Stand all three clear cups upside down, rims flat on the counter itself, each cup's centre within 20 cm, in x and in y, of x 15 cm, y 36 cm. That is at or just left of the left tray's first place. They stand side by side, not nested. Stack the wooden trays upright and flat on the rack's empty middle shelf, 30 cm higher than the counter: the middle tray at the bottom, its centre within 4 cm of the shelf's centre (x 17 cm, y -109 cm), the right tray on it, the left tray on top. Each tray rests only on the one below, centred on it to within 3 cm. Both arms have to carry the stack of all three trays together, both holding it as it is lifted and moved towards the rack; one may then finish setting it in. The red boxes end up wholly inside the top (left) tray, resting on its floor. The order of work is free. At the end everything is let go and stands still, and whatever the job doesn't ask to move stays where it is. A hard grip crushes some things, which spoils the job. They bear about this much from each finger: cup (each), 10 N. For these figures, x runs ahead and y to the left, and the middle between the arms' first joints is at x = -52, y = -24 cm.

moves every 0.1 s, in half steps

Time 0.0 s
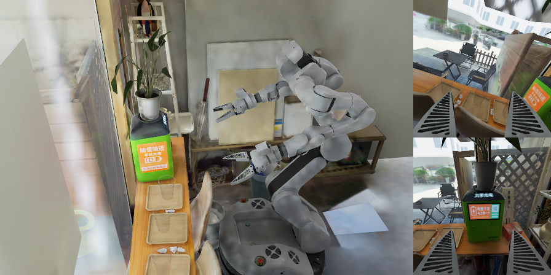C534 R510768696408539490491503600119e671714693 L522762566407535489478471593119e681715600

R495500489500496502495 L490510499498502498495
R492500481502492504495 L482520500498502496495
R480500456501480510495 L458544500495506491495e471572431
R473500435502470516495 L438562500493508487495e449600406
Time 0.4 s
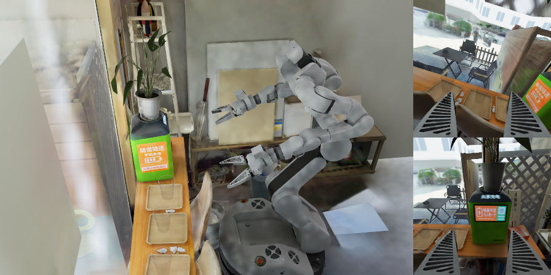C534 R508768690408535482481502598112e669718697 L517769565409539490478474594112e676724594

R459498407504458523495 L413576505491514485495
R451498390503450526495 L401584504490514485500
R446496380505444529495 L395586501488514485500
R442494377505444531495 L396586499488514485500
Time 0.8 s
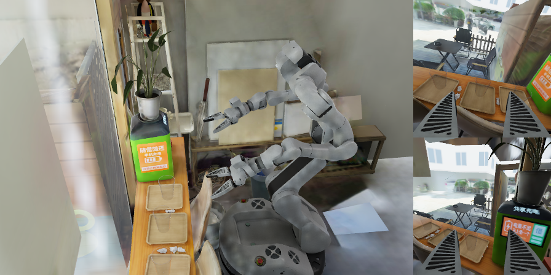C534 R500769667415521451449494586104e656735709 L499788566413550495485482597109e656746578

R440492377503444532495 L396586497490512483500
R441492373503442532495 L396588495490512483500
R440490379505444533495 L396586495488512483500
R440488383505446533500 L398588493488512483500
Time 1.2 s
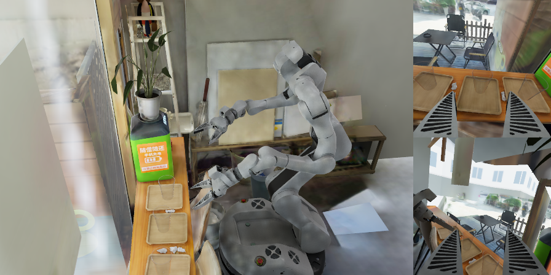C534 R491771641439508421422479559097e628753717 L481807567421561499491490599109e631757567

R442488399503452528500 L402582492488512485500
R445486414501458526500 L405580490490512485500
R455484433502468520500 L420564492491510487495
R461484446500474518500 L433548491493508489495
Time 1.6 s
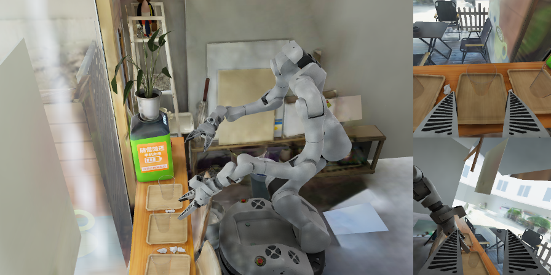C534 R484771624462502407412466535096e599760716 L465824567428569501499497600105e609758560

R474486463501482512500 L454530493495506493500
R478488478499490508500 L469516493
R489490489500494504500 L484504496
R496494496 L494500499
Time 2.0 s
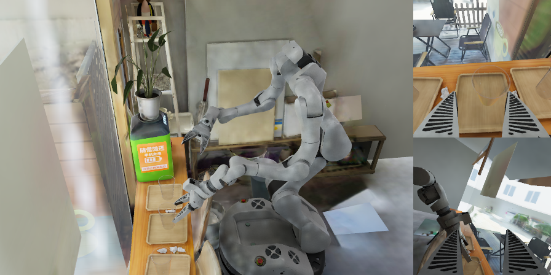C534 R481770620469501405412462529096e589760713 L460827566429571501500499600104e602757559

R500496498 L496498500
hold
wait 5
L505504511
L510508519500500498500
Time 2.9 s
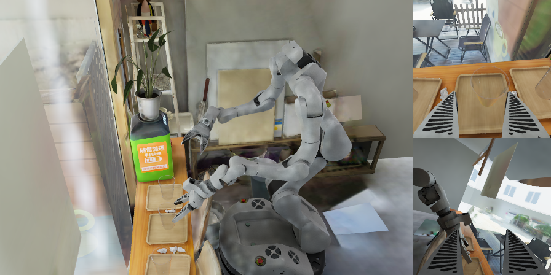C534 R481769620469500405412462528096e589760713 L460827567429570501501499600104e602757559

L511518527500500498495
L509526527498500498495
L492534517498498498495
L475538505500498498495
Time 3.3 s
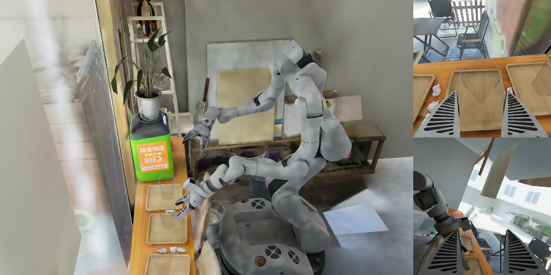C534 R481769620469500405412462528096e589760713 L460833571430572501501500600097e601758562

L468530499500498500495
L470524499500500502495
L478518502500500502495
L482514500500500500495
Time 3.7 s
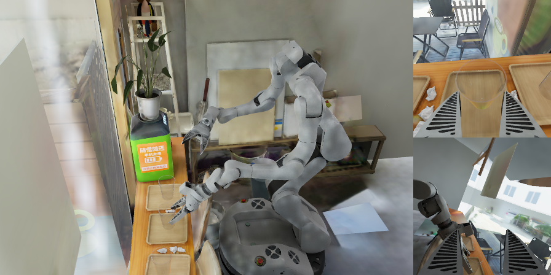C534 R481769620469500405412462528096e589760713 L455838571430571500501500600089e596758562

L490506501
L496500502
hold
hold
R500500500500500500495 L500500502502500500495
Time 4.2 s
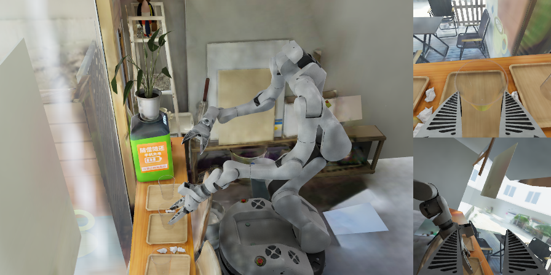C534 R481769620469500405412462528095e589760713 L454838571430571500501500600087e594757562

R500500500500500500495 L500500502502500500495
hold
hold
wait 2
L500500500500500500495
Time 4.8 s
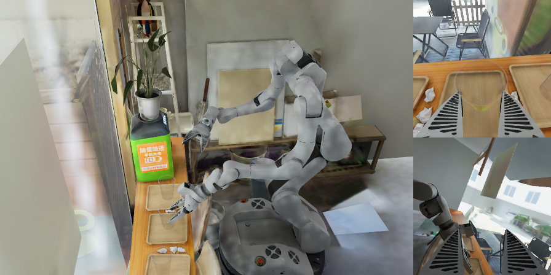C534 R481769620469500405412462528091e589760713 L454838571430571501501500600082e594757562

L500500500500500500495
hold
hold
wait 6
L500500500500500500495
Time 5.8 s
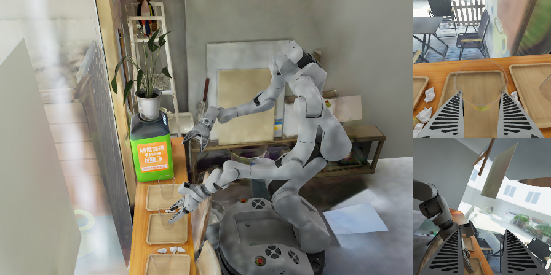C534 R481769620469500405412462528091e589760713 L454838571430571501501500600077e594757562

L500500500500500500495
hold
hold
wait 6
R500500500500500500495 L502484500
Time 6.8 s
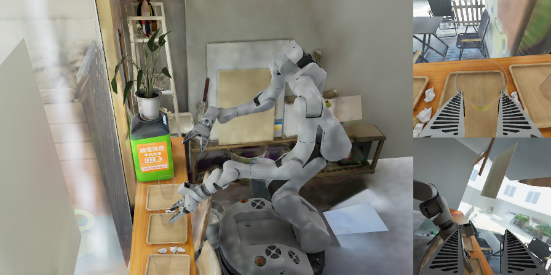C534 R481769620469500405412462528090e589760713 L454838571430571501501499600075e595757562

R500500500500500500495 L504470500
L512432503
L519404506500500502500
L528380521501504508500
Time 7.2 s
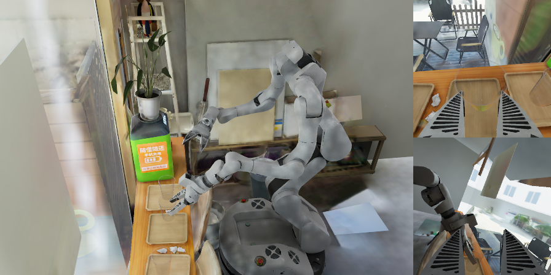C534 R481769620469500405412462528086e589760713 L456822573428569502501499600075e598758562

L539376534503506512500
L549378547502508518500
L554384558504510521500
L558390562506512521500
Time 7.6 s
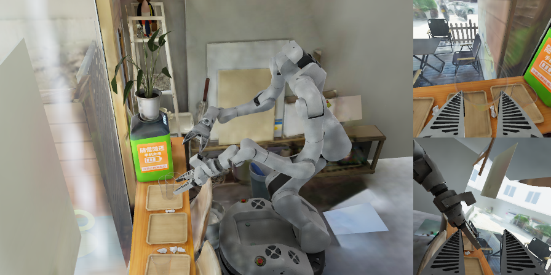C534 R481769620469500405412462528086e589760713 L464796583419559508508497600075e611759563

L558390562506512521500
L554392560504510521500
L550392559504510523500
L543410551504508519500
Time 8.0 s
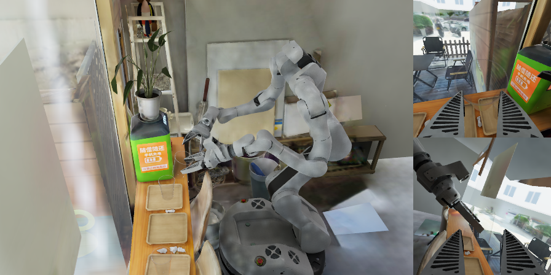C534 R481769620469500405412462528086e589760713 L473774595412545516515495599075e623758564

L538428542505508515500
L525452529503504508500
L516470518501502506500
L507486507
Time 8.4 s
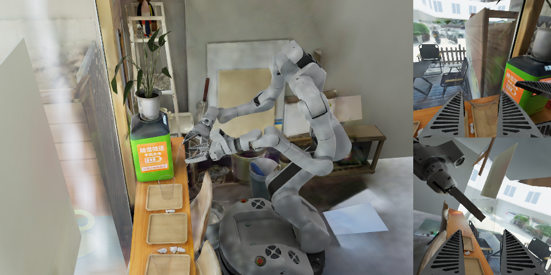C534 R481769620469500405412462528086e589760713 L478765600410540520519494598075e629756564

L502496500e501496492
hold
hold
hold
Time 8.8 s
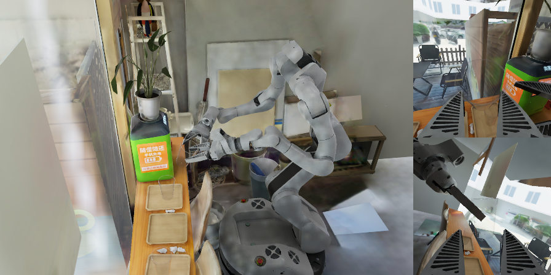C534 R481769620469500405412462528086e589760713 L478765600410539520519494598075e629756564

hold
hold
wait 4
R495498487
R490498477
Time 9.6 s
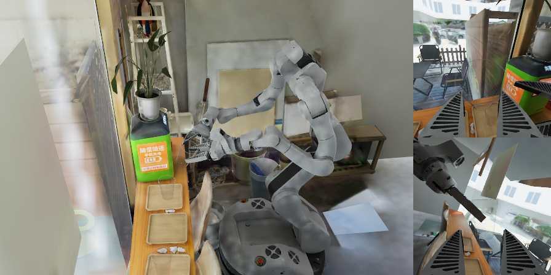C534 R481769619470500405412462528086e588760712 L478765600410539519518494598075e629756563

R477500449
R465502430
R463496428
R464494436
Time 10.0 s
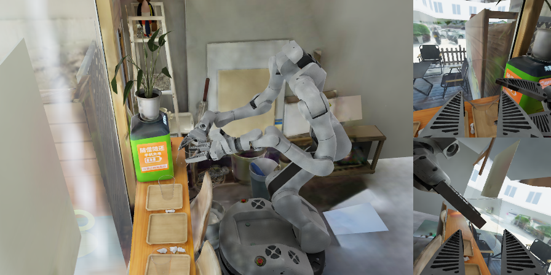C534 R476769606470500405412462528086e583761706 L478765600410539519518494598075e629756563

R473496449
R480498460
R485500470
R486502476
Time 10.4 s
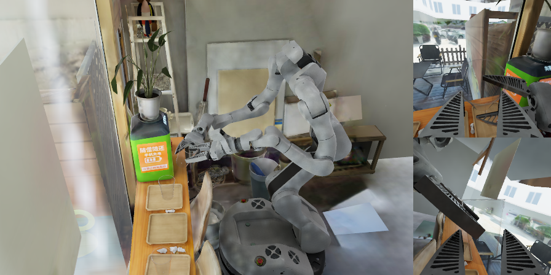C534 R473768598470500405412462528086e579760701 L478765600410539519518494598075e629756563

R491504487
R494504495
R496504500
R496504500
R496504500
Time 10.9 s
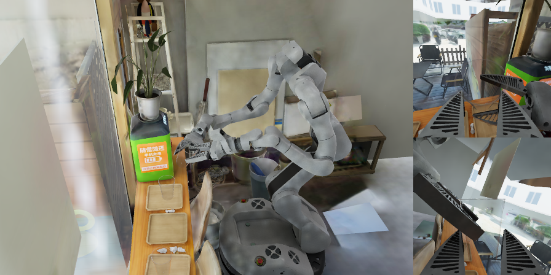C534 R472768597470500405412462528086e578760700 L478765600410539519518494598075e629756563

hold
hold
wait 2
R502502500500502500490
R502502498500502500489
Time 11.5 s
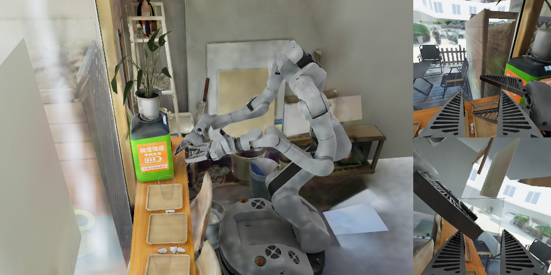C534 R472769597469500405412462529078e578760700 L478765600410539519518494598075e629756563

R504502498500500500495
hold
hold
hold
R502500500500500500495
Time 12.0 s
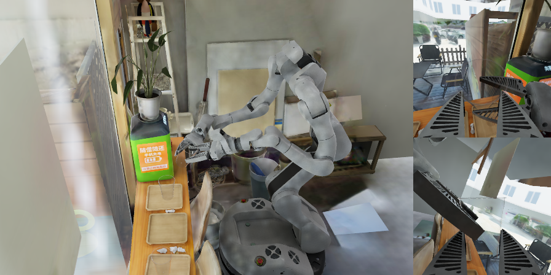C534 R472769597469500405412462529075e579760700 L478765600410539519518494598074e629756563

R502500500500500500495
hold
R502500500500500500509
hold
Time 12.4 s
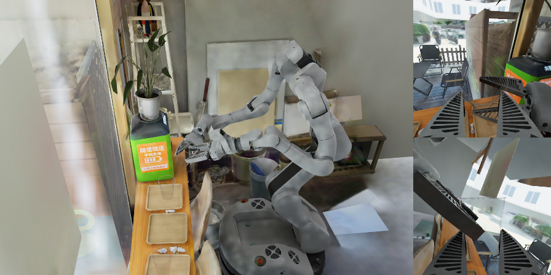C534 R472769597469500405412462529074e579760700 L478765600410539519518494598074e629756563

hold
hold
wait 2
L500500500500500500521
L500500500500500500521
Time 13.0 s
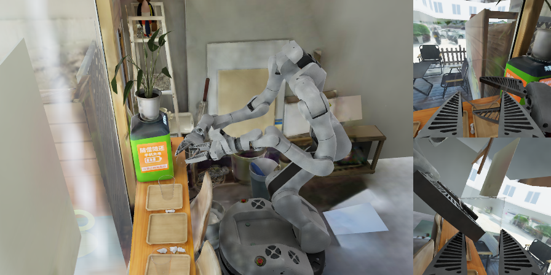C534 R472769597469500405412462529074e579760700 L478765600410539519518494598087e629756563

L500500500500500500513
hold
hold
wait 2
L514494497
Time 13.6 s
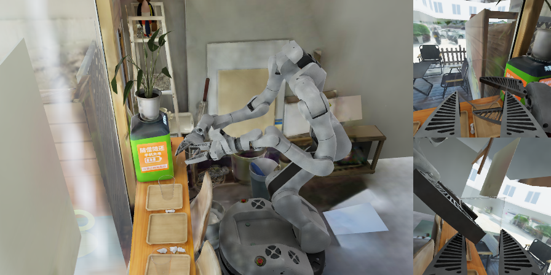C534 R472769597469500405412462529074e579760700 L478764600410539519518494598094e631756563

L527488495
L558478488
L584472487
L588474489
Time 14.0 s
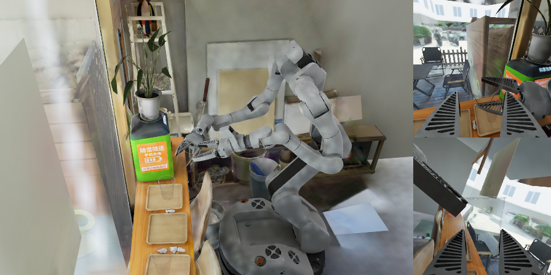C534 R472769597469500405412462529074e579760700 L489758597409538519518495598094e641752563

L581480490
R500500500503500512500 L559490494
R500500500508500523500 L538494500
R498494500515500550500 L518496502e517484490
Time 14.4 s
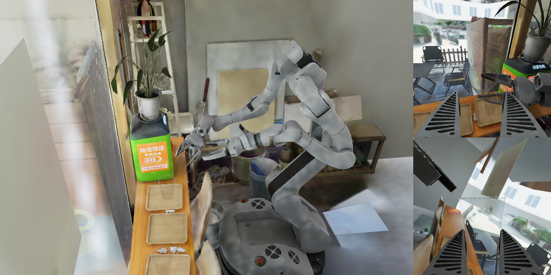C534 R472770597469501405418450527074e578760700 L499755595410539519518494598094e652746564

R496492500521500571500 L508498501e504492484
R500490498527498591500 L500500496498502500500
R498486500527498591500 L498502498
R502484500518498562500
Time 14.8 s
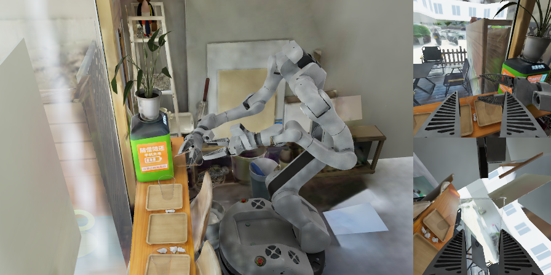C534 R472771597469501405459410512074e573758702 L499755595410539519519495598094e652745562

R498484502516500558500 L498504500
R500488500513500550500
R500484502516498560500 L498504500500504498500
R500486502513498550500 L500504502e498494484
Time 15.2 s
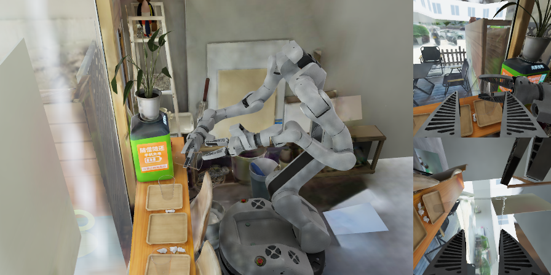C534 R472771597469501405496400501074e572758706 L498755595410539521520494598094e651745561

R500486500519498564500 L498504500500502500496e498492480
R498492500529500591500 L496504496
R498484502531500606500 L496502496500502500495
R500486502529500606500 L496502496
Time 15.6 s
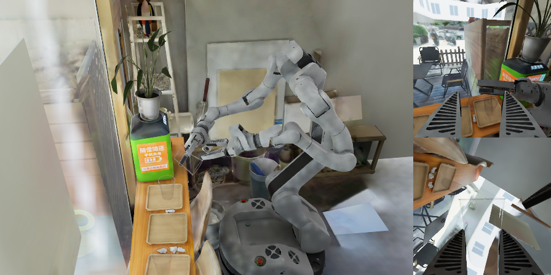C534 R472771597469501405556420481074e573757712 L497755594410539522521495598090e651745558

R502488502529500604500 L498502498
R502488502531498604500 L498502500500502500500
R502486500531498604500 Le496492481
R500486500531498604500 Le496492479
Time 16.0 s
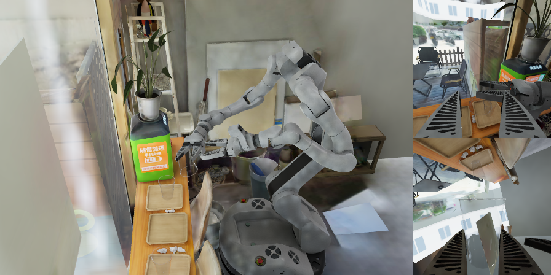C534 R472770597469501405594485469074e575757717 L497755595410538523522494597089e650744557

R502488500525498591500 L500504496
R500488502520500576500 L500504498
R498490500515500552500
R500490500509500531500
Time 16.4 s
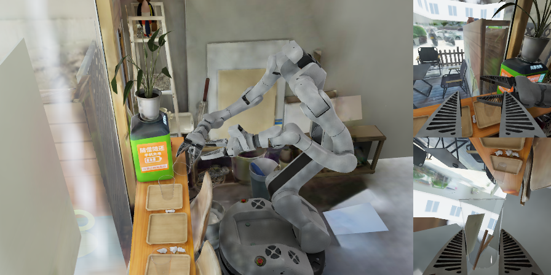C534 R472769597469500405589534471074e573756717 L497755594410538523522495597089e650743556

R498494500505500515500e484490518
Re486490517 Le497496488
R493494505 Le497496488
R496492502
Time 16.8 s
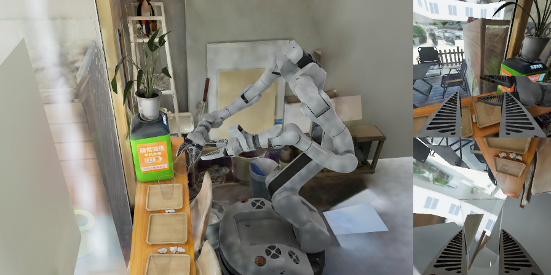C534 R472769597469501405588539472074e572755719 L497755594411539523522495597089e650743555

R498494500
R498496500
hold
hold
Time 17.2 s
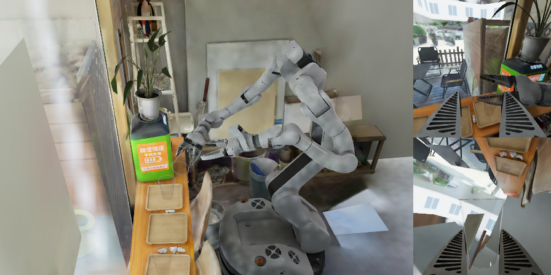C534 R472769597469500405588538471074e572755719 L497755594411539523522495597089e650743555

hold
hold
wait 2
L488504503500502500491
L477510506500502500491
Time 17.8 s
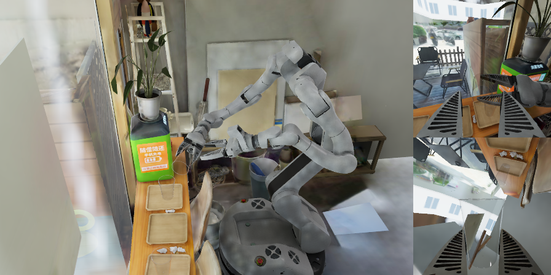C534 R472769597469500405588538471074e571755719 L495756595411539523523495597082e648744554

L450522515
L428532517
L422530512498498502494
L429524509498498502494
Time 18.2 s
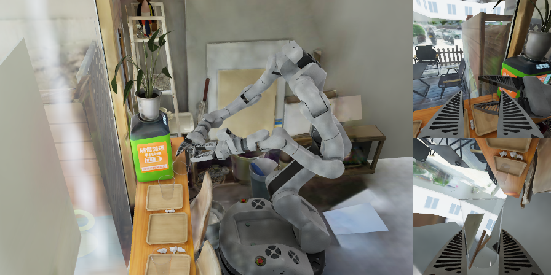C534 R472769597469500405588538471074e571755719 L483762598411539523523494597075e635750553

L443514506
L453508505
L465506504
L474506503
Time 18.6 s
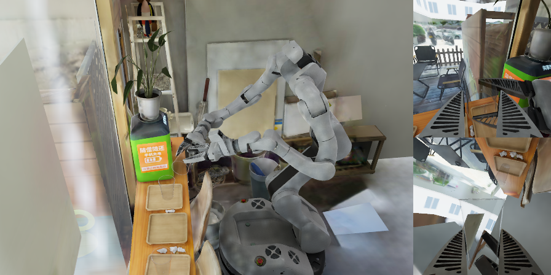C534 R472769597469500405588538471074e571755719 L475765600411539523523494597073e627752553

L484502500
L494498499
L498496500
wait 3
L502494502
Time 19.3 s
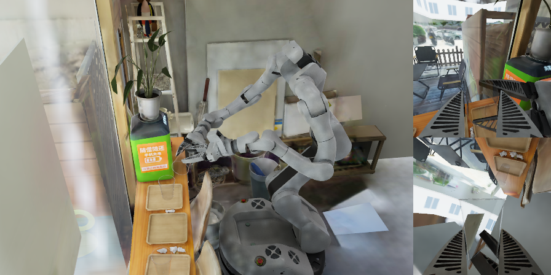C534 R472769597469500405588538471074e571755719 L474765600410538523522495597073e626753553

L508490503
L506496501500500500495
L504502500500500498495
L502504500
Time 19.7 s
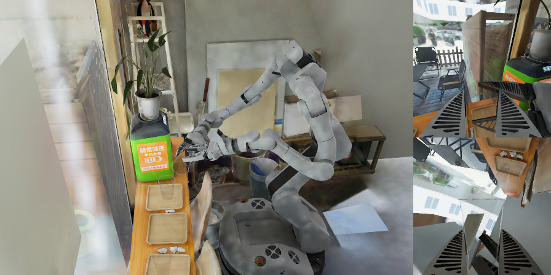C534 R472769597469500405588538471074e571755719 L475764600410538523522495597069e626753553

hold
hold
hold
hold
hold
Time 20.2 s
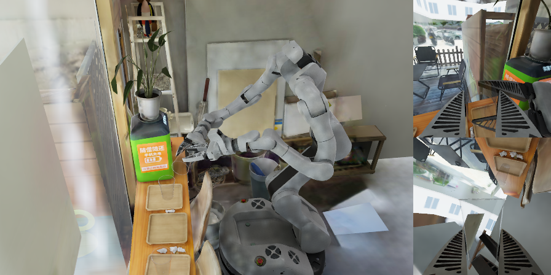C534 R472769597469500405588538471074e571755719 L475764600411539523522495597069e626753553

hold
hold
L500500500500500500495
L500500500500500500495
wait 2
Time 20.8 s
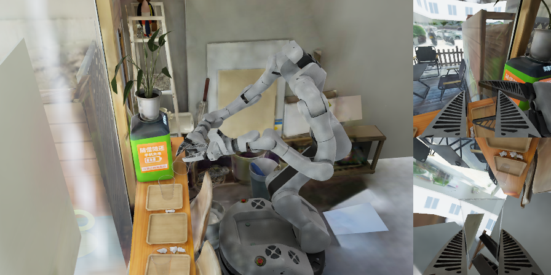C534 R472769597469500405588538471074e571755719 L475764600411539522522495597065e626753553

hold
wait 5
R500500500500500500525
R500500500500500500525
R500500500500500500515
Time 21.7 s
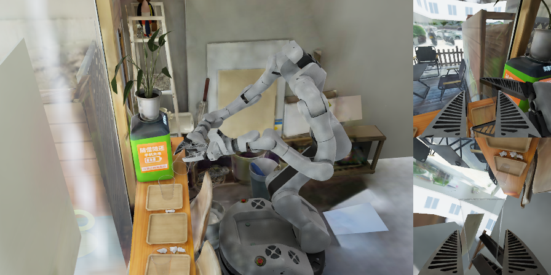C534 R472769597469500405588538471096e571755719 L475764600411539522522495597065e626753553

hold
hold
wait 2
R505500515
R509500529
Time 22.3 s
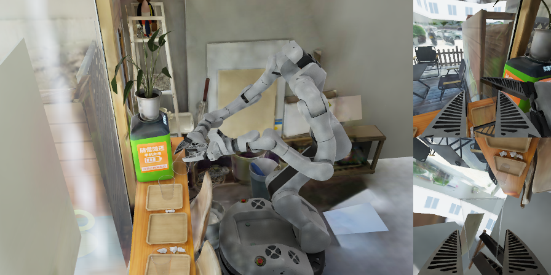C534 R472768598469500405588538471096e572754721 L475764600411539523522495597065e626753553

R521502565
R531504590498500498500e528476577
R533512592493504487506e536474576 L499502486500498500500
R525514585490506479506 L499504474500496498500
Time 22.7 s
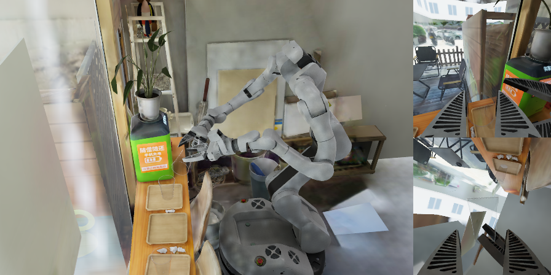C534 R477768614467497406589532468099e578751732 L475764599410539522522495597065e626753553

R518514562482512460500 L498512439500490496500
R513518548474518445500 L497520413501484492500
R514526540465522432500 L497528389501480490500
R514528540462524424500 L495528375503478488500
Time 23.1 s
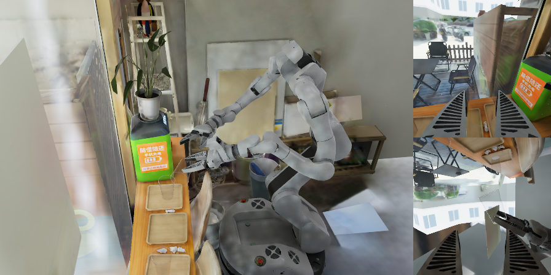C534 R477769624452492413587486453101e589749739 L474768580411543512510494599065e627753554

R514528538460524421500 L493530369503476488500
R518528538460524421500e574488520 L493528371501476490500
R518528536458524421500 L493526371501478490500
R523530533458522421500 L494526367503476488500e472496479
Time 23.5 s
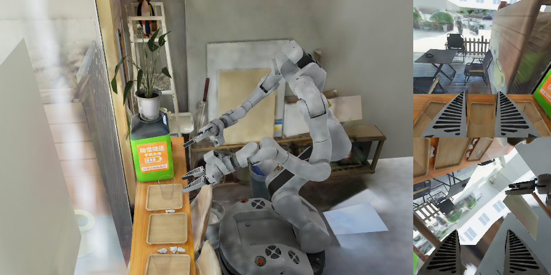C534 R477772633434499425554430453101e602747743 L473773554413550499494492599065e624753553

R521530532458522421500 L491526368503476488500
R517526530458524423500 L492524362499476488500
R512534521455526425500 L492524364499476490500
R505540515453528429500 L492522364501476490500
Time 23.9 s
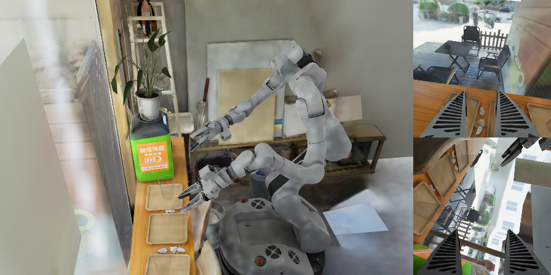C534 R478778639424516437499403476101e611746742 L472779528419557486477491597065e616752549

R493550505451534429500 L494524361501476490500e460480462
R480558502449542428500 L493522358501476490500e459474453
R467566491448546434500 L493522356499476490500
R460574480448548436500 L491520356499476490500
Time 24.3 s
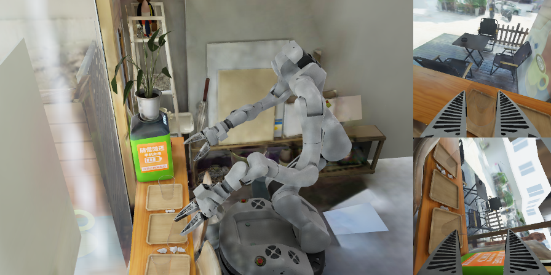C534 R475793639421536450451415517101e616754725 L470785501427563475462492592065e608748542

R452578477448550438500 L490532360499476490500
R451578473450552439500 L490542364499476492500
R451580469452552441500 L488562380501480492500e462460460
R451576467452550441500 L485574390501482494500e462460462
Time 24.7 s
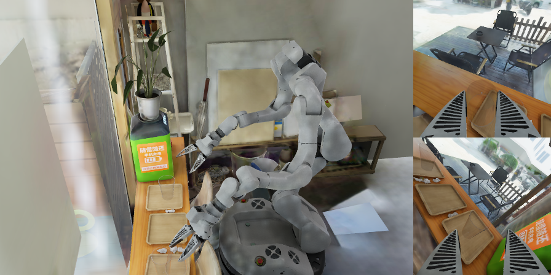C534 R466811634426556463435454561101e610761696 L468797478435568466449494586065e599742536

R457568473455544447500 L489586390499482494500
R460556476460538456500 L488592402499484494500
R470546477469530465500 L486590422498488496500
R476536479477524471500 L484584436500490498500
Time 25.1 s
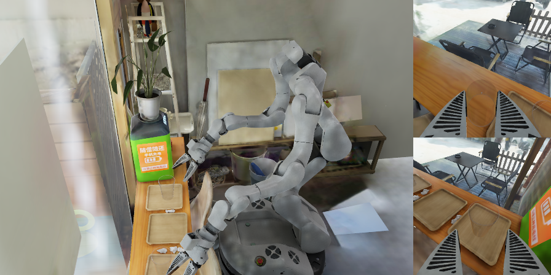C534 R460823630436568464444491583101e597759676 L466817462442571460441497581065e589736532

R481520488484516480500 L488572461500494500500
R485512492489512489500 L490560479
R492504499494506495500e483502506 L493546489
R496502502e492506517 L496534496
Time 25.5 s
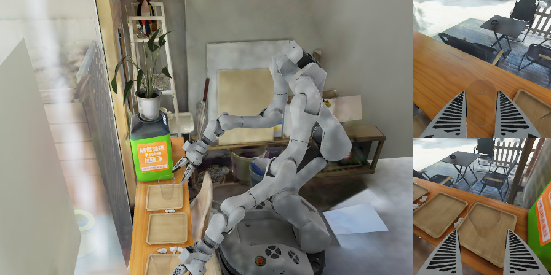C534 R458826628439570463450501586101e592757672 L465829459443571459440497580065e581733532

R495500512 L496520496
R497500506 L498516496
L498508496
hold
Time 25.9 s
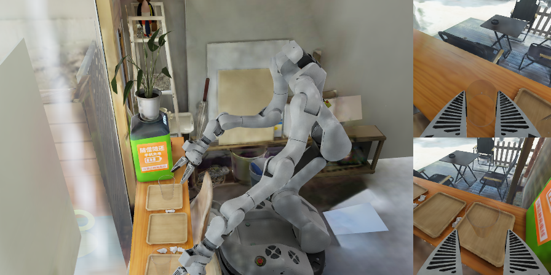C534 R458826629439571464450501586101e591757673 L464832459443571459440497580065e579732533

hold
hold
hold
hold
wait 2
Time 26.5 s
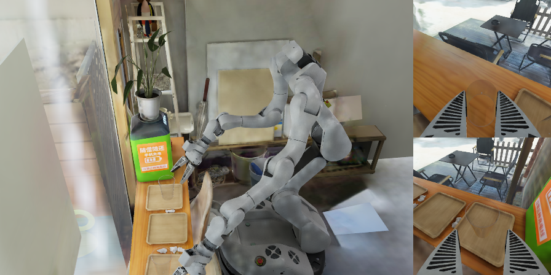C534 R458826629439571464450501587101e591757673 L464832458443571459440497580065e578732533

R490510495502500500482 L500500500500500500519
R483520490502500500482 L500500500500500500519
R468532479500500500491 L500500500500500500512
R458542476
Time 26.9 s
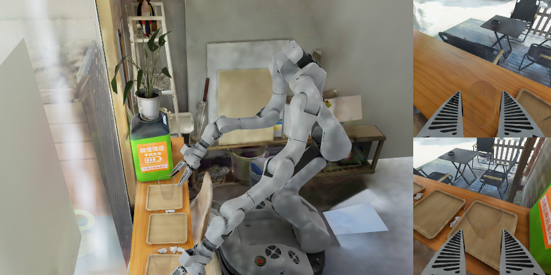C534 R455832627439571465450500586081e588757672 L464832458443571459440497580083e579733533

R458538480e455496503 L508492505
R464526482e461498510 L513484509
R468518495 L534472522
R475512493 L547462531
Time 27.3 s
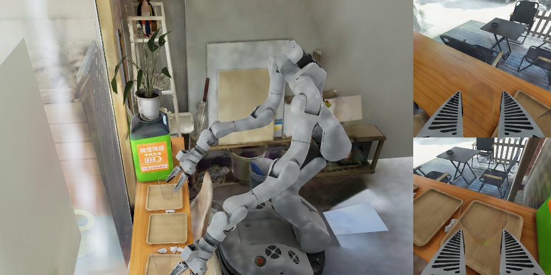C534 R449838623439571465450500587082e581756672 L467825460442570459439496579083e586737533

R484504494 L553464534
R490498499 L549470533
R494496501 L536480524
R494496501e496506516 L524490517
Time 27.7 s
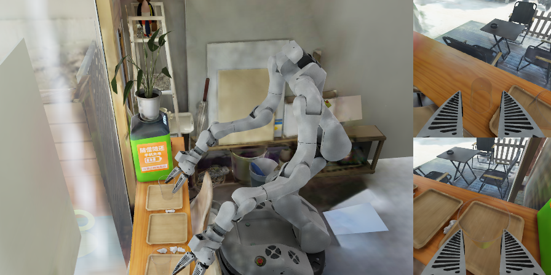C534 R448839623439571464450500587082e579755672 L473819465442570459440497580083e597741535

R496498502e496506516 L515500508
R497500508 L510504503
L506504503
L504502502
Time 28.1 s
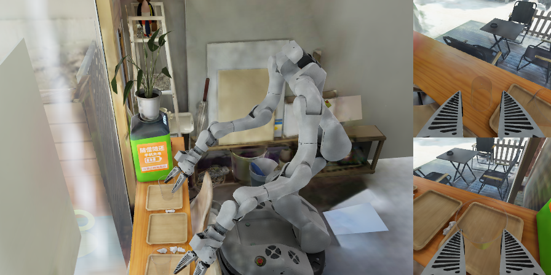C534 R448838623439571465450500587082e579756673 L474819466442570459440497580083e598742535

L504502500
L504502500
hold
hold
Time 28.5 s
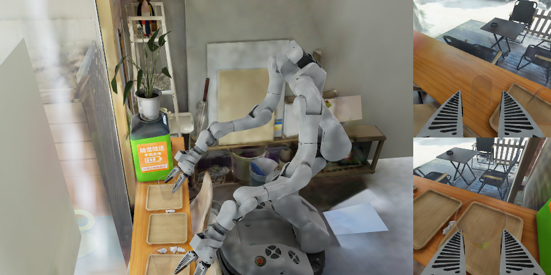C534 R448838623439571465450500587082e579756674 L475819466442571459440497580083e598742535

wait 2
R502500498
R504500496
R504500498500500500495
R504502498500500500495
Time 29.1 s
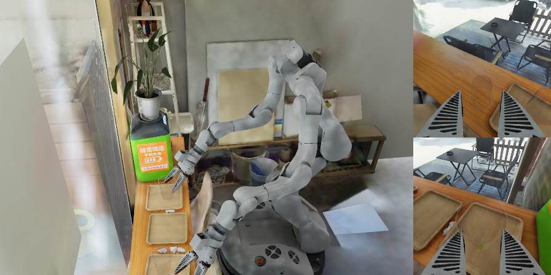C534 R448838623439571465450500587079e579756674 L475819466443571459440497580083e598742535

R504504498
R504504498
R504504498
hold
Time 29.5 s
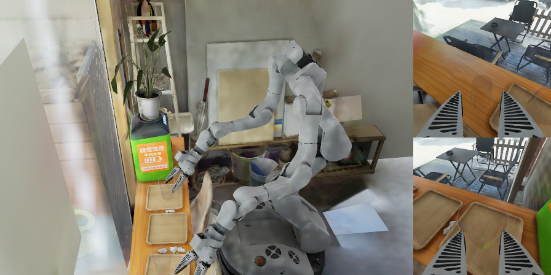C534 R448838623439571465450500587077e579756674 L475819466443571459440497580083e598742535

R500502498500500500495
R500500500500500500495
hold
hold
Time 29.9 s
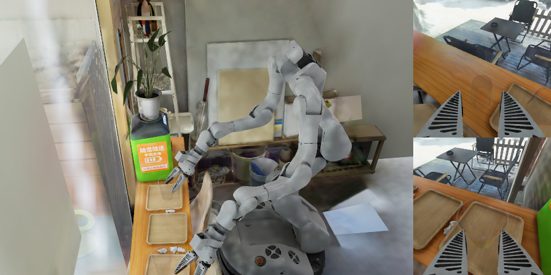C534 R448838623439571465450500587072e579756673 L475819466443571459440497580083e599742535

hold
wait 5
R500492500 L501498514500502500495
R502482500 L499494530502504498495
R504468498 L499488568504508496480
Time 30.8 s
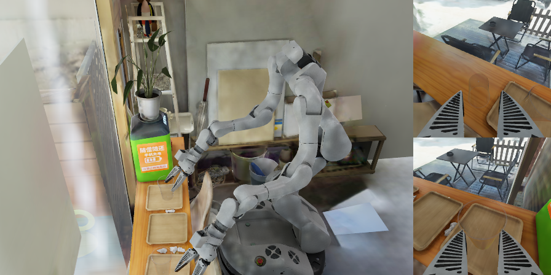C534 R448835623439571465450500587072e580756674 L475818471442572461441497581073e600743536

R506462501 L498482596506512497484
R504468502 L497484604506514497481
R504480502e501506514 L498486592506514497489
R502492502e499506514 L499490564504510498490
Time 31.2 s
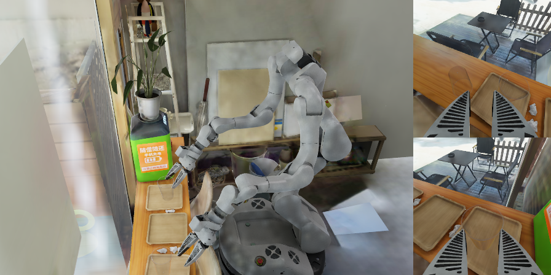C534 R449830622439571464450500587072e580756675 L474814489441574469448494586048e602746539

R497498506 L500494538502506498500
R496498504 L500498518
L499498506
hold
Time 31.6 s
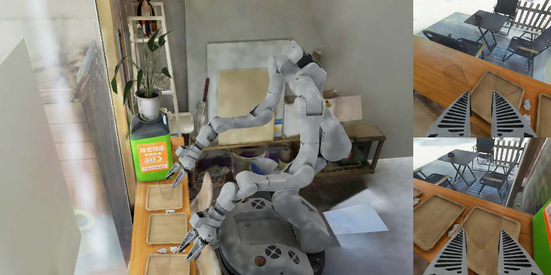C534 R449830623439571465450500587072e580757675 L474814493441575471450494586045e603747540

hold
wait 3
R500500500500500500525
R500500500500500500525
R500500500500500500515
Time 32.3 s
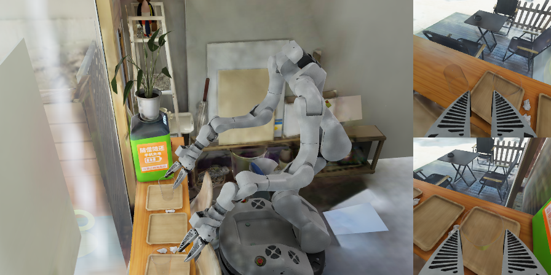C534 R449830623439571465450500587094e580757675 L474814493441575471450494586045e603747540

hold
hold
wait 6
R498510498
R495518493
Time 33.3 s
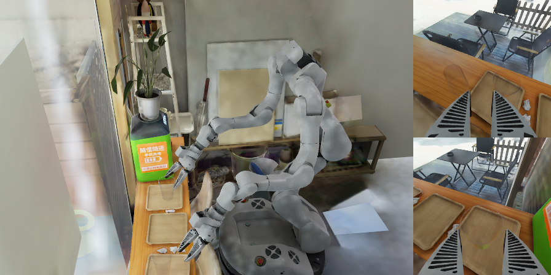C534 R449831623439571465450500587095e580757675 L474814493441575471450494586045e603747540

R493528493
R494534495
R496530500500500502488
R496522498500500502488
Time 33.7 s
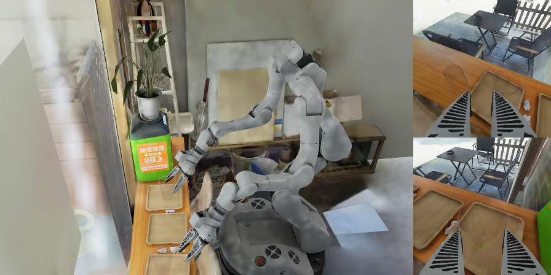C534 R449838622439571465450499586086e579756675 L474814493441575471450494586045e603747540

R496508498498500502494
Re497502508
hold
R496498502
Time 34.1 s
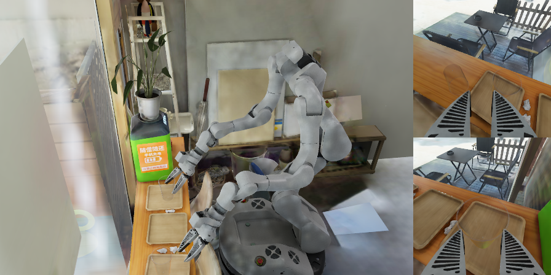C534 R449839622439571465450500587082e579756676 L474814493441575471450494586045e603747540

R496496498
R498496498
hold
hold
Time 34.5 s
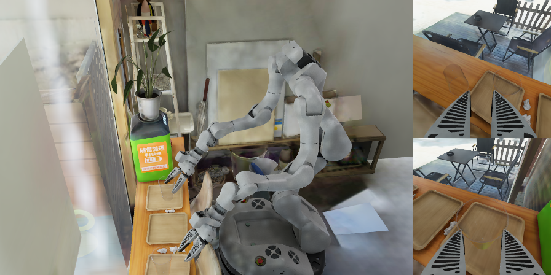C534 R448838622439570464450500587082e579756676 L474814493441575471450494586045e603747540

hold
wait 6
R500500500500500500496
R500500500
hold
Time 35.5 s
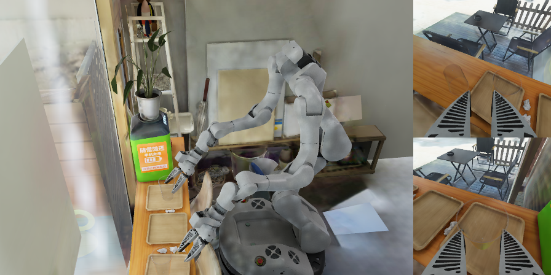C534 R448838622438570464450500587078e579756676 L474814493441575471450494586045e603747540

hold
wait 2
R500500500500500500495
R500500500500500500495
hold
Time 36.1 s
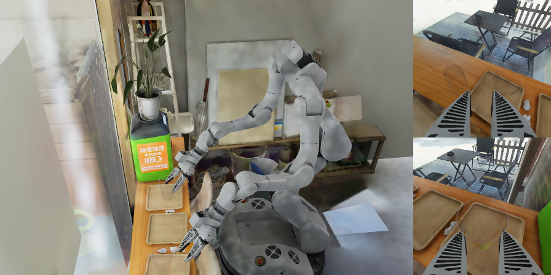C534 R448838622438570464450500587074e579757676 L474814493441575471450494586045e603747540

hold
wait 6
R502488500 L495502508
R504474500 L490502515502504498500
R513460509500502498500 L478506536504508498500
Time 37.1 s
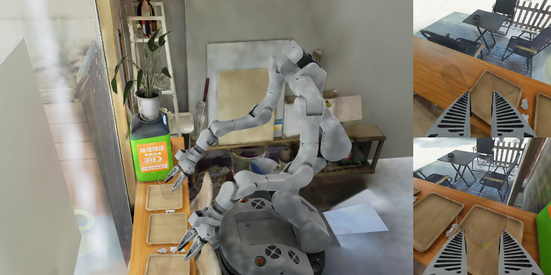C534 R448834622438570464450500587074e580757676 L473814495441575472452494587045e601746540

R520450518502504498500 L469506549506512497500
R530464543502512498500 L456510572509518495500e466478480
R538482564502518498500 L447508581509520495500e456472475
R550500596502526498500 L446506575509520495500
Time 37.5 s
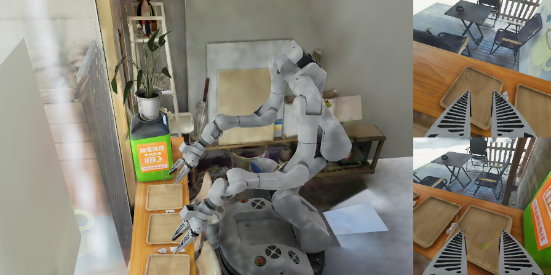C534 R454826631435570470458500591074e589758677 L464817511441579485463490592045e594742537

R559504613502530498500 L440502576509520495500
R568510622500534498500 L441508582511522495500
R572508624500534498500 L441514584511524495500
R557512627502530498500e571498515 L455530568511522495491
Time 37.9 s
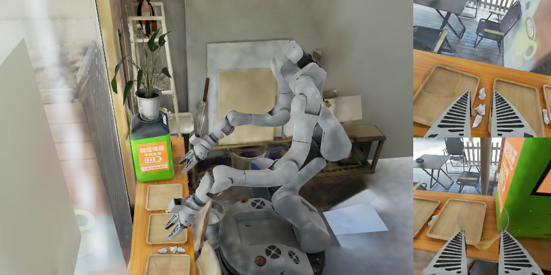C534 R465826654430570485479500598074e605758677 L454821530444583502479483596043e582737535

R541512631502526498500e547502527 L462538556511522495491
R512516632500516498500 L480550538509520495486e451458489
R493518628500508498500 L487554525506516497491
R481514607 L493548509504512498490
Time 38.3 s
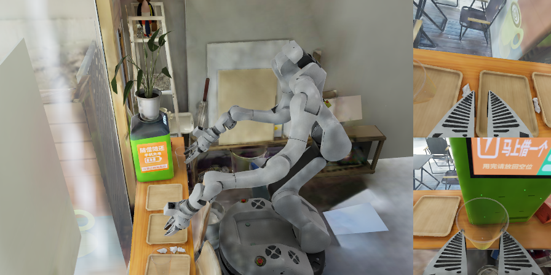C534 R467830679430571492489500599074e608760684 L452833540449584515492478597025e572730534

R477512588 L497540508504510500495
R480516560 L496526502504506500495
R484522543 L498518500
R492528519 L494504497
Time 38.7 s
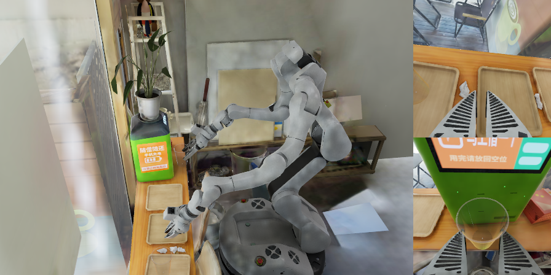C534 R464834690430571492489500599074e606761690 L452838541450584519496475597020e568728535

R495532510
R498526502
R498520502
R496508502
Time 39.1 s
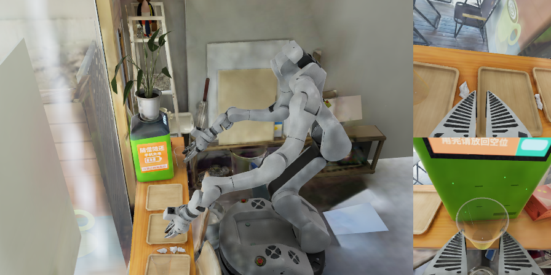C534 R464839691430571492489500599074e605761691 L452838541449584519496475597020e568728535

R496502502
R494498501500500502526
R496500502500500500526
R498500502500502500516
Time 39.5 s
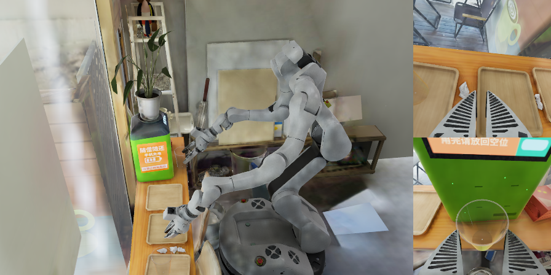C534 R464839691430571492489499599097e605761691 L452838541449584519496475597020e568728535

hold
hold
hold
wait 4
R510490501 L500516502
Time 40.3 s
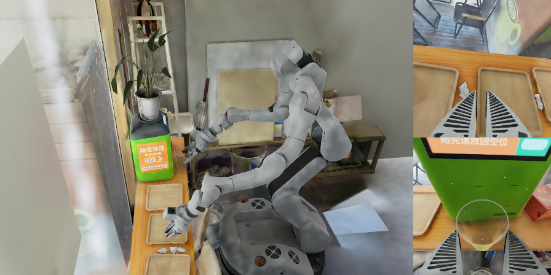C534 R463838691430571493489500599098e606761690 L452838541449584519496476597020e568728536

R520480502 L502530502
R546462505 L502542502
R566446507 L500548502
R564446499502492498500 L497540506
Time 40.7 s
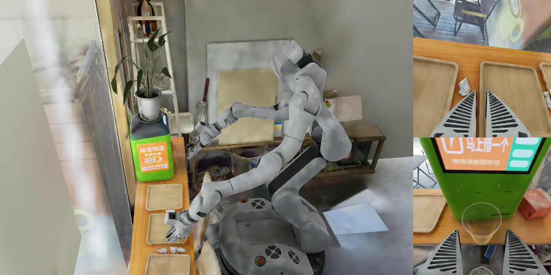C534 R471829691429570493489499599098e612760692 L452847542450584519496476597020e564729539

R558454488504486496500 L495528508
R533464469510474497490 L495520508
R515474451515466495490 L497518506
R496478441523454496482 L498512504
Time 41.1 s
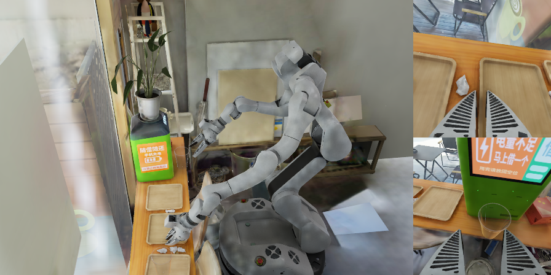C534 R477822683433573484470493595085e614760702 L452852543449584519496476597020e561728541

R481474430526444497488 L500508504
R473474431528440499481 L498506504
R468472436530440499488 L500506502
R468472438530440499481
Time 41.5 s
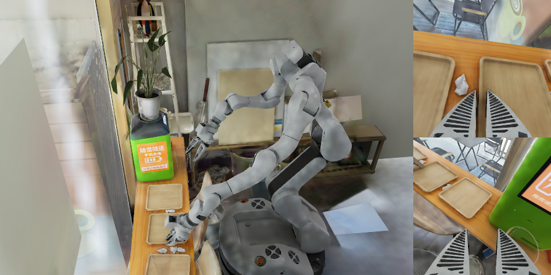C534 R476819665446579471433480572058e595758720 L452853543449584519496475597020e560728542

R462466442530442499488
R458472443528442501482
R451474445528442503489
R451498449526446503485
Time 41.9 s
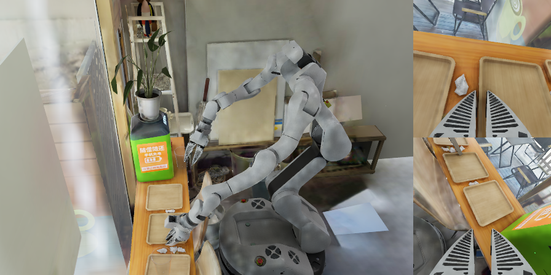C534 R474819651462586466409473533034e568749729 L452853543449584519496475597020e560728542

R449518452522452504492
R456548457518460504491
R466570458516464502495
R479570466512472499495 L500500500500502500480
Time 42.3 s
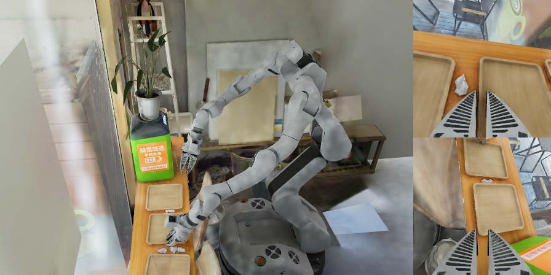C534 R468831643471590468404471504022e555745725 L452853543449584519496475597015e560728542

R485556470508478501500 L500500500500502500480
R492538481506486501500 L498498500500500500490
R497526488504490498500 L500498500500500500490
R499512494502494500500 L500500500500500500490
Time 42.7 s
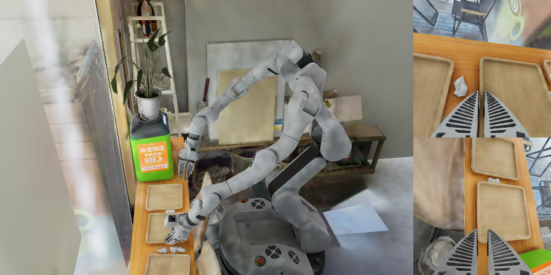C534 R466838640474591469404471494021e551744719 L451852544449584520497475597010e559728542

R502506498 L504504498
R504504500 L504502496
R504504500
R504504500
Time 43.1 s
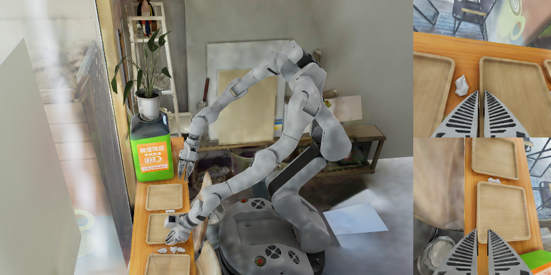C534 R466839639474591469405471494021e551744719 L452853543449584519497476597010e559728542

R504504500
hold
hold
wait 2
R500514500
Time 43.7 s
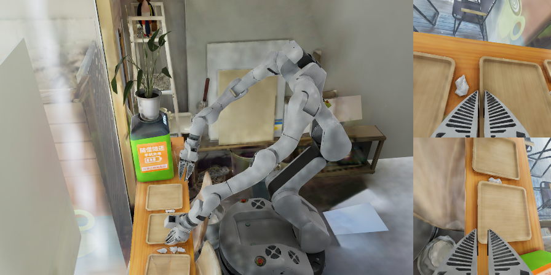C534 R466839639474591469405470493021e551745719 L452853543449584519497476597010e559728542

R498530500
R498544500
R498550498
R498542498
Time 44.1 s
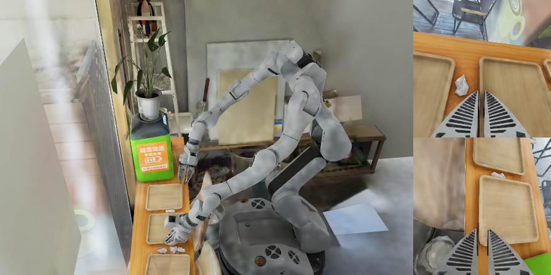C534 R465847640474591469405470493021e552746716 L452853543449584520497475597010e559728542

R496534496
R494524497
R494520497
R496514498
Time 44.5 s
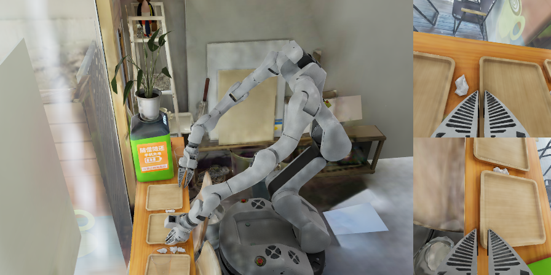C534 R464852640474591469405471493021e552747713 L452853543449584520497475597010e559728542

R496510498
R496506498
R496504498
R496500498
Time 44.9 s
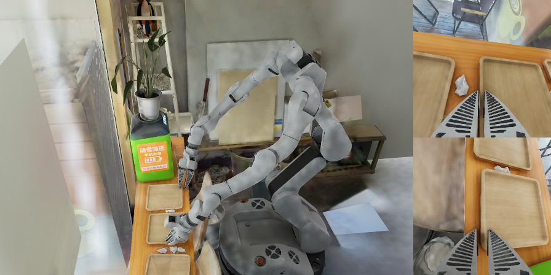C534 R464854639474592469405471493021e552748712 L452853543449584520497475597010e559728542

R496498498
R496498500
R496498500
R496498500500500500479
R498498500500500500479
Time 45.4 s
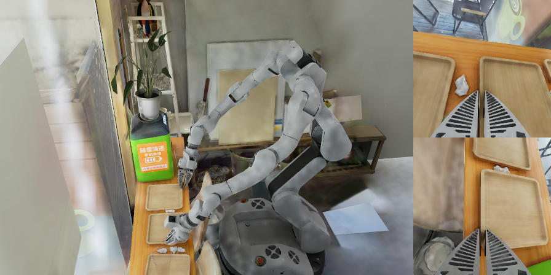C534 R464854639474591469405471493009e552747712 L452853543449584520497475597010e559728542

R500498500500500500492
R500498500500500498492
R500500502500500498492
hold
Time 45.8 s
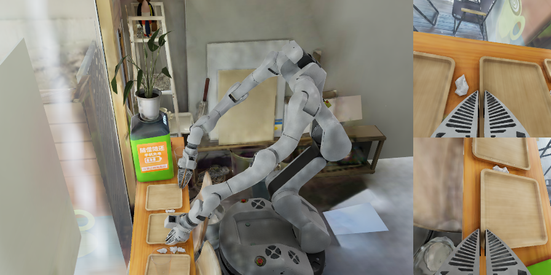C534 R463853639474592469405471493009e552747711 L452853543449584520497475597010e559728542

hold
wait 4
R504492498
R506486499
R508466501500502504492
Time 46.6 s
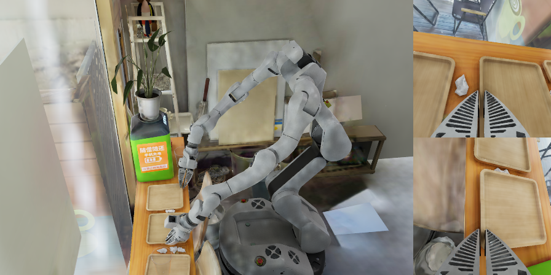C534 R465851639475592469405471493009e552747713 L452853543449584520497475597010e559728542

R510450503499502508492
R514436505500502518492 L498492502
R515430508499500526492 L498486502502500500491
R527420511499500530493 L496466498506500501491
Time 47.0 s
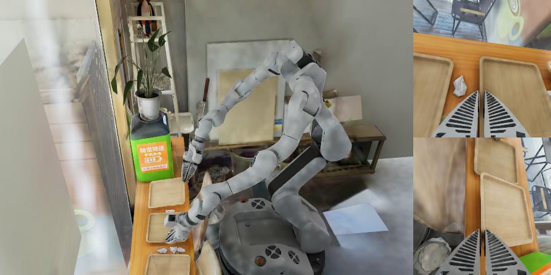C534 R469838638464587467409459493008e559747723 L452851544450584521497474597010e561728541

R535412516499502532493 L496450496508500501491
R551412527499504530493 L494434499510500501491
R563416537497504528493 L496428502512500501492
R573418548497506526493 L497440512510500501492
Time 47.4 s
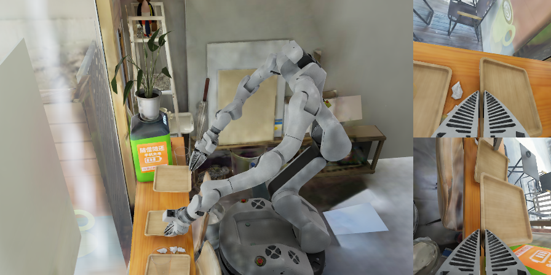C534 R479820642446577466419442495008e572746737 L451838545449582527497467594008e565726536

R581416553497506526493 L500456522508500501492
R581418553498504524493 L504478541508502499492
R577424550500504522493 L507490553506504499492
R562438543500504518493e578470542 L508500577508504501492
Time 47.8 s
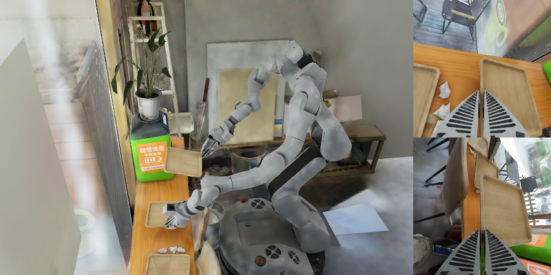C534 R494804650434567467430429498008e587740750 L451833554450580532499462592008e568728536

R555450534499504514493e571474531 L510508596508504501492
R540470522499504508493 L517516606508504499492
R524480517499502506493 L517512610510506499492
R505484509 L515512612510506499492
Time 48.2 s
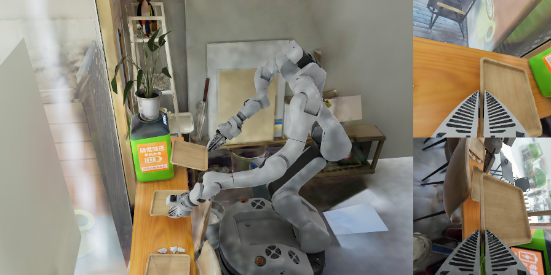C534 R501799654430563467433426499008e596736754 L454835574451578539502456590008e571735540

R498490504 L513510608510506501493
R496492500e519508494 L513508610510506501492
R494492499e521510492 L511510608508504501492
L508508595508504501493
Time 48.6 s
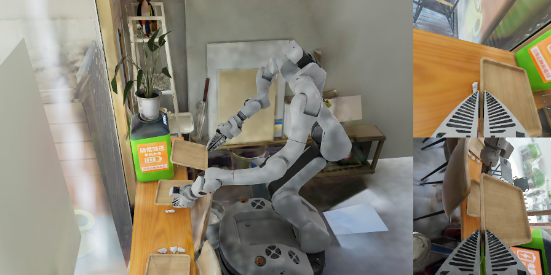C534 R501798654430563467433425499008e599737754 L457838594453576545505451587008e573741546

L507506585508504501493
R494492501 L502502555
R496494502 L498498538504500500493
R496496502e517508494 L496498516
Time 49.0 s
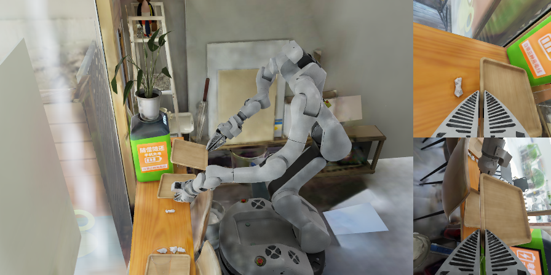C534 R500797655429562467434425500008e599737754 L459839605454574548506448585008e573744549

Re517508494 L495498506
R508506499 L494496499
L494496497
L494496497
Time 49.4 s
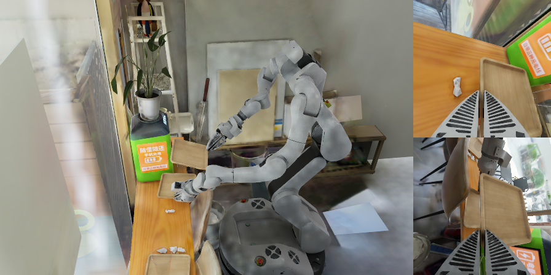C534 R501798655429563467434425500008e601737753 L459839605454574548506448585008e573744550

L494496499
L494498497
L496498500
hold
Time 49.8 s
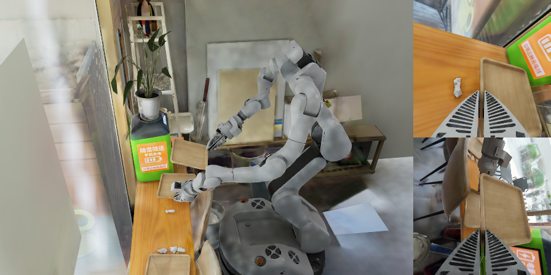C534 R501798654429562467434425500008e601737753 L458838605454574548506448585008e572744550

hold
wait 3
L498516502498502502493
L497532506
L499546506498504500493
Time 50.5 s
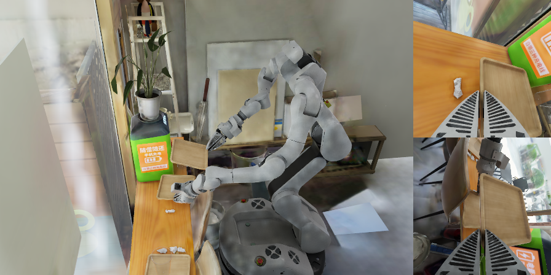C534 R501798655429562467434425500008e601737753 L458843606454574548507449586008e571744551

L497550508
L496540502
L498532502
L500522500
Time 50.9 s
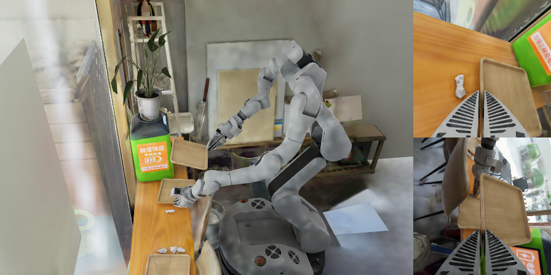C534 R500798655429562467434425500008e601737753 L457850606454575548508449586008e567742553

L502514502
L502510500
L502510500
L502506500
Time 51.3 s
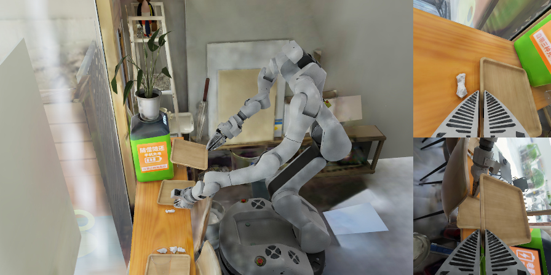C534 R500798655429562467434425500008e601737753 L457852606454575548508449586008e566742554

hold
hold
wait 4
L502502500498500500514
L500502500498500500508
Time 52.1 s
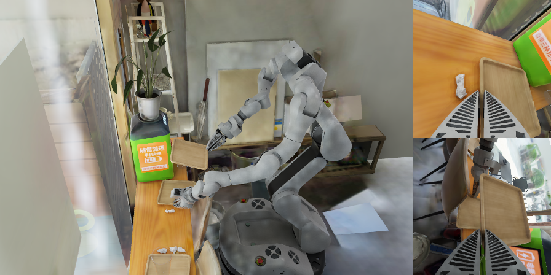C534 R500798655429562467434425500008e601737753 L457852607454574548508450586012e566742554

L502504500498500500506
L504504496
L503494492
L501484486
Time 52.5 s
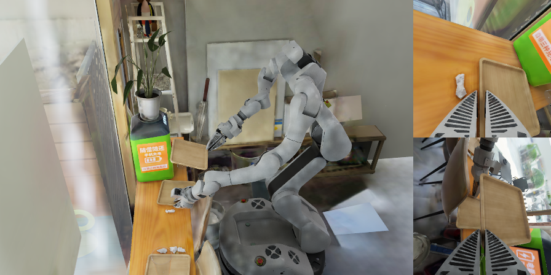C534 R500798655429562467434425500008e601737753 L457851606454575548509450586015e567742553

L498472478
L499464474
L497442455500500498508
L494424439500500498508
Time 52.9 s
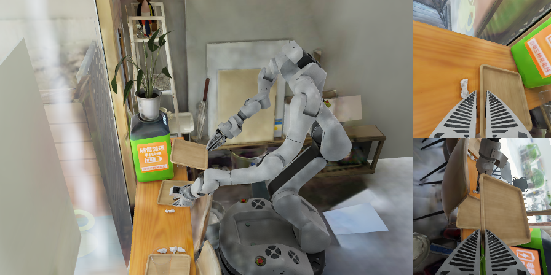C534 R500798655429562467434425500008e601737753 L457841600454575548508449586020e569741548

L491424435498500500510
L492432441498500502506
L496452459500500500505
L497470474
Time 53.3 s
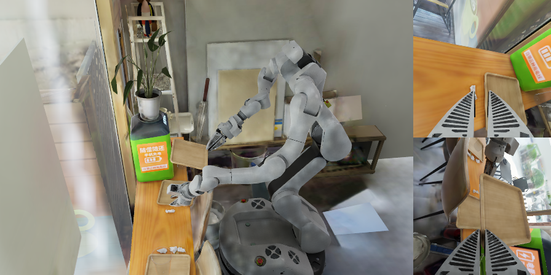C534 R500798655429562467434425500008e601737753 L455830590454575548508450586028e570737542

L499484492
L498490498
L500494502
L500496502
L500496502
L500496502
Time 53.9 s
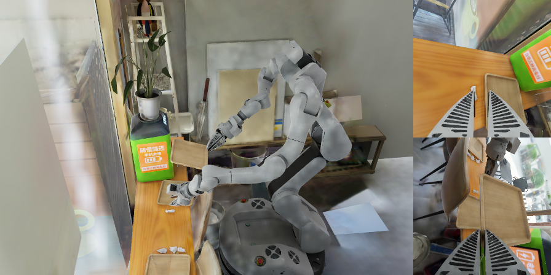C534 R500798655429562467434425500008e601737753 L455829589454575548508450586028e570736542

hold
hold
hold
L503494490498498502505
L506490479494494501505
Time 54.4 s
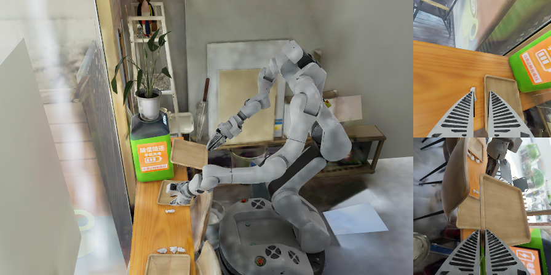C534 R500798655429562467434425500008e601738753 L455827588453575547507451587031e572737541

R496506498500502498493 L517488450486488503513
R491510493501502494493 L525480434481484504511
R479522488501504488493 L537472413477478504520
R468528483501506486493e479546452 L545468400473472505516e587532497
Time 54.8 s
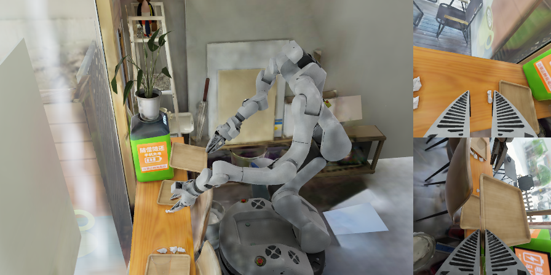C534 R499802653433567469429429500008e597742748 L458820571444578529496463593051e584743541

R455542473500508482493e463560430 L547468394473472505523e585526499
R452554461498508476493 L543470380471470507516
R448562458499508474493 L535482379471472507521
R446566462498508476493 L530498384473472505515
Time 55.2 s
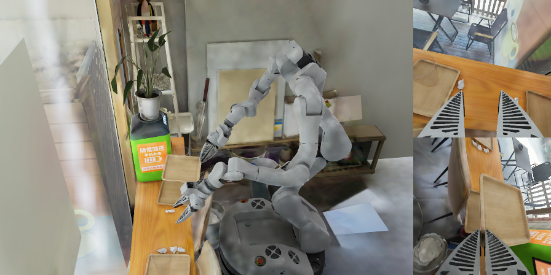C534 R490815647444578473418442504008e588752735 L465814547437578501478481596078e598747541

R457578471500506482493e474536425 L515514373475474505518e538492484
R468586475499504488493e499532432 L505526376479476506511e526484479
R490590483499502492493 L501540371479478504512
R499584488 L496548381481480504508
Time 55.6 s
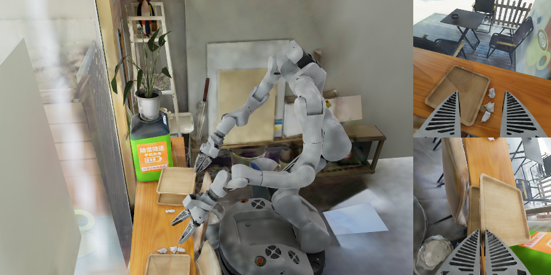C534 R484831644449582475415448506008e586757724 L465819523436574479464494593096e602745539

R501558494 L493542409487486505508
R505538494 L494534425490488503505
R502516496 L495520449494492503505
R502506498 L495512467496496502500
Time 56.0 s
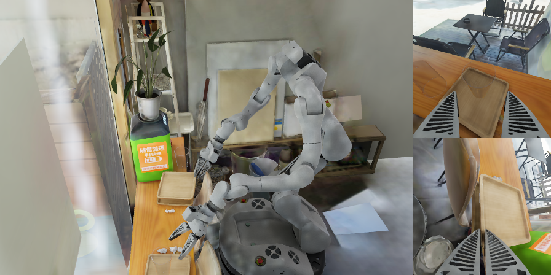C534 R484837644449582475414449506008e588758722 L464826510436571471457499590102e600745538

L496506483
L497500492
R502502498 L496498496
R502502498
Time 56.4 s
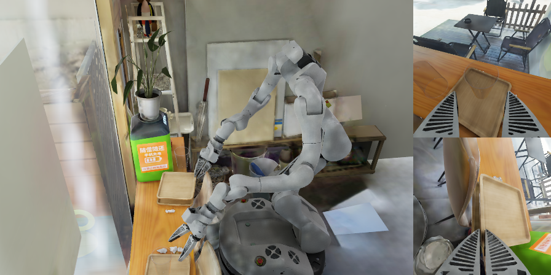C534 R484837644449582475414449506008e588758722 L464826509436571470457499590103e600744538

hold
hold
hold
hold
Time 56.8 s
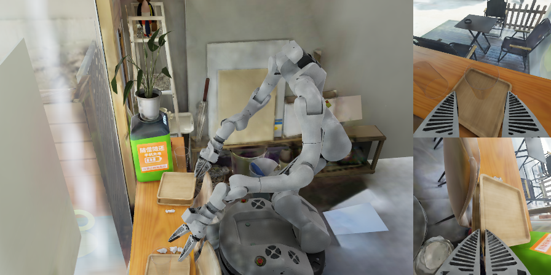C534 R484837644449582474414449506008e588758722 L464826508436571470457500590103e599744538

R500512500496498504493 L492510495500500502480
R500524500491498507493 L483520492500498502480
R508542501487498505493 L469536485500498500490
R512550499487496505493 L455544483
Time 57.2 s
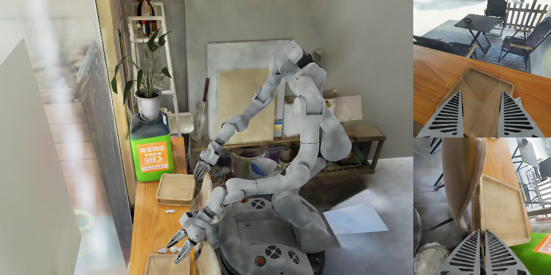C534 R483842643446578468417445509008e592758723 L460832507436571470457500590081e595744539

R512546501494496503493 L460536482
R512540501 L465524484
R504524500 L473518489
R502514496 L479514492
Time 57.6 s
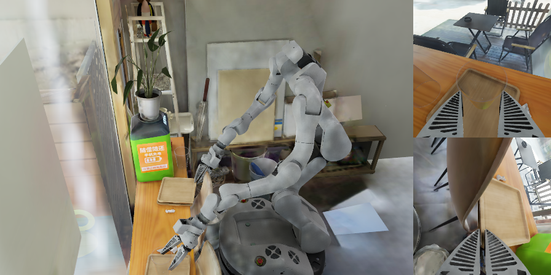C534 R484848644445577466417445509008e595758723 L454838504436571469457500590081e586743540

R502508496 L488506497
R502508496 L494502499
R503504494
R503502494
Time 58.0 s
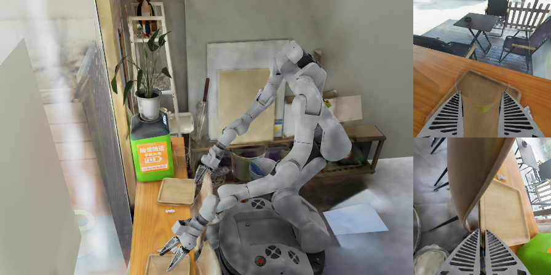C534 R484850644445577466417445509008e595758723 L453838503436571469456500590081e585742540

R503500494
R502500496
R502500496
R502500496
R502500496
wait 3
L504496502
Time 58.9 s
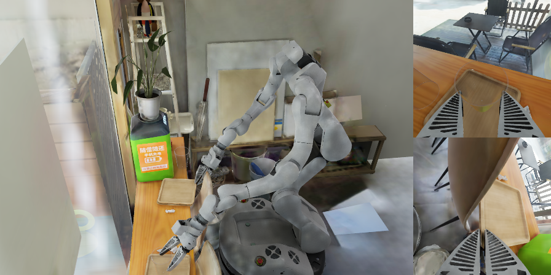C534 R484850644446577466417445509008e595758723 L453838504436570469457500590081e585742540

L508492503
L508496501500500500495
L508502499500500498495
L506502497
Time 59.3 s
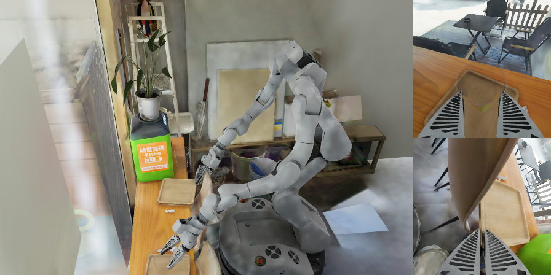C534 R484850644446577466417445509008e595758723 L453837504436570470457500590076e586743540

L504502498
hold
hold
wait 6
L500500500500500500495
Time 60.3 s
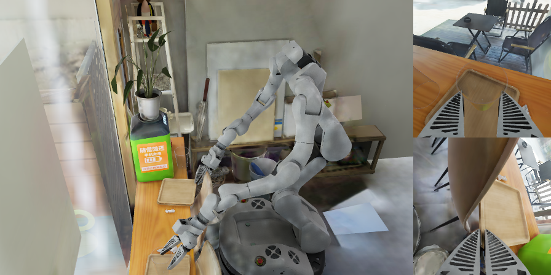C534 R484850644446577466417445509008e595758723 L454837504436571470457500590075e586742540

L500500500500500500495
hold
hold
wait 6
R500500500498500500514 L502486500
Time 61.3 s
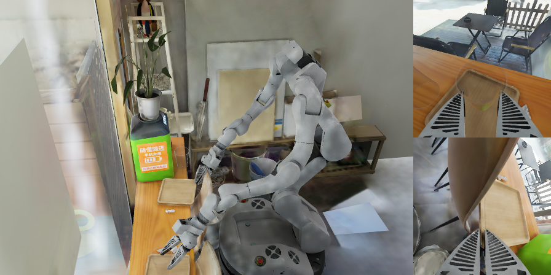C534 R485850643446577466417445509008e595758723 L454837504436571470457499590073e586742539

R500500500498500500508 L504472500
R498500502500500500507 L509442507
R500502504 L515418514500502502500
R504492504 L518408538500508504500
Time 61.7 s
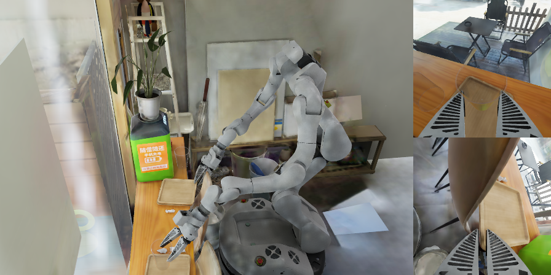C534 R485849643446577465417445509015e595758723 L455823506435570470457498590073e592743537

R510484503 L526412561499512506500
R510470503 L531424590499518508500
R507460507 L533438608499520510500
R497428510502502502518 L534446616499522510500
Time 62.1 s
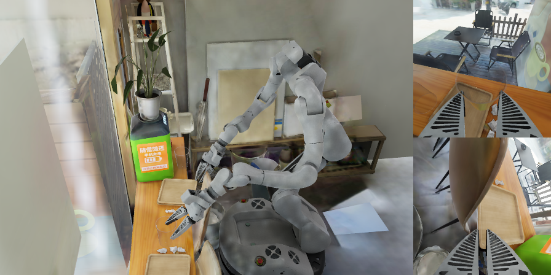C534 R486842643446577465417445509018e596757726 L459806523427564478468496595073e605744537

R493402513502502500518 L534446618499522512500
R485378510496498502526 L534444616499522512500e563512517
R479366508490496503518 L534442614501520512500e556510518
R484370494474490501525 L534444620503522512500
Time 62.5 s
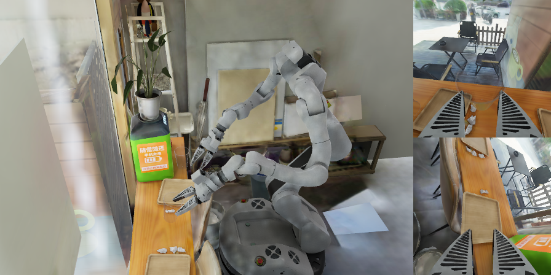C534 R483817644446574460417445512049e594754733 L465793546419557489483495598073e616746539

R490376485462486502518 L532444620501522512500
R495380473447480503525 L530440618501522512500
R498382464436474501518 L528438616501522514500
R498392458431474503521 L528436618501522514500
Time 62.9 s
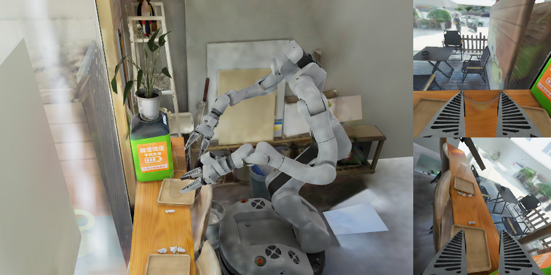C534 R480791638453550427416450521078e596750738 L471781570413550502499494600073e623745540

R499396448431476503514 L530436618501522514500e523500508
R500412440437478504512 L527438609501520514500e517502508
R496420439445482504507 L525442607501518512500
R500438442457486504506 L521450587501516510500
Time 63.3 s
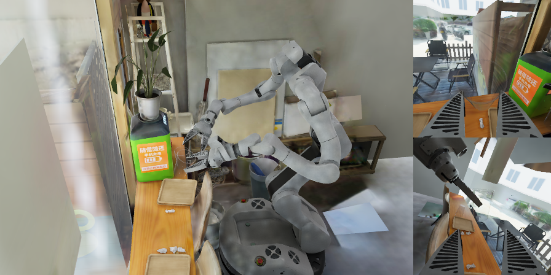C534 R481775627465515408413459527092e592755730 L476769591411542514513494599073e626745541

R499448450465490504500 L515456566499512508500
R500466464477492504500 L509472545499508506500
R498476476486494503500 L505482527500506504500
R499484488492498501500 L501492510
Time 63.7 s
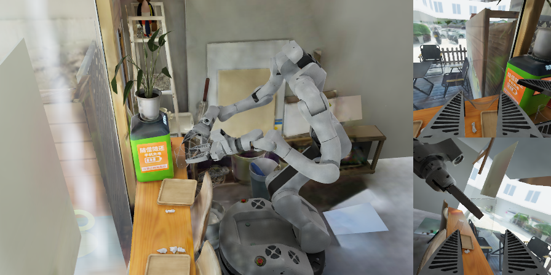C534 R481769621469501405412462529093e588758722 L478765599410540519518495598073e626744540

R501492494 L501494506
R502496498 L500496504
L500496504
L500498504
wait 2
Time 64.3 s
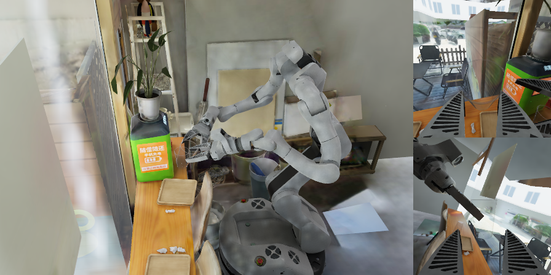C534 R481769620469500405412462529093e587758722 L478764599410539519519495598073e626744540

hold
hold
hold
R495500487500500500489
R491500475500500500489
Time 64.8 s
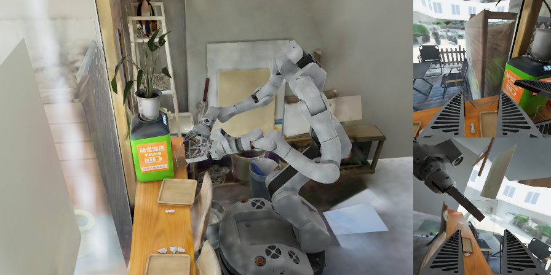C534 R481768619469499405412463529085e587758720 L478764600410539520519495598073e626744540

R477500447502500500493
R467500426
R463494426
R465494434
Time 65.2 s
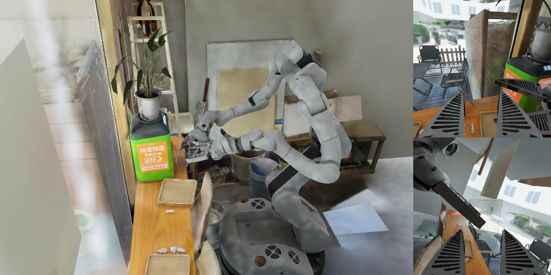C534 R476768605469500405412463528081e582759713 L478764600410539520519495598073e626744540

R471496449
R478498460
R483500470
R486500476
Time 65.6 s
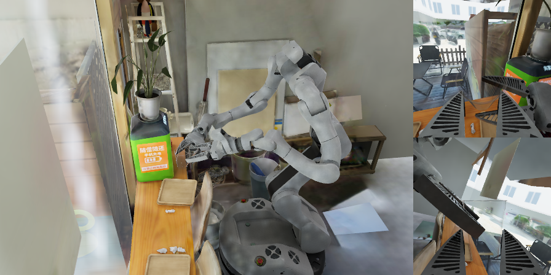C534 R473768598469500405412463529081e578759708 L478764600410539520519495598073e626744540

R489502487
R492504495
R496504500
R496502500
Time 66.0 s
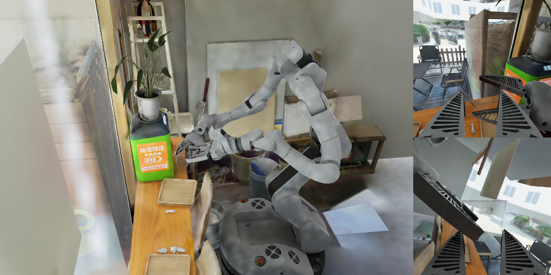C534 R472768597469500405412463529081e577759707 L478764600410539519519495598073e626744540

R496502500
R496504500
hold
hold
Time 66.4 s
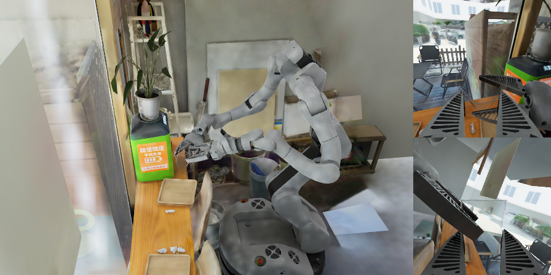C534 R472768597469500405412462529081e577759707 L478764600410539519519495598073e626744540

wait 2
R498502502
R496506502
R498504502
hold
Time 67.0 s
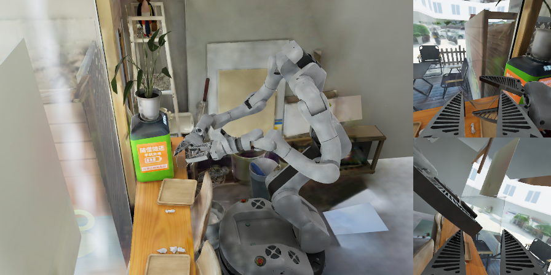C534 R471769597469501405412462529081e576759707 L478764600410539519519495598073e626744540

hold
hold
hold
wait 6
R500500500500500500496
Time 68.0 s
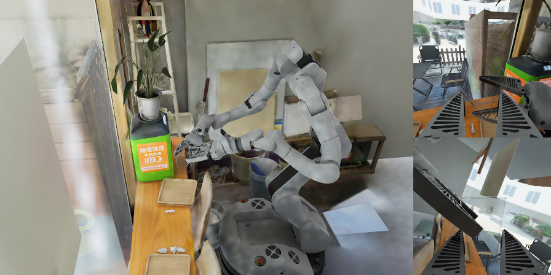C534 R472769597469500405412462529081e576759707 L478764600410539519519495598073e626744540

hold
hold
hold
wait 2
R500500500500500500495
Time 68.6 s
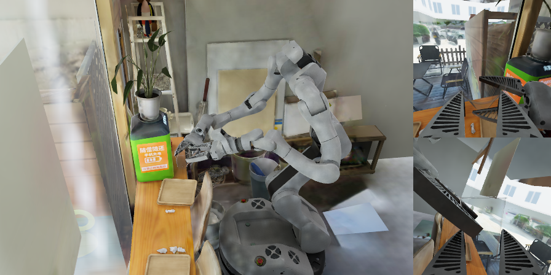C534 R472769597469500405412462529077e576759707 L478764600410539520519495598073e626744540

R500500500500500500495
hold
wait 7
L500500500500500500509
L500500500500500500509
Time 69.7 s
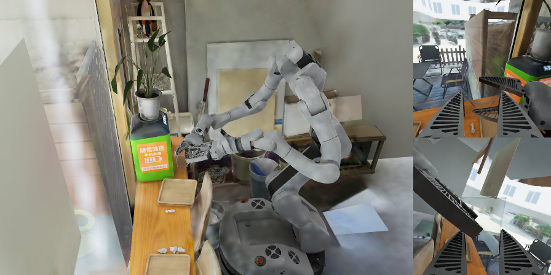C534 R472769597469500405412462529075e576759707 L478764600410539520519495598078e626744540

L500500500500500500506
hold
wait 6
L513494495500500500511
L527488493500500500511
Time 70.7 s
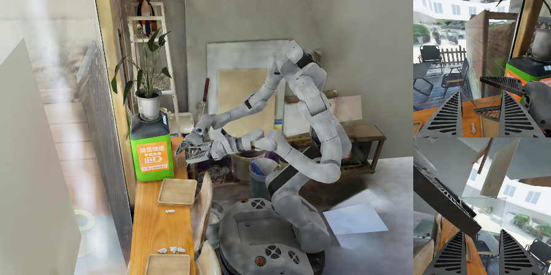C534 R472769597469500405412462529075e576759707 L480763599410539519519495598087e629743540

L553480489500498500506
L572476483
L561492470504494496500
L544512462509488495500
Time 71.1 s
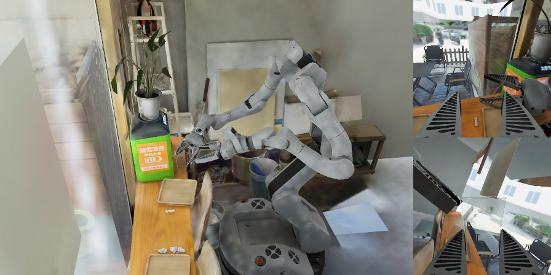C534 R472769597469500405412462529075e576759707 L490760593409539516515493599090e640739541

R501500506503500510500 L511536437513478493495
R501498512506500521500 L489552416515472491495
R501498528515500548500 L473564393517464488495
R504498541523500569500 L466566384519460488495
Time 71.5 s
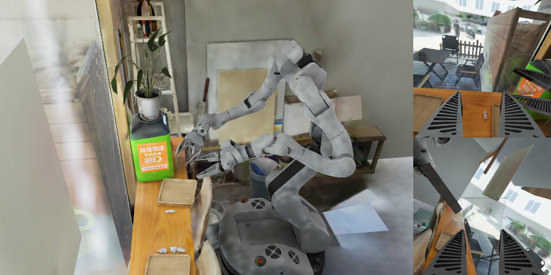C534 R473769600469501405424440524075e575759709 L488771576410544502494482598083e644742548

R506496555527500589500 L464570380519458490495
R504494559529500593500 L466572382521458490495
R508494539518498562500 L477540429513476493495
R506492535516500556500 L479540431513474493495
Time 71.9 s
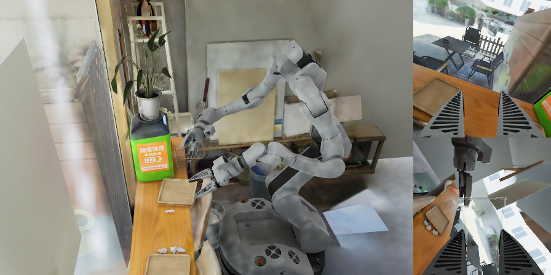C534 R473770609469501405467406510075e573757715 L482783557415551487470472591075e638750556

R505496529515500548500 L487530454509482493495
R508494535517500554500 L482544438513474491495
R507498529513500548500 L487530454509482493495
R506496539518500560500 L483550436513470487495
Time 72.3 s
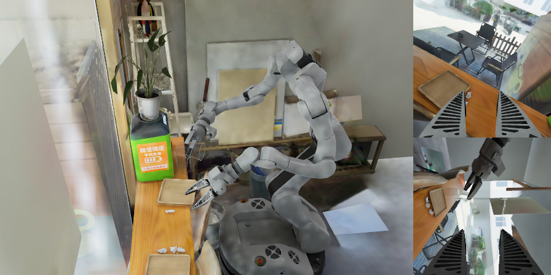C534 R475770615470500405505400498075e574755720 L480791546421557478454468583068e630755561

R503498532515502548500 L487538454511478491495
R506494543519502566500e528494537 L478550441515468488495e420532558
R510500555529500591500 L478576417522454478495e377534578
R511494566533500608500 L469592412529444475495
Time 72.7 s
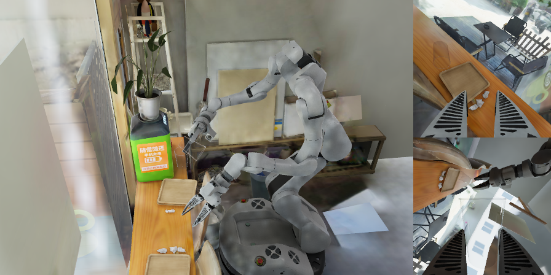C534 R475770624469500405556419481075e579754728 L478805529438570465429467562060e612760572

R516494564533500606500 L469592426529444477495
R520498560533500604500 L475594433529442477495e340484550
R520498560531498604500 L492590457526448481495e363476556
R516496562531498606500 L494586495526456487495
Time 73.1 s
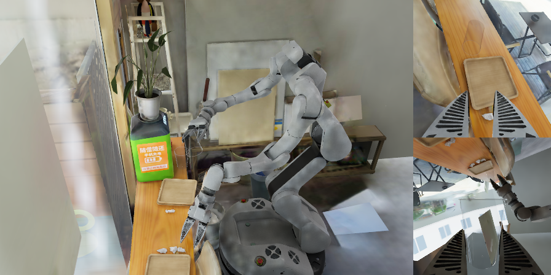C534 R477769637469501405594485470075e586752734 L478826516466585460407473524053e585759581

R513496554527500591500e506486523 L501572506519464490495
R512494543522500575500e497484526 L506558505515470490495e440476518
R507498533517500552500 L504536504511482493495
R502494520509500533500 L497520506506490497495
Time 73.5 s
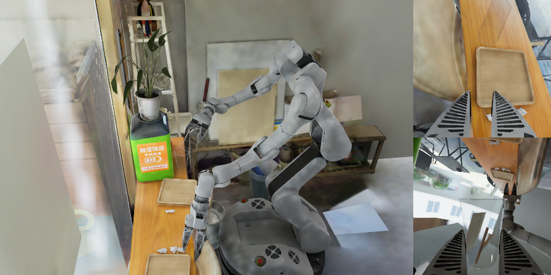C534 R480769644469500405590533471075e586750737 L479837516478590463403478505045e575755584

R501496508505500515500 L500508500502494498495
R498492504501500506500e497492512 L502502498500496500495
R500496502e497492512 L500498498500498500495
R500494502 L502498496500500500495
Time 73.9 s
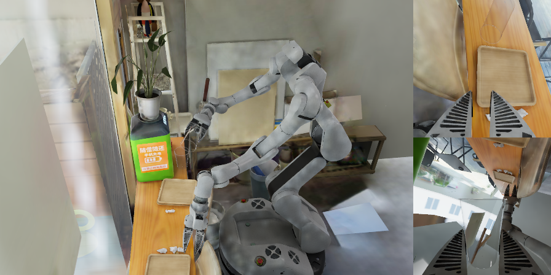C534 R479770645470501405588537472075e586750738 L479838516479591463402478503037e574755584

R498492502 L502498496500500500495
R500494500 L502498496500500500495
R500494500 L502500498500500500495
L502500500500500500495
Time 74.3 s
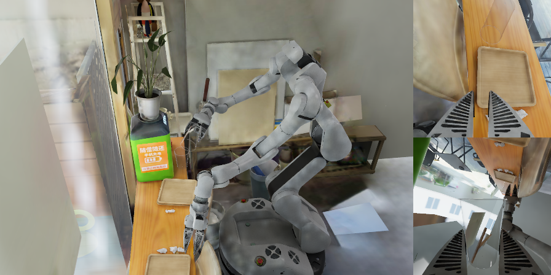C534 R479769645469500405588538472075e586749738 L479838516479591463402478502031e574755584

L500500500500500500495
L500500502500500500495
L500500502500500500495
L500500502500500500495
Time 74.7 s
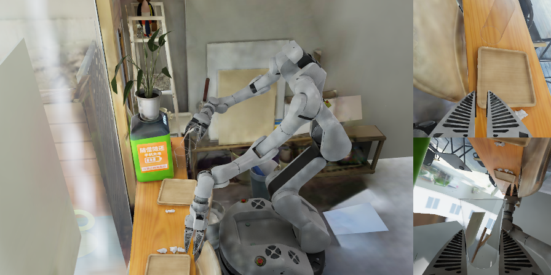C534 R479769645469500405588538472075e586749738 L480838516479591463402478502022e574755584

hold
hold
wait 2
L500516500
L500530500
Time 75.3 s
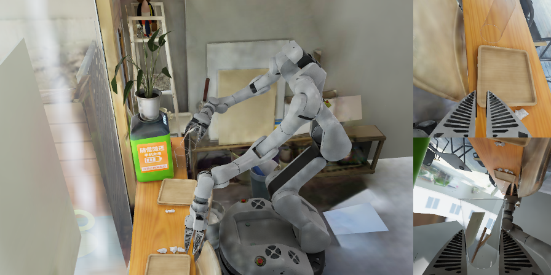C534 R479769645469500405588538472075e585749738 L480840516479591464402478503020e574755584

L500544498498500498500
L498550498
L494540497
L494528495
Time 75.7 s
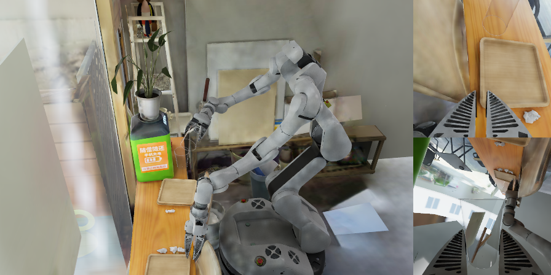C534 R479769645469500405588538472075e585749738 L480849517480591463402479503020e574754582

L492520495
L492518495
L495512493
L497508494
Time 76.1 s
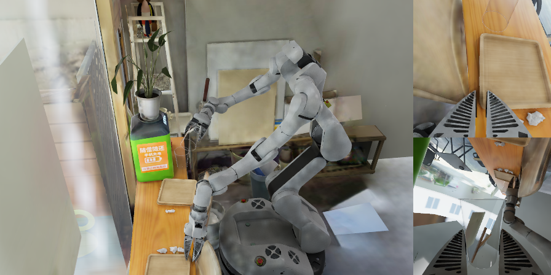C534 R479769645469500405588538472075e585749738 L479852517480591463402479503020e573754580

L497504494
L497504494
L497500494
L497498494
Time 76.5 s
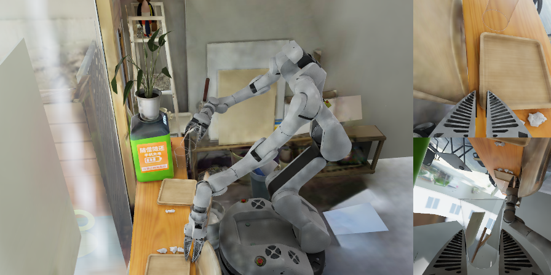C534 R479769645469500405588538472075e585749738 L479853517480591463402479503020e573754580

L497498494
L499498494
L498498498500500500479
L498498498500500500479
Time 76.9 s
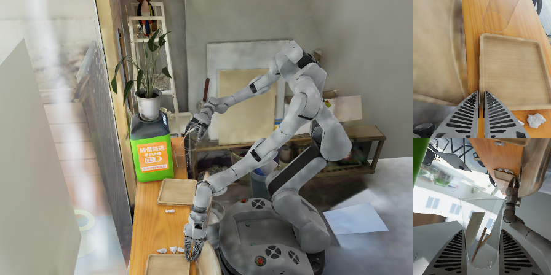C534 R479769645469500405588538472075e585749738 L478853516480591463402479503010e573754580

L500500498500500500491
L500500500500502500491
L500500500500502500491
hold
hold
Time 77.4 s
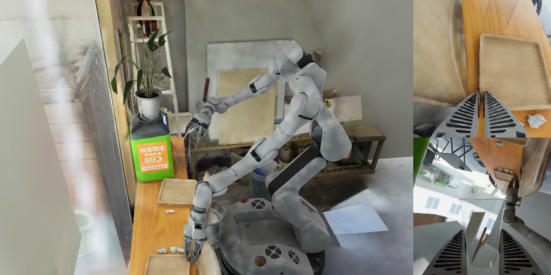C534 R479769645469500405588538472075e585749738 L478853516479591463402479503010e573754580

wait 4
L498490502
L496480502
L494460503
L490444503
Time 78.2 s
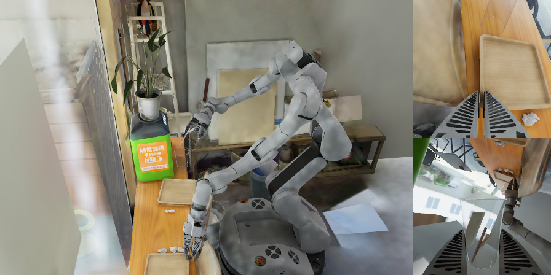C534 R479769645469500405588538472075e585749738 L478847516480591463402479504010e572754581

L477434508502504500491
L469432513504510502491
L457436524504520504491
L453442529504526504491e479490508
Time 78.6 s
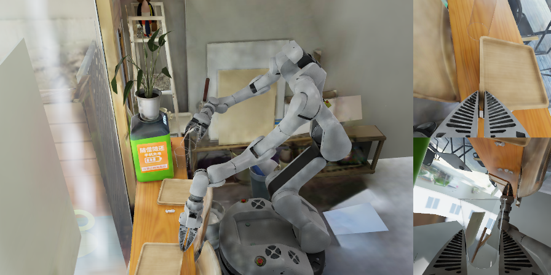C534 R479769645469500405588538472075e585749738 L471835519475591467403478513009e570753581

L455458542506532505491e483492506
L454466554507536507491
L463482569509542507491
L470492573507548507491
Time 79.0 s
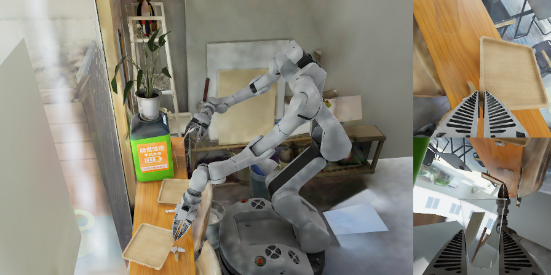C534 R479769645469500405588538472075e585749738 L463829531463591480412472537009e569752580

L473502588509556507491
L472504598511562509491
L483506607511564509491
L495510608509564507491
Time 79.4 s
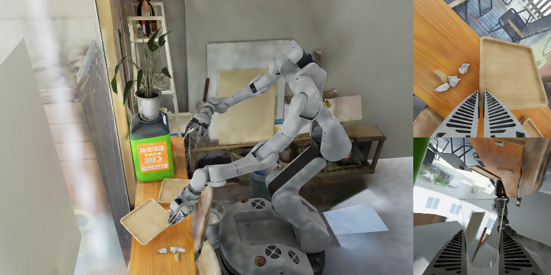C534 R479769645469500405588538472075e585749738 L456828554453588507439462569009e572752569

L513512610509562507491
L525512605509560507491
L548520595506554505491
L559518595506550505491
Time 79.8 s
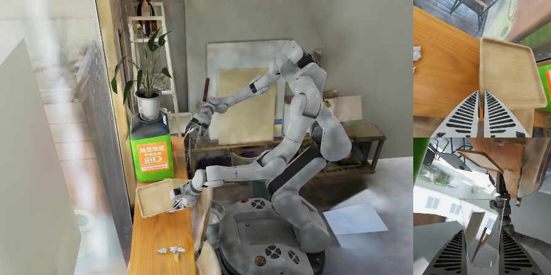C534 R479769645469500405588538472075e585749738 L461830580456584533475453585009e575748554

L560514597505544507491
L557510588505540507491
L545508573504532504491e507470452
L533506552504524504491e499468456
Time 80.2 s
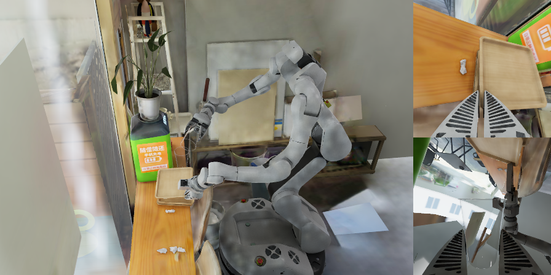C534 R479769645469500405588538472075e585749738 L474832601466580549501448586009e578744546

L512504515499514506491
L503498512500508504491
L495496506
L492494501e495490489
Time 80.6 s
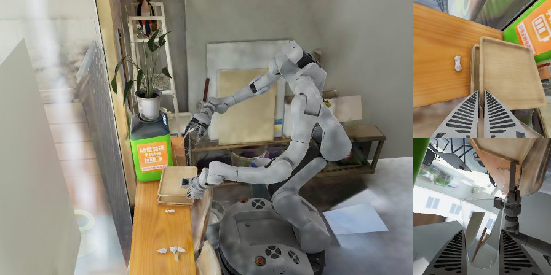C534 R479769645469500405588538472075e585749738 L476832604468580551507448585009e578742543

L494496499e497490490
L491498489
L491498493
L492498497
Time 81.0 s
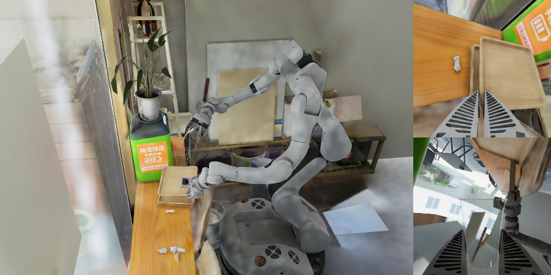C534 R479769645469500405588538472075e585749738 L476832604467580551507448585009e577741542

L494498497
L496500498
hold
hold
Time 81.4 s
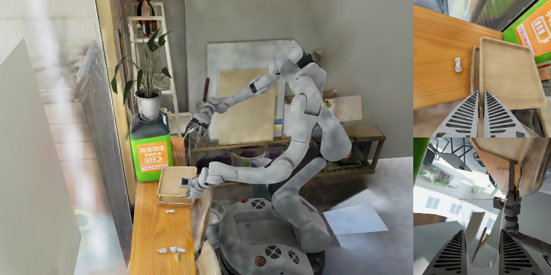C534 R479769645469500405588538472075e585749738 L475832603467580550507449586009e577741542

hold
hold
L502506504496500502491
L502514504490500503491
L503528510479500506491
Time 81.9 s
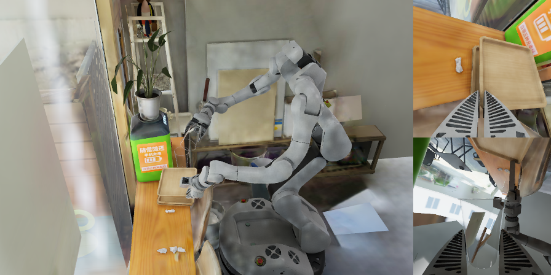C534 R479769645469500405588538472075e585749738 L475834603465582546507454588009e578742543

L505538513471498507491
L506536519479498506491e509512513
L506532517488500503491e498498498
L497526488492498503491
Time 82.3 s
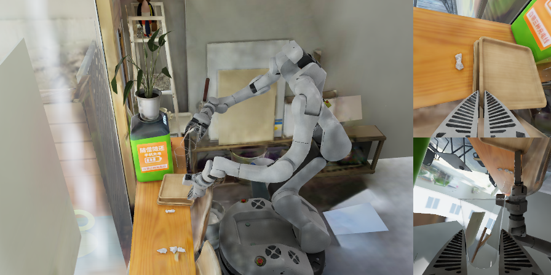C534 R479769645469500405588538472075e585749738 L476841606462586535508466594009e579745546

L493520489
L500518496
L504514498
L502510498e493490491
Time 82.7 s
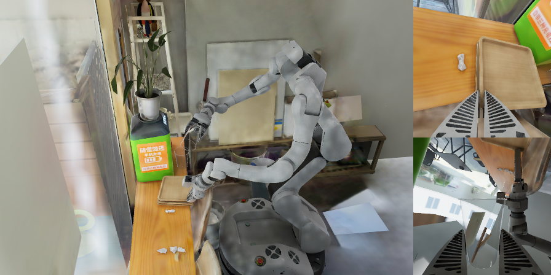C534 R479769645469500405588538472075e585749738 L476844606462586534508466594009e579744546

L502510498e491490491
L495504487
L495500491
hold
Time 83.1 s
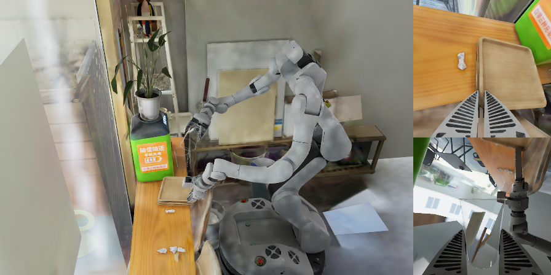C534 R479769645469500405588538472075e585749738 L475845606462586534508466594009e578743545

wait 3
L500502498500500500514
L500502498500500500506
L500502498500500500505
L500500500
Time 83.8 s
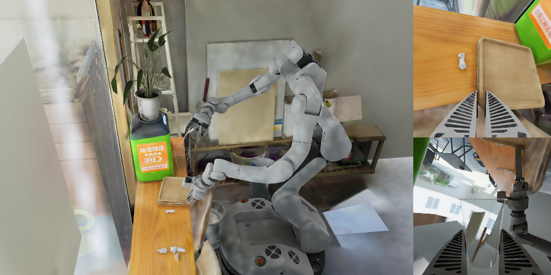C534 R479769645469500405588538472075e585749738 L475845605462586534508467594016e578743544

Re494488517 L500490496
Re494486519 L501480494
R495498506 L504468484e504486478
L508462479498502502500e511484473
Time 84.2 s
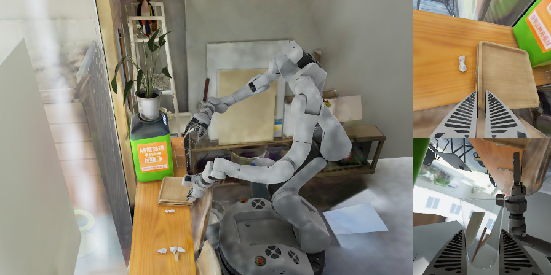C534 R479768645469500405588538472075e585748740 L475840604461585534508466594015e580742542

L505436452495502510511
L510414443497500514511
Re496488516 L521404432494500516519
Re494488516 L528400428492502517513
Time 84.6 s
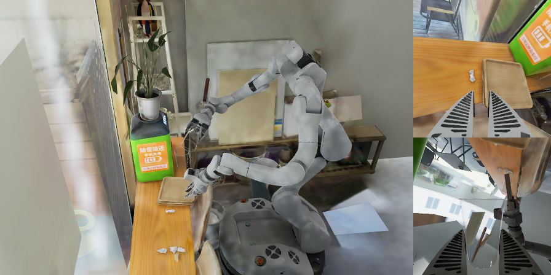C534 R480769645470500405588537472075e584747741 L474820592451581532511469595033e591737533

R498498504 L536396427491502525520e597446436
L542396428491502529515e617436438
R499500486 L553398435490502535522
R497500472 L559402440488502537516
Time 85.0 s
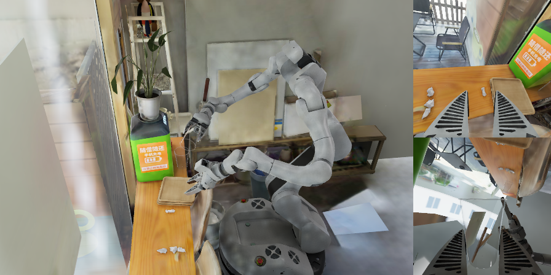C534 R479768644469499405588538471075e583747741 L478793575431567526517480596059e613726523

R493504435 L568416469491502533520
R489504408 L568424489493502529513
R486500384 L560424526495502526514
R481498371 L553424554498502522508
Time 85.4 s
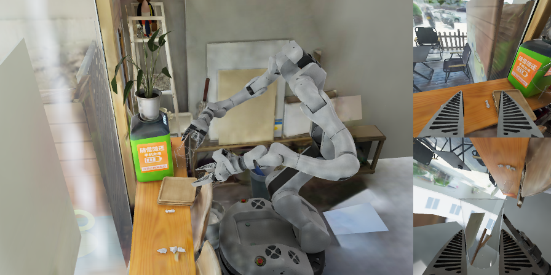C534 R476769626469500405588537471075e580751734 L487774574417551523522491597079e636719524

R482494367 L540420579498500518508
R481492371 L533420592498498516505
R485494394e462508458 L523430587497500514505e504526517
R485496414e463500470 L519442570497500510500
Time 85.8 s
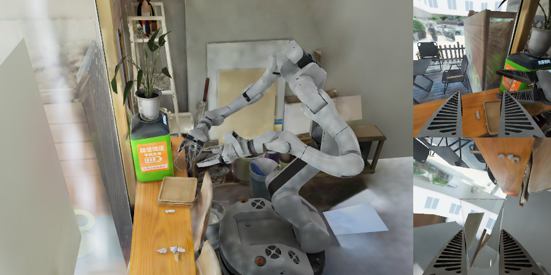C534 R474769603469499405589537471075e574754723 L493760590412542522522495597086e641721527

R485496446 L511460545499500506500
R492498465502502502500 L507474529500502504500
R498504482 L505492513
R505506492e491494507 L502500504
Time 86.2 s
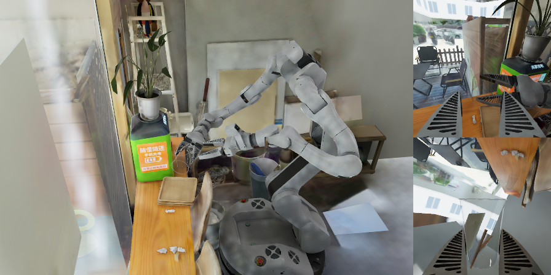C534 R472768597468499405588538471075e571755720 L494755596411540523523495597086e640723528

R504506496e491494511
hold
L502504498
L502504498
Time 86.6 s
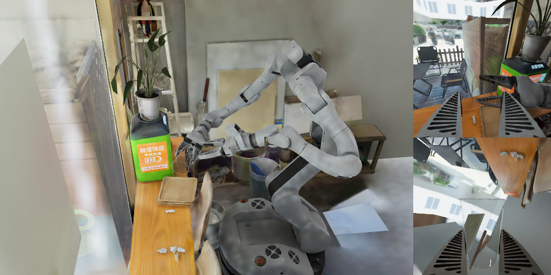C534 R472768597469500405588538471075e570754721 L494755596411540522523496597086e639723528

hold
hold
hold
hold
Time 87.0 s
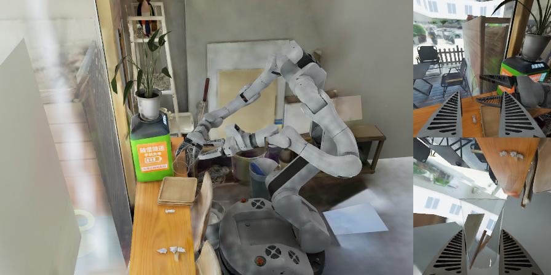C534 R472768597469500405588538471075e570754721 L494755595411540522523496597086e639724528

L490504503500500500487
L479510506500500500487
L455520509500500502493
L434528511
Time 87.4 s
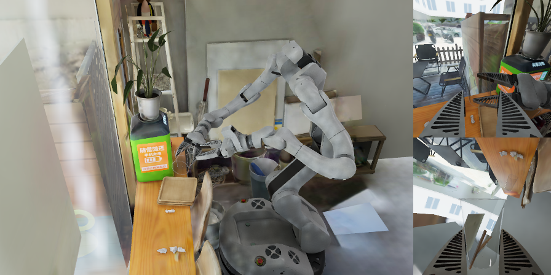C534 R472768597469500405588538471075e570754721 L489760598412541523523495597072e633727527

L427518507
L431508503501498506500
L443504502501498506500
L455504503
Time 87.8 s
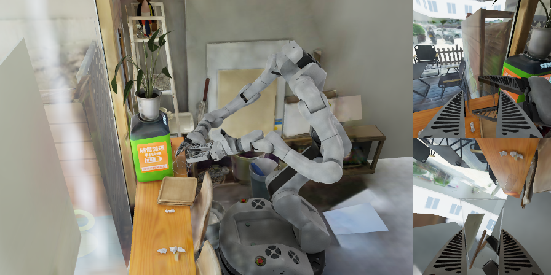C534 R472768597469500405588538471075e570754721 L478765600411540523523495597072e621732528

L465500504
L471498505
L484498502
L492496499
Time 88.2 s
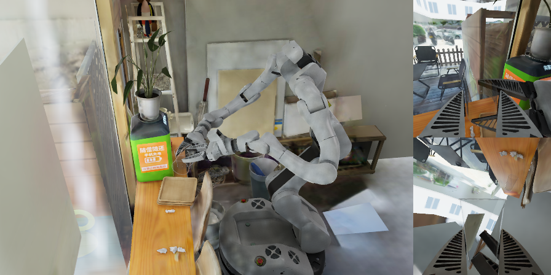C534 R472768597469500405588538471075e570754721 L474765600411539522522495597072e617734528

hold
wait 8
L500500500500500500496
hold
hold
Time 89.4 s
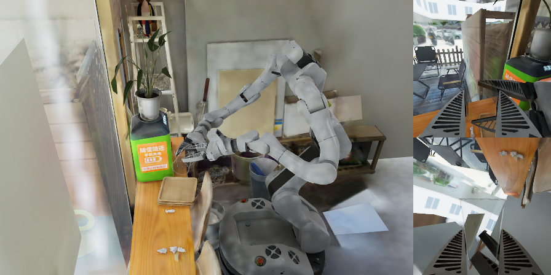C534 R472768597469500405588538471075e570754721 L474765600411539523523495597068e617734529

hold
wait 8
L500500500500500500495
L500500500500500500495
hold
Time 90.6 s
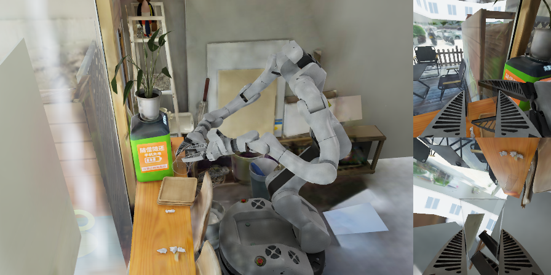C534 R472768597469500405588538471075e570754721 L474765600411539523522495597066e617734529

hold
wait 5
R500500500500500500524
R500500500500500500524
R500500500500500500515
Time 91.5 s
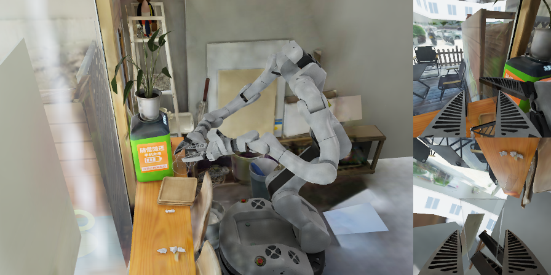C534 R472768597469500405588538471095e570754722 L474765600411539523522495597066e617734529

hold
hold
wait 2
R505500515
R509500529
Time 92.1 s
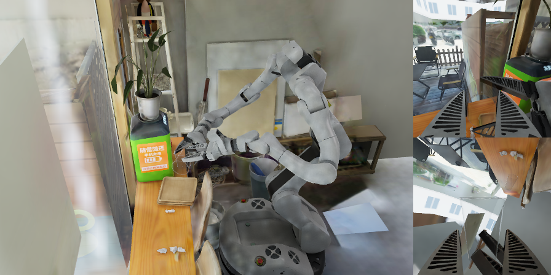C534 R472768598469500405588538471096e571753723 L474765600411539523522495597066e617734528

R521504567498500498505
R532506596498500498505
R534516602495504487500e542474577 L497506488500498498500
R532522596489506475500e547474567 L497512474500496498500
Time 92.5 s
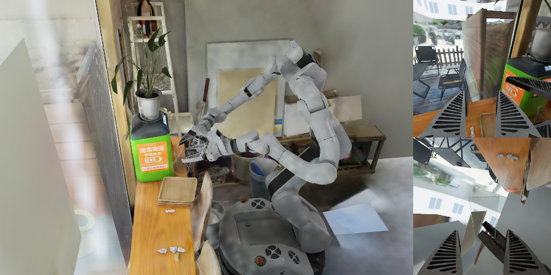C534 R477767615467497406589531467100e578750734 L474765599411539522522495598066e618734528

R527528587478512458500 L492526439501490494500
R524530579468516442500 L491538413501484490500
R528538577461518430500 L487550390499480488500
R528544581458520423500 L487560376499478486500
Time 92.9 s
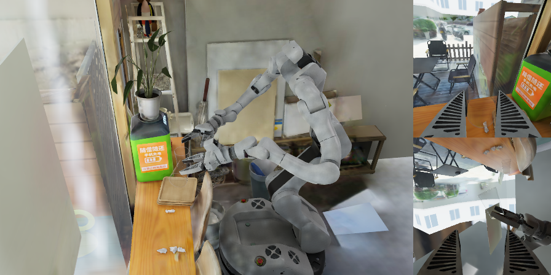C534 R479770632452490413587482454100e590747742 L471772580411544512510494599066e620733528

R532546582456520421500 L486564368499476486500
R534544580456518421500 L487562370501478486500e503512508
R536542578456518423500 L485560372501478486500e495514510
R536542576456518423500 L485558374501478486500
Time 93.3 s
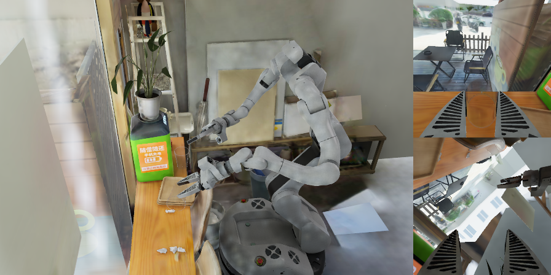C534 R482776649434493426554426459100e603739751 L467783554415552498494493600066e620734529

R539544574454518423500 L483554372501476486500
R537544572452518425500 L483552370499476486500
R531556566445520430500e547470515 L482552367499476486500
R528564561440524436500e549496495 L482550365499478488500
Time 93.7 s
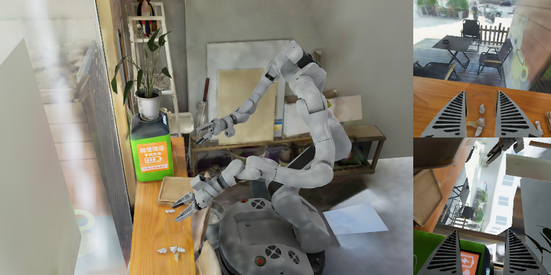C534 R485785665422504438503401489100e611732756 L464794528421560485477494597066e614734528

R518578556432530443500 L482550365499478488500
R507582551427536452500 L481552369499478486500e444504500
R494588542424540462500 L479558375499478488500e437504504
R484588537423544470500 L476568385501480490500
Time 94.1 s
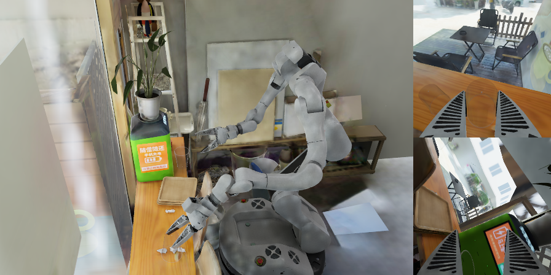C534 R486803675410505458475413542100e619742744 L461807503431567474462497593066e603734528

R478590534422548472500 L476582401501482492500
R479588532422548472500 L475586411501484494500
R479588530422546474500 L478580437502490496500
R481586530424546474500 L481564448502492498500
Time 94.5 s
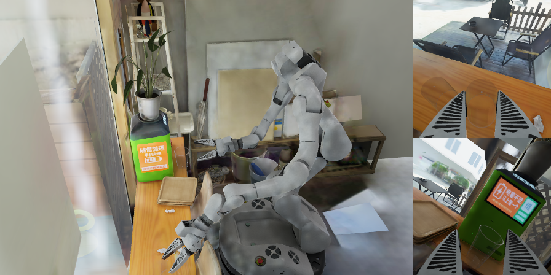C534 R483823684401510487483454587100e620754723 L458825488437571469454499589066e590734530

R484576522434540477500e494532399 L485546468
R486568517442534480500e493522413 L490532483
R490556517453530485500 L493522493
R491542513463524488500 L496520498
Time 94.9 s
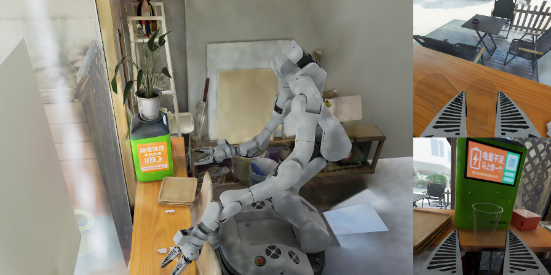C534 R480836688403523503501491600100e619759708 L456832484437571468453498588066e584733531

R491524509477516492500 L498512500
R493512507486510497500 L500504500
R497506506492504499500
R497500506
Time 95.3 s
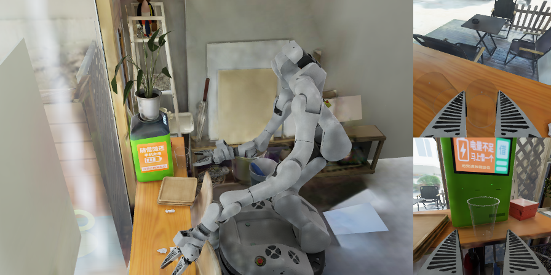C534 R480839688404526506507500600100e618759705 L456833484437571468453498588066e584734532

R497498506
R499498506
R499498506
R500498504
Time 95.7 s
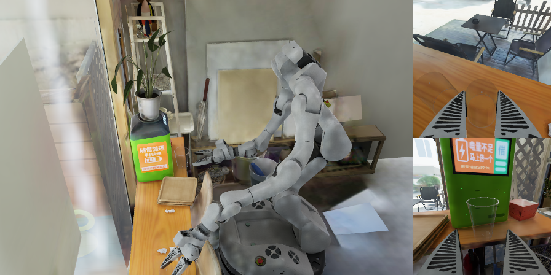C534 R479839689404526506507500600100e618759705 L456833484437571468453498588066e584734532

hold
hold
hold
R484504502500500498489 L500500500500498500518
R468510503502500498489 L498500500500498500518
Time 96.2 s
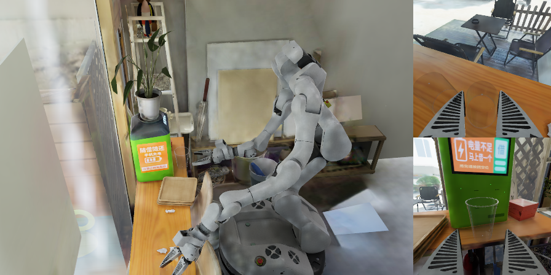C534 R478840689404526507507500600092e616760704 L456833485437571468453498588077e584734532

R437516504502500500493 L500502500498500500511
R417520503
R419510504 L510494503
R436504501 L516484506
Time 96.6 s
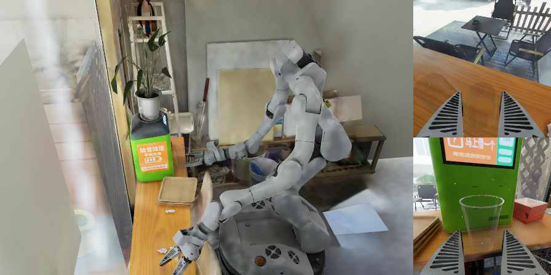C534 R465844690404527507507500600088e604762699 L456831485436570467453498588082e586734531

R454504501 L535470516
R462502502 L550460525
R478500500 L553462528
R490498499 L551470527
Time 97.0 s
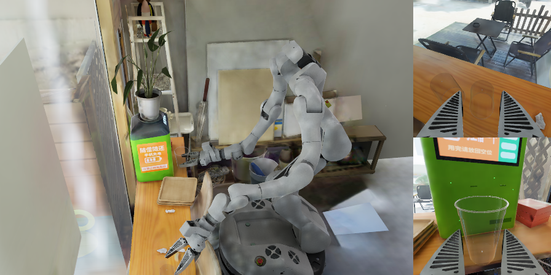C534 R459845691404526507507500600088e598762696 L463822488436569467452498588082e597735529

L538480520
L527492515
L513500507
L508502503
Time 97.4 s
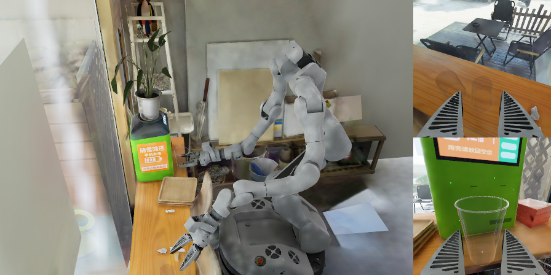C534 R459845691404526507507500600088e597762696 L467819491436570467453499588082e602735529

L504502500
L504502500
L504504502
L502504502
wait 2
R500498500500500500492
R500498500500500500492
R502502500500500498495
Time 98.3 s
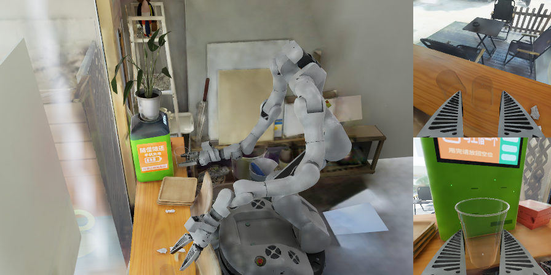C534 R459844690404526507507500600080e597762696 L468820491437570467453499588082e602735529

R504506502
R504504504
hold
hold
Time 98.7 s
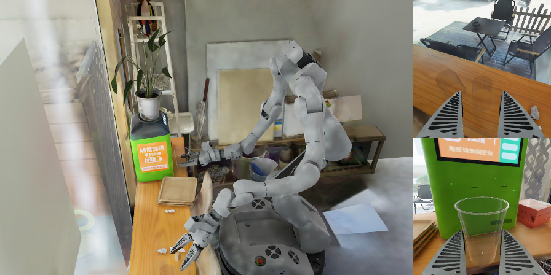C534 R459844690404526507507500600080e598762697 L468820491437570467453499588082e602735529

hold
hold
R500500500500500500495
R500500500500500500495
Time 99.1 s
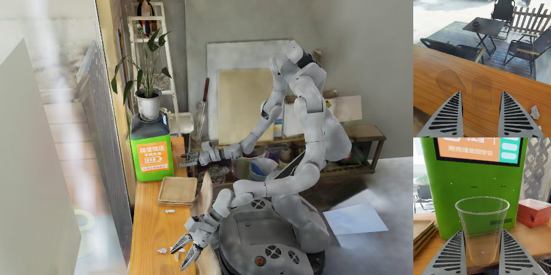C534 R459844691404526507507500600077e598762697 L468820491437570467453499588082e602735529

hold
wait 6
R502486500 L504494504
R506474501 L505488509502502502500
R518440502 L508474523504506504500
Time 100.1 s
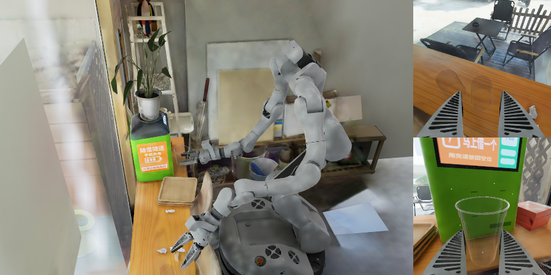C534 R459840691404526507508500600077e603762701 L468818492436570468453498588082e604735528

R526414501 L511464533503510506500
R535400494510492503500 L517448548503516508500
R538400486517488506500 L522440559505518509500
R533410473531478513500 L527436565505520509500
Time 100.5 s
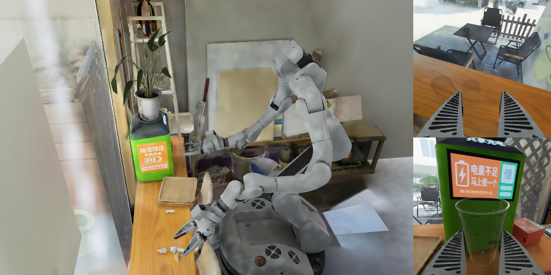C534 R464820689403522504502492600077e616758715 L470806501429566477462492592082e614732527

R530422463541472516500 L529434569505520509500
R532432447556462522500e518476558 L529434571505522509500
R531428435568454527500e507472567 L528434575505522511500
R533428429575448530500 L528436577505520511500e558486504
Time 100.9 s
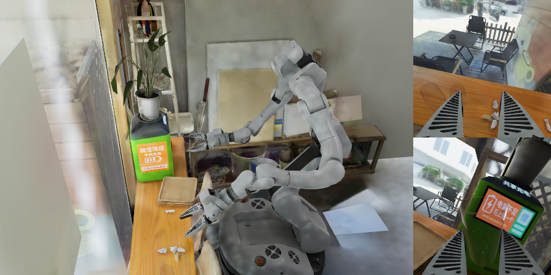C534 R470804679402507483482452586077e618753728 L475791514421561489476486596082e626728526

R534422423581444533500 L528440581505520511500
R536422423583444533500 L527444585507522509500
R536424423583444533500 L529446587507520509500
R530428421584448539500 L527452591505520511500
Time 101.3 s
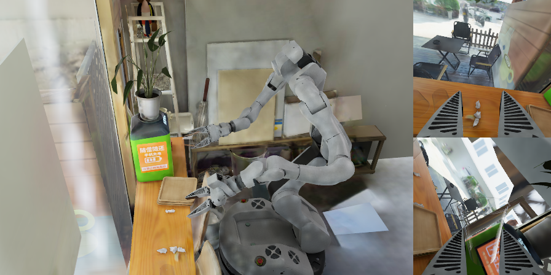C534 R477788663414504450475409535077e613742746 L480778531416555503491481598082e635725527

R527432418584452547500e455446562 L526458595505520511500
R513442413576460558500e457482524 L523458593505518511500
R503452410569466568500 L520460595505516511500
R490466406561474575500 L520462597505516511500
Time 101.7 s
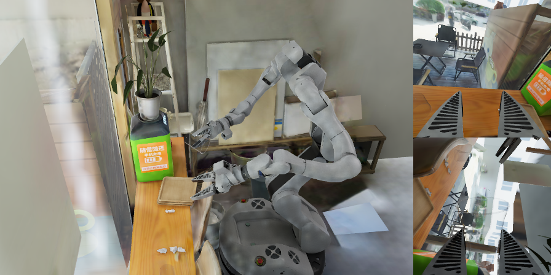C534 R481778645429503430516403480077e604739751 L484771549414549515504477597082e642725529

R477470407556478584500 L520462597505518511500
R472472405551480588500 L520464597505518511500
R470468404547480587500 L520464599505516511500e522512520
R470468402547480587500 L520464597507516511505e520512520
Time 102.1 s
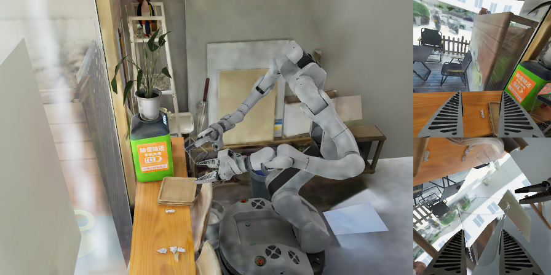C534 R478775626443493418570443456077e593748741 L488764569414542527517474595083e646725532

R472470401547480587500 L520464595507516511505
R473470407546480583500 L518470582505514511500
R477472411542480577500 L514472574503512508500
R478474425535484566500 L510476557503510506500
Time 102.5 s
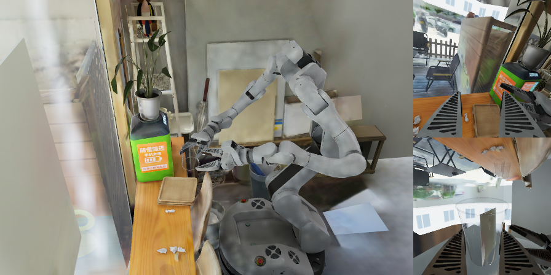C534 R475772608460494409591504460077e578752730 L492759584414537536527472592086e648726534

R479478435532486558500 L507478545501508506500
R483482448525490547500 L505484529501506506500
R486484458520492538500 L504486521
R493490469513494526500 L503492510
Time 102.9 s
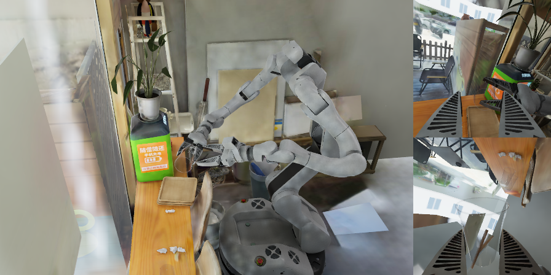C534 R473769598468499405588538470077e569752726 L493757590415534540531472591086e648727534

R494492481509496515500 L502494504
R497498490503498506500
R499500494 L498496500
R502502496e493494505 L498496500
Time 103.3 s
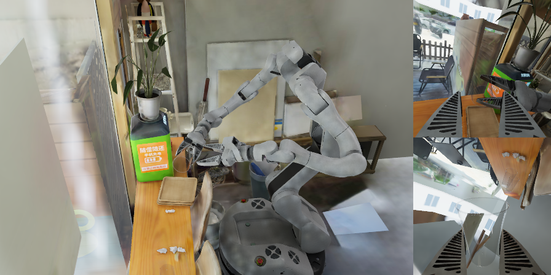C534 R472769597469500405586542472077e567751725 L493757590415534540531472591086e648727534

R502502496e493494505 L498496500
R496496500 L500496500
R496496500
hold
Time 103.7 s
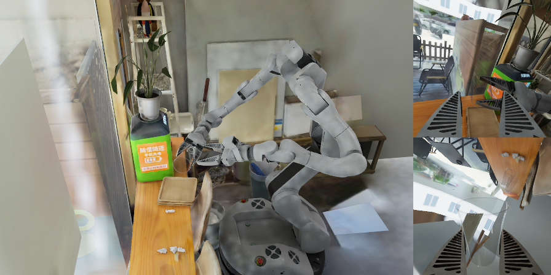C534 R473769597469500405586542472077e567751725 L493757590415534540531472591086e648726534

hold
hold
hold
hold
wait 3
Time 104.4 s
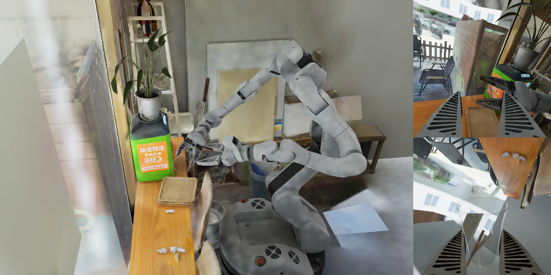C534 R472769597469500405586543472077e566751725 L493756590415534540531472591086e648727534

L489504505500500500490
L479508510500500500490
L454516515500500500494
L436524519
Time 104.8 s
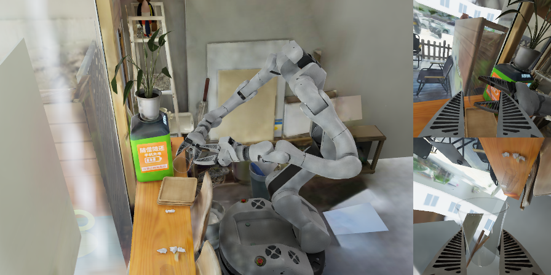C534 R472769597469500405586543472077e566751725 L488759594415534541532471590075e642730533

L434520517
L440514514
L451510511
L459508508
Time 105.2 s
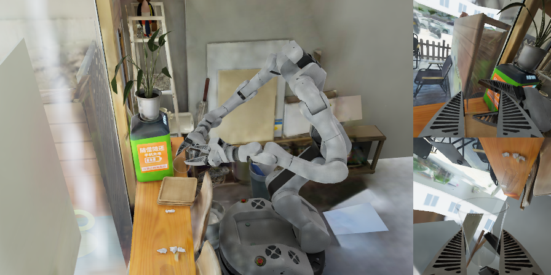C534 R472769597469500405586543472077e566751725 L478763598415534541532471590075e630735533

L469506505
L476506503
L486504501
L494502497
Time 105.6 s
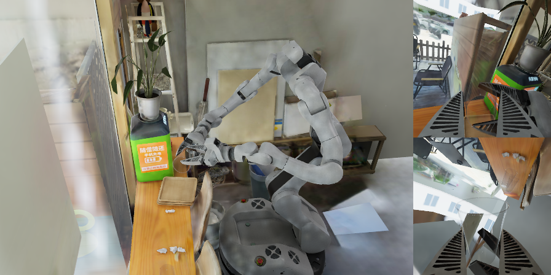C534 R472769597469500405586543472077e566751725 L474763599415533540532472590075e626737533

L498504498
L498506498
L500506498
L500504498
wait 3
L506500497500500500493
L511498495500500500493
L510496499
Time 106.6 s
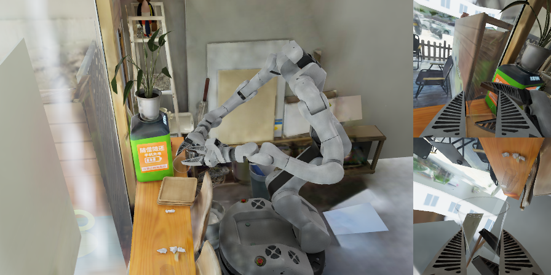C534 R472769597469500405586543472077e566751725 L475764597414534539531472591068e627737533

L506496503
L502496504
L502498504
L502498504
L502496504
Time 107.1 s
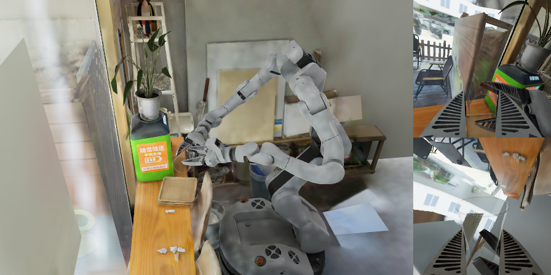C534 R472769597469500405586543472077e566751725 L475764597415534540531472591068e627736533

hold
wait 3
L500500502500500500495
L500500502500500500495
hold
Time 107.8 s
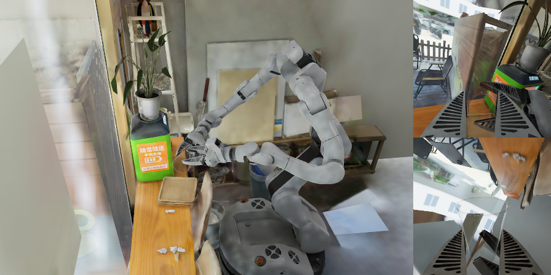C534 R472769597469500405586543472077e566751725 L475764598415534540531472591065e627736533

hold
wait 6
L500500500500500500504
hold
hold
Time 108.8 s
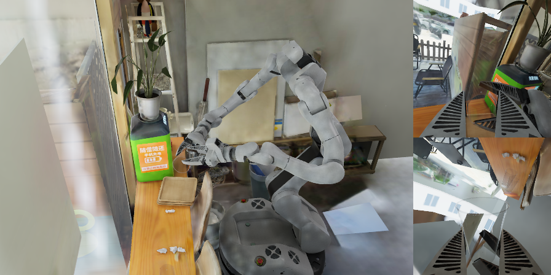C534 R472769597469500405586543472077e566751725 L475764598415534540531472591067e627736533

hold
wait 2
L500500498500500500495
L500500498500500500495
hold
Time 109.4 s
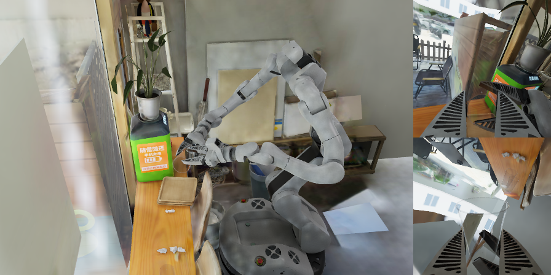C534 R472769597469500405586543472076e566751725 L475763598415534540531472591065e627736533

hold
hold
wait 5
R500502500500500500522
R500502500500500500522
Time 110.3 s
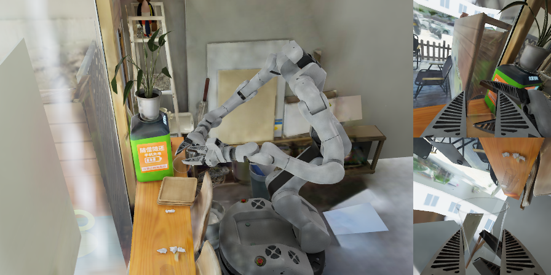C534 R472769597469500405586543472089e566751725 L475763598415533540531472591065e627736533

R500500500500500500514
hold
hold
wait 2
R507500515
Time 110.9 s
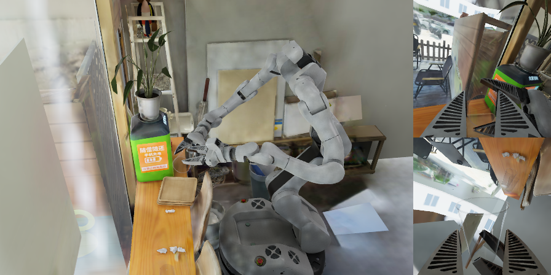C534 R473769597469500405586543472097e567750726 L475763598415534540531472591065e627736533

R511500529
R519502566
R529504593
R531510604495506487505 L497506490498498498500
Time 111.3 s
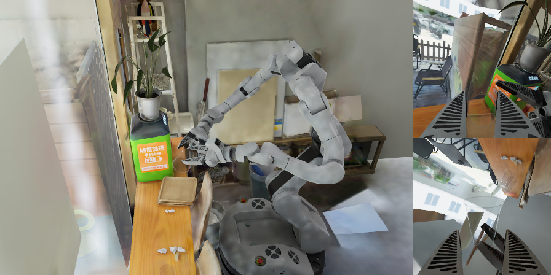C534 R476768610469499405586541471097e572748735 L475764598415534540531472591065e627736532

R530512602488508477505 L494512479498496496500
R528516595478514458500 L485528450495490493500
R523518591472520443500e564470559 L479540429493484489500
R527526591467522430500 L473554407490480485500
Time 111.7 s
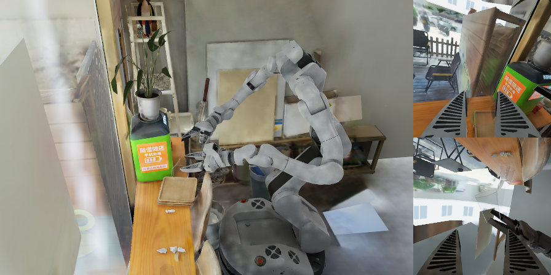C534 R480768629457493410590505456100e583742747 L472770587414540532522473594065e626737532

R528532597464524424500 L471560394490478483500
R532532600462524422500 L468562386488478483500
R532530598462524422500 L468562386488478483500
R534528596462524422500 L466560386488478483500
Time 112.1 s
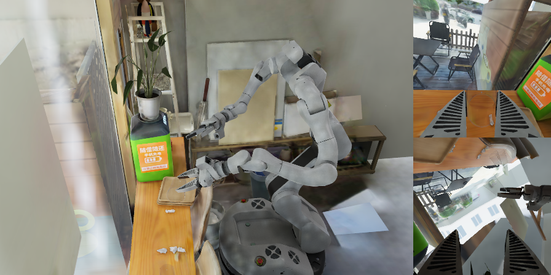C534 R482771649437497422566445449100e594729759 L466783564416553514504479598065e619737531

R536528596460524421500 L467560388490478483500e451516507
R536528596460522423500e513384552 L465558388490476485500e447516509
R532526596459524425500e528390537 L465560390488476485500
R536542594458524423500 L465560388488478483500
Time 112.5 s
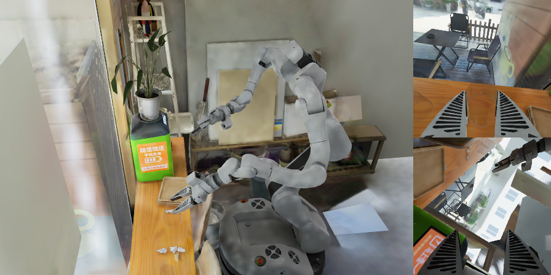C534 R483771667427507432529413460100e599712767 L460797542422563497486487598065e609739532

R543566609447532410500e604452505 L466558386488478483500
R536580638432546396500e636480492 L467568392489480487500
R524588671423558389500e647496483 L468578402491482489500
R514590691418566397500e631506479 L472584419495486491500
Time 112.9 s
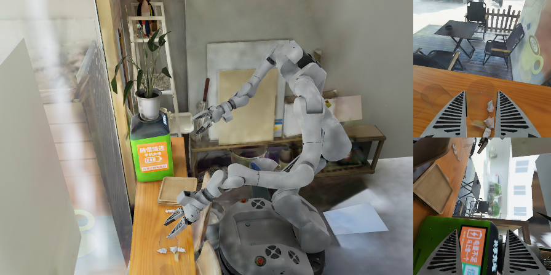C534 R482780687419525447475403494100e612710766 L455813522431570483472497596065e597739533

R506582676426566416500e595512478 L473582433496490496500
R485568647438560435500 L479570448496492498500
R469554627447554444500 L482558460498494498500
R461548621451552449500 L486540478
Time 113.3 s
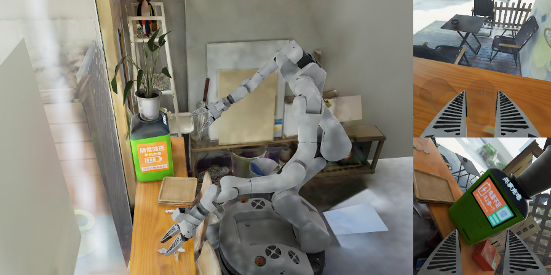C534 R479794716418546467443436551100e622713763 L452828512434572478468499595065e589738534

R459548620453554451500 L489526487
R458546610458548455500 L492518495
R454540598464542460500 L496516500e493510513
R432542573471536467506 L496508502e495510512
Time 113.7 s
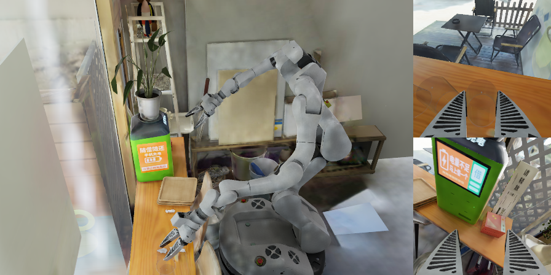C534 R472806737427564477451474583101e613719763 L451832511434571478467499595065e587739535

R416546552477530471506e392542495 L497506508
R384540530484522480509e371556481 L498502504500500500519
R355530517487518489507 L498500502498500500519
R340526510489516493510e347574440 L498498502498500500512
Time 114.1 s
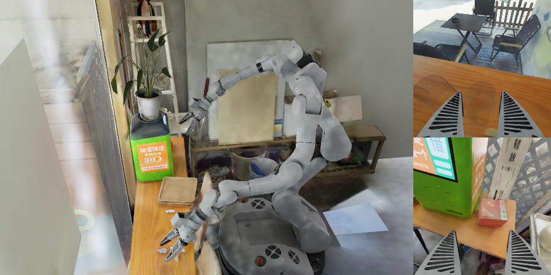C534 R458822742436574480461491592110e592728758 L451833511434572478467499594081e587740536

R331526505489518493507e334576414
R344520496490516495507e342560409
R363512486490512497505e356536411
R403494486492508499505
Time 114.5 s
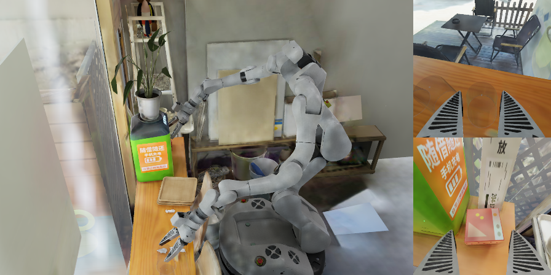C534 R435829743439577481469498595118e568738745 L451832511434571477467499594082e587740536

R445496492494504499500
R476498496
R488496497
R496498498
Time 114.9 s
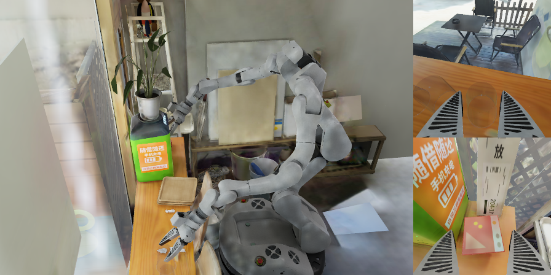C534 R431829742439577481470500596119e561738741 L451832511434571477467500594082e587740536

hold
hold
hold
hold
hold
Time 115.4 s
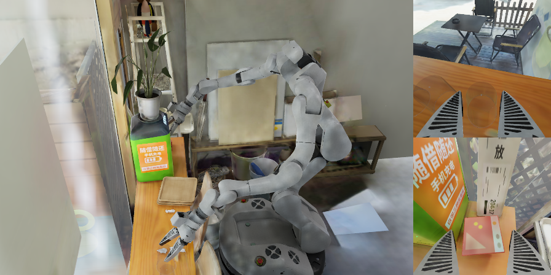C534 R430829742439576481470500595119e561738740 L451832511434571477467500594082e587740536

R490514497502502500500 L508492503
R481526494 L516484504
R467534489500504500500 L537466510
R461538486498506502500 L553452516
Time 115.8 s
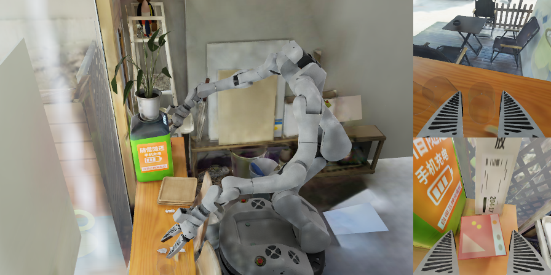C534 R427836742439577483472499596119e556740735 L455826513433571477467499594082e592740535

R465528484 L556454520
R475520487 L554462520
R481514494 L539476514
R484514494 L527488511
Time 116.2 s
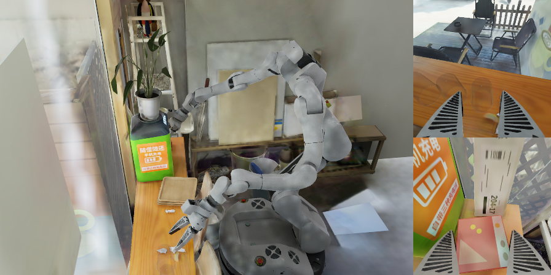C534 R424841740438577483473500596119e549739726 L463818516433571477467500594082e602741534

R488506495 L514496505
R492498495 L506500501
R496496500500500500460
R498498500502500500460
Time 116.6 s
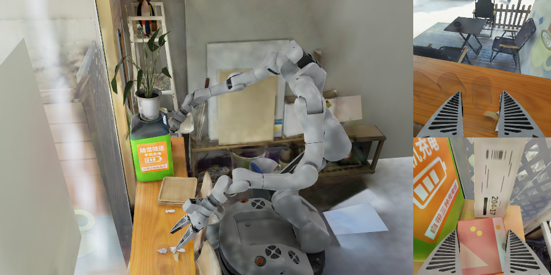C534 R423841739438576483473500596103e546739724 L464818516434571477467500595082e603741534

R498500500500500500468
R500500502500502500469
R498498502500500500469
R500500502500500500469
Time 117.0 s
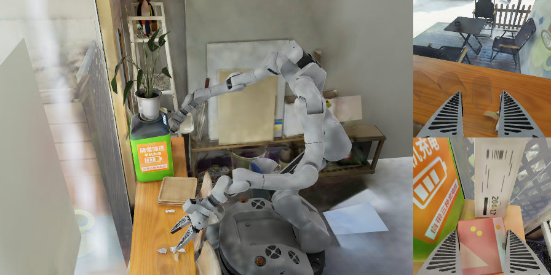C534 R423841740438577483473500596102e546739724 L464818516434571477467500594082e603741534

hold
hold
hold
R500490500 L502500504
R502482502 L501498508502502498500
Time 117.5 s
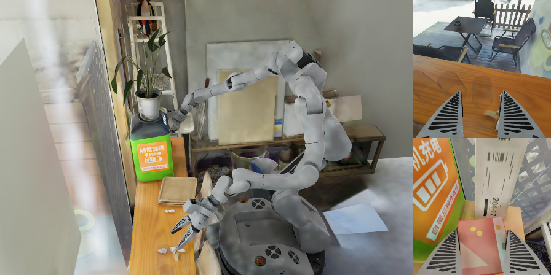C534 R422840739438576483472499596102e548739726 L465818516434572478467499595082e603741534

R515476510 L502492518504504496495
R527474515500504500490 L502486524504504496495
R548484523500508498490 L502480536506506497489
R568498527500510498490 L503478545507508495492
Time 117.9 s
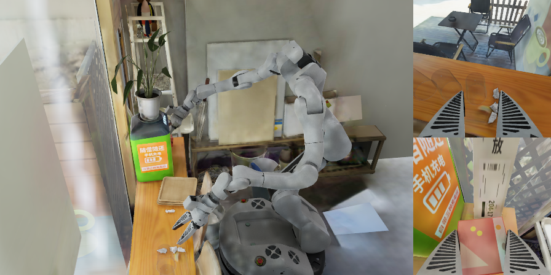C534 R426834742436575485476499597102e558741735 L466816522436575483471496596071e602741534

R590506525500512496490 L505472553509510491485
R602508521500512496490 L506468561511510491489
R604514501500508496490 L501466564511510491485
R602518484500506496490 L501470572511512489490e467486493
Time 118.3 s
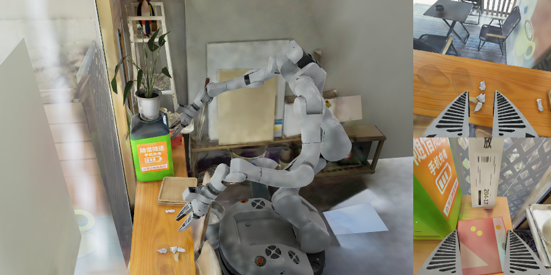C534 R442832744435575490484499599102e576742744 L468811536441580495478490597050e598741534

R584516462500504496490 L494470574513514489486e459480488
R565514450500504496490 L492472559509512491491
R544510424e536524480 L485476563509512491489
R530506407e523532468 L482482575513512489493e442480498
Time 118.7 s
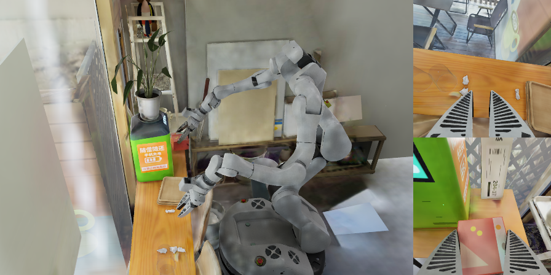C534 R452833733436576493486498599101e587745744 L468808551448585508486482597033e589738534

R526504382 L474484574513512489491e439468492
R524500370 L468484555509508491495
R527496352 L464486555509508493495
R526488350 L464490561509510493500e438462500
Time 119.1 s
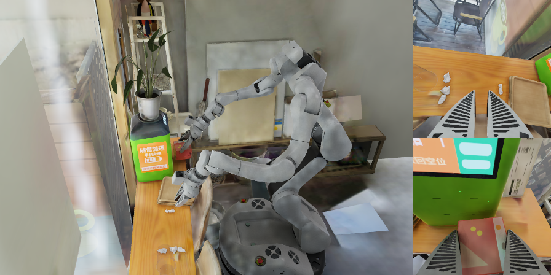C534 R457833709436576494487497599101e590752734 L464807565456588518492476597025e577733534

R519474351 L464492553509508495500e444458496
R519468351e499538415 L460488538508504497500
R519460351e496536405 L466490533506504497500
R519458353 L472492535506504497500
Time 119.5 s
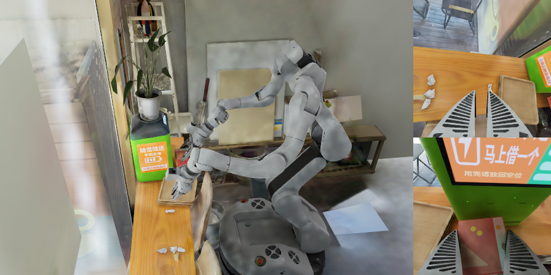C534 R462828681436577493487498599101e590759719 L458807573460588525494471595024e568727534

R513462353 L479494530504504496495e466462496
R509468354 L481496524504504498495e471458491
R502478363 L478488498
R497486375e490502386 L484490496
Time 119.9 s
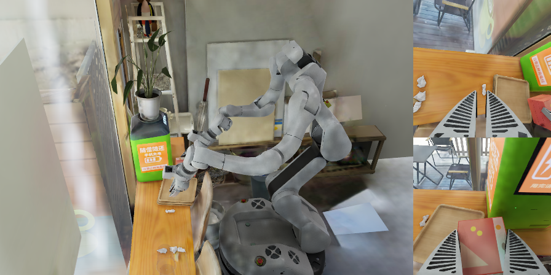C534 R464823654436576493487498599101e588761701 L456806578462588528496468595019e563721534

R479492391e481494389 L492498501e489474491
R475498389 L494498501e489468487
R459500407 L487488487
R443498426 L489490493
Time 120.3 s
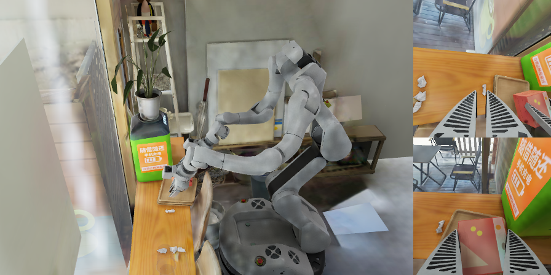C534 R459824636436577492486498599101e583760684 L456807578462588528496469595019e563718532

R451496451e464478442 L494496501e491478493
R468492462e481482450 L494496501e491472491
R490498477 L489490489
R499500488 L496498498
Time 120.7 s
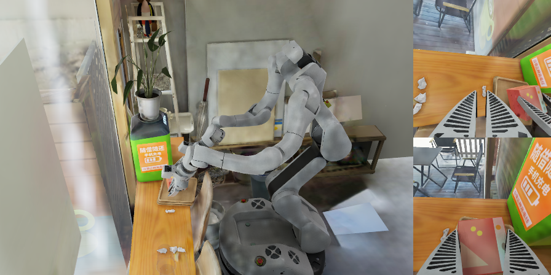C534 R454824630436576492486499599100e579757677 L455806577462588528496468595019e562715531

L502504502
L504504502
hold
hold
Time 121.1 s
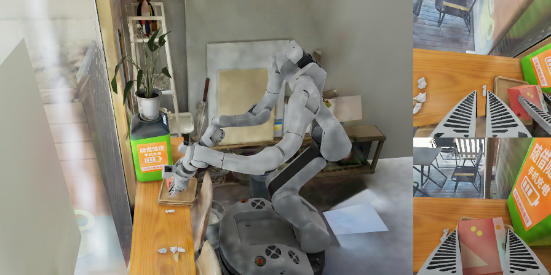C534 R454823630436576492486499599100e579757677 L455806578462588528496469595019e562715530

hold
hold
hold
R498510500
R498520500498502498490
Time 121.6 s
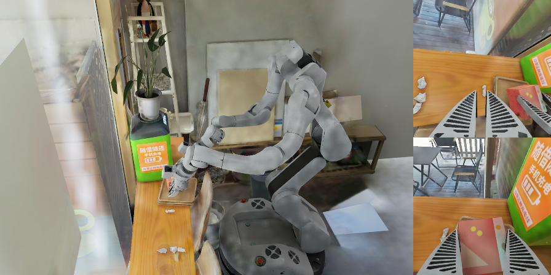C534 R454825630436577492486499599100e578757677 L455806578462588528496468595019e562715530

R498524502
R498524500
R498520500
R500516498
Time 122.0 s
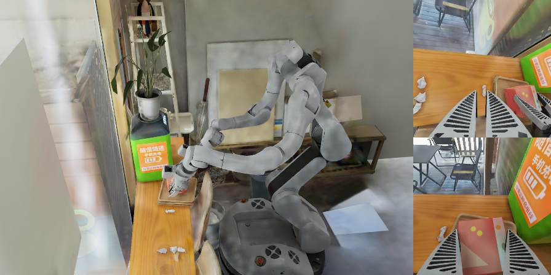C534 R454830630437577492487500599100e578757677 L455806578462588528496468595019e562715530

R498512498
R498512498e507498493
R498506498e507498491
R502504496
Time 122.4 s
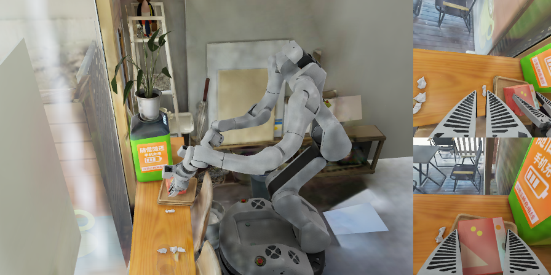C534 R453831630436577492487500599100e578756676 L456806578462588528496468595019e562715530

R504504498500500500521
R504504500500500500521
R504504498500500500519
R504504498500500500505
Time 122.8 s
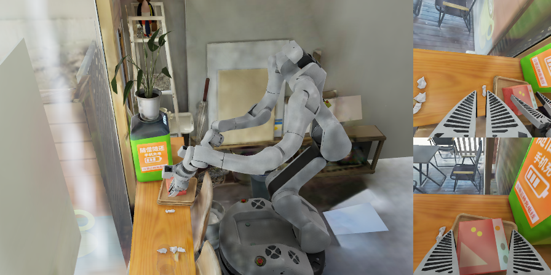C534 R453831630436577492487500599118e579757676 L456806578462588528496468595019e562714530

hold
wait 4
R508490503 L500502504500502498500
R518478504 L499504508
R539460510498500500500 L499510514
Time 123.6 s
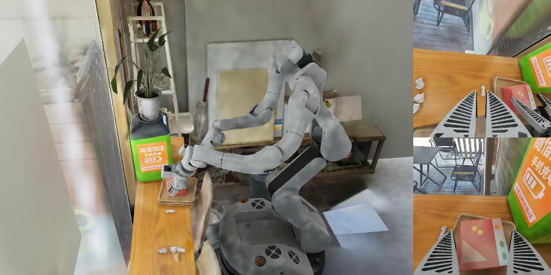C534 R455828630436576492487499599119e582757677 L455806579462588529497468595019e561714531

R555448514494502497500 L500518520
R561458530484506498496 L499526528500500498500e485494509
R558474542476510500500 L499534532e481494510
R567490571462514500488 L488526535502500500500
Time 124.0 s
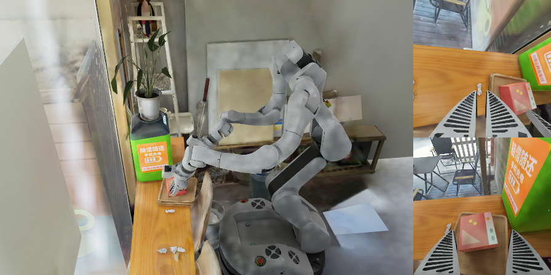C534 R465819637434574485492513599112e595760681 L455812586464589529497468595019e558714533

R576492586451518503491 L489532547502502498500
R582500601447520503487e646492563 L494540556502504496500
R589504596445520502492e642476549 L492536557
R579518571446522500489 L493532552502502498500
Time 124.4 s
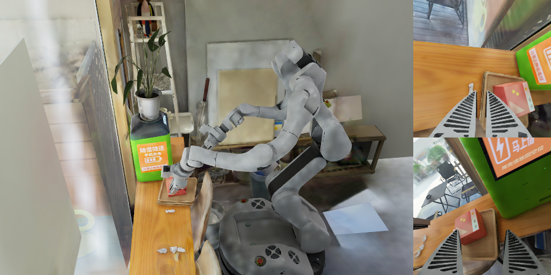C534 R478817656429563469504549587095e619759692 L454819596466589531498466594019e554717539

R568534545448522501494 L495532546
R547556513446522500491 L494526538
R535574494443522502495 L495524534502502498500
R521592470439524502492 L497520526
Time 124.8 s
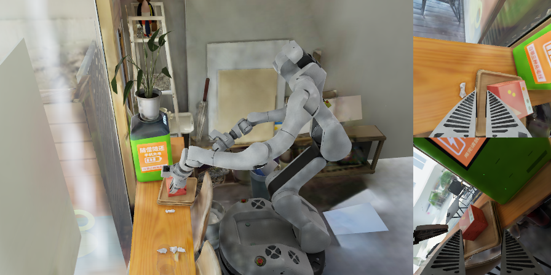C534 R486828657422546457513578561083e629755691 L454824603467589533499465594019e551719544

R514602457438526502495 L496514518
R503592454441526502493 L497510512
R496582459447524503500 L499508508
R491562467459520504500 L500504504
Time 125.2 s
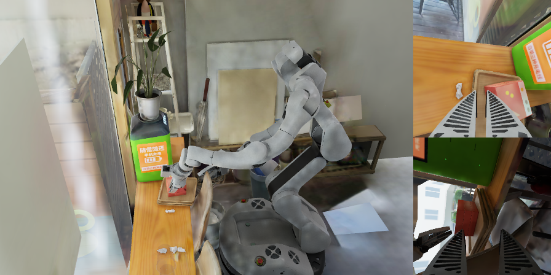C534 R490846648415528456519595524075e618757682 L453826606467588533499464593019e550719546

R491550473468516503500
R488528483477510504500e426512494 L500504498
R485516490486506503500 L500504496
R486504501494504501500 L500504496
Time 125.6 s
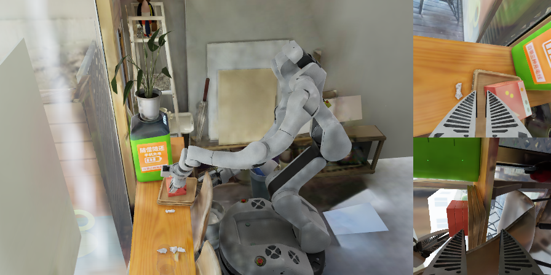C534 R490853644412521457519598510075e605759680 L453826606467588533499464593019e549719546

R487496505
R491494507
R493496507
R493498505
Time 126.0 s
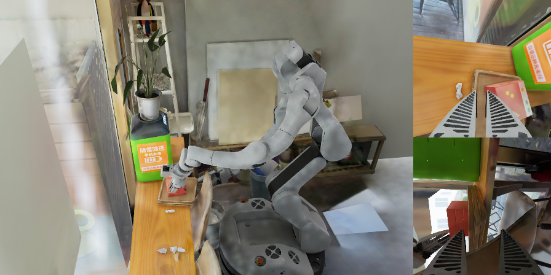C534 R489852644412521457518598509075e604759680 L453826606467589533499465594019e549719546

R493498505
R496498504
R496498504
hold
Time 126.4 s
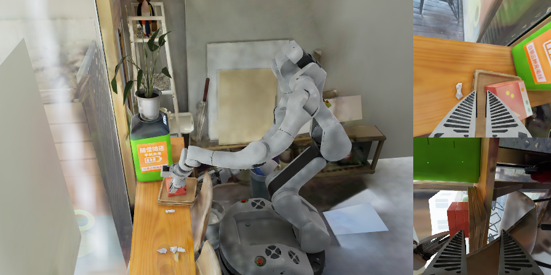C534 R488852644412520458518598509075e604759680 L453826606467589533499465594019e549719546

hold
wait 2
R486498495
R471496487
R462496482
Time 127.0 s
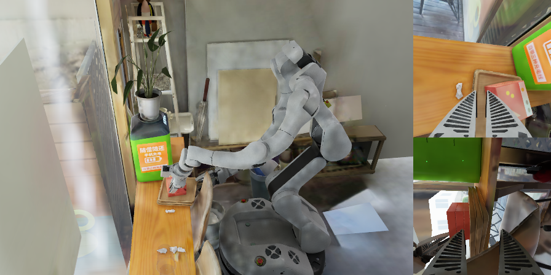C534 R485852643412520458519598509075e602759679 L453826606467589533499465594019e549719546

R460496480
R460498480
R462498480
R466498482
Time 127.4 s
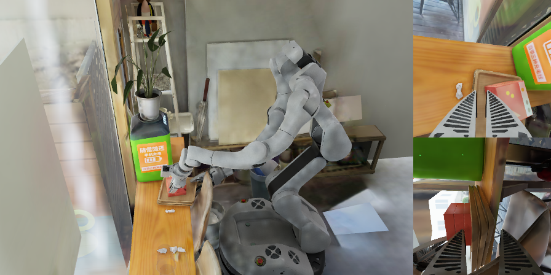C534 R478851640411520458519598508075e595759678 L453826606467589533499465594019e549719546

R471500485
R483498490
R493494493
R500494496498498502494
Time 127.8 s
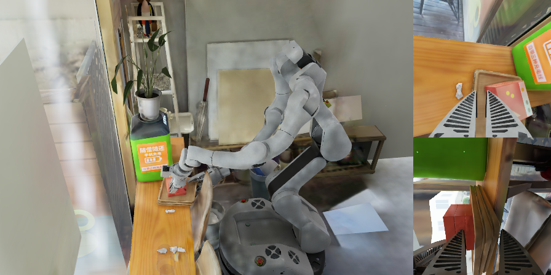C534 R474851639411520459518598508074e591759677 L453826606467589533499465594019e549719546

R504494496496498502494e503504512
R504484498494498503494e509504515
R502478504493500505500
R502470502489500505500
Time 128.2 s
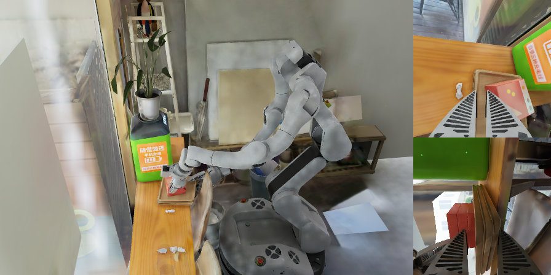C534 R474848639411516458516599504067e592759679 L453826606467589533499465594019e549719546

R502466500487500505500
R500466502487500507500
R500470502487502507500
R498478500492502503500
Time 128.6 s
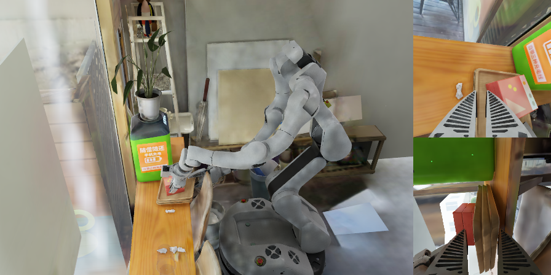C534 R474842640410510458513599496067e593759679 L453826606467589533499465594019e549719546

R496482498494500503500
R500490496
R500496498
R500494500
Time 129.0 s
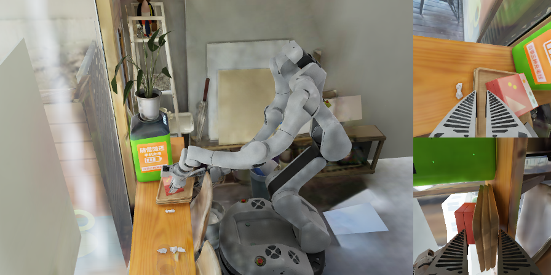C534 R474841639410509457513599494067e592759679 L453826606467589533499465594019e549719546

R500494500e509502507
R500494500498500500494
R502500500502500500494
R502502500500500500488
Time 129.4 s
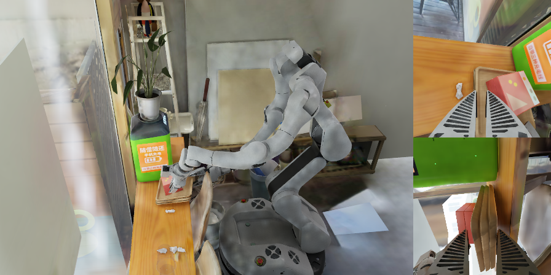C534 R473840640410508458512599493059e593760680 L453826606467589533499465594019e549719546

R505502494500498500488
R500498496500500500488
R498496498500500500488
R500498500500500500494
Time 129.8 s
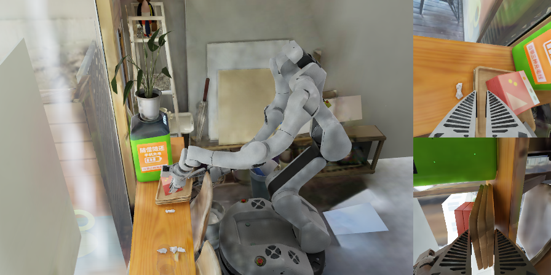C534 R474841639410509457512599494050e594760680 L453826606467589533499465594019e549719546

R500498500500500500494
R500500500500500500494
R500500500500500500504
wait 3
L498514500
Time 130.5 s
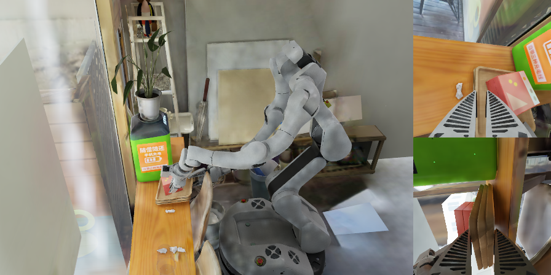C534 R474841639410509457512599494050e594760680 L453827605468589533499465594019e549719546

L496530500
L492540503502498500500
L490544503502496502500
L493536507
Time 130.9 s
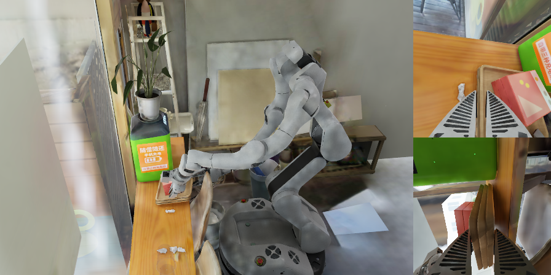C534 R474841639410509457512599494050e594760680 L452835605467589532498465594019e548720549

L501530512
L503522512
L505518511
L503512508
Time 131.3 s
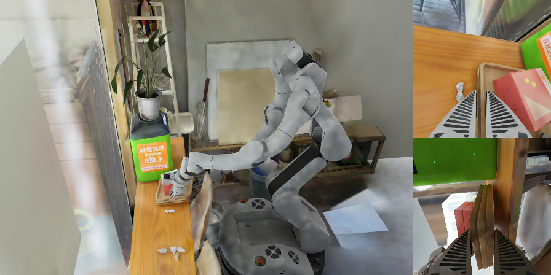C534 R474841639410509457512599494050e594760680 L453839606467589532498465594019e547722551

L503510508
L501506506
L501504506
L500502504
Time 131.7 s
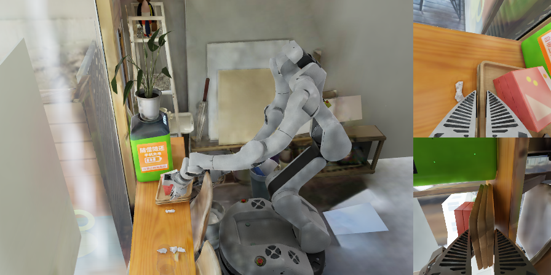C534 R474841639410509457512599494050e594760680 L453841607467589532498465594019e547722552

hold
hold
hold
L500500502500500500495
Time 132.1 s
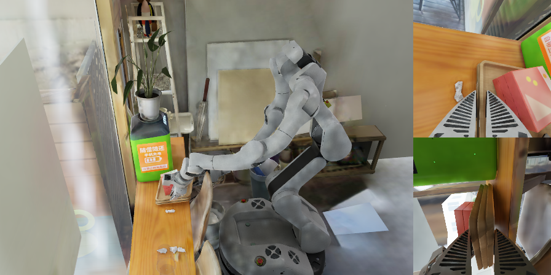C534 R474841639410509457512599494050e594760680 L453841607467589532498465594018e547722552

L500500502500500500495
L500500500500500500492
L500498498500500500494
L500498500500500500495
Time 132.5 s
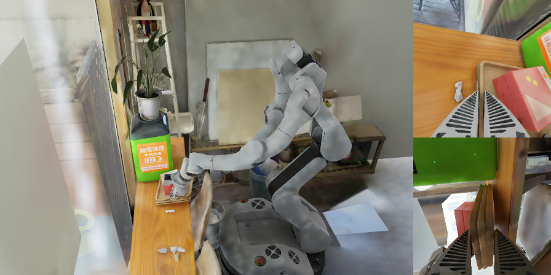C534 R474840639410509457512599494050e594760680 L453841607466588532498465594009e547722552

L500498500500500500495
L500500500500500500495
L500500500500500500495
R500494500 L500492500500500500506
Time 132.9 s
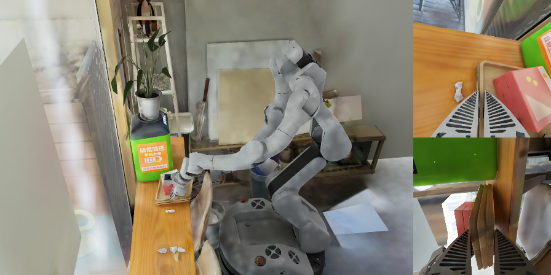C534 R474840639410509457512599494050e595760681 L453840607466588532498465594009e548722552

R500488500 L502486500
R506476501 L504476500
R510470501 L508470501
R514462499498500504500 L512458501500500504500
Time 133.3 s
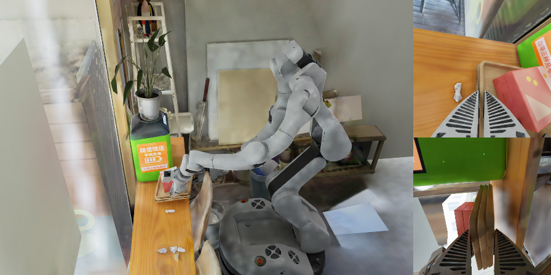C534 R473834640410508457511599494050e601760681 L453834607465588532498465594009e550722548

R516460498497500508500 L516454500499500508500
R521450496499500512500 L520442498501500512500
R522440498498500516500 L520430498501500514500
R524428498500500520500 L524418497500500518500
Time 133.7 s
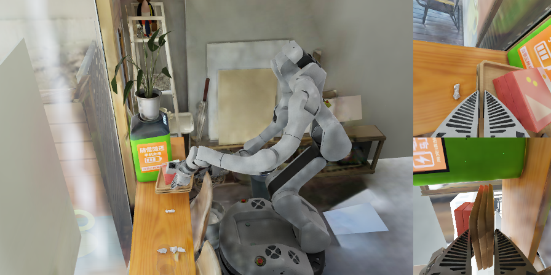C534 R476823640409499458502600493050e608759682 L455821607457584532501465594009e560725539

R526422497500498520500 L527410495498500520500
R532426499500500518500 L532416499498502518500e568514461
R538432504500502516500 L536424506498502516500e561512470
R547442513501504512500 L547440513499504512500
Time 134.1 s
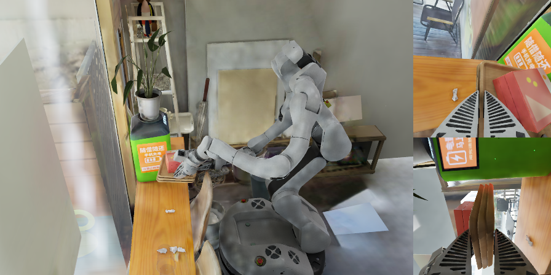C534 R481808640410487459490599492050e618757682 L461803608447578532506465594009e572726532

R552446519501504510500e567482515 L548444519499506508500
R566450525501506506500e581474514 L555450530500508504500
R575452534502510504500 L560452538500510504500
R576458542500512500500 L559458548500512502500
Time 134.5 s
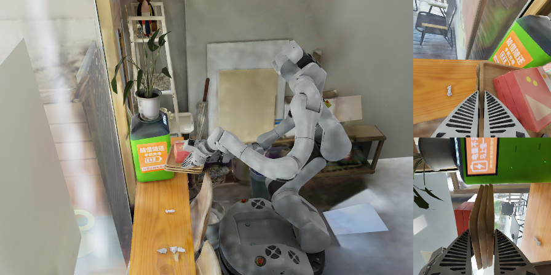C534 R493797646408484463485599494050e632752684 L471792615446576535513466593009e577725528

R571462548500512500500 L557464554500512500500
R559466556500512500500 L542466565500512500500
R550470565500512500500 L531468574500512500500e465490508
R532470580500512500500 L515468590500512500500e444488520
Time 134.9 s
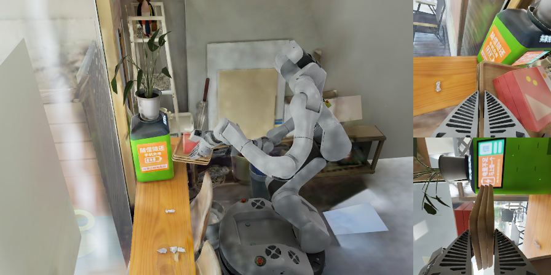C534 R503791657406484471485599496050e644745686 L480786628450577539519466592009e574725530

R521470587500510500500e535478528 L502466597500512502500
R512472594498510500500 L489464607502512502500
R508476599500510500500 L484466615502512502500e403458544
R504474599500512502500 L480462619502512502500e397442548
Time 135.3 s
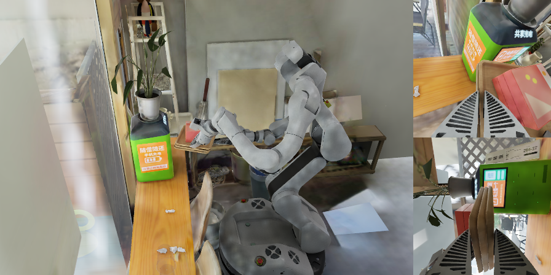C534 R505787677403485479485599497050e650742691 L480783649453578543527466590009e558721538

R504470599500510502500 L474456618502512504500
R502472599500510502500 L473456622502512504500
R502476599500510500500 L475460622502512502500e421458582
R500476599500510500500 L474460620502512502500
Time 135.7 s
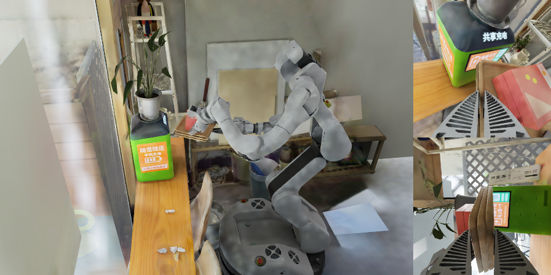C534 R504782698402484487484599498050e652741695 L477778672458577547534466587009e542713553

R500476600500510500500 L473460622502512504500
R498480600500510500500 L477466622500512504500
R497482602500510500500 L477468622500512504500e449440601
R498482596500510500500 L478470616500510504500e458434598
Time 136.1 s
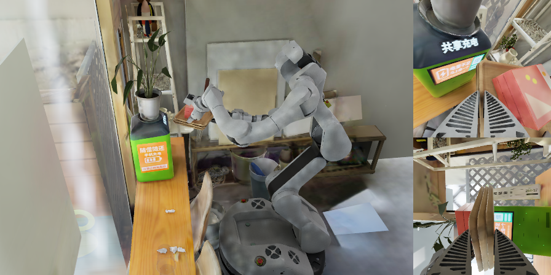C534 R504778719401484495484599499050e652741700 L474773695461577550542466584009e532706571

R499480590500508500500 L477466608502510502500
R498484574500506500500 L481470590502508502500
R498490560500506500500e493506505 L485478571500506502500
R500496540e494506499 L489486547
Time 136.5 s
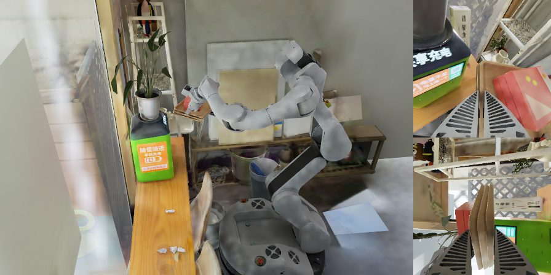C534 R503775732401483499483599500050e651741704 L472770712464577553545465582009e529697586

R499498526 L491488531500504504500e495464530
R501500514 L493492513e497472514
R501498506 L491488505
R502498504 L494492501
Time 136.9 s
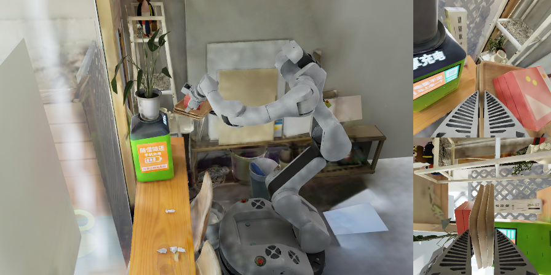C534 R503775734401484500484599500050e651742704 L471769714464577553547466581009e528694589

R502498504 L494494501
R502498504 L494494501
R501500506 L496496502
R502500504 L496498500
L496498500
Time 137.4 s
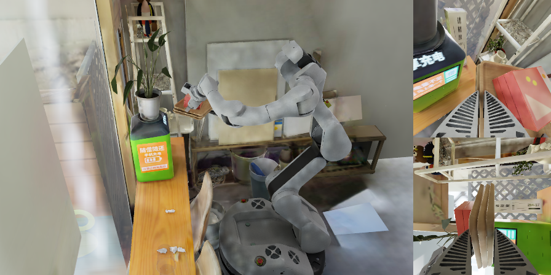C534 R503774735401484500484599500050e651742704 L471768715464576553548466581009e528693589

L496498500
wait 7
L496500498500498500514
L496500498500498500509
L502504498
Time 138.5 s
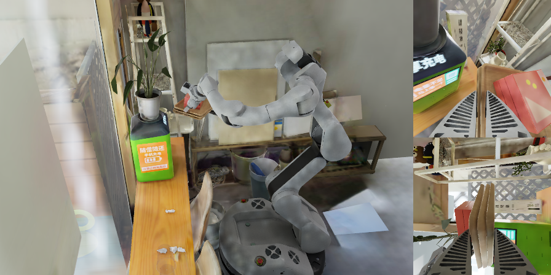C534 R503775735401484500484599500050e651742704 L470768715463576553547466581018e528693589

L506504499e498482502
L511494491e497476492
L511472489
R499498506 L517468474
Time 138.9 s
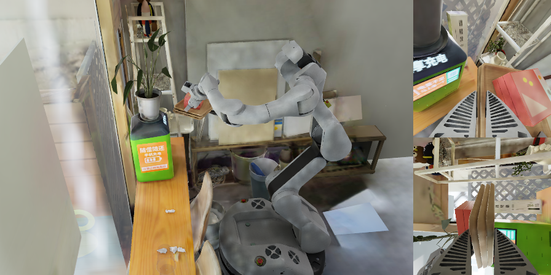C534 R503775735401484500484599500050e651742704 L472765713463576553547466581018e528690586

R501498512500502500500 L522464464
R501496526500504500500 L520464440
R502496536500506500500 L520468420e503464416
R504496555500508500500 L521470394498500500508e511456395
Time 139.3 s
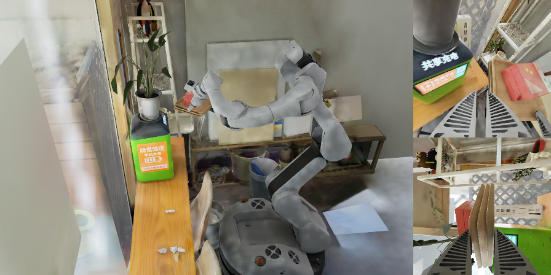C534 R504774742401483504483599500050e651742705 L477758700464576553547466581019e528687573

R505496565500510498500 L515460379500500500508
R506492581500512500500 L512468389500498500508
R507490589500512500500 L514482405498498500505
R506488597500514500500 L515492437e521456448
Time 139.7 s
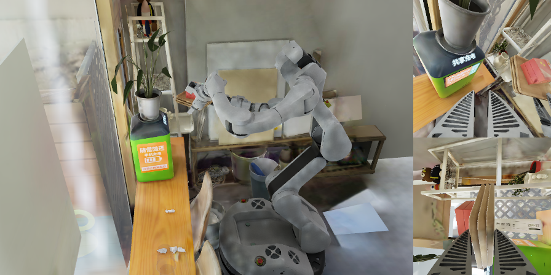C534 R506772760402484513484599502050e650742708 L479751681463576553547466581027e533682555

R502488595500514500500 L512498459e515448467
R502490597500514500500 L502490482
R502488599500514500500 L502494496
R498490600500514500500 L508504503e500470504
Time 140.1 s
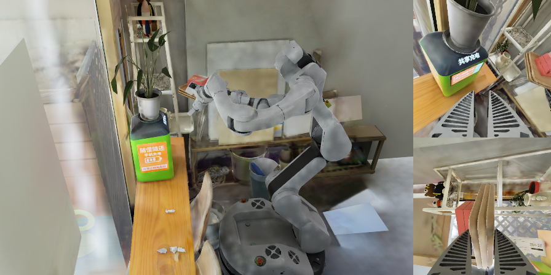C534 R507770780404484524485599503050e646744712 L479751678462576553547466582028e535676552

R492490600500512500500 L508506503e502464504
R486492601500512500500e455524526 L502494500
R482492601502512502500e449526527 L504498500
R476494600500514502500 L506506499
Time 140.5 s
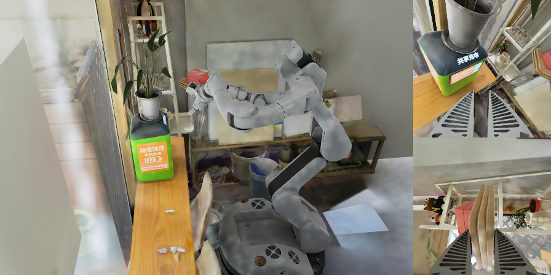C534 R506769801407485533486599505050e639748718 L479750678463576553547466581028e535672552

R469494601500512502500 L504506498e501466506
R469492601502512502500 Le501460506
R468494597502512502500 L494488501
R460494578500510502500
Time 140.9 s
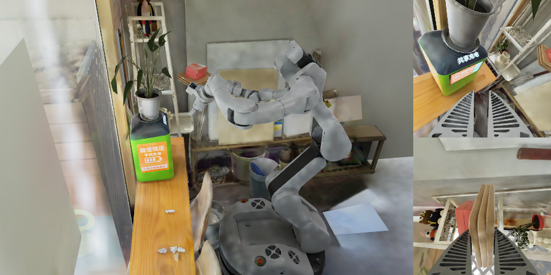C534 R501770821410484541486599506050e627751725 L480750678463576553547466582028e535668552

R455492568500508500500 L502504500
R445490551500506500500 L502504500e501472506
R437490542502506502500 Le501470508
R421494522 L496492502
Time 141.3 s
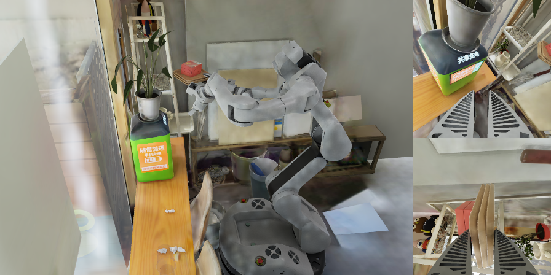C534 R491770831412484545486599507050e615753730 L480750678463576553547466582028e535666553

R411494509
R398492497 L502504500
R392492493 L502504500
R391492489 Le501476506
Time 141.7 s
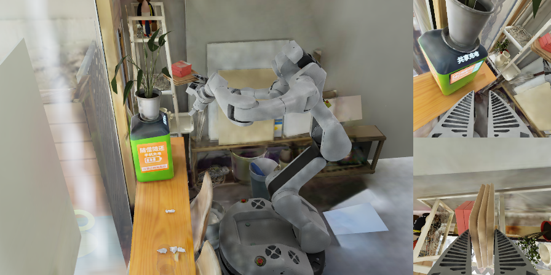C534 R472771830412484545486599507050e600754731 L480751678463576553547466582028e535665553

R392490491e402502492 Le503476506
R408490493e412498491 L496492500
R419490490
R438494481 L502504498
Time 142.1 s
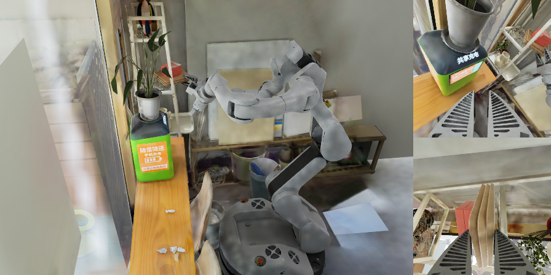C534 R456771828412485545486599506050e585754731 L480750678463576553547466582028e535663554

R454492477 L500504498
R467496472
R471504465 Le501482506
R477502469 Le501482506
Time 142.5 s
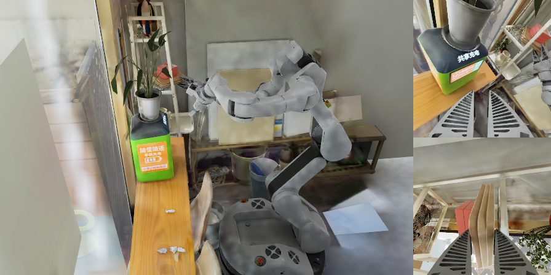C534 R450772824412484545486599507050e581754728 L480751677463576553547466582028e536661554

R482500476 L498494502
R489496487
R491496491
R493496493
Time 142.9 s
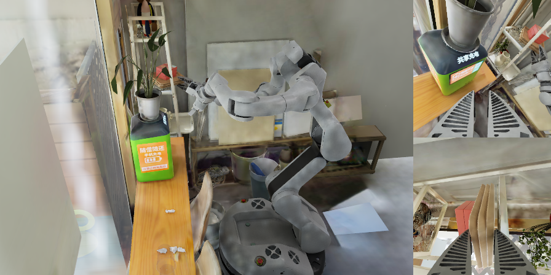C534 R449772822412484545485599507050e581754727 L480751678463576553547466582028e536661554

R495498493
R494496495
R494496495
R496496496
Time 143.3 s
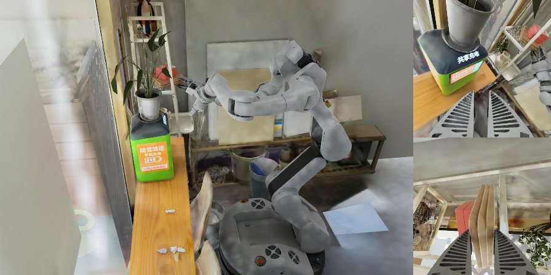C534 R449772821412484545485599507050e581754727 L480751678463576553547466582028e536660555

R496496498
hold
hold
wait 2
R500506500
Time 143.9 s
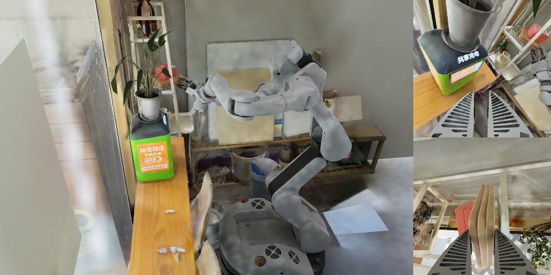C534 R449772821412484545485599507050e580754727 L480751678463576553547466582028e536660555

R500510500
R500510500
R500510498
R498504496500500500517
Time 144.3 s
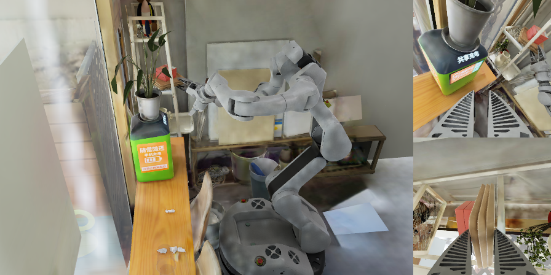C534 R449774822412484545486599508052e579754727 L480751678463576553547466582028e536660555

R496500496500500500517
R498502498498500500512
R500510500
R502510500
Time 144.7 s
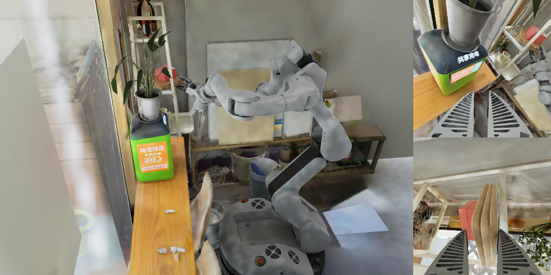C534 R448773821412483545485599508065e579754727 L480751678463576553547466582028e536660555

R502510500
R502510500
R502508500
R502506500
R502504500
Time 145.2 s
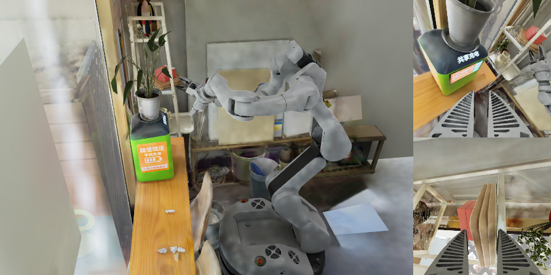C534 R448774821412484545485599507065e579754727 L480751678463576553547466582028e536660555

hold
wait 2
R515500493
R528500487
R549504477
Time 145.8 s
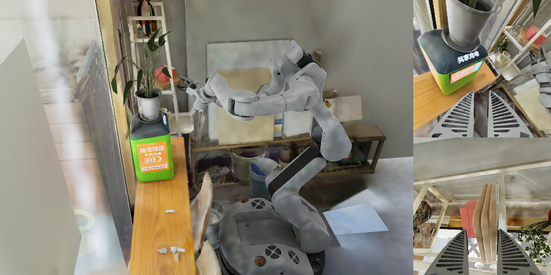C534 R452773819412483545485599507065e584756725 L480751678463576553547466582028e536660555

R563506472
R553510477499502494496
R537512488497502490500
R522510502489500475488
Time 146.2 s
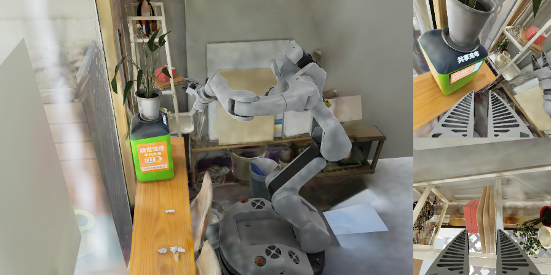C534 R460774815411490545491600504059e597758723 L480751678463576553547466582028e536660555

R513514513480500462488
R509506515479500454488
R509506515477500451488
R507498513482500458488
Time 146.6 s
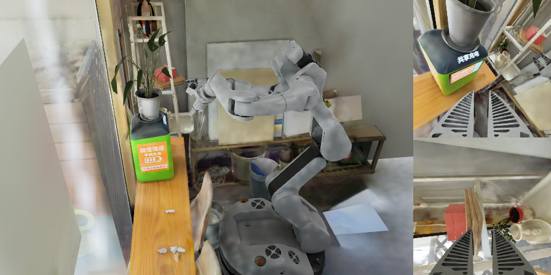C534 R462779818414527544524596487038e604755728 L480751678463576553547466582028e536660555

R503496512485500466488
R495496512492500481488
R487488513497500492488
R485494509498500498488
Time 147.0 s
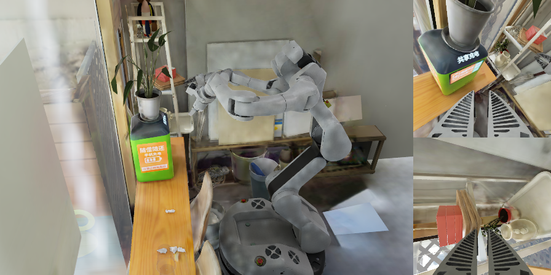C534 R461779820419541541536591482018e601752734 L480751678463576553547466582028e536660555

R483494508500502500489e476502500
R481498506500500500492e474502497
R477500504502500500494
R477498506502500500495
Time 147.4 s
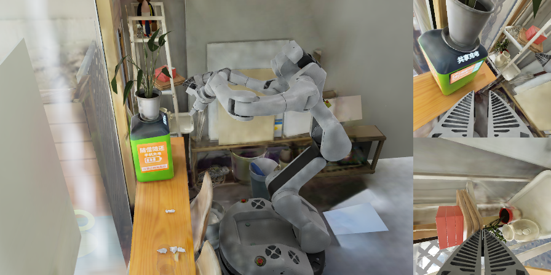C534 R458779821419541542536591481001e597752735 L480751678463576553547466582028e536660555

R477496508
R477494512
R475494507
R475492507
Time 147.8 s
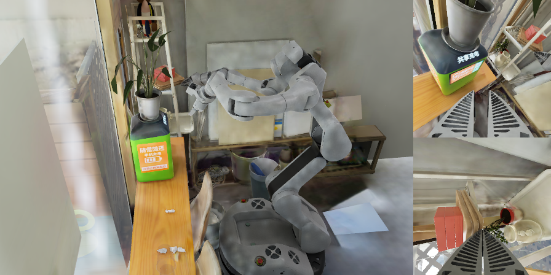C534 R455779823419541542537591480000e593752735 L480751678463576553547466582028e536660555

R475492507
R475492507
R475492507
R475492507
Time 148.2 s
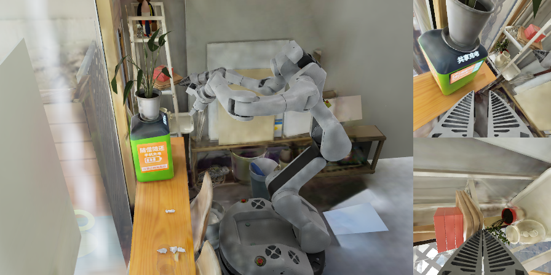C534 R451779824419541542536591480000e589751736 L480751678463576553547466582028e536660555

R475492509
R475490509
R475490507
R475490507
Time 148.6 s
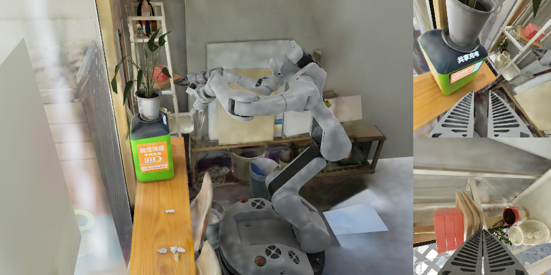C534 R447779825419541542537591480000e585750737 L480751678463576553547466582028e536660555

R475492507
R475492509
R475492509
R477490508
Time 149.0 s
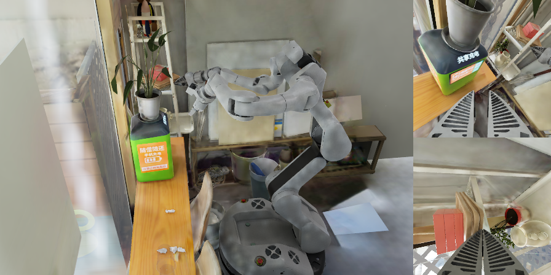C534 R443780827419541542536591480000e581748738 L480751678463576553547466582028e536660555

R477490506
R485490505
R492492503
R494492501
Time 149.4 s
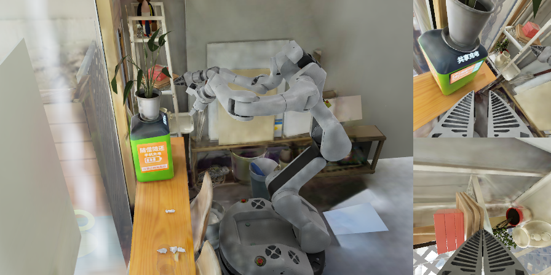C534 R441779827419541542536591481000e579748738 L480751678463576553547466582028e536660555

R496494502
R496494502
R496494502
R496494502
R498496500
hold
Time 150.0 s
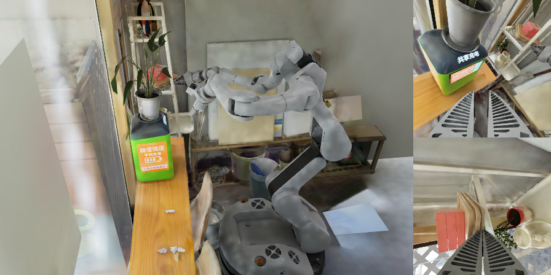C534 R441779828419541542536591481000e579748738 L480751678463576553547466582028e536660555

hold
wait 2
R513500493
R526500487
R565508479498502498508
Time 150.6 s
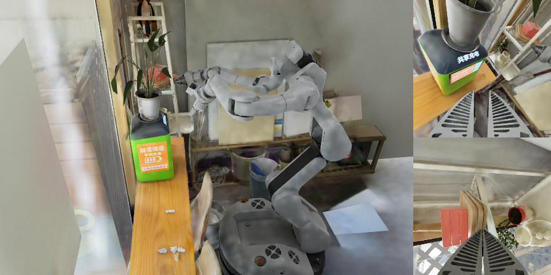C534 R444776825418539542535592483000e583749737 L480751678463576553547466582028e536660555

R594514465498502498508
R600520464498502498524
R594524469496500496520
R568520481496500496518
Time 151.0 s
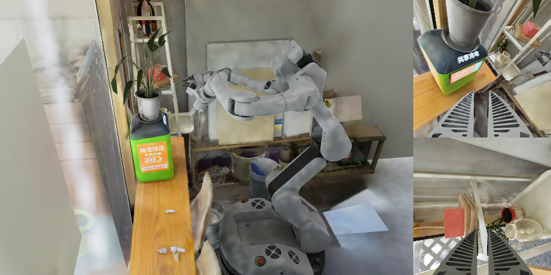C534 R460776819418539542535592483023e599753733 L480751678463576553547466582028e536660555

R545518489496502498509
R525514495496502498505
R514510501
R508506505
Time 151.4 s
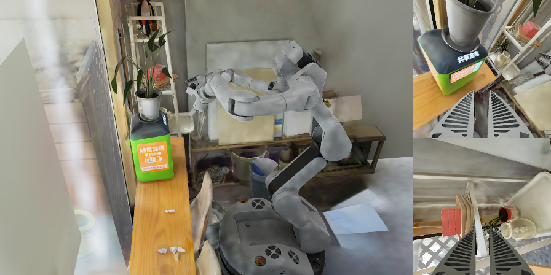C534 R463778818418540542536592483028e603754732 L480751678463576553547466582028e536660555

R508506505
R508506505
R506506503
R502504502
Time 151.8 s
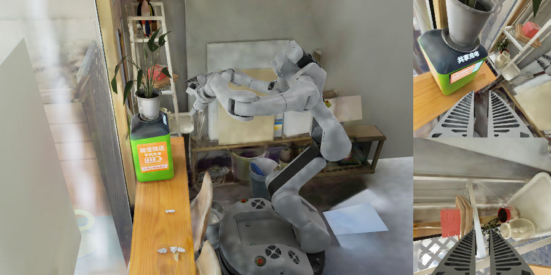C534 R464778818419541542536591482028e603753732 L480751678463576553547466582028e536660555

R502502500
hold
hold
hold
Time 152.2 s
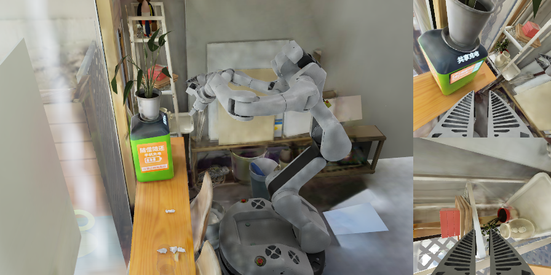C534 R464778818419541542537591481028e603753732 L480751678463576553547466582028e536660555

hold
hold
hold
hold
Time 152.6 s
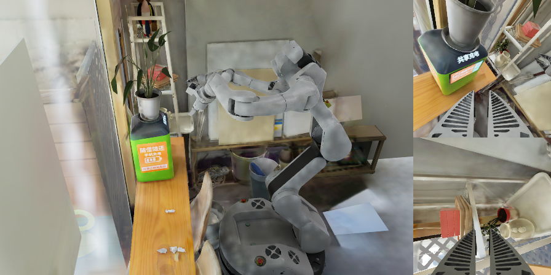C534 R464778818419541542537591481028e603753732 L480751678463576553547466582028e536660555

hold
hold
hold
hold
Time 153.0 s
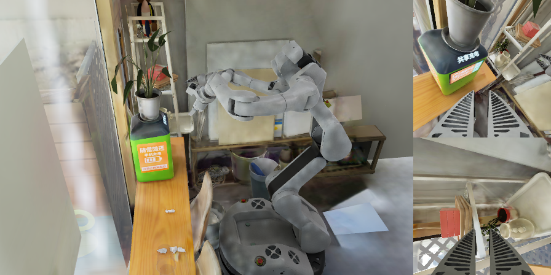C534 R464778818419541542537591481028e603753732 L480751678463576553547466582028e536660555

done
